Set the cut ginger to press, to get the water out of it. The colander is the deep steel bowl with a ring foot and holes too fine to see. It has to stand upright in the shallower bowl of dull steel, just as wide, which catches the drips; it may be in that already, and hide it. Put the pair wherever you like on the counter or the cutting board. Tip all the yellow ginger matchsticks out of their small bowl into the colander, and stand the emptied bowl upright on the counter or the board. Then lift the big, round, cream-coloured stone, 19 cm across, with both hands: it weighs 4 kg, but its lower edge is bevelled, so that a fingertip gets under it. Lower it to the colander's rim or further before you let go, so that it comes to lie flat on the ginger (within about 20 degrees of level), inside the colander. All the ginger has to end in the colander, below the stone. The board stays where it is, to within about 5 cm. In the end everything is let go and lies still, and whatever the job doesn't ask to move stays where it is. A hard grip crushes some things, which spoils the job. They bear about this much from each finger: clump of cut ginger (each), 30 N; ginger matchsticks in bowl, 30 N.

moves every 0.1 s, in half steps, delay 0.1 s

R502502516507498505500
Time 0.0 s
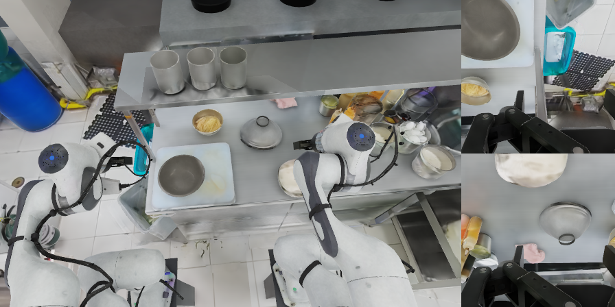C559 R571699380495587549400499492088e569657229 L395700364496589545400499493088e418656217

R506504531515494510500
R511510558524490519500
R512514574531486526500
R506520587535482530500
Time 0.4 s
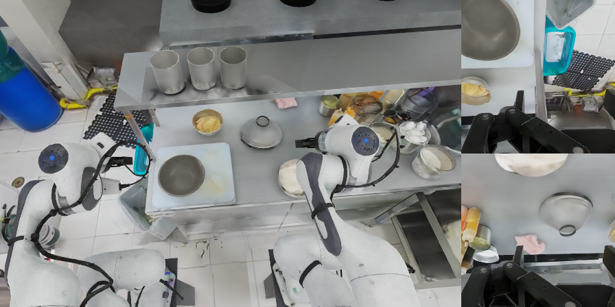C559 R573699386490581558401495490088e572656230 L395700364496589545400499493088e418656217

R503522593537480530500
R498526600537480530500
R496528604537480530500
R491538614535478526500
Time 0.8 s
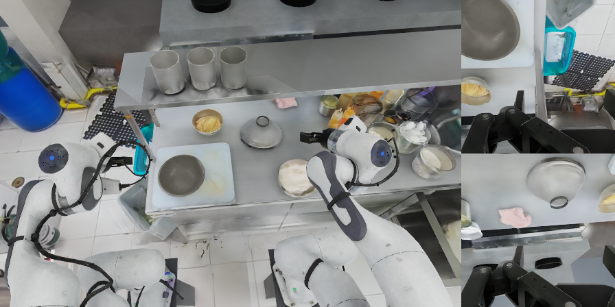C559 R575702400474565571404484479088e588653239 L395700364496589545400499493088e418656217

R486546619535478524500
R477558626532478520500
R471564630528480517500
R463570627521482510500
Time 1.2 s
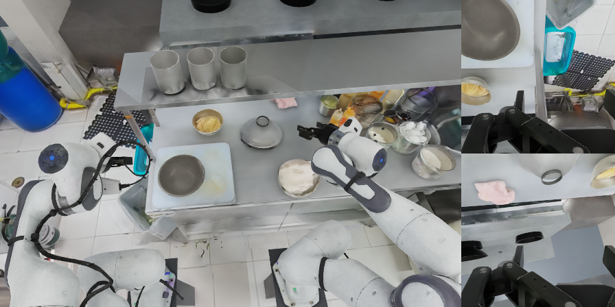C559 R573712416460548578408480465088e613655260 L395700364496589545400499493088e418656217

R457572624517482506500
R450572615512484501500
R447572607510484499500
R442574600509486495500
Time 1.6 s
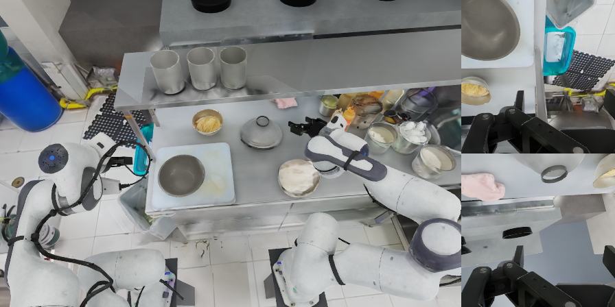C559 R567726433454545576411481458088e628661287 L395700364496589545400499493088e418656217

R439578596505488491500
R433582591502490486500
R429586588500490484500
R426592584495492477500
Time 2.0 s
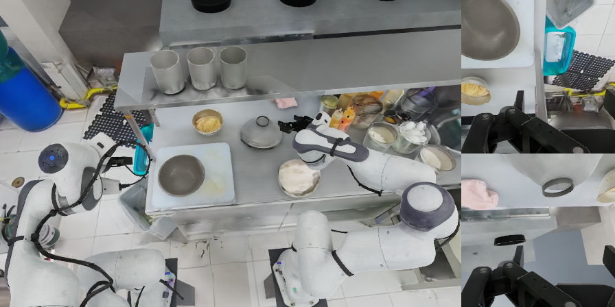C559 R558740445453549573413486453088e627665311 L395700364496589545400499493088e418656217

R428596580491494473500
R435590575489496471500
R442582570490498469500
R457558557491500473500
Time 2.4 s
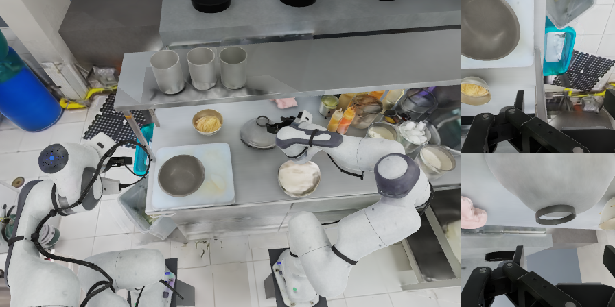C559 R546757454455558568414492450088e617665330 L395700364496589545400499493088e418656217

R470540547493502477500
R488516531496502485500
R502502518499502492500
R509496509
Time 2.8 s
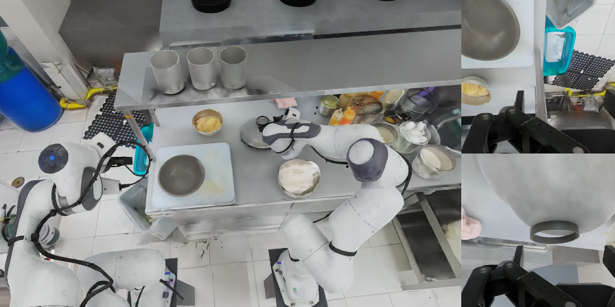C559 R541762459461564566414499449088e606663340 L395700364496589545400499493088e418656217

R509498505
R508498503
R504496502
R502496502
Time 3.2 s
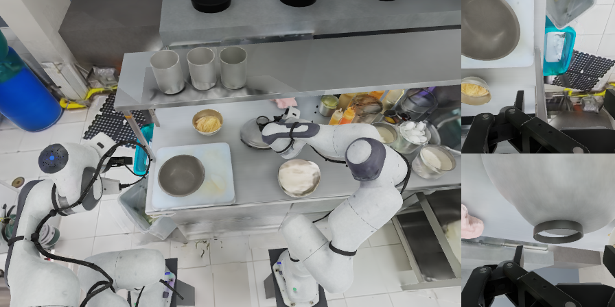C559 R542762460461564566414500450088e605662340 L395700364496589545400499493088e418656217

hold
hold
hold
R496498500
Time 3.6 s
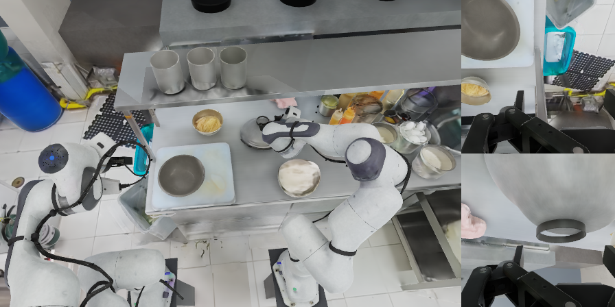C559 R543762460462564566413500450088e605662340 L395700364496589545400499493088e418656217

R496500500
R496500500
R496500500
hold
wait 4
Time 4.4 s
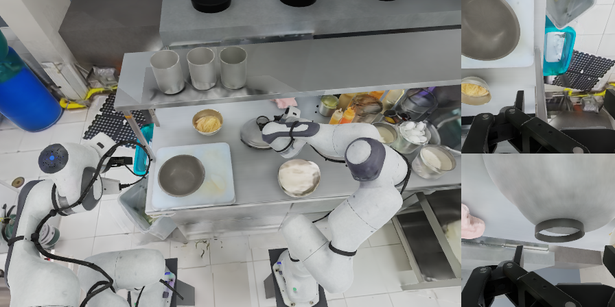C559 R542762460462564566413499450088e604662341 L395700364496589545400499493088e418656217

R495512509
R490522519
R485532526
R484540534
R486542537
R488542537
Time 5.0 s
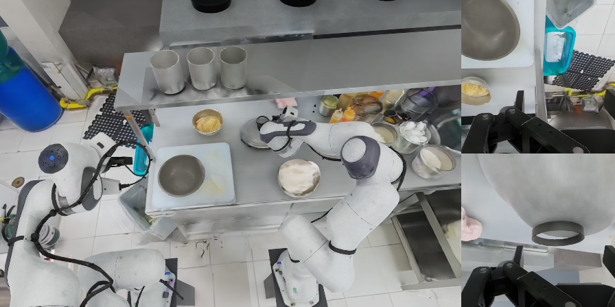C559 R539765463462565565414500450088e602664344 L395700364496589545400499493088e418656217

R492538533
R495534530
R499526524
R502520518
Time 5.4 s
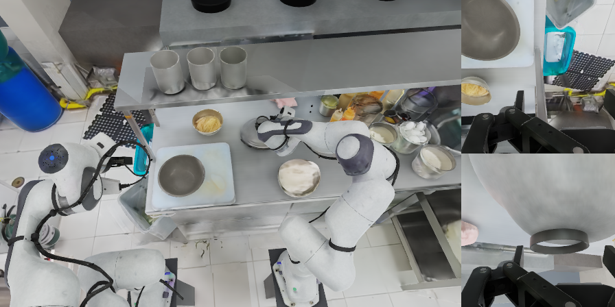C559 R538768465461565565413498450088e601666347 L395700364496589545400499493088e418656217

R504516515
R505514511
R505514511504502498460
R503512508502502500460
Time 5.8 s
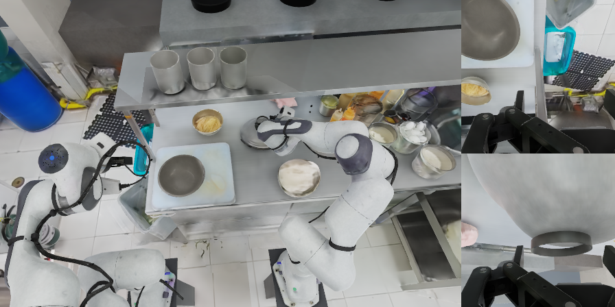C559 R538769466462565566413499450079e601668348 L395700364496589545400499493088e418656217

R501510506502502500460
R500504504502500500460
R500504500500500500460
R500504498500498500460
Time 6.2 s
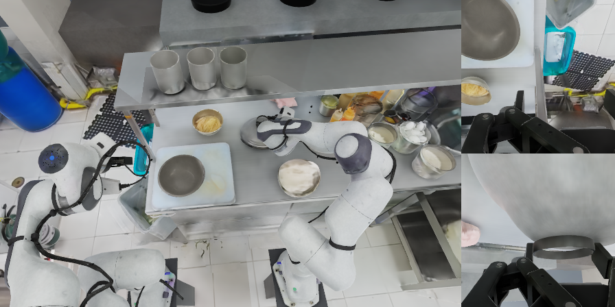C559 R538770467462564567413499451068e601669349 L395700364496589545400499493088e418656217

R500504498500498498460
R500504498
R500504498
R500504498
R500504498
R501486488500498500490
R500468480498498502490
R498444462495498509490 L520500514499502492472
R497422443492500517490 L541502529498504482472
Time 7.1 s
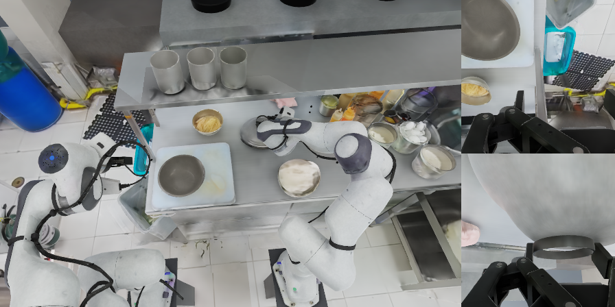C559 R538770467461564566413499450068e603669347 L395700365496589545400499493088e417656217

R493406425487500529490 L577502551498508468472
R492400411479502538490 L602500572495510457488
R491410402475502543490 L617500582494512451500
R487420400473502545490 L621498587492512449500
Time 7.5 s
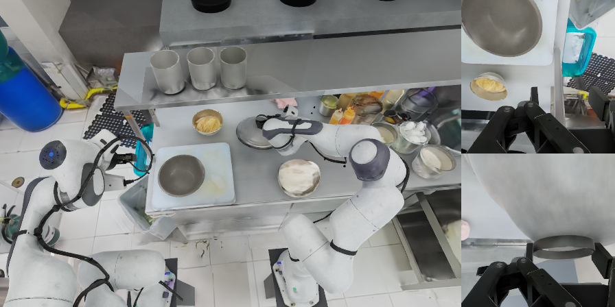C559 R537759459450560562415483449068e611667338 L407701370513588545401516497060e412652222

R481432401472504547490 L621500585492510447500
R473438402472504549490 L622500579492510447500
R467440406472504553490 L621500570492510449500
R466440408471502555490 L622500562494512449500
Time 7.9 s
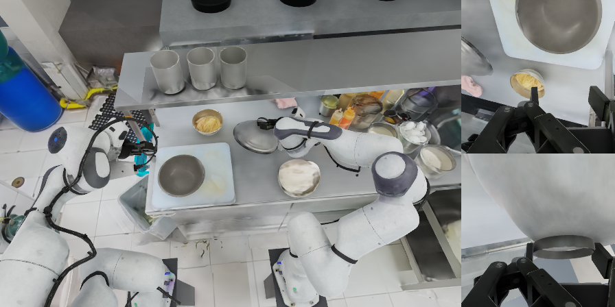C559 R536751447439557556421462453068e621666326 L425703380539583540409542500060e401644234

R466442409471502557490 L621500554496514451500
R468442410473502557490 L619502550496514451500
R466444408473502557490 L620504542498514451500
R465444405473502559490 L620506538498512449500
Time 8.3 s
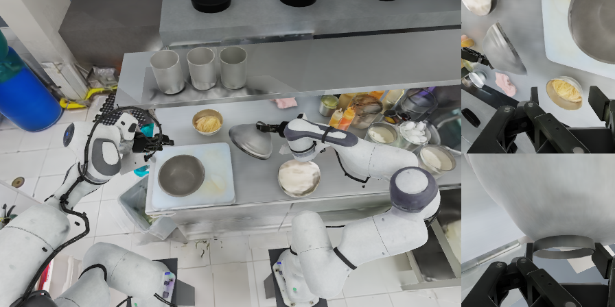C559 R533746436427546550433438459068e631674316 L445704387564569535426567504060e391639248

R463444405471502559490 L621508532498512451500
R463444403471500559490 L620508526498512451500
R463446403471500559490 L620510520498512451500
R465446403471500559490 L619510516498512451500
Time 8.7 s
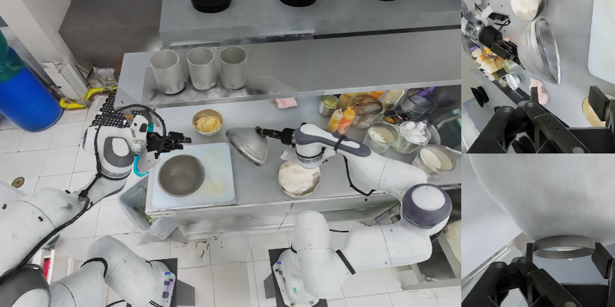C559 R530743427418534547448422466068e638683308 L460706388580553529443582506060e386638259

R465448401471500559490 L620512510497510453500
R465448401471500559490 L620514506497510453500
R467452404473498557490 L615514501499510458500
R470456408473498555490 L609514499499510460500
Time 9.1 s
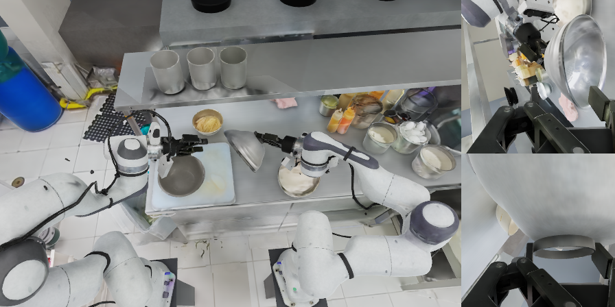C559 R527740417412519544467409475068e643694299 L478709387592531524467594506060e383636272

R473460422477498546490 L584510502500508468500
R478464433479498538490 L566506506501506476500
R480466449483498528490 L541502511504502486500
R483470460486498520490 L523496513503500492500
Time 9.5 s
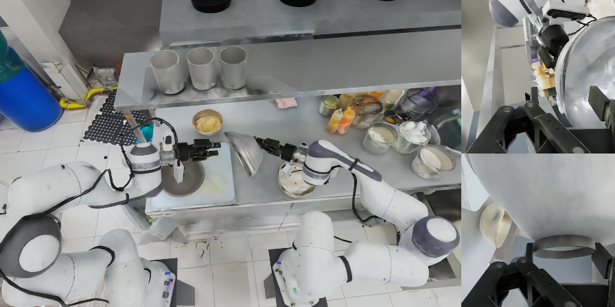C559 R526738410411508544482404480068e646704293 L489712385596518520480598505060e387635281

R486472466488496515490 L513492512505500495500
R488474468489496511490 L507490511
R488478468489496511490 L507490509
R488478468489496509490 L507492509
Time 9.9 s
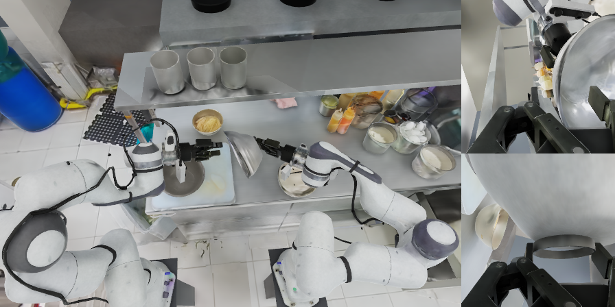C559 R525738410410506544485403481068e646706292 L489711386597517520482598506060e389634283

R491480473491498509490 L509494507
R494482479493498505490 L507498505
R499488488e499490490 L504500502
R500494496
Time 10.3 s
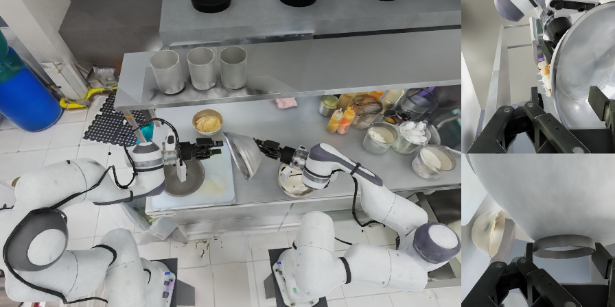C559 R524735406409504542489402485068e646706289 L490710387597515520483598507060e389634284

hold
R500506504
R498506504
R498506504
R498506504
R498506504
R498506504
R498506504
R500506504
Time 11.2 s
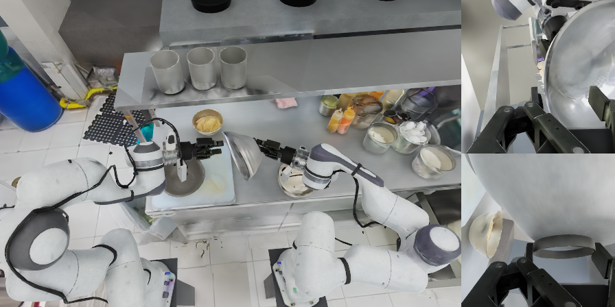C559 R524734406409503542490402485068e646706289 L490711387597516520483598507060e389634284

R500506504
R502506504
R502504502
hold
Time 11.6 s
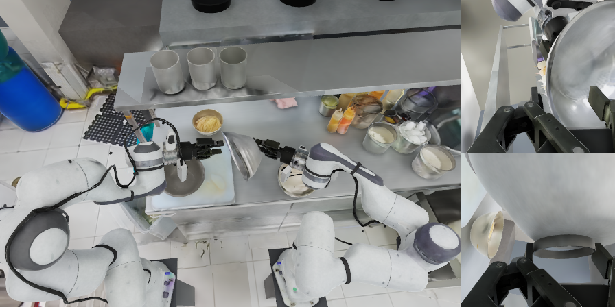C559 R524735406409504542489402485068e646705290 L490711387597516520483598507060e389634284

hold
hold
hold
hold
L516502498504502502490
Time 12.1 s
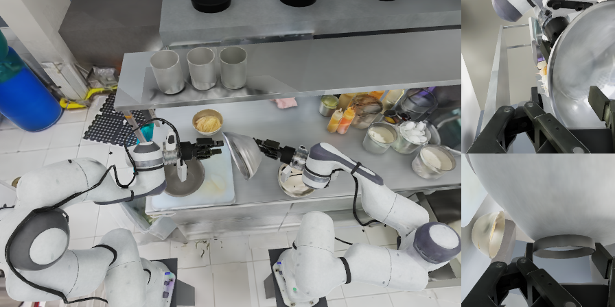C559 R524735406409505542488402485068e646705290 L490711387597516520483598507060e389634284

L532504498507504505490
L555508496509506507480
L575512497511508509489
L586520504511506511490
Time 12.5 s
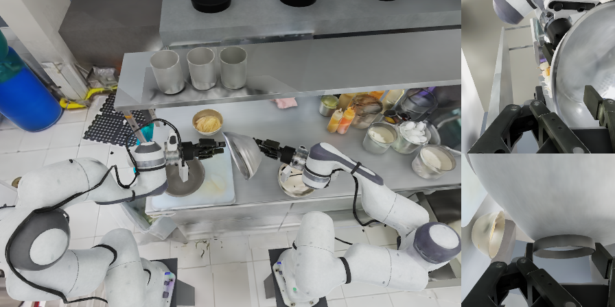C559 R524735406409505542488402485068e646705290 L494710386597514519483598511041e391634285

L589526512509506511500
L577528517507504511500
Re498488500 L564528518505504511500
Re498488500 L545522515503502508500
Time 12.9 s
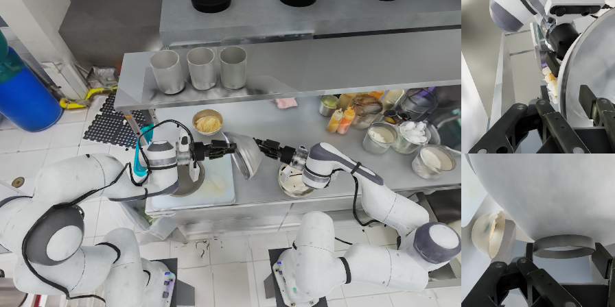C559 R524735406409504542489402485068e646704290 L505712386597516517481597515040e398632288

L529514511501502506500
L517510508501500506460
L513506506502500504460
L512504503500500504460
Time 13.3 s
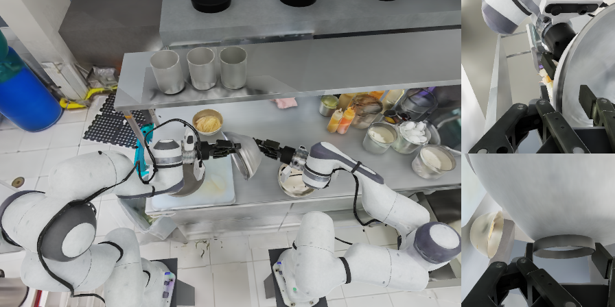C559 R524735406409505542488402485068e646703290 L507712387597517517480597516017e403632290

L512504503500500504475
R496496498 L508512503500500504491
R494494497 L506510501500500502494
R494490497 L506506501500500502494
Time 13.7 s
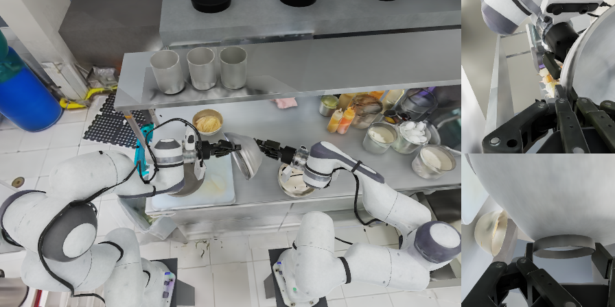C559 R525736407410506543486402485068e645702290 L508713387597518517479596516006e403632290

R492490497 L506506501500500502494
R492490497 L506506501
R493490495 L504506500
R493490495 L504506498
R491490495 L504506498
R491490495500498504520 L502506498
R491490495500498504520 L502506498
R491490495500498504520 L502506498
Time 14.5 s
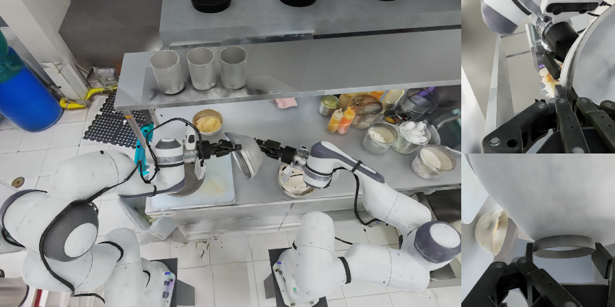C559 R524735406409505542488402485080e645702290 L508713387597518517479596516006e404632290

R494494497500500502515 L502506498
hold
R500504500
R500504500
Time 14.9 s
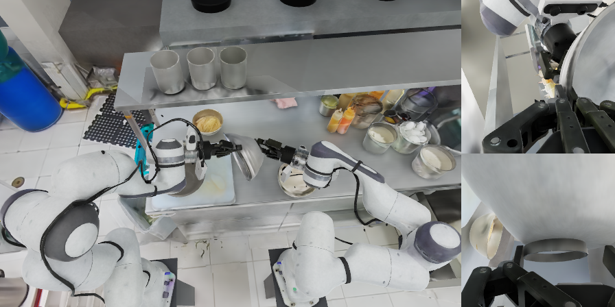C559 R524734406409504542489402485088e645703290 L508713387597518517479596516006e404631290

R500504500
R500504500
R500504500
hold
hold
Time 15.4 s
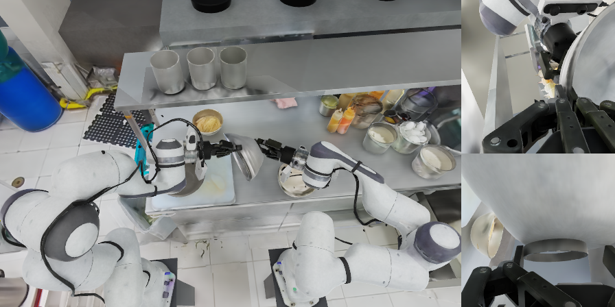C559 R524735406410504543489402486088e646703290 L508713387597519517479596516006e404631290

R512502497 L485504494
R523500495 L471506489500500502495
R526504499507496495460 L452508478501504510495
R530508503513492489460 L433512470502508518495
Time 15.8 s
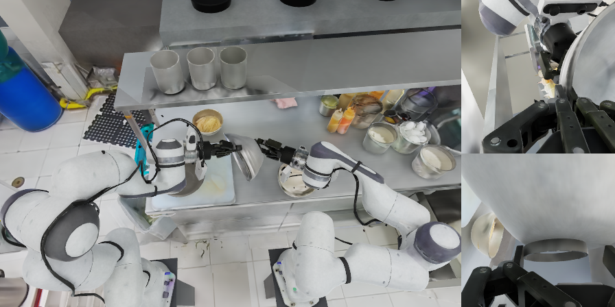C559 R525735407410504543488402485079e646703290 L507714387597520516477596517006e402632289

R515516514524486483460 L421510467502512530494
R492522519531480477460 L422506463500514538494
R481534538538480468461e489456577 L422510465501514546494
R477548558543480463461e484454601 L426510465500514548492
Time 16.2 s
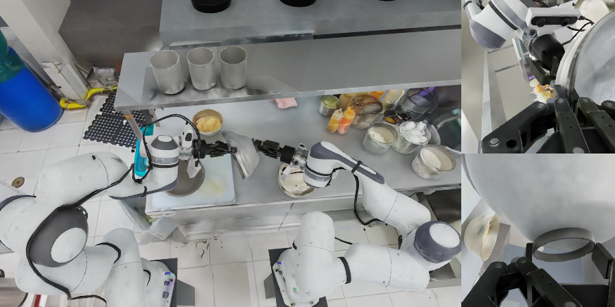C559 R521733405407503536487404475068e645703293 L501714384593535509464591522010e398632286

R476560570547480457461 L432508464500516548490
R479570578547482455490 L440502459500518548489
R482578585548484451490 L449498454500520548488
R488584589548486449490 L457492451501520546486
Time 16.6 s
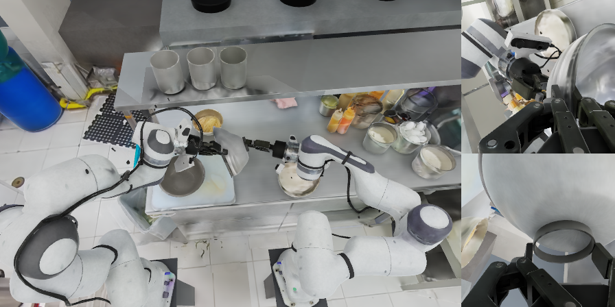C559 R511735409404506526483412455065e643702306 L492717383581558504443578527012e396632281

R490586589548486449465 L458488449499520544489
R485582581546484451474 L450480460503520543493
R483580575546484453483 L443476469503520541494
R500500500500500500500 L500500500500500500494
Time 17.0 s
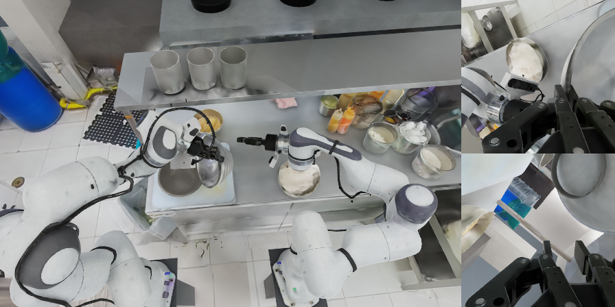C559 R503740417403516520475427437030e639700319 L488721377565576495430562535007e398631279

R500500500500500500500 L500500500500500500494
R519498496 L500504502
R529508511504506498500 L494498499
R532514520502506496500 L494486501
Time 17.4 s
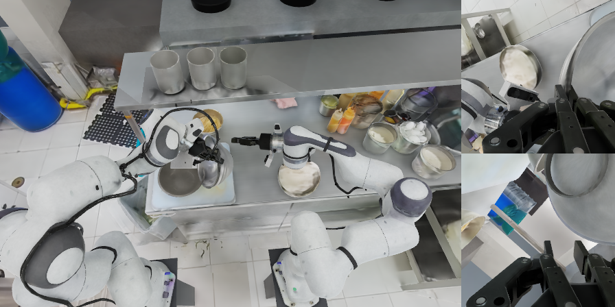C559 R499738414403514517478426437030e638699323 L489724377564577494429562533006e400631279

R534516522502506496500 L494476501
R534518522502506496500e505498489 L492474501504502496494
R534518522502506496500 L492476501504502496494
R530518520502506496500 L492476501
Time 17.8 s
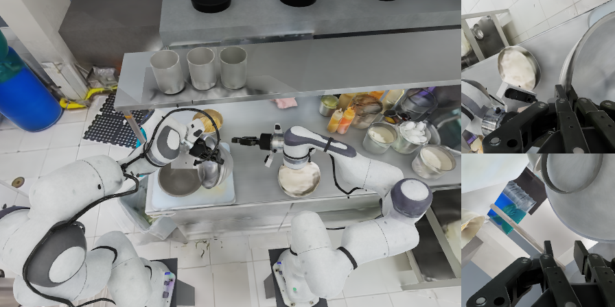C559 R500738415403514518478426437030e638699322 L489723377564577494429562533006e401631279

R522516517502504496500 L492480499
R511514509 L491484495
R502512504 L491490493
R498508502 L491496493
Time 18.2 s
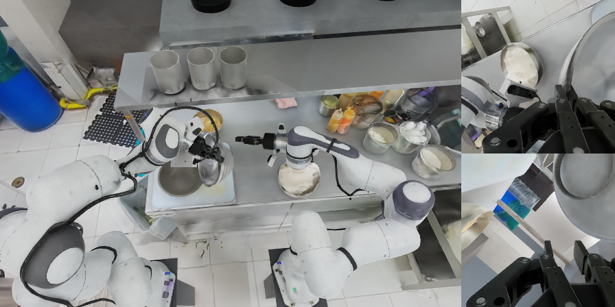C559 R503740417403515521476426438030e639699320 L489720378565576495430562535006e400631279

R496504500 L493502491
R496502502 L495506491
R496502502 L497508494
R496502502 L498506496
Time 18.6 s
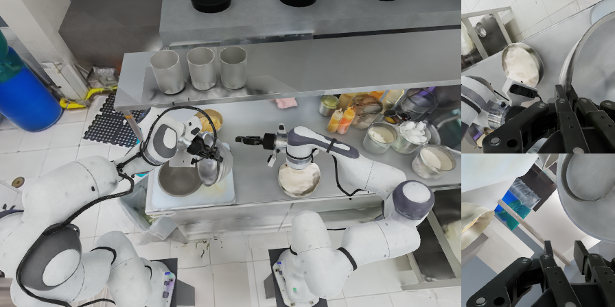C559 R503740417403515521475427437030e639699321 L488721377565576495430562535006e399631278

R496502500
hold
hold
hold
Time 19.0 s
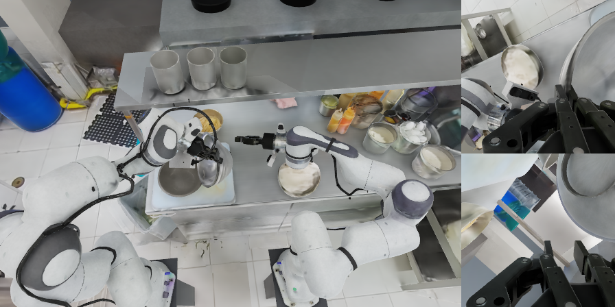C559 R503740417403515520476427436030e638699321 L488721377565576494430562535006e399631278

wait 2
R493508507507496493500 L494498497501502508494
R484514514514494487500 L487496494500506516494
R471526527522488480500 L477494487501510528494
R459534538531484475500 L474490485500512534494
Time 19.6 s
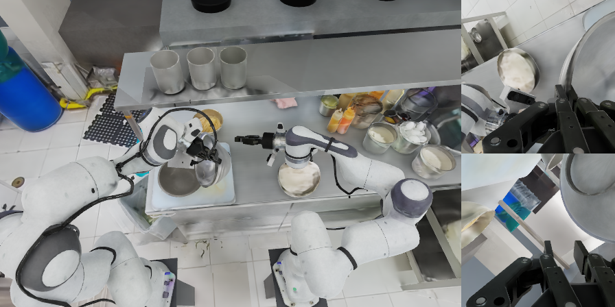C559 R501742419404519518474433431030e636698326 L485722375557582492426555539006e399631277

R453540545536480470500 L471488487499512540494
R450540549538480468500 L471492487499512542494
R452540551538480468500 L471498487501514542494
R456540551540480468500 L471504489501514542494
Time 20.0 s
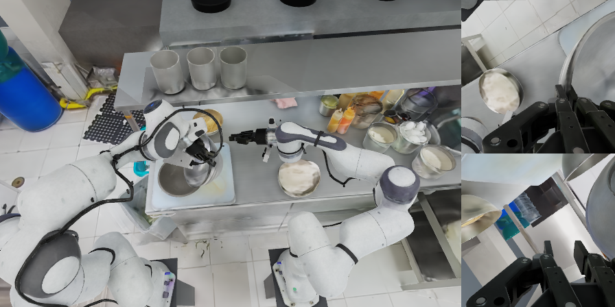C559 R493748425405530514473451417030e629694336 L479721372538592489420538546006e400631275

R460540550540480468500 L471510489501514544494
R462540550540480468500 L471514489499514544494
R462540550540480468500 L473520491499514546494
R460540552540480468500 L475526493499514546494
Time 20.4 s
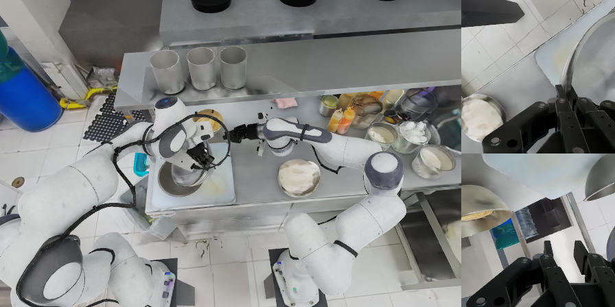C559 R487753431409540511475469408030e620690344 L473722368519597488418523553006e402631274

R460538552540482470500 L476534497501514546494
R460538554540482470500 L478540499500516548494
R461538556540482470500 L476544497498516548495
R461538558540482470500 L476546497498516548495
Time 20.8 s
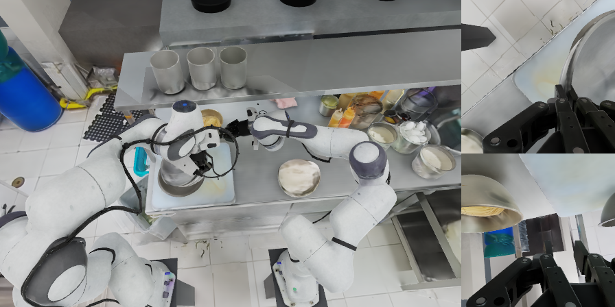C559 R480759437415551511482491402030e609686352 L467726365496599489420503561006e405630275

R461538558542484471500 L476550497498516548495
R461536560542484471500 L476552497498516548495
R463534556539484472500 L476558495498516548495
R466530552537486472500 L477562493500516548495
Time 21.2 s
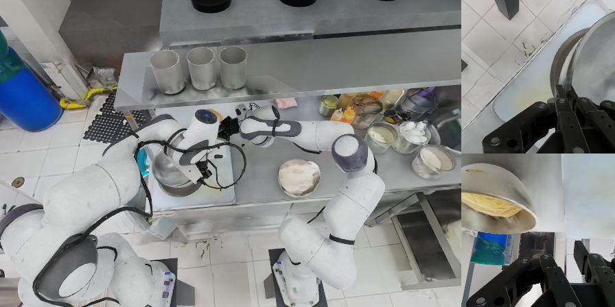C559 R474765444422561513492512401030e598683358 L461732363472596491428486567006e410630278

R477524546531488479500 L479564492499514544495
R483518538524492483500 L479566488499514542495
R495510528515496490500 L485556488498512534495
R504506521509498495500 L489546491499510528495
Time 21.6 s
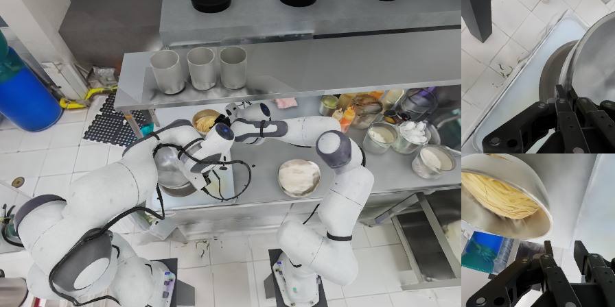C559 R469768448427566517500524403030e589681361 L457739362453588494437472572006e416630282

R508502515506500499500 L499532494500506520495
R511502513 L504520496501502512495
R509502509 L508514497499502508495
R507502509 L508510497499500506495
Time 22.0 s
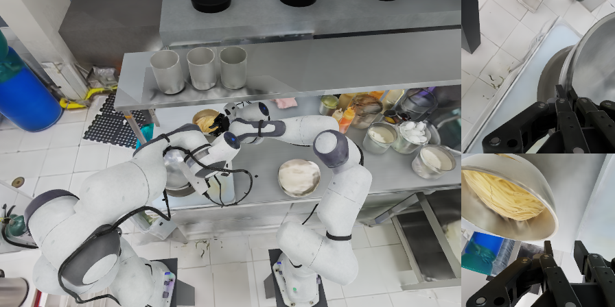C559 R469768449428567518500526403030e588681361 L456742361448586495440468574006e419630284

R505500507 L508510497499500506495
R504500504 L508510497499500506495
L508510499
L508510501
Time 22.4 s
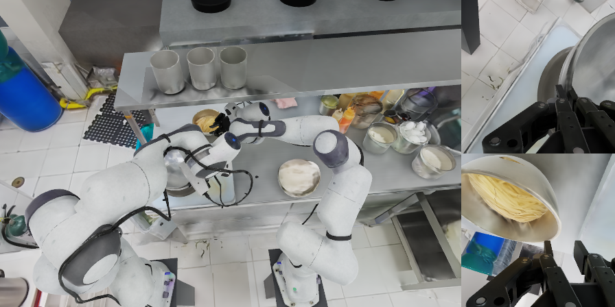C559 R470768450428567519500527404030e588681361 L456743361447585495441467574006e420630284

L508506503
L505502505
L504496504
L500494502
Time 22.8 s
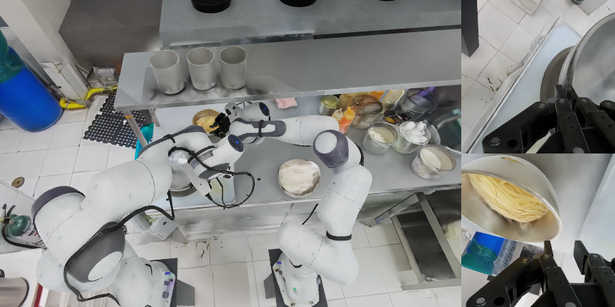C559 R470768450428567519500527404030e588681361 L457744361446584495441467574006e421630286

L498496500
hold
hold
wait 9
R498496500
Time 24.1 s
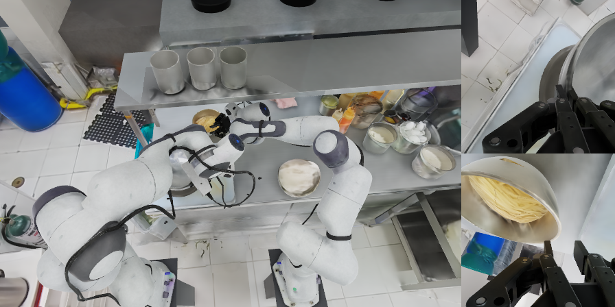C559 R470769450428566519500527404030e588681361 L457743361446584495441467574006e421630286

hold
hold
hold
hold
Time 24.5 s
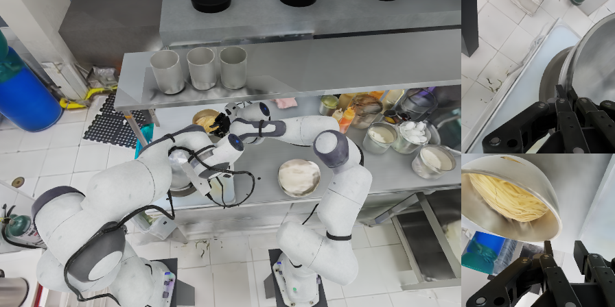C559 R470768450427566519500527404030e588681361 L456743361446584495441467574006e421630285

hold
hold
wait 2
L502522504
L499540506
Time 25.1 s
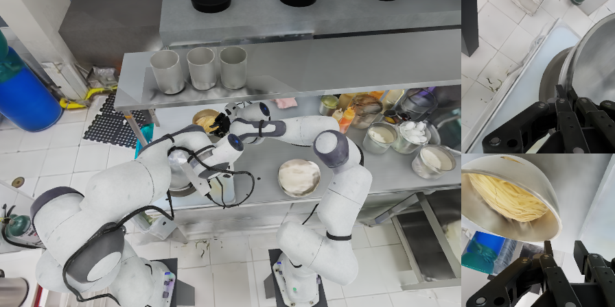C559 R470768450427566519500527404030e588681361 L457744361446584495441467574006e421630285

L499564506502500502495
L497580508
L499584510504498504495
L499582510503496506495
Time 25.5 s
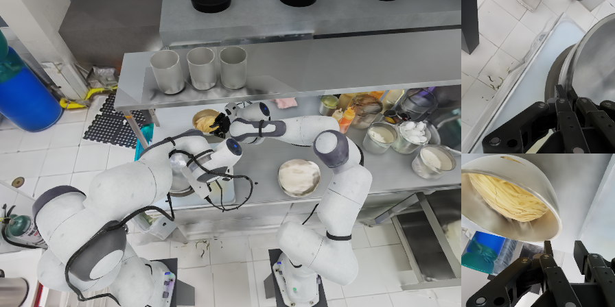C559 R470768450427566519500527404030e588681361 L456753360447585496441467574006e423631288

L499568512503496506495
L499554512502496504495
L501540512
L499530512
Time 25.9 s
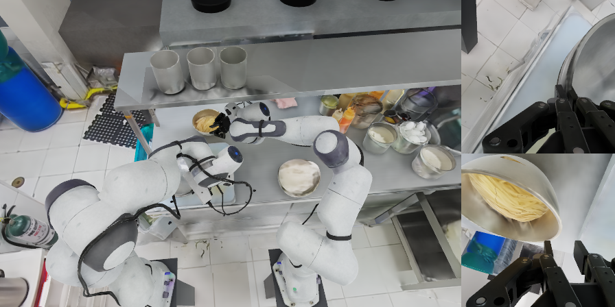C559 R470768450427566519500527404030e588681361 L457759360446584496442466574006e426632290

L497524512
L497522510
L497520510
L497518508
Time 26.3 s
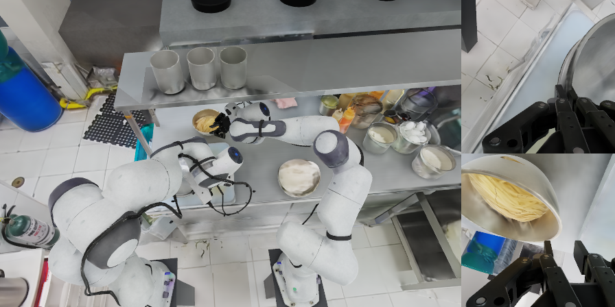C559 R470768450427566519500527404030e588681361 L457760360446584496442466574006e427632291

L497516508502496504521
L499514508502496504521
L499512508502498502527
L503508506500498502516
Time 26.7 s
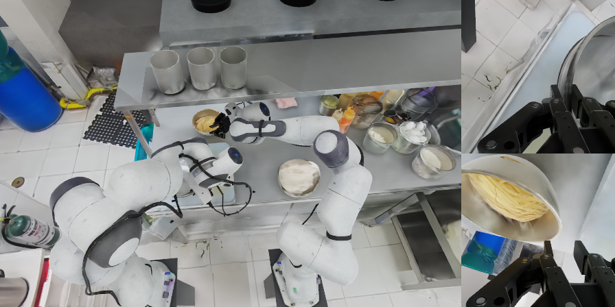C559 R470768450427566519500527404030e588681361 L456761361446584496441465573027e427632292

L513468508500500500519
L519430506500500500513
L516394504500494496540
L506370499499490488540
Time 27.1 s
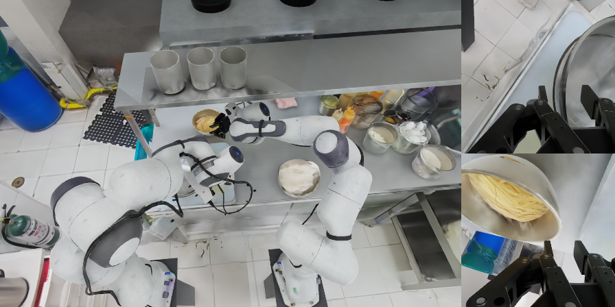C559 R470768450427566519500527404030e588681361 L457754363445583498440463571052e425631289

L481386488501480476540
L460414479500472464531
L441444473499468458518
L429464468497466453505
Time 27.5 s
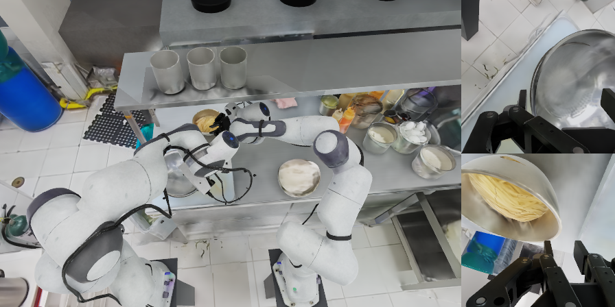C559 R470768450427566519500527404030e588681361 L453742364454589495429467562088e416630282

L429476466500466452500
L435480466500468450500
L441480467502468448500
L445478469504468448500
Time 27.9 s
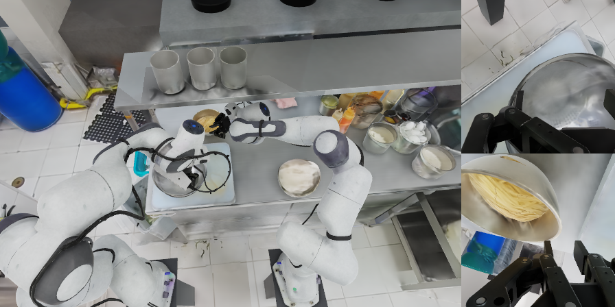C559 R470768450427566519500527404030e588681361 L440738363474596490413481546088e404631271

L447478472506468448500
L447476474506468448500
L449478474508468449500
L450478476508468449500
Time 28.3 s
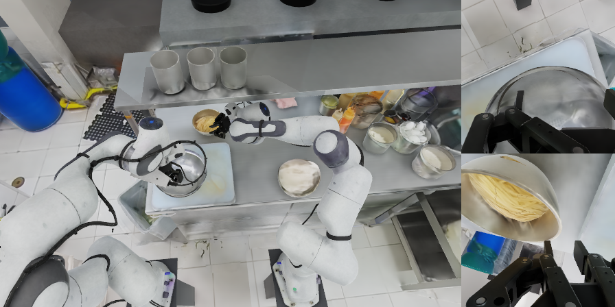C559 R470768450427566519500527404030e588681361 L429736361496599490404499528088e394635259

L452480478508468449500
L452480480510468449500
L454480483510468449500
L453478485512468449500
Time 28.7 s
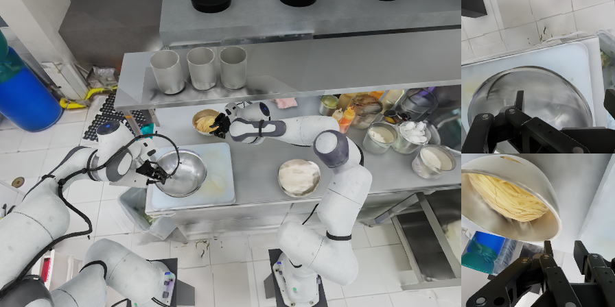C559 R470768450427566519500527404030e588681361 L418734359518598494402518509088e388640247

L455478485512468449500
L455476489514468451500
L455476489514468451500
L455474493514466451500
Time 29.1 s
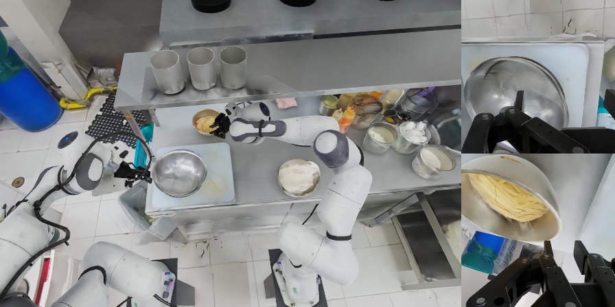C559 R470768450427566519500527404030e588681361 L407733357538593503408538492088e386646238

L453474492514466451500
L452472494516466451500
L456472497515468453500
L458468499515470457500
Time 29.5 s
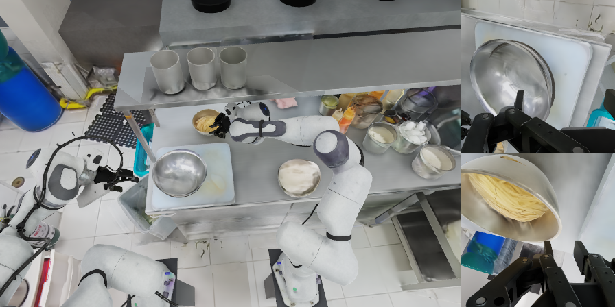C559 R470768450427566519500527404030e588681361 L396732355556582516422558475088e386651230

L470468502514476465500
L477468505513482471500
L491470509512490479500
L501472510512496487500
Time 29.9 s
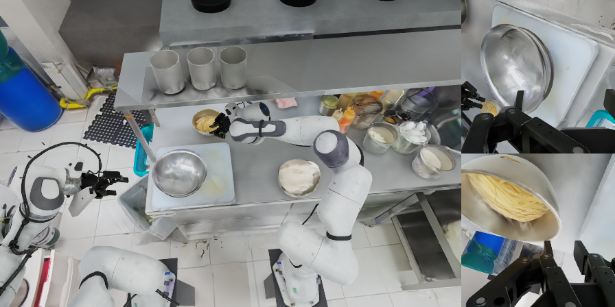C559 R470768450427566519500527404030e588681361 L391731355562575524432566469088e386654227

L505474511509500491500
L507474511509500493500
L507474511509500493500
L507474511509500493500
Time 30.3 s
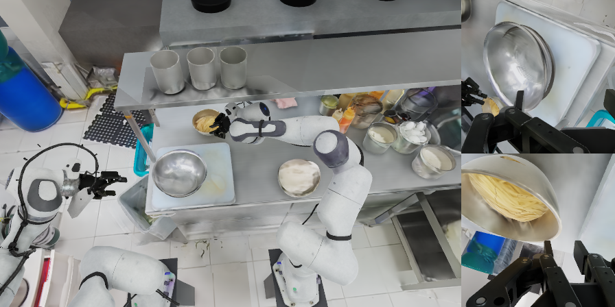C559 R470768450427566519500527404030e588681361 L391731355563574525433567469088e386654226

L505478509509502495500
L504484504506502497500
L504490500
L504496498
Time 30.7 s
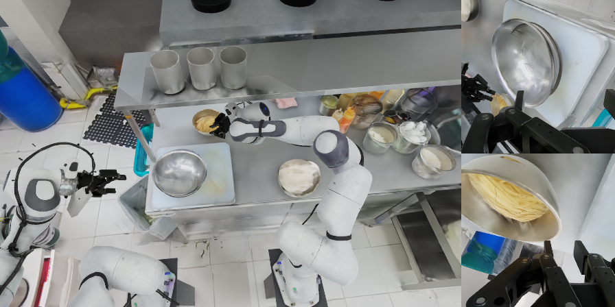C559 R470768450427566519500527404030e588681361 L392728356565571527434570472088e386655226

L502498498
L502502496
L502502496
L502502496
L502504496
L500504498
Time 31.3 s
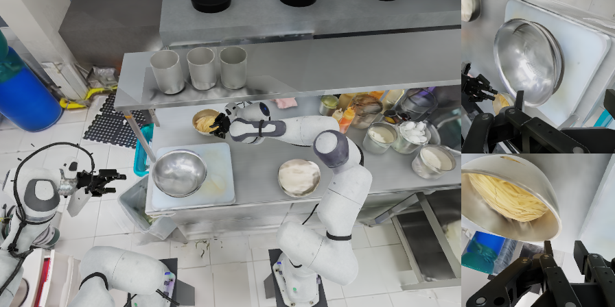C559 R470768450427566519500527404030e588681362 L392728356565571527434570473088e386655226

L500502498
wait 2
R489514507
R476528513
R466542518
R457554525
R456558529
R458558531
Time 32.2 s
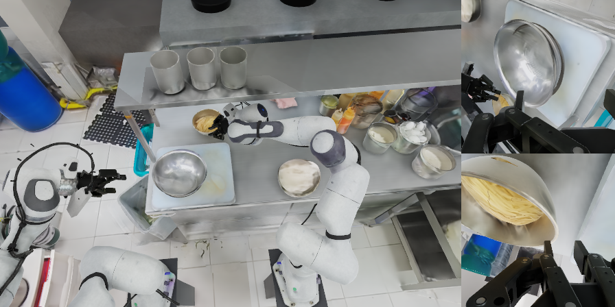C559 R466774450428567517501526403030e585684363 L392728356565571527434570473088e386655226

R464554532
R470548531
R479536528
R485524524
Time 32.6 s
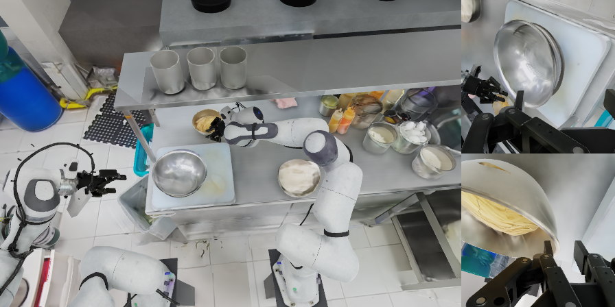C559 R463779451427567517501525403030e582688366 L392728356565571527434570473088e386655226

R487516523
R490512521
R490510521504502498470
R490510519504502498470
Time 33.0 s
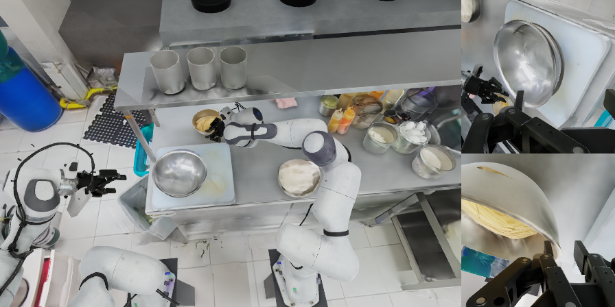C559 R463779451427566517500525403029e581689366 L392728356565571527434570473088e386655226

R490510517502502498471e491522507
R491510511502500500488e495520505
R495508505
R500508502
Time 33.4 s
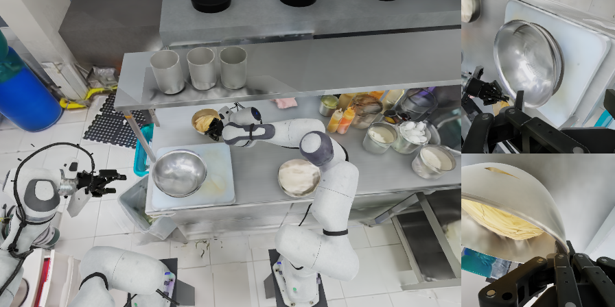C559 R461780454427566519500527404004e580690367 L392728356565571527434570473088e386655226

R504508498
R504506496
R505506495
R505506495
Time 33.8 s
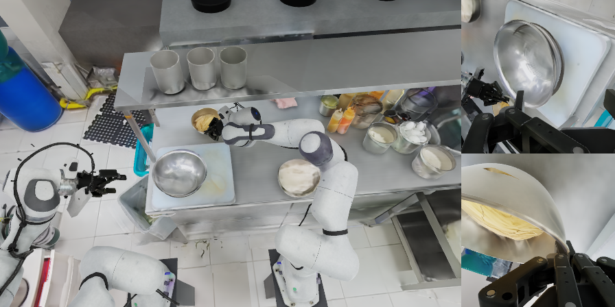C559 R461780454427566519500528404004e579691367 L392728356565571527434570473088e386655226

R505506495
R505498495
R505490495
R505468495
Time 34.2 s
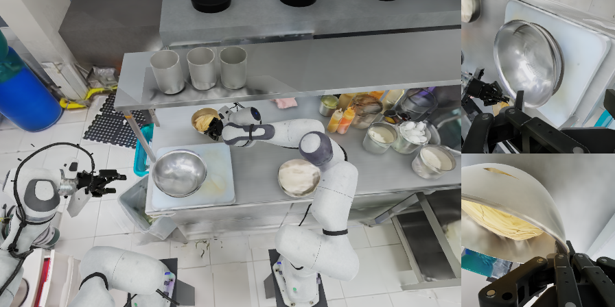C559 R461780454427566519500528404004e580691367 L392728356565571527434570473088e386655226

R505446495
R516430466
R529412439
R545406405
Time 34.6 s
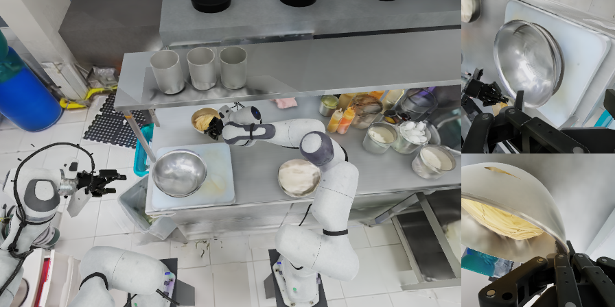C559 R462775452426565518499526403004e583688365 L392728356565571527434570473088e386655226

R560406378
R570416361501500494496e588384420
R574426352501500492496e585386411
R572432349499500494496
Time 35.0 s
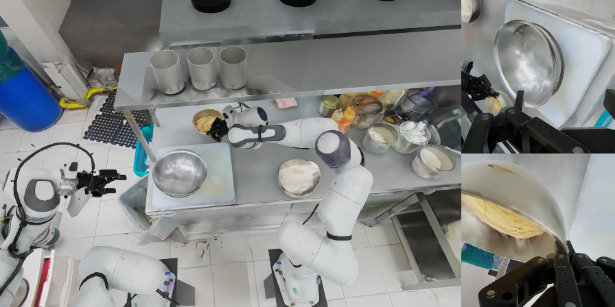C559 R469764437425564518499525403004e594678357 L392728356565571527434570473088e386655226

R570436351499500494496
R565432355499500494496
R563432356499500492496
R551432359499498492496
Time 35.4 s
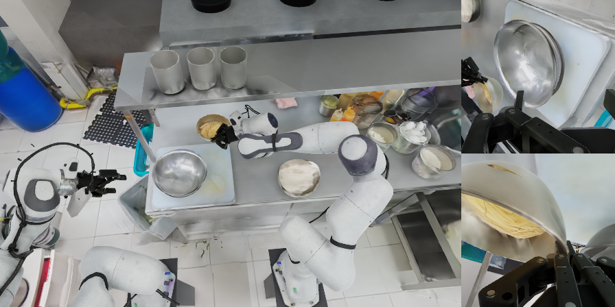C559 R475754422424563517499524403004e604670347 L392728356565571527434570473088e386655226

R540436360497498490496
R522444362495498489496
R508450362491498489496
R494462362489498489496
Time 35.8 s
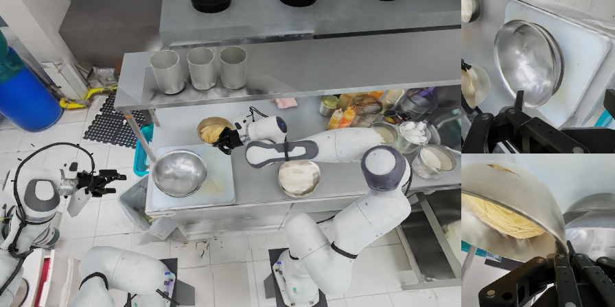C559 R477740406423561516499524403004e611662334 L392728356565571527434570473088e386655226

R483470365487498488496
R467482365487498488496
R455494366485498488496
R443506363483498490496
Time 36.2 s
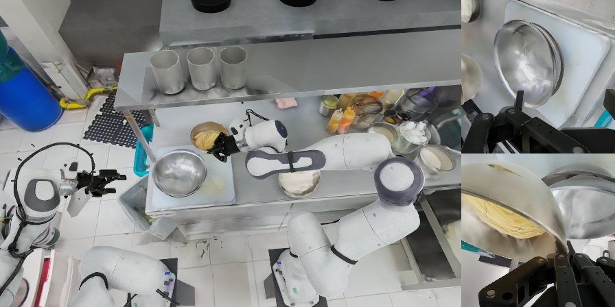C559 R471729390422561512502521402004e612656326 L392728356565571527434570473088e386655226

R436516362483498490496
R430524361481500490496
R422530360481500492496
R412534357479500492496
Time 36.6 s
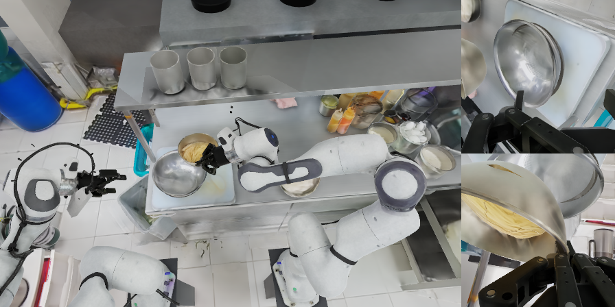C559 R458724368421561504505512401004e606651325 L392728356565571527434570473088e386655226

R406538354479498492496
R404540354479498493496
R406542356479498493496
R415544369481498494496
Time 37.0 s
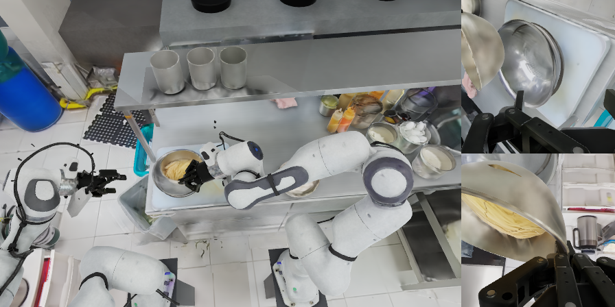C559 R444723350420560496508503400004e597648329 L392728356565571527434570473088e386655226

R425544383483498492496
R441544415485500490496
R454544442489502491496
R475542473493506491496
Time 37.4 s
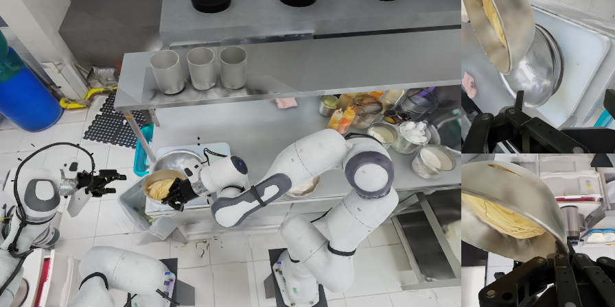C559 R432724332420558487512495401004e586646333 L392728356565571527434570473088e386655226

R491540493497506490496
R502540502499506490496
R507540505501506490496
R508540503499506490496
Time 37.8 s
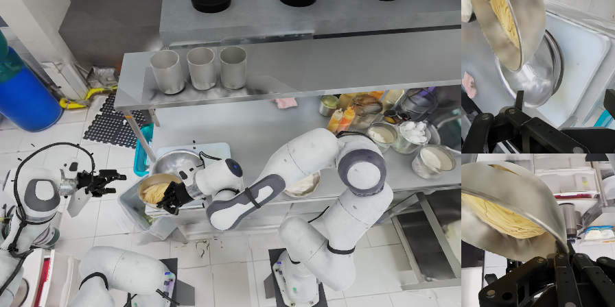C559 R431724332419558487512494401004e583645334 L392728356565571527434570473088e386655226

R508540501501506490496
R506538499501504490496
R504530496503502492496
R504518498
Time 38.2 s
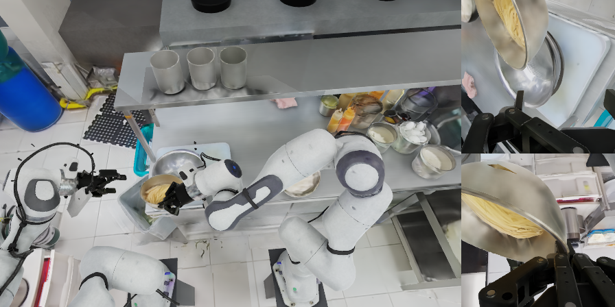C559 R431728332422562488509493401004e580644332 L392728356565571527434570473088e386655226

R502508498
R502500500
R502496500
R502494498
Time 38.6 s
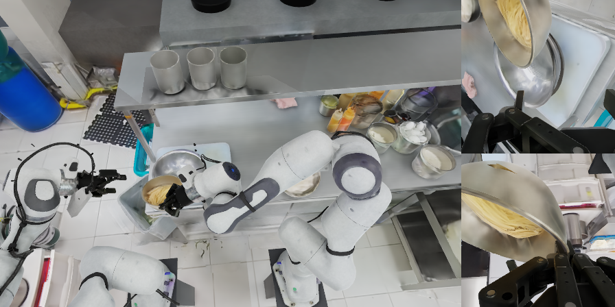C559 R432729332423562490509494401004e579643331 L392728356565571527434570473088e386655226

R502494498
R502494498
R502494498
R502494498
R502494498
R502494498
R502496498
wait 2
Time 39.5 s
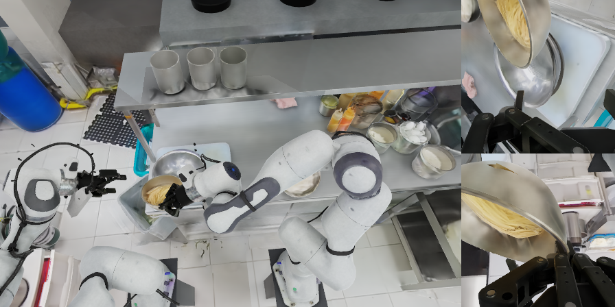C559 R431728332422561489509494401004e580643332 L392728356565571527434570473088e386655226

R504502500
R502504500
hold
hold
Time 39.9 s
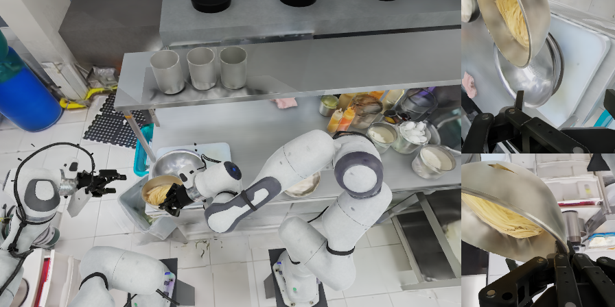C559 R432729332422561489509494401004e581644333 L392728356565571527434570473088e386655226

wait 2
R505488513484500502496
R507476525467500504496
R510464535453500509496
R509448543444500512496
R509446543440498515496
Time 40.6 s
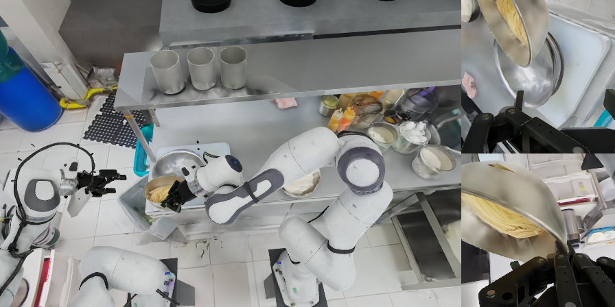C559 R434728336422559480508478403004e587651338 L392728356565571527434570473088e386655226

R507446543440498517496
R507454545442498517496
R505458547442498515496
R504464551442498515496
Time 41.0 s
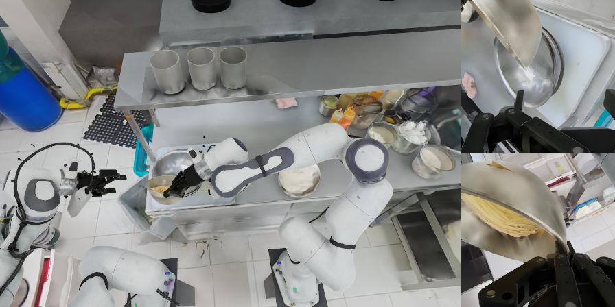C559 R436722344418544464510449415004e598668349 L392728356565571527434570473088e386655226

R502466555442500513496
R501468561442500513496
R501470563442500513496
R501472563442500513496
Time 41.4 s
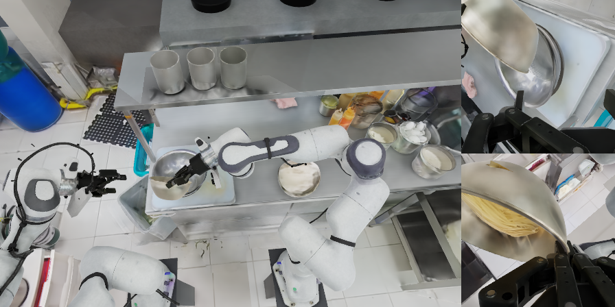C559 R438720352416530455513431429004e603681354 L392728356565571527434570473088e386655226

R501474564442500513496
R497476560444500512496
R495476558447500510496
R494478556451500508496
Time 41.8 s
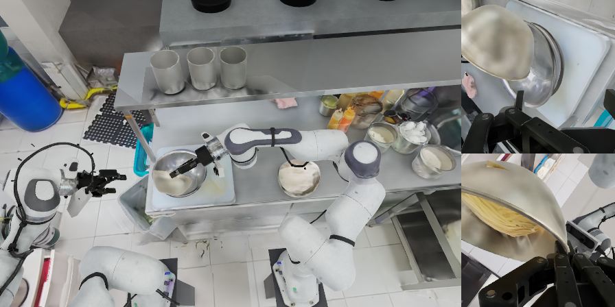C559 R440719362414512450518416449004e606694357 L392728356565571527434570473088e386655226

R494478554453498507496
R494480552453498505496
R494482552453498503496
R496484550453498503496e482530514
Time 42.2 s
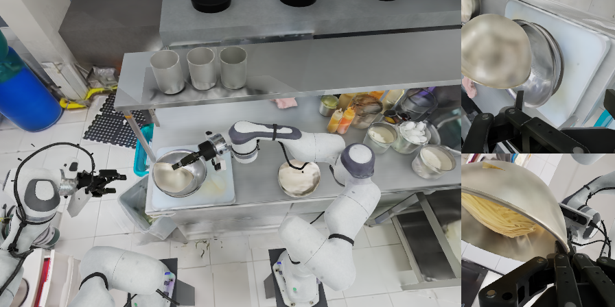C559 R441717370414496449523408469004e606703359 L392728356565571527434570473088e386655226

R496486550453498503496e480522514
R496488550455498503496
R496492550459498503496
R496494550459496503496
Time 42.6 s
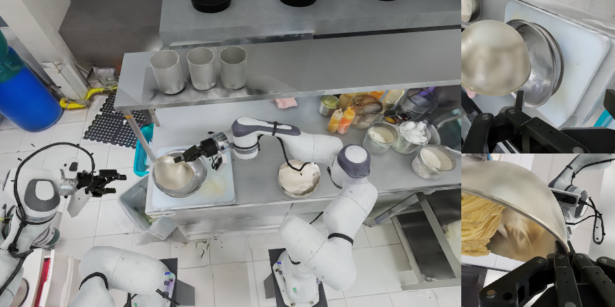C559 R442717376414484451526404486004e605707360 L392728356565571527434570473088e386655226

R498496550457496503496e478512514
R498500552455496503496e476506513
R498504552455496503496
R496502536472496499496
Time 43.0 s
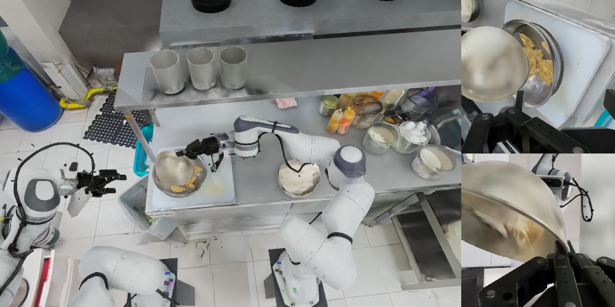C559 R444718384415469456530405507004e603711361 L392728356565571527434570473088e386655226

R492498519482496498496e483492508
R491494509490496497496
R492492503495496495496
R492494501497496494496
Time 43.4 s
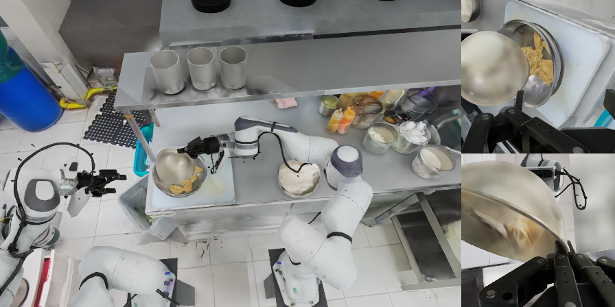C559 R443718386416466458532406512004e602712362 L392728356565571527434570473088e386655226

R494494501497496494496
R491492487507496493496
R491490473517496490496
R492486451534496488496
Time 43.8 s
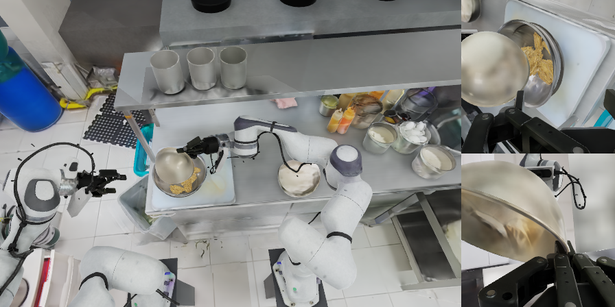C559 R442716385416467457532406511004e602709362 L392728356565571527434570473088e386655226

R492488433548498483496e505402489
R492494416559498481496e510390483
R493500409563500479496
R501506407565500477496
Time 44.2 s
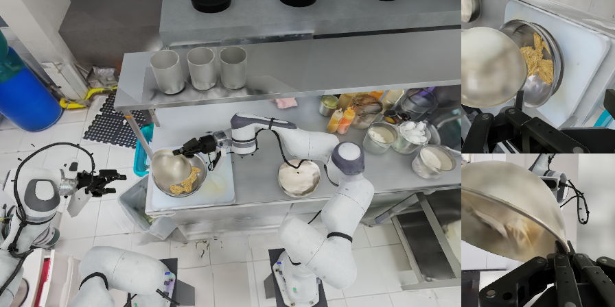C559 R439711376416480450528405491004e601700361 L392728356565571527434570473088e386655226

R508510410565502479496
R525516420565502481496
R539522428565502481496
R563530441564502483496
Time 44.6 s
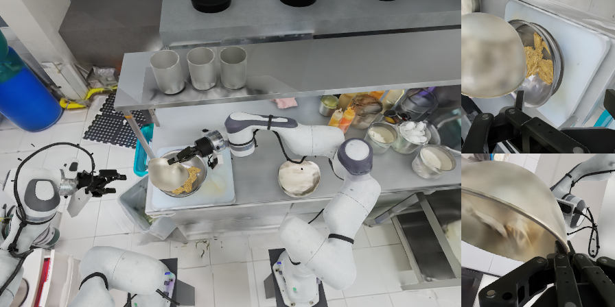C559 R439709366415496447524408468004e603689357 L392728356565571527434570473088e386655226

R580538451564502483496
R609550466564500485496
R628560477564500485496
R646568489560500487496
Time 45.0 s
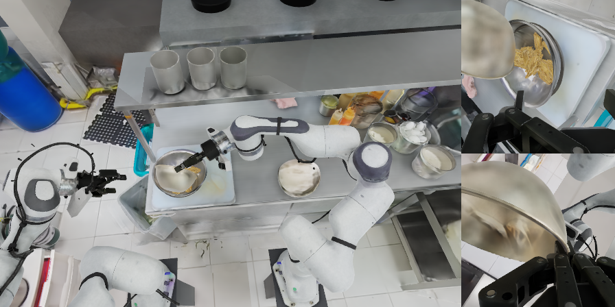C559 R452712361416516449520422441004e613679345 L392728356565571527434570473088e386655226

R658570492558498487496
R663572499556496488496
R663572503556496488496
R655574514554496488496
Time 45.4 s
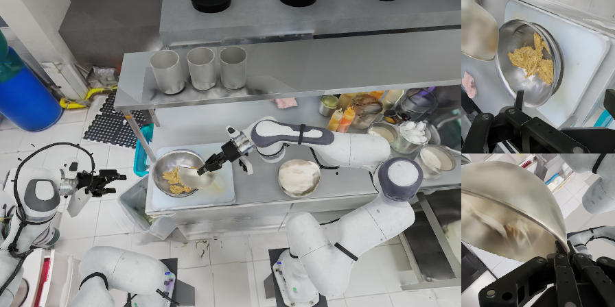C559 R472719362417529453519436426004e624674330 L392728356565571527434570473088e386655226

R649576521554496488496
R639580538554496488496
R631584549556494488496
R619586568554494488496
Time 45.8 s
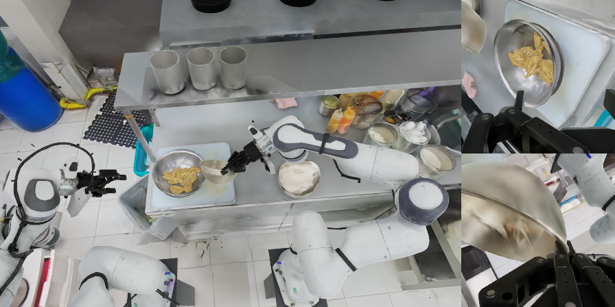C559 R493727368418542462519457412004e632673314 L392728356565571527434570473088e386655226

R609592581552494488496
R597592598550494488496
R588590611548492487496
R576588622546494487496
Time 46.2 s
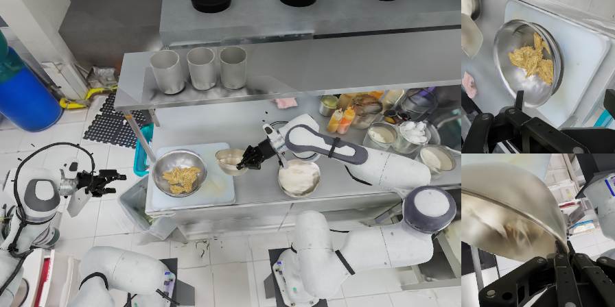C559 R507738380419552472519478404004e634674310 L392728356565571527434570473088e386655226

R565588632544494487496
R552588639544494487496
R548586642542494487496
R546584642542494487496
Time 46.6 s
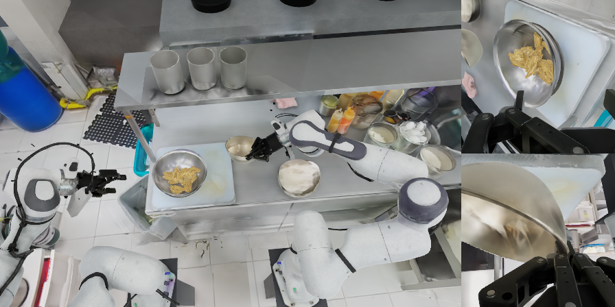C559 R516749399421558482520497402004e632676316 L392728356565571527434570473088e386655226

R548582642544494487496e487542573
R548582639542494489496e490554567
R547580636541494493496
R538584619535494496496
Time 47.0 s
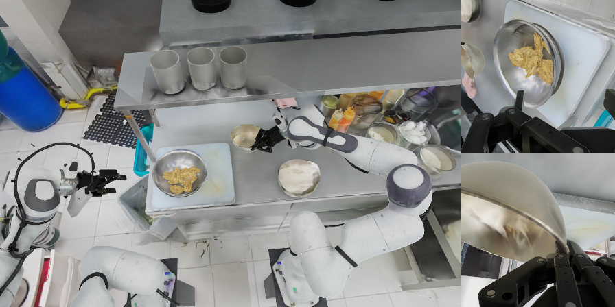C559 R523760418425566492523514404004e630680326 L392728356565571527434570473088e386655226

R532590604530496499496
R520588573522496501496
R512584550518498502496
R506564531514498502496
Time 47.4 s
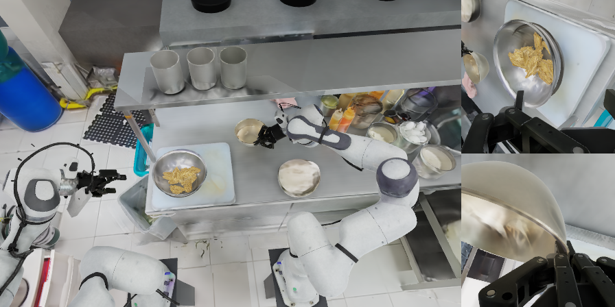C559 R526772429426567497525523406004e629687333 L392728356565571527434570473088e386655226

R506544521510498499496
R506528517510498499496
R508518515510500497496
R510514515510500497496
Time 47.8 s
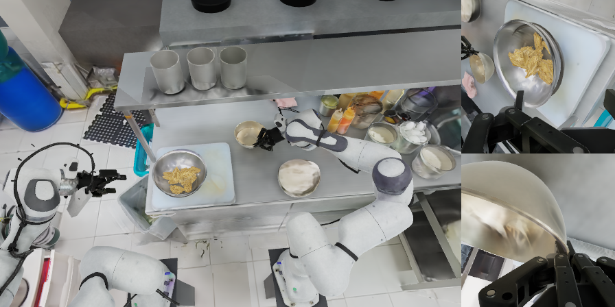C559 R526777430425566497525524406004e629691335 L392728356565571527434570473088e386655226

R511514513508500497496
R509512511508500497496
R509512511508498497496
R509510513508498497496
R509510513508498497496
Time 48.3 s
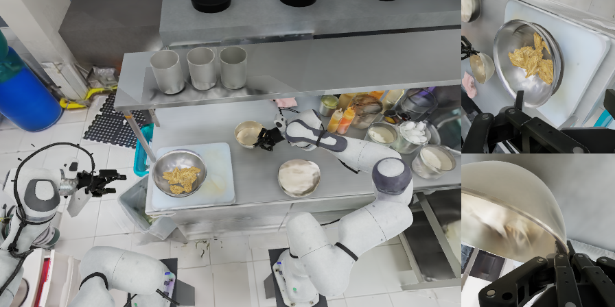C559 R526778431425566498525525406004e629692336 L392728356565571527434570473088e386655226

R505508511506500499496
R503506506
R500504504
hold
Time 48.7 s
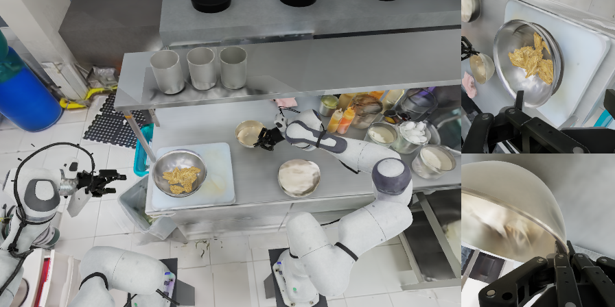C559 R527779432426567499525527407004e629693336 L392728356565571527434570473088e386655226

hold
hold
hold
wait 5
R502498498500500498518 L516502502495500505500
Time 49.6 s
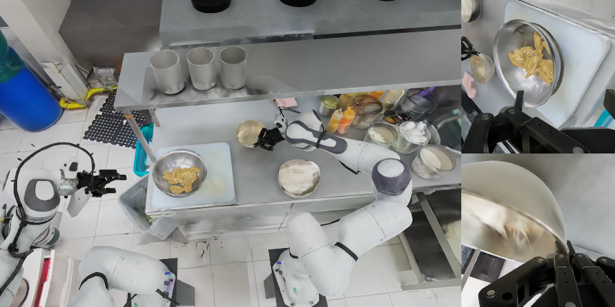C559 R527779432425567500525528407004e629694336 L392728356565571527434570473088e386655226

R502496498500500498518 L530502505493498509500
R502496498500500498522 L551504508488498517500
R504496496500500498510 L567510512486496520500
R517476496500500498523 L591516515481496528500
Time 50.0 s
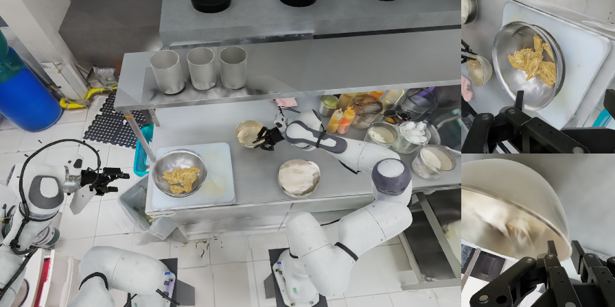C559 R526778433425566500525528407025e629693335 L397727357561576524430565470088e388653227

R527452495500500498519 L609520519476494531500
R539432494498500498519 L622520520472494533500
R546420489496500498509 L630520523472494533500
R557438474493518493500 L634520528470496529500
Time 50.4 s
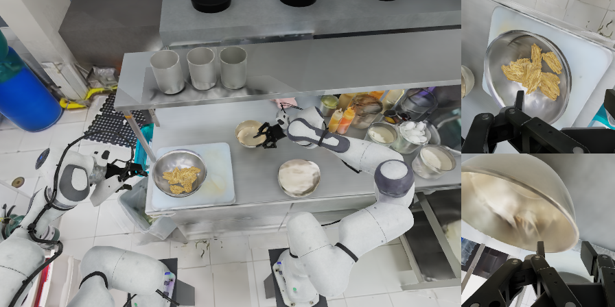C559 R529771434425566502525531408045e630691332 L415728359547587514421548462088e391648232

R561460463489538489500 L636520528471496525500
R563482447485552488540 L635518530472496519500
R562494433485560488540 L635516534472496515500
R563498427483562492540 L637518536473496509500
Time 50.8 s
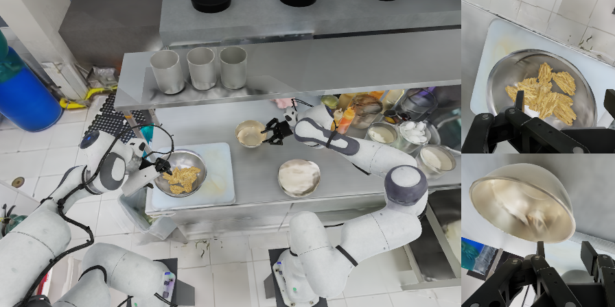C559 R538764434429568516506529404058e633683323 L436731361536593501417533456088e395640245

R565500429482564498530 L637520536473496505500
R566500431479564506516 L637524536476496499500
R566500435478564514500 L637528536479496493500
R565500439475560523500 L635532534481498488500
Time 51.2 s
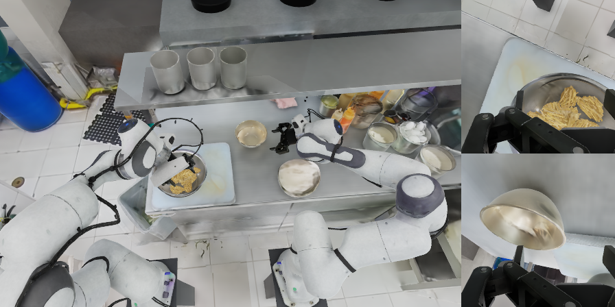C559 R547763427435568533476524406088e634674310 L458734363536593489417527452088e400633262

R565498441474558531500e519498404 L631536533486498484500
R565498445471554541500e530526397 L627540531490500479500
R562494449470550549500 L623544530497502473500
R558488452469542557500 L617548530502504468500
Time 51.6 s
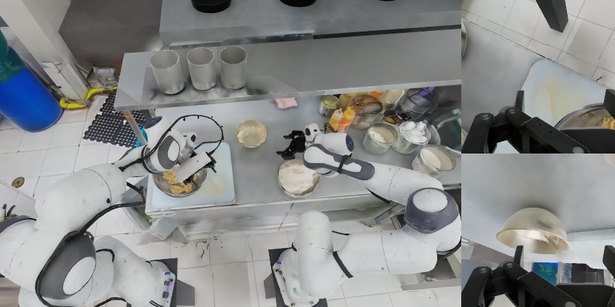C559 R559763420437565543450508414088e636673297 L479740365546587482420532449088e409630277

R553484458469538563500 L609550529508504467500
R549482459464528564500 L603550528512506465500
R549480461460522566500 L599548530516504466500
R552480466454514563500 L595546529522504466500
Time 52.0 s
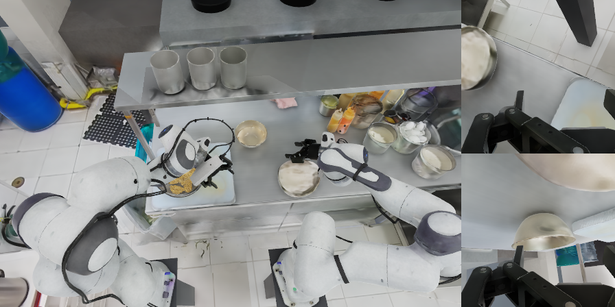C559 R568763414429555544438481424088e640680284 L497747366562577482426548453088e418631287

R558482472451508559500 L595544531524502467500
R561488477448500550500 L593540529528500471500
R561494479445496544500 L595536527529500473500
R561500479442490535500 L595532529533496478500
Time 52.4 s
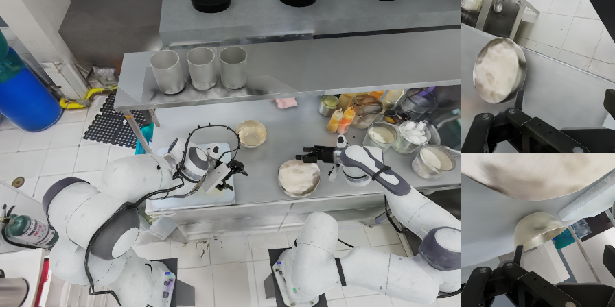C559 R579762408418547532445450433088e641686279 L513754368575565489437566459088e427633295

R558506483438486527500 L595530529534494482500
R558512487438480517500 L593532531533490490500
R559516491437478507500 L593532531533486494500
R561518491436476495500 L591536533530482499500
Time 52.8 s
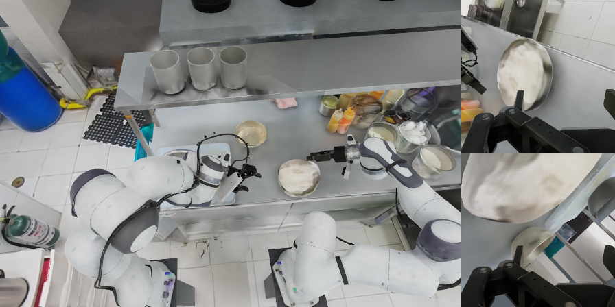C559 R588764404411544511457428445088e641686287 L529758369582558502446577467088e437636299

R563518491437474485500 L587540534530480503500
R564518487440474475500 L578544535529478511500
R568520486443474467500e468470621 L574548539528474515500
R570524484446474460500 L566550540526472519500
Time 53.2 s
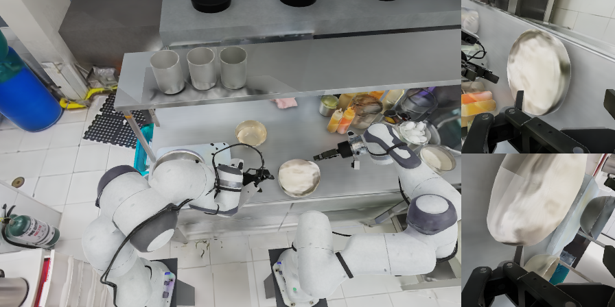C559 R597768402416552483456418463088e639683305 L545765371579558521449581471088e449642302

R570526484447476456500 L560550539526472521500
R546540485462484467500 L542558539518480516500
R522552486476492479500 L525564541513488512500
R504556486487496490500 L509564545509494509500
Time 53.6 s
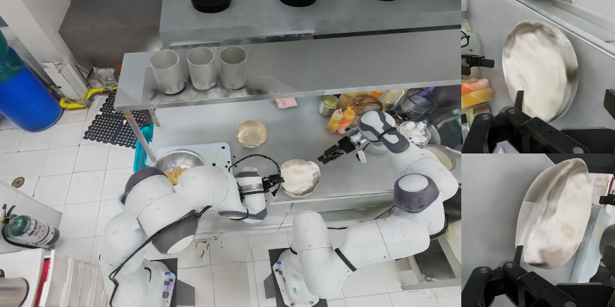C559 R602773401427560467447420471088e636682315 L554773371574560531447580472088e459648303

R496556481491500495500 L498558548507496507500
R495546487494502497500 L497538544507496505500
R491538491 L498522536508498503500e529522495
R493524495 L495506530508498503500e519510488
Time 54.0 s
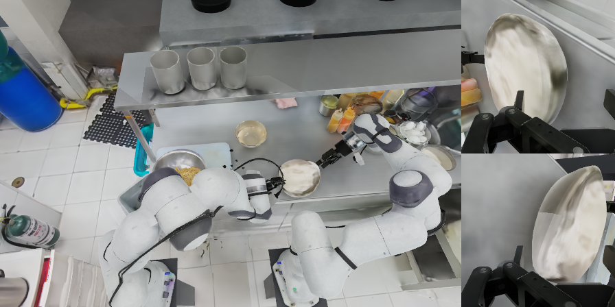C559 R602780398429561465446420473088e635683318 L555782374572561532446579471088e465654305

R494514497 L493494525508498503500
R496508500 L492486521506498503500
R498504500 L492484521504496500500
R498504500 L487484523504496500500
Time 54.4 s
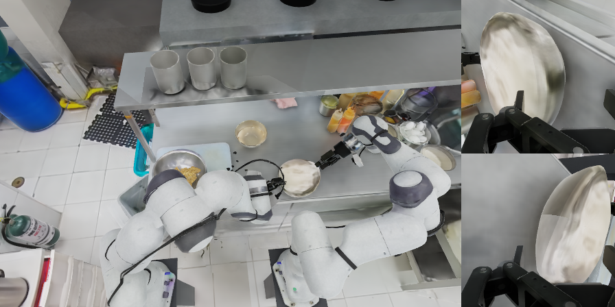C559 R602781398428560465446420473088e636684318 L556784374572561532445579473088e467655305

R498504500 L487484523504496500500
R498504500 L488486519
R498504500 L493488509
L496492502
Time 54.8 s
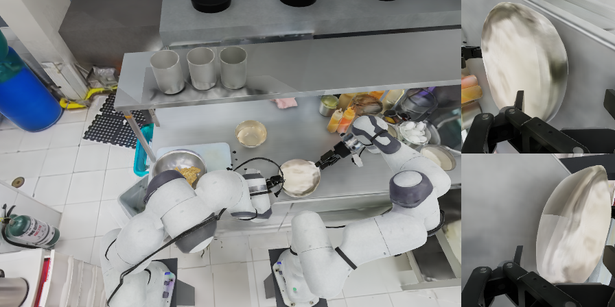C559 R602781398429560465445420474088e636684318 L554783377572561534445579474088e467655304

L498492498
L498494496
L498494496
L496496498
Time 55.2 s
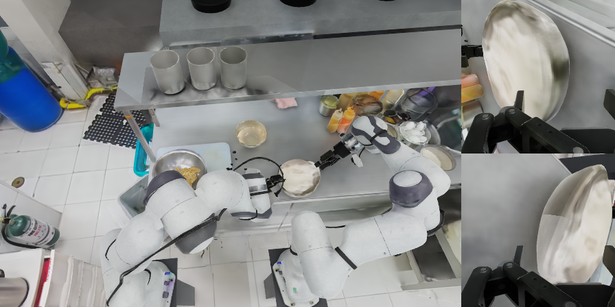C559 R602781398429560465445420475088e636684318 L555782377572561534445579474088e467655304

L496498498
L494500497
L494500497
L494502497
L496500498
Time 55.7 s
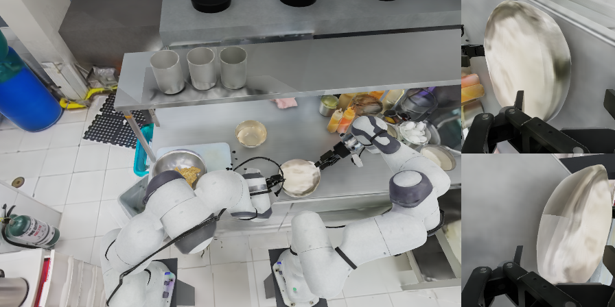C559 R602781398429560465445420475088e636684318 L554782377572561534445580474088e467655304

hold
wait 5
R488506499 L511504505
R476512497 L521506510500498502500
R466518494500498500500 L532510516
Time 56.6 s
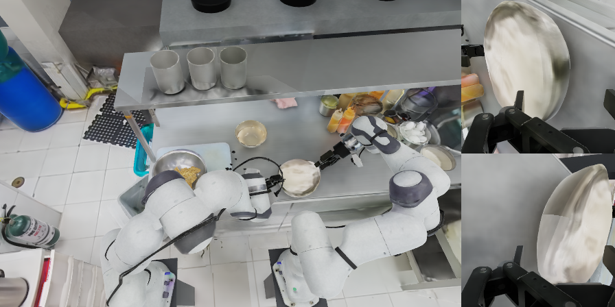C559 R601782398428561465445420475088e636684318 L554781377572561534445579473088e467655304

R459520491 L540512521
R461518487 L544520521500498500500
R463516486 L544530521e544544499
R472512485 L540538521e547548497
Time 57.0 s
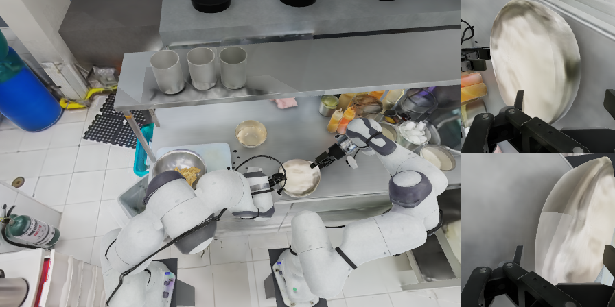C559 R595785398429560464446420474088e636685318 L558780379572560535446580473088e468656304

R478510485 L538540521
R482508484 L536536518
R484508484 L534532520
R484506482 L532526522
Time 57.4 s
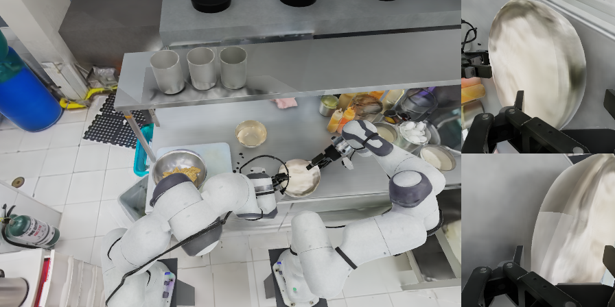C559 R592787397429560464446420474088e636685318 L561783380572560535447580472088e471659304

R486504482 L530524522
R486502482 L528524521
R484502480 L528524519e533538494
R482504478 L526524517e533536492
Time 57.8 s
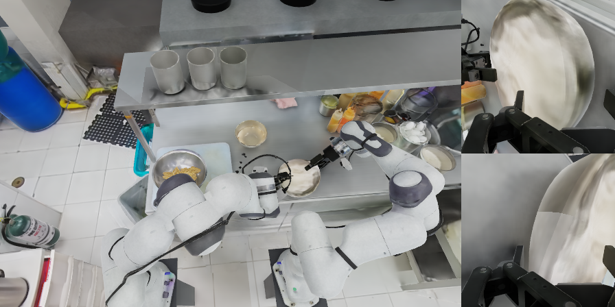C559 R590787397429560464446420474088e636685318 L563783381572560536447580472088e473661304

R482504478 L524526517
R485504476 L525524513501502506500
R485504476 L523524513502502504500
R485504476 L520522514
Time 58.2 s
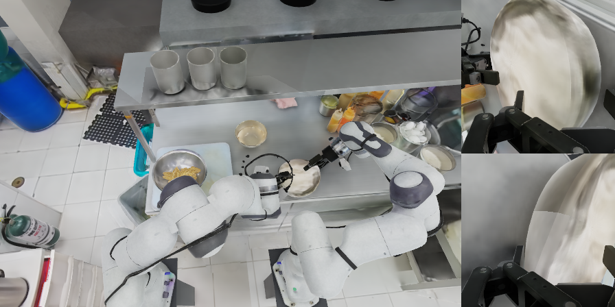C559 R589787396428560464446420474088e636685317 L565784382571560536447580471089e475662303

R487504476 L522520515
R489504477 L520520514
R491504477 L520520514504504504500
R493504477 L520520514504504504500
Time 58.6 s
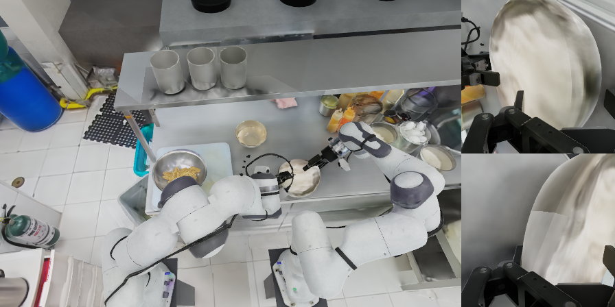C559 R588787396428560465446420474088e636684317 L565784382571561536447580471089e475663303

R493504477 L520520514504504502500
R493504477 L520520514
R493504477 L520520514
R493504477 L520518514
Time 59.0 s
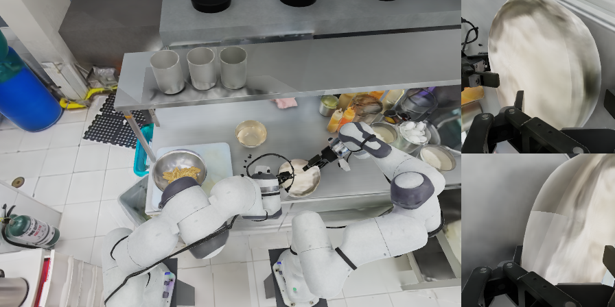C559 R588787396428561465445421474088e636684317 L565784382570562536446579471089e476664303

R493504477 L520516514
R493504477 L519514512
R493504477 L511506507
R493504477 L506502503
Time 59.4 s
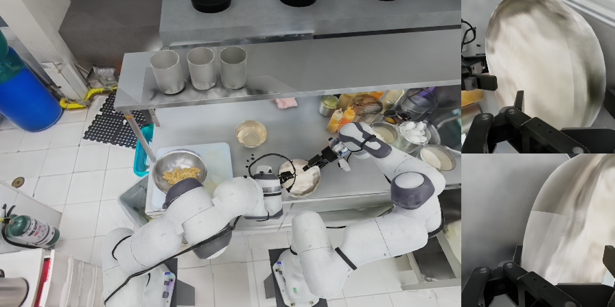C559 R588787396428561465445421474088e636684317 L567786383570561536445579472089e477665303

R493504477 L506502503
R493504477 L506502503
R493504477 L506502503
R493504477 L506502503
R493504477 L506502503
R493504477 L506502503
R493504477 L506502503
R493504477 L506502503
R493504477 L506502503
R494504479 L506504503
R498504482 L504504502
R500504486498496500493 L504506502500502500493
R503504488498496500493 L502506500500502500493
R505506491498496500488 L502508500500502500488
R503504490496496502491 L506504503500502496494
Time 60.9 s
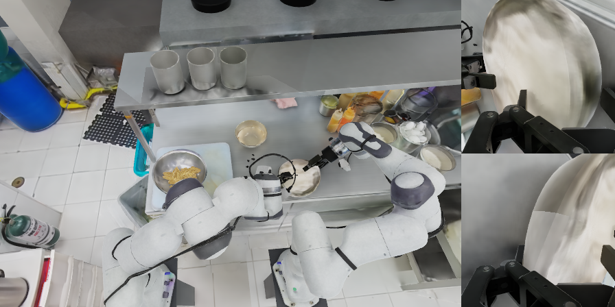C559 R589787396429561466445421473084e636684317 L566786383569562536445578471083e477665303

R505504491496496502460 L506506503500502496460e509506491
R507504493496496502460 L506506501500502496460e509508491
R507504493496496502460 L506506501500502496460
R507504493 L506506501
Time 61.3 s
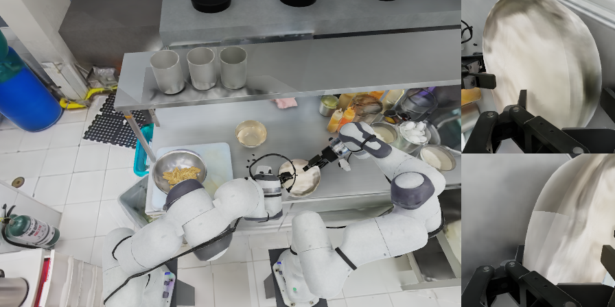C559 R589787396429561466445421473085e636684317 L566786383569562536445578472083e478666302

R507504493 L506506501
R507504493 L506506501
R507504493 L506506501
R507504493 L506506501
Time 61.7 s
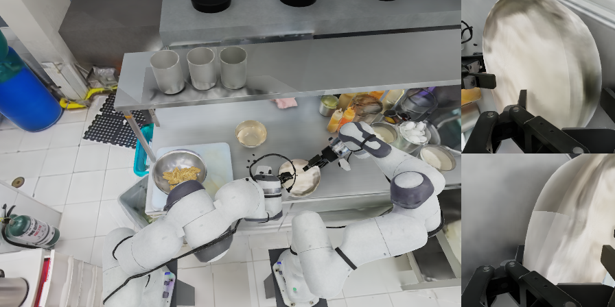C559 R589787396429561465445421474084e636684317 L566786383569562536445578472083e478666301

R507504493 L506506501
R505504493 L506506501
R505504493 L504506500
R505504493 L504506500
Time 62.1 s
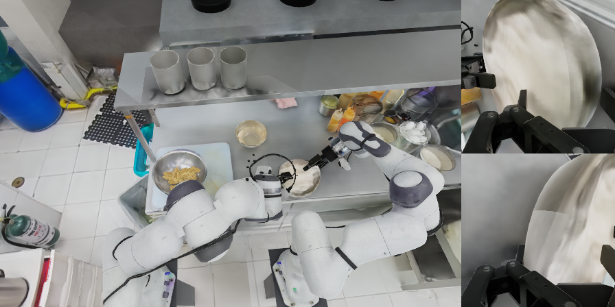C559 R589787396429561464445420474084e636685318 L566786383569562536445578471083e478666301

R505504493 L504506500
R505504493 L504506500
R505504493 L504506500
R501496494 L504496502503504494490
R498488496498500504490 L503488506503504492490
R497484494497500506490 L507482507503504492490
R493482493497500508490 L509478507505502491490
R491478491497500508490 L511472509505502491490
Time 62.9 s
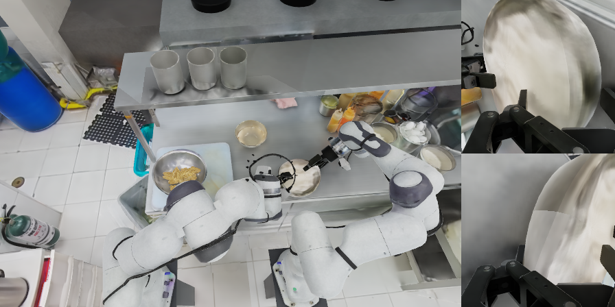C559 R589787396429560464446420474084e636685318 L566786383570562536445579472082e478666301

R489474491497500510490 L513468510505502489490
R489472491497500510490 L513464510505502489490
R489470491497500510490 L511460509505502489490
R491468493497500510490 L509458507505502489490e494484485
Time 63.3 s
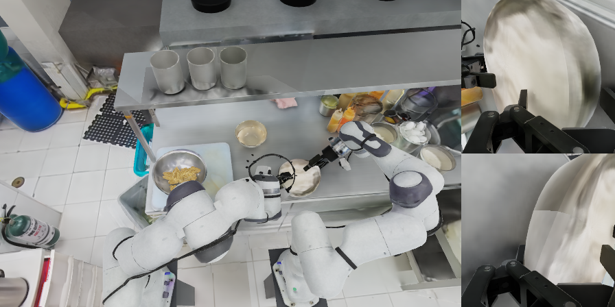C559 R589787396429560464446420474083e636685318 L566786383570561536445579472082e478666300

R493466493497500508490 L507456507505502489490e492482483
R495464495497500508490 L504456504505500491490
R496464496497500508490 L502456504503500490490
R496462498497500508490 L502456504503500492490
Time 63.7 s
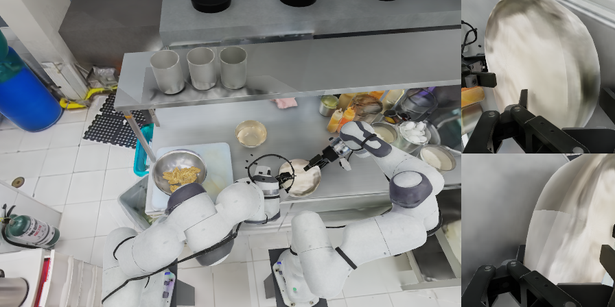C559 R590787396428559463446419475083e636686318 L566786383571560536446580473081e479666299

R496460498497500508490 L500454504503500492490
R496458498497500508490 L500454504503500492490
R496458498497500508490 L500454504503500492490
R496458498499500506490 L500454504503500492490
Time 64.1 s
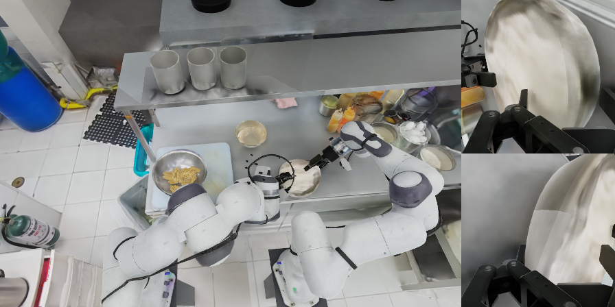C559 R590787396428559463447419475082e636686318 L566786383571560536446580474081e479666299

R496458498499500506490 L500454504503500492490e485476486
R494458497499500506490 L500454504503500492490e485476488
R494458497499500506490 L500454504503498492490
R494458499499500506490 L502456504501498494490
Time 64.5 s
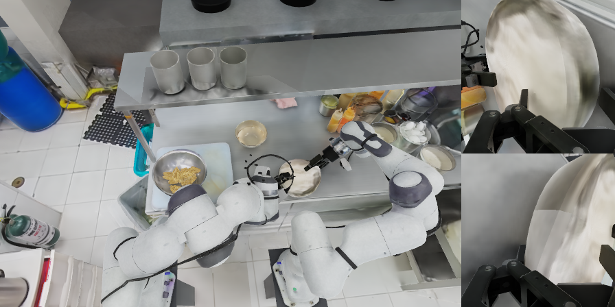C559 R590787396428558462447419476082e636686318 L566786383572559535446580475080e479666298

R494458501 L502456504501496494490
R494460503 L503456506501496494490
R493462505 L503460506501496494490
R494468503 L505470505501496494460
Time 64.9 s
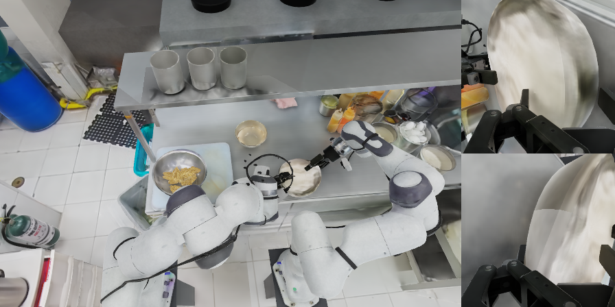C559 R590784396426556462449417476082e636685318 L565782383573559536447581475078e478664297

R494480501 L508482503500498496460
R494492497 L508494501500500498460
R493502495 L506504501
R493508495 L506510501
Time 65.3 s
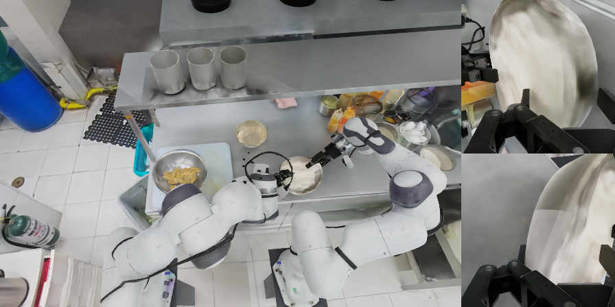C559 R590781396427557462449418476082e636683318 L565779383573557537449582474077e477662297

R493508495 L506510501
R493508495 L506510501
R492506497 L506508503
R492506499 L505508505
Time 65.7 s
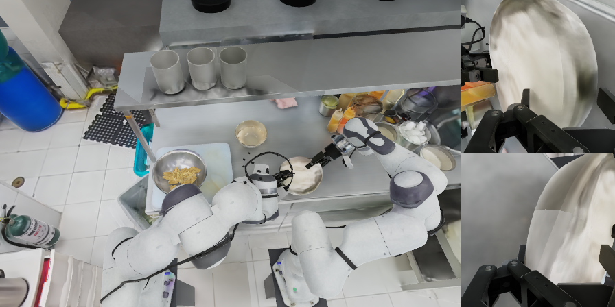C559 R590781396427557463449418476082e636683317 L565779383573557537449582474077e477662297

R492504499 L505506505
R492504499 L505506505
R492504499 L505506505
R482504498 L499506506
R472504497 L491504507
R456502495500502502490 L477504507502504500490
R440498493500504502490 L465500508
R423494491500506500490 L451496508500506500490
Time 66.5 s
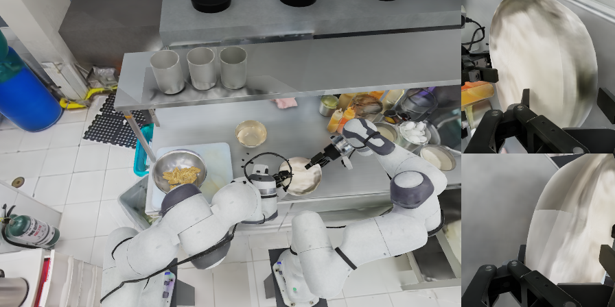C559 R587782396426556464449417476082e636683317 L562780383573558537448582475077e475660297

R413488490498508500490 L441490509500508498490
R399480486498508500490 L431484508500510498490
R391476483496510500490 L425480507500512498490
R387470481496510500490 L421476505498514498490
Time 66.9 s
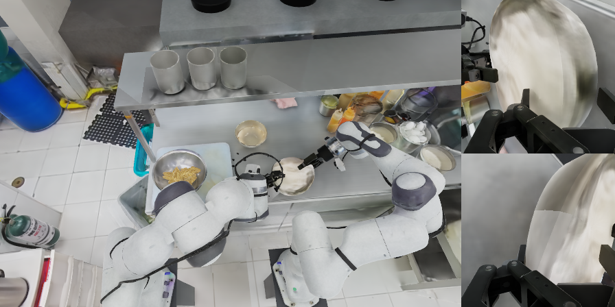C559 R578782396424556467449417476082e636682315 L553780383574558535447582476077e472657298

R386468479494510497490 L419472503498514496490
R410472479494506497490e498482482 L445476502498512496490
R417470482494506499490e500486484 L451474502500510496490
R425472483496506500490 L461474504500510498490
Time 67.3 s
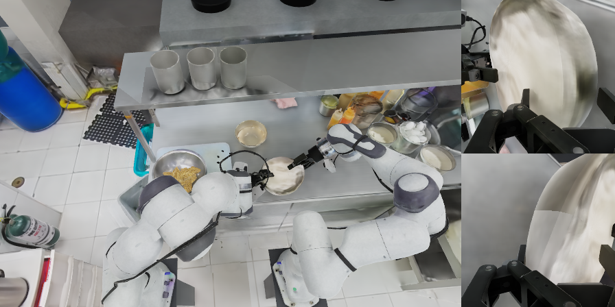C559 R566780395424557470447418479082e635679314 L541778383575557532447582477077e465651299

R429472486496506502490 L465476506500510498490
R441476489496506502490 L477478507500510498490
R443476491 L479478508500510498490
R446474494 L483478510502508498490
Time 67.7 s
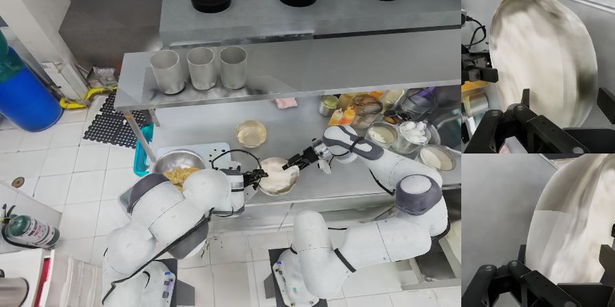C559 R561778393423557471447418480082e635678312 L535777382576558530447582478077e461648299

R448474494498504500490 L485478510502508498490
R452474496 L491478511502508498490
R462478498 L493480511502506498490
R468480500 L497482510500506498490
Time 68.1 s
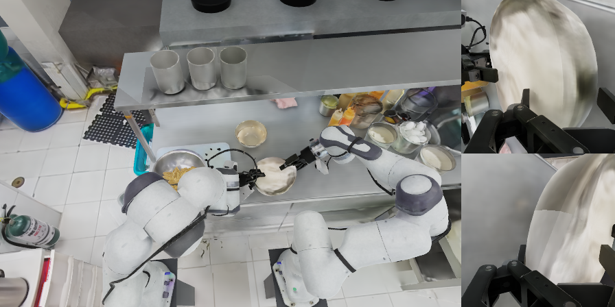C559 R558777392423557471447418481082e635677312 L532776382576557529447582479077e459647300

R474482501 L497482510
R477482503 L495482509
R479482508 L493482509
R483482508 L491482509
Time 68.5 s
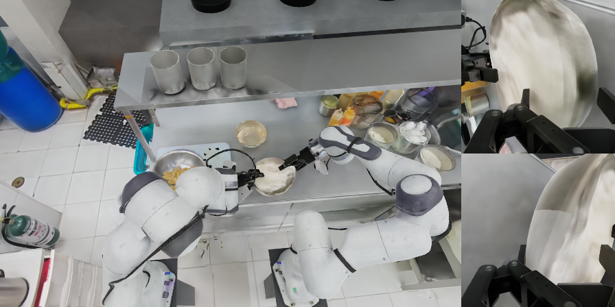C559 R557777392423557471447418481082e635676312 L531775382577557529446582479077e458646300

R483482510 L493482511
R485484510 L493482511
R487484511 L495484511
R487484511 L495484511
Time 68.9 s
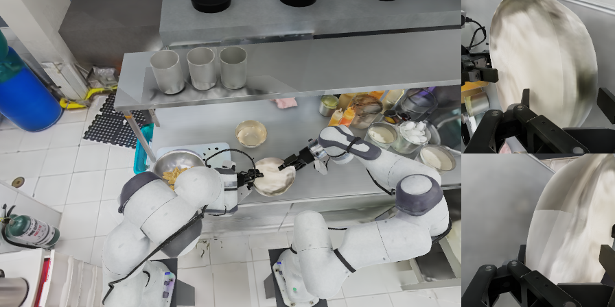C559 R557777392423557471446418481082e634676312 L530775382577557529446582480077e458646300

R487484511 L497484512
R487486511 L497484512
R489488509 L497486508
R491494505 L500492504
R494498501 L504496500
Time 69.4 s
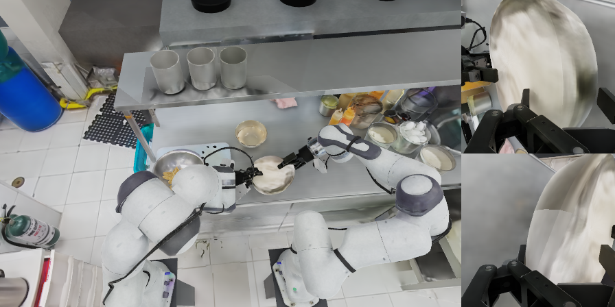C559 R555775393423557471446418481081e634676312 L529773383577557528446582481077e457645300

L506498497
L508500497
L508500497
L508500499
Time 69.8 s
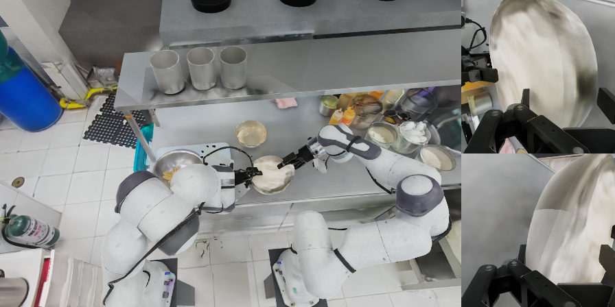C559 R555775393423557471446418482081e634676312 L529773383577557528446582481077e456645300

R498502502 L506500499
R496502504 L506500499
R496502504 L506500499
R496502504 L506500499
R496502504 L506500499
R490494501 L504492498
R482486500500504504490 L500484500498502500490
R472474501 L494472501
R462462500500506504490 L488460501498504500490
R452446498500506504490 L482448500498506500490
R442436495500508504490 L478438499498506500490
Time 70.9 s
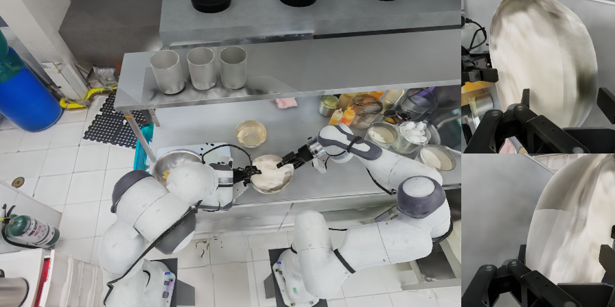C559 R553770393422556474446417484081e634674309 L526769384578558525445582483077e451642300

R436430493500508502490 L476432497498506498490
R434428492500508502490 L477430493498506498490
R435428490500508504490 L477432491498506498490
R434428492500508504490 L479432493498506500490
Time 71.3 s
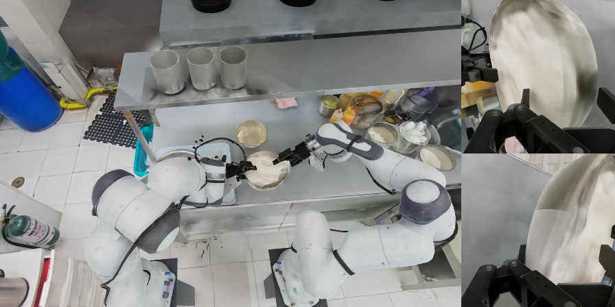C559 R547762392421557477445418486081e633670306 L520761385579557522445582485077e443638299

R436428495500506504490 L481432494
R436426499500506504490 L480430496498504500490
R436426501502506504490 L480430498498504500490
R435426503502506504490 L480430498500504500490
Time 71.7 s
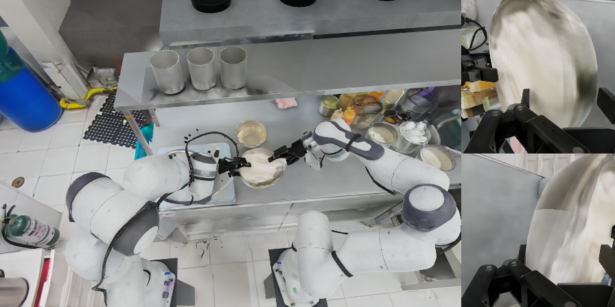C559 R541753391420557479445418489081e631665302 L513752384580557519444582486077e432634296

R431428504504504504490 L478434499500504500490
R429432506504504504490 L476436499
R423438507504502504490 L470442499500502500490
R418444509504502504490 L466446500
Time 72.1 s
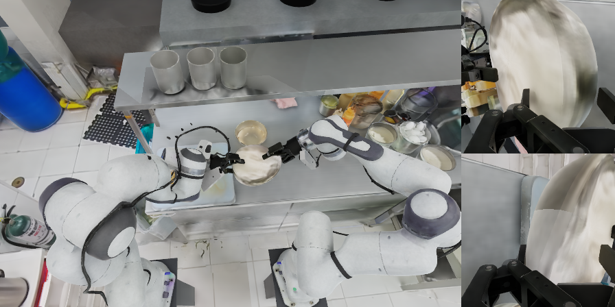C559 R533746389420557481444418491081e629662299 L506744384580557517444582488077e420632292

R416452510504502504490 L464456500500502500490
R420460513505500505490 L468462500
R430466516505500505490 L478468501
R439472519505498505490 L487474505
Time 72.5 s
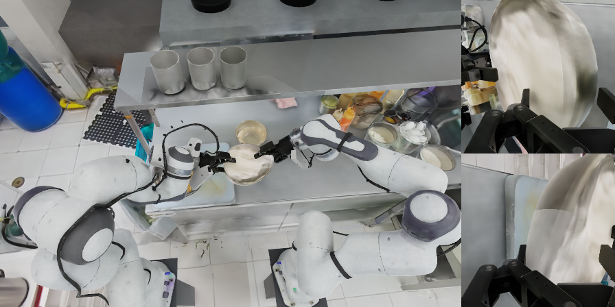C559 R524742387420557482444418492081e627660300 L496741382581557516444582488077e411631289

R445474522505498505490 L493476507
R451476524505498505490 L499476510
R459476527507500505490 L507476513
R468476529507500505490 L511474513
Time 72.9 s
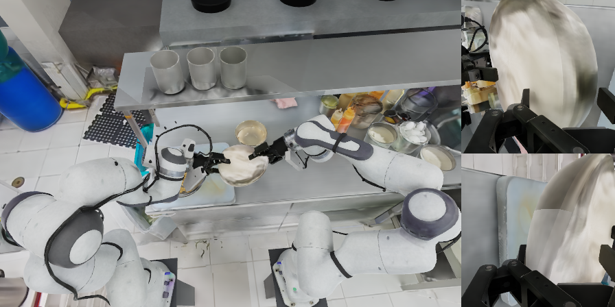C559 R520742386420557481444418493081e626660301 L492741381581557516444582488077e407631288

R476476529507498505490 L515472514
R482476530507498505490 L515472514
R486476533507498505490 L512472516
R488476533510498503490 L508472515
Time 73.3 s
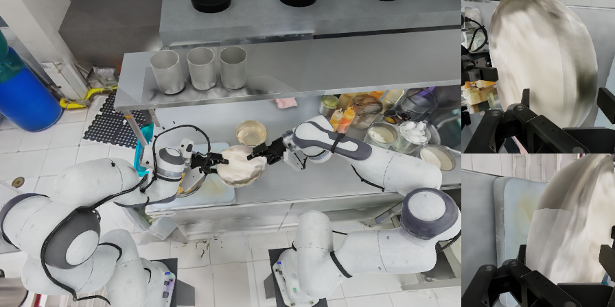C559 R519742385419556481444417493081e626660301 L491741381580557516444582489077e405631287

R490476533510498503490 L506470515
R492478535510498503490 L508472515
R494478536510498503490 L510472517
R496480538510498503490 L512474518
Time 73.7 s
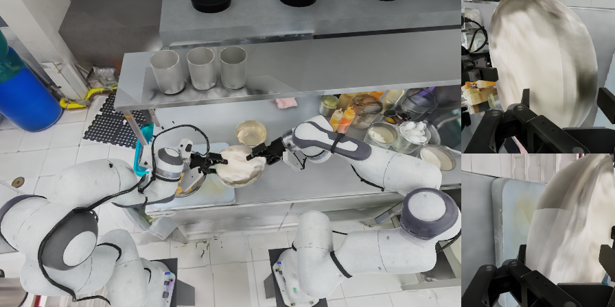C559 R518741385420556481444417493081e626660301 L490740380580557515444582489077e404631286

R496480538510498503490 L512474518
R498480538510500503490 L512474518
R498482536510500503490 L514476516
R501486530508500503490 L517480512
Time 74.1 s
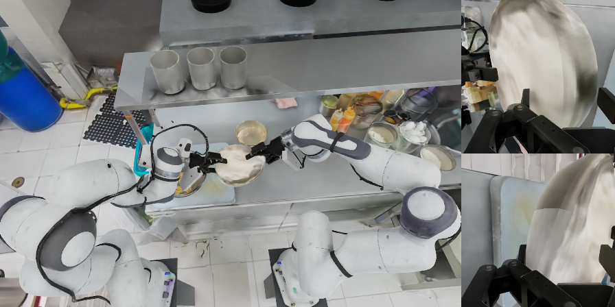C559 R517740387420557481444418491081e626660303 L489739382580557517444582488077e404631286

R504490521505500505490 L519484506
R505496511 L518490500
R504502504 L519496494
R504504500 L517498492
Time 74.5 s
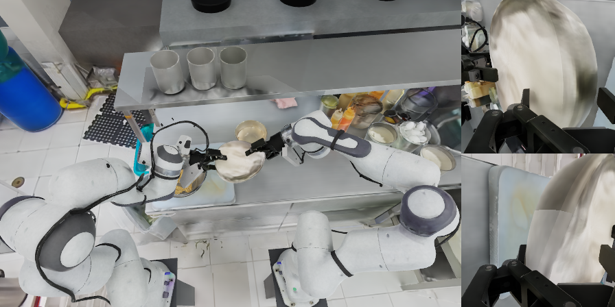C559 R517739390419556482445417488081e627661304 L490737384580558518444582488077e404631286

L515498492
L513498493
L511498493
R496498502 L511498495
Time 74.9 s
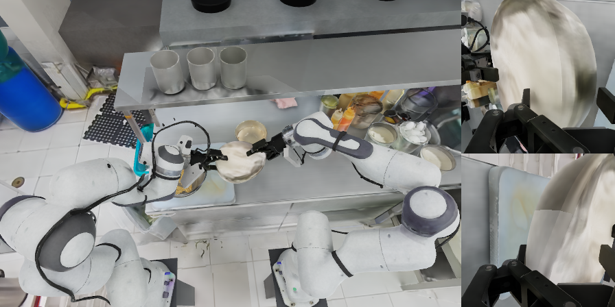C559 R518739389419555482446417489081e628663304 L490737383580558518444582487076e403631286

R496498502 L511498495
R496498502 L511498495
R496498502 L511498495
R496498502 L511498495
R496498502 L511498495
R496498502 L511498495
R496498502 L511498495
R496498502 L511498495
R484498500 L503498494500504496490
R472498499 L495498493500504496490
R452498498500504498490 L479498493500504496490
R432500498 L463500492500506496490
R408500493 L443500489500506496490
R391500489498504498490 L427500485502508496490
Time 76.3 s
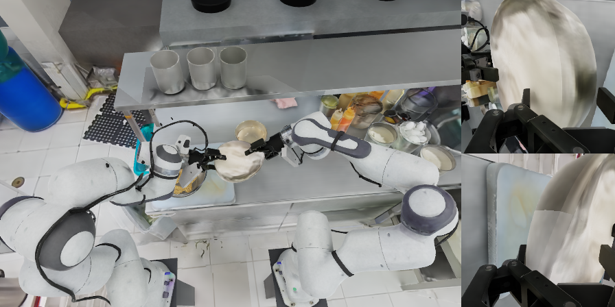C559 R514739391418556484446417489081e628663307 L486738385580558517444582487076e402631285

R379500484 L420500481502508496490
R372500479496504498490 L416500474500508496490
R394500478 L439500473500506496490
R394498478496504498490 L439500471500506496490
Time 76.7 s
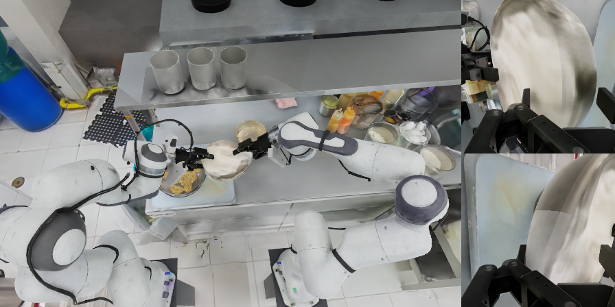C559 R500740391418555486446417489081e625663314 L472738385580558517443582489076e397632282

R394498478495504495490 L439500469498508496490
R412498480495504495490 L457498471498508496490
R404498481495504495490 L449498470499508494490
R397498482496504496490 L443498469499508494490
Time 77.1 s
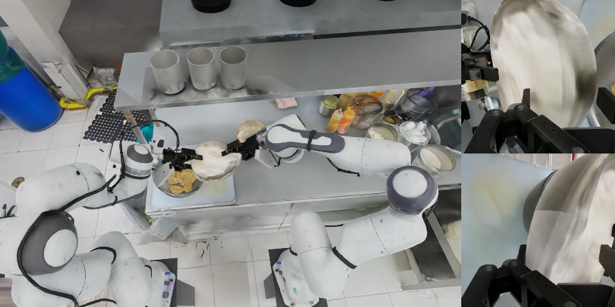C559 R489740390418555486446417490081e621662322 L461738385580558516443582490076e393633279

R412496482496502496490 L457498469499508494490
R403496485497502494490 L449496470499508494490
R399494486499502494490 L445496471499506494490
R415492490499502494490 L461494473499506494490
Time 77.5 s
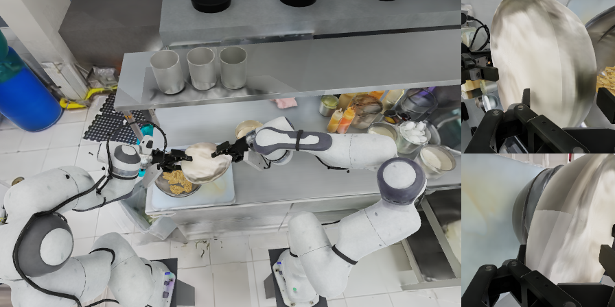C559 R478741388418555486446416492081e616662329 L450739384580558515443581490076e392633276

R406492493501502494490 L452492476501506494490
R400490494501502492490 L446492478501506492490
R416490496503502492490 L460490479501508492490
R412490498503502492490 L458490479501508492490
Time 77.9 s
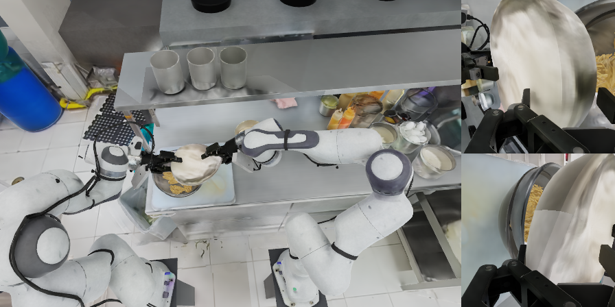C559 R466741387417555486446416493081e609662337 L438739383580559515443581489076e390634274

R418490498503502492490 L464490480501508492490
R423490501505502493490 L468490480501508492490
R437490503505502493490 L484490482501508492490
R445490504505502493490 L492490483501508492490
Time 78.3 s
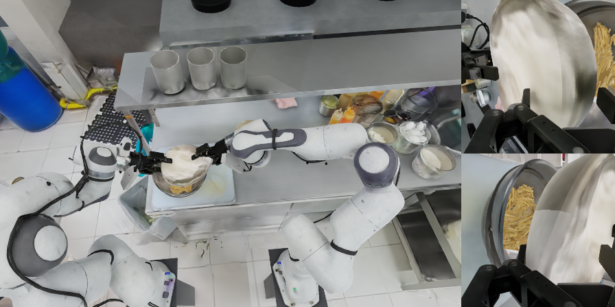C559 R457741386417554485446416494081e603662342 L429739382579559516442581489076e389634273

R453490505507502493490 L500490484501510490490
R457490505507502493490 L504490484501510490490
R461490506507502493490 L508490485499510490490
R469490504507502493490 L510490485499510490490
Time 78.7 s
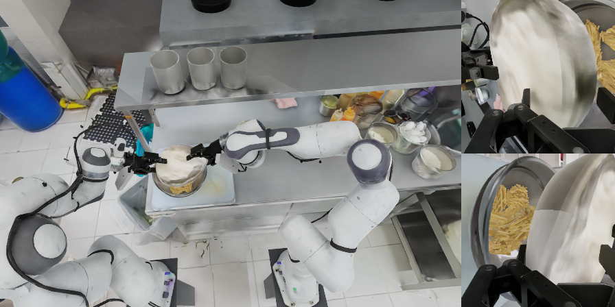C559 R454742386417554485446416494081e600663344 L426740382579559516442581489076e389634273

R479492504507502495490 L514490485499510490490
R485492504507502495490 L516490486501510490490
R492494503509502495490 L514492485501510490490
R493494505508502497490 L512492485501508490490
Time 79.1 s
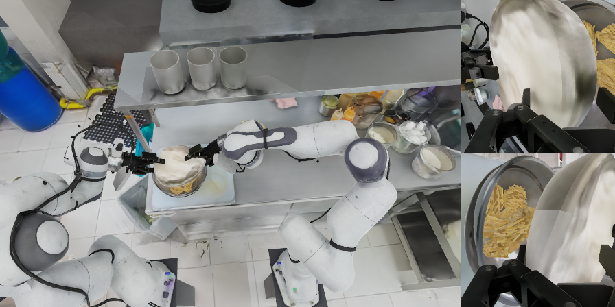C559 R452742385417554484446416495081e599663345 L424740382579559515442581489076e390634274

R495496505508502497490 L508494485501508490490
R495496505508502497490 L510494485501508492490
R497496506508502497490 L510492487501508492490
R497494508508502497490 L510492487501508492490
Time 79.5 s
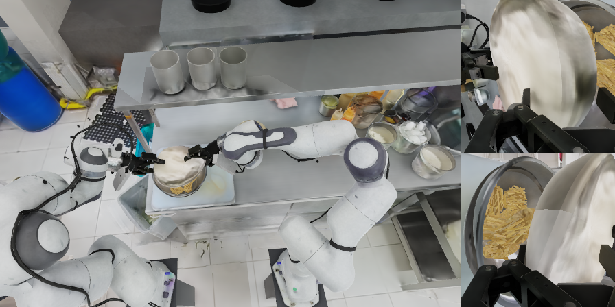C559 R452742385417554485446416495081e598663345 L424740382579559515442581489076e390634274

R497494508508502497490 L512490487501508492490
R497494508508502497490 L512490487501508492490
R497494508508502497490 L512490487501508492490
R499494508508502497490 L512490487501508492490
R499494508508502497490 L512492487501508492490
R499494508508502497490 L512492487501508492490
R499494506508502497490 L512492487501508492490
R499494506508502497490 L512492485501508492490
R499494506508502497490 L512492485501508490490
R499494506508502497490 L514492485501508490490
R501502508508502497490 L514500485501506490490
R501510508508500497490 L514508487501506492490
R503524510508500497490 L516520488501506492490
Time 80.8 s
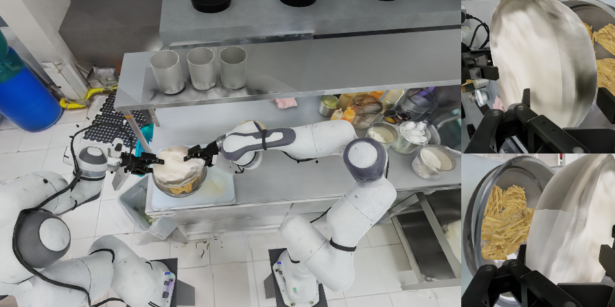C559 R451743385417554485446416495081e598663346 L423741381580559514442581490076e391633276

R505534513506500497490 L517532490501504492490
R505532513506500497490 L517530492499504492490
R506536515506500497490 L519532492499504492490
R508534515 L517532494499504492490
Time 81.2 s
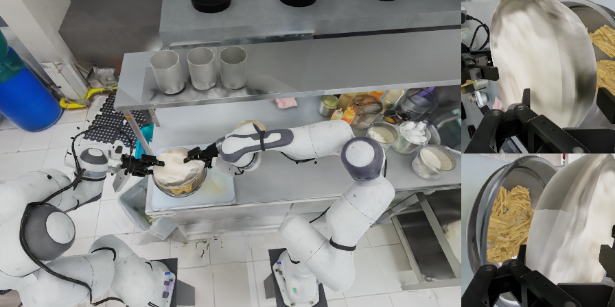C559 R451746384418555486445417494081e597664347 L423744381580558514443581490076e392633279

R508532517 L517528496501504494490
R506526517 L517522496501504494490
R506522517 L515518496501504494490
R506522517 L513518495501504494490
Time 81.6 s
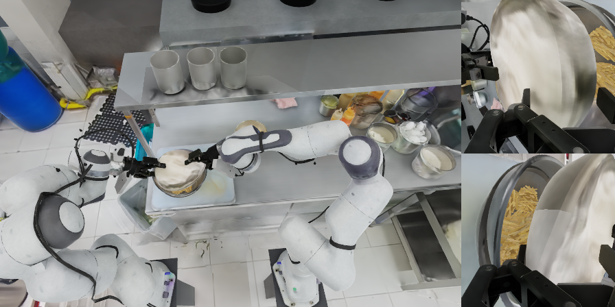C559 R452750385418555486445417494081e596665348 L424748381580558514443582490076e396632284

R506522517 L511518495501504494490
R508524515 L509520495501504494490
R508520515 L509516493501504494490
R506516515 L509512493501504494490
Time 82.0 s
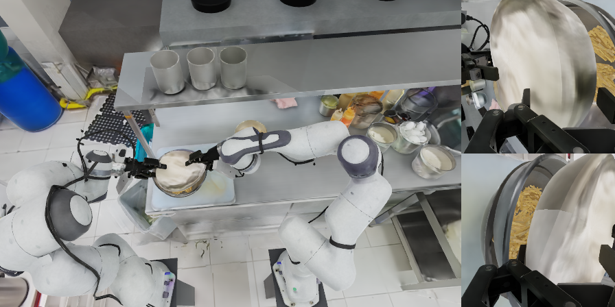C559 R452752385418555486445417495081e596666349 L424751381580558513443582490076e398632287

R506510515 L507506493501504494490
R506508515 L507504493501502494490
R506508515 L507504491
R506508515 L507504491
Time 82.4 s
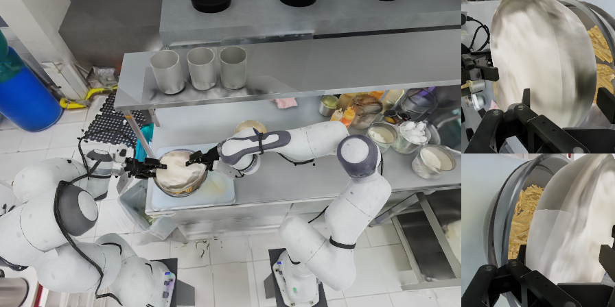C559 R452753385418555486445417494081e596667350 L424751381581558513443582491076e400632289

R507508513 L507504491
R507508513 L507504493
R507508513 L509504493
R507508513 L509504493
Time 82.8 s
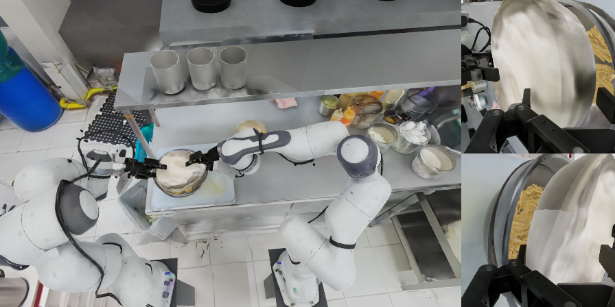C559 R452753385418555486445417493081e596667350 L424751381581557513444582492075e401632290

R507508513 L509504493
R507508513 L509504493
R507508513 L509504493
R507508513 L509504493
R507510513 L509508493
R507514513 L509512493
R507516513 L509514493
R507518513 L509516493
R507518511 L509516491
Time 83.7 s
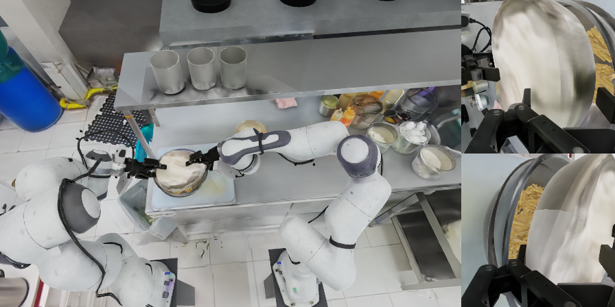C559 R452753385418555487445417493081e596667350 L424751382582556513444583492075e401632291

R505518511 L509516491
R505518511 L509516489
R505518511 L509516489
R505518511 L509516489
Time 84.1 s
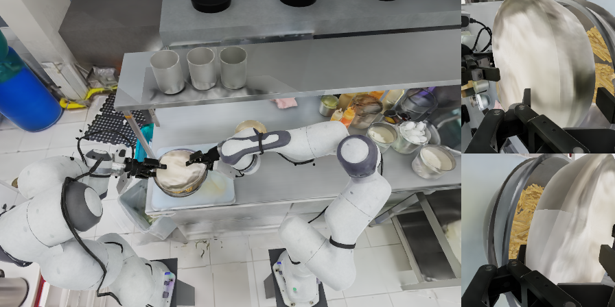C559 R452753385418555487445417493081e596667350 L424751382582556513444583493075e402632291

R505518511 L509516489
R505518511 L509516489
R505518511 L509516489
R505518511 L509516489
R505518511 L509516489
R505518511 L509516489
R505518511 L509516489
R505518511 L509516489
R527510513502500500514 L487504486498500500514
R549504516502500500507 L466494482498500500514
R578500521502500500507 L436488478498500500514
R608496527500500498505 L406482475498498500512
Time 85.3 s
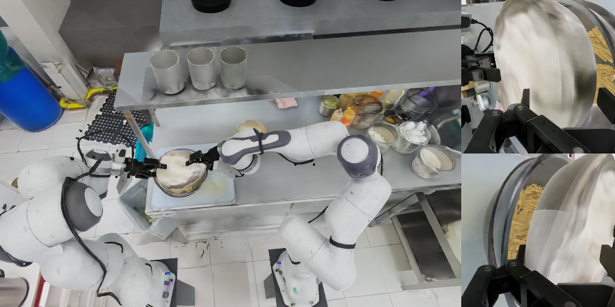C559 R452752385418555487446416493088e596667350 L425749381584554511447584494089e402632291

R500500500500500500500 L500500500500500500500
R500500500 L500500500
R484502496 L514514502
R484500496 L512516497
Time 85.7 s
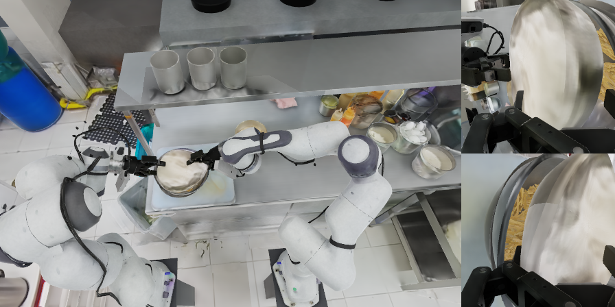C559 R453753386418555487445417493088e597667350 L425746382584553511447585497089e402632291

R485500494 L511516495
R485500492 L513518493
R515492496 L485510486
R538486500 L462504481
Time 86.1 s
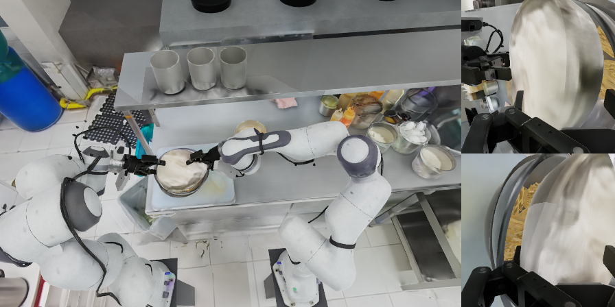C559 R452753386418555488445417493088e597667349 L425746383584553511447585497089e401632291

R556480502 L444500479
R570478506 L432496478
R576472507 L422494479496496502500
R574478505 L417512472493494507500
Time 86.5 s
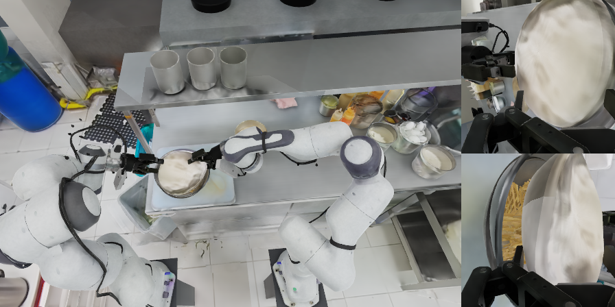C559 R453747388416553488448415492088e599666348 L424739385588547511453588501088e401632290

R500500500500500500500 L500500500500500500500
R500500500500500500500 L500500500500500500500
R493512491 L508512499
R503526490 L493540493495496509500
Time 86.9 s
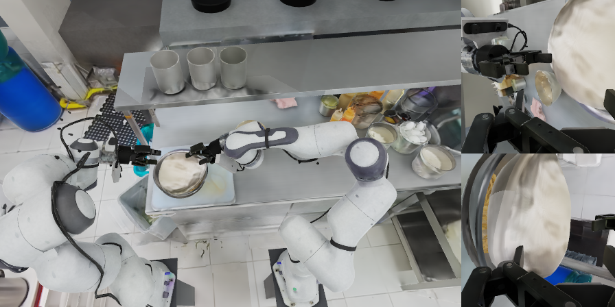C559 R452741389415551489450414490088e600666347 L427727388591539510460591508088e399632288

R509532489495500495500 L480562486490494515500
R541526495495500495500 L446564478488492515500
R565520497495500495500 L423560473488492515500
R583516500495500495500 L405556469488490517500
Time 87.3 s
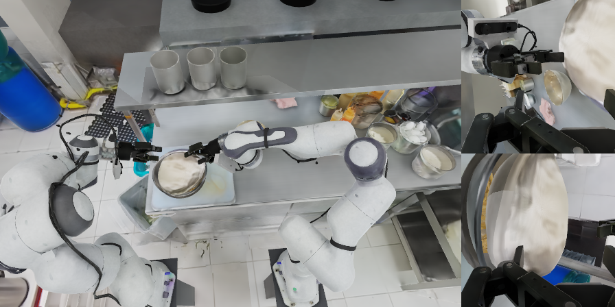C559 R453740391414550490451414490088e602666346 L425724388592537510462592509088e398632288

R589516496495498495500 L401562466488490519500e514500516
R590522490495498493500 L408566463486492520500
R582532483495498491500 L422568465486494520500
R573536478495496491500 L433572466485496522500
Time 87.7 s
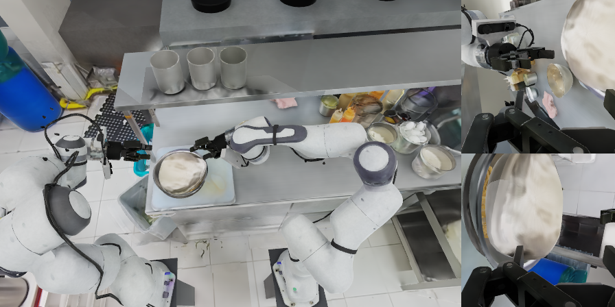C559 R459735393413549490452413491088e606665342 L417720388593535513463593509088e397632287

R563540475495496491500 L441576467483498522500
R559542477495496489500 L445578467483496522500
R557544476497496490500 L445580469483496522500e516500520
R557544476497496490500 L443582469483494524500
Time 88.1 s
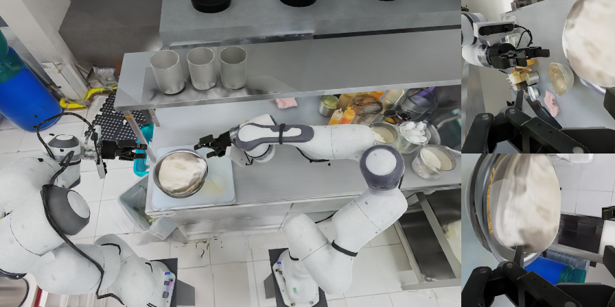C559 R463733394413548490452412491088e609664339 L414718387593536512463592511088e396632286

R559546477497496490500 L445580469481496522500
R557548476495496489500 L453576470482496520500e518498520
R551552474495496487500 L461576473484496520500
R547554473497496488500 L465582474483496522500
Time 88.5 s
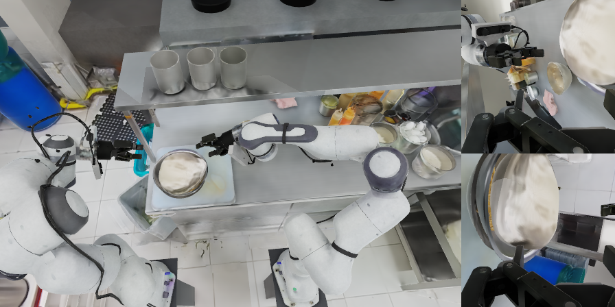C559 R465732394413548490453412491088e611664337 L411718386592536512463592511088e396632286

R541556473497496488500 L469584474481496522500
R541558473497496488500 L469582476482494520500e520498520
R541558475497496488500 L471582476484494520500
R541554481497496488500 L469582476484494520500
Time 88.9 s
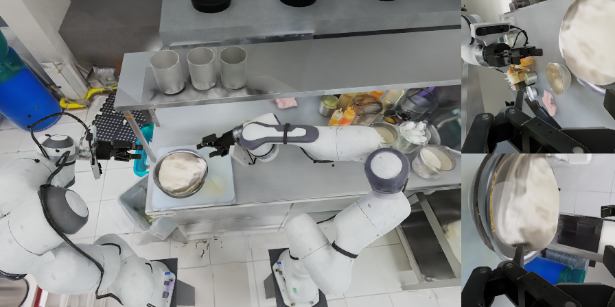C559 R466734392413549489452413492088e611664336 L411719386592537511462592509088e396632286

R531542490499498490500 L472576481486494518500
R517524496501500494500 L480560486488494513500
R504510500 L487540492493496509500
R496502502 L492522497497498506500
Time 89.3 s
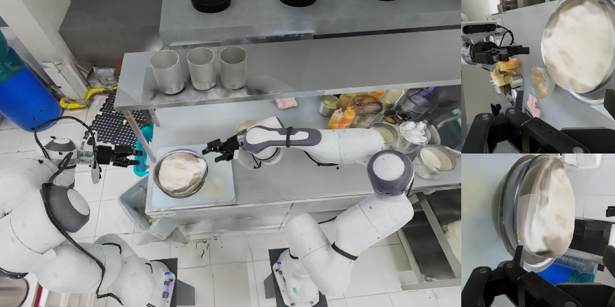C559 R471739390415552488449415492088e613663334 L408727383589544511456590503088e397632287

R494498503 L494508501
R494496503
R494496503 L500494502
R492494503 L502490502
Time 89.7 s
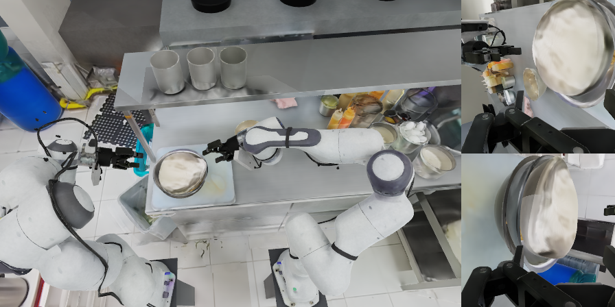C559 R471740390416553488448415492088e612662334 L407729383588546511454589501088e398632289

R492494503 L502490502
R493494505 L502490502e500500498
R495494505 L502492502
R497496506 L502492502
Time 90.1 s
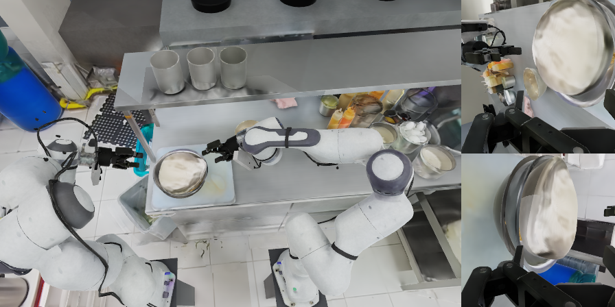C559 R470739390416553488448415491088e612662334 L407729383588546511453588502088e398632289

R498496504 L502494500
R498496502 L502494500
L502496500
L502496502
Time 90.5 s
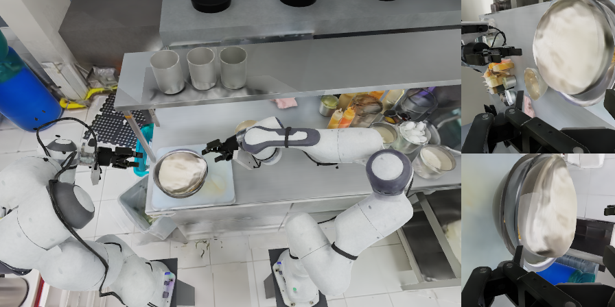C559 R470739391416553489448415491088e612662334 L407729383588546511454589503088e399632289

hold
hold
hold
hold
hold
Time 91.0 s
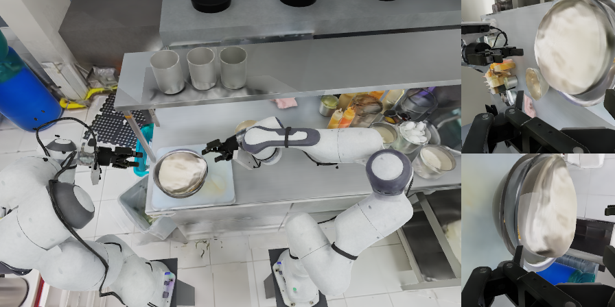C559 R470739391416553488448415491088e612662334 L407728383589545511454589503088e399632288

hold
hold
hold
hold
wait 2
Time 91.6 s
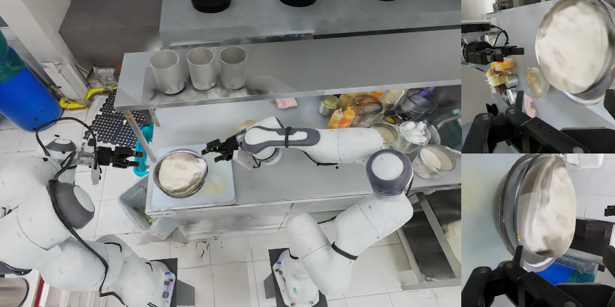C559 R470739391415552488449415491088e612663335 L407728383589545511455589503088e399632289

hold
hold
hold
hold
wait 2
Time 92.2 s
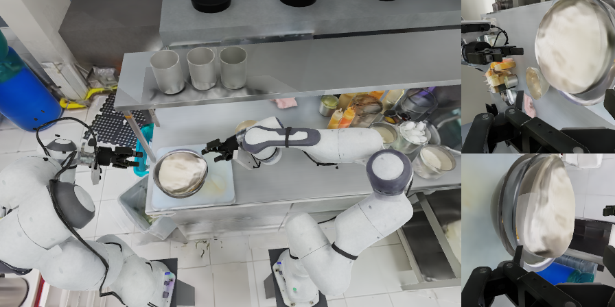C559 R470739391415552488449414492088e612663335 L407728383589545511454589503088e399632289

hold
hold
hold
hold
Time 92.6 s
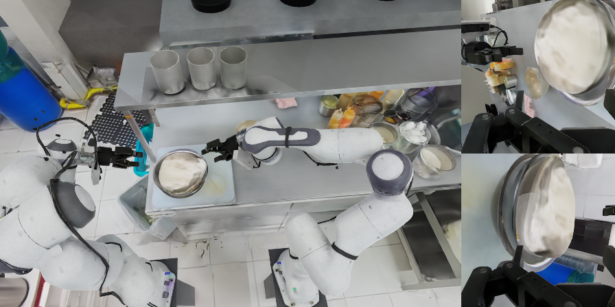C559 R470739391415552488449414492088e612663335 L407728383589545511454589503088e399632289

done
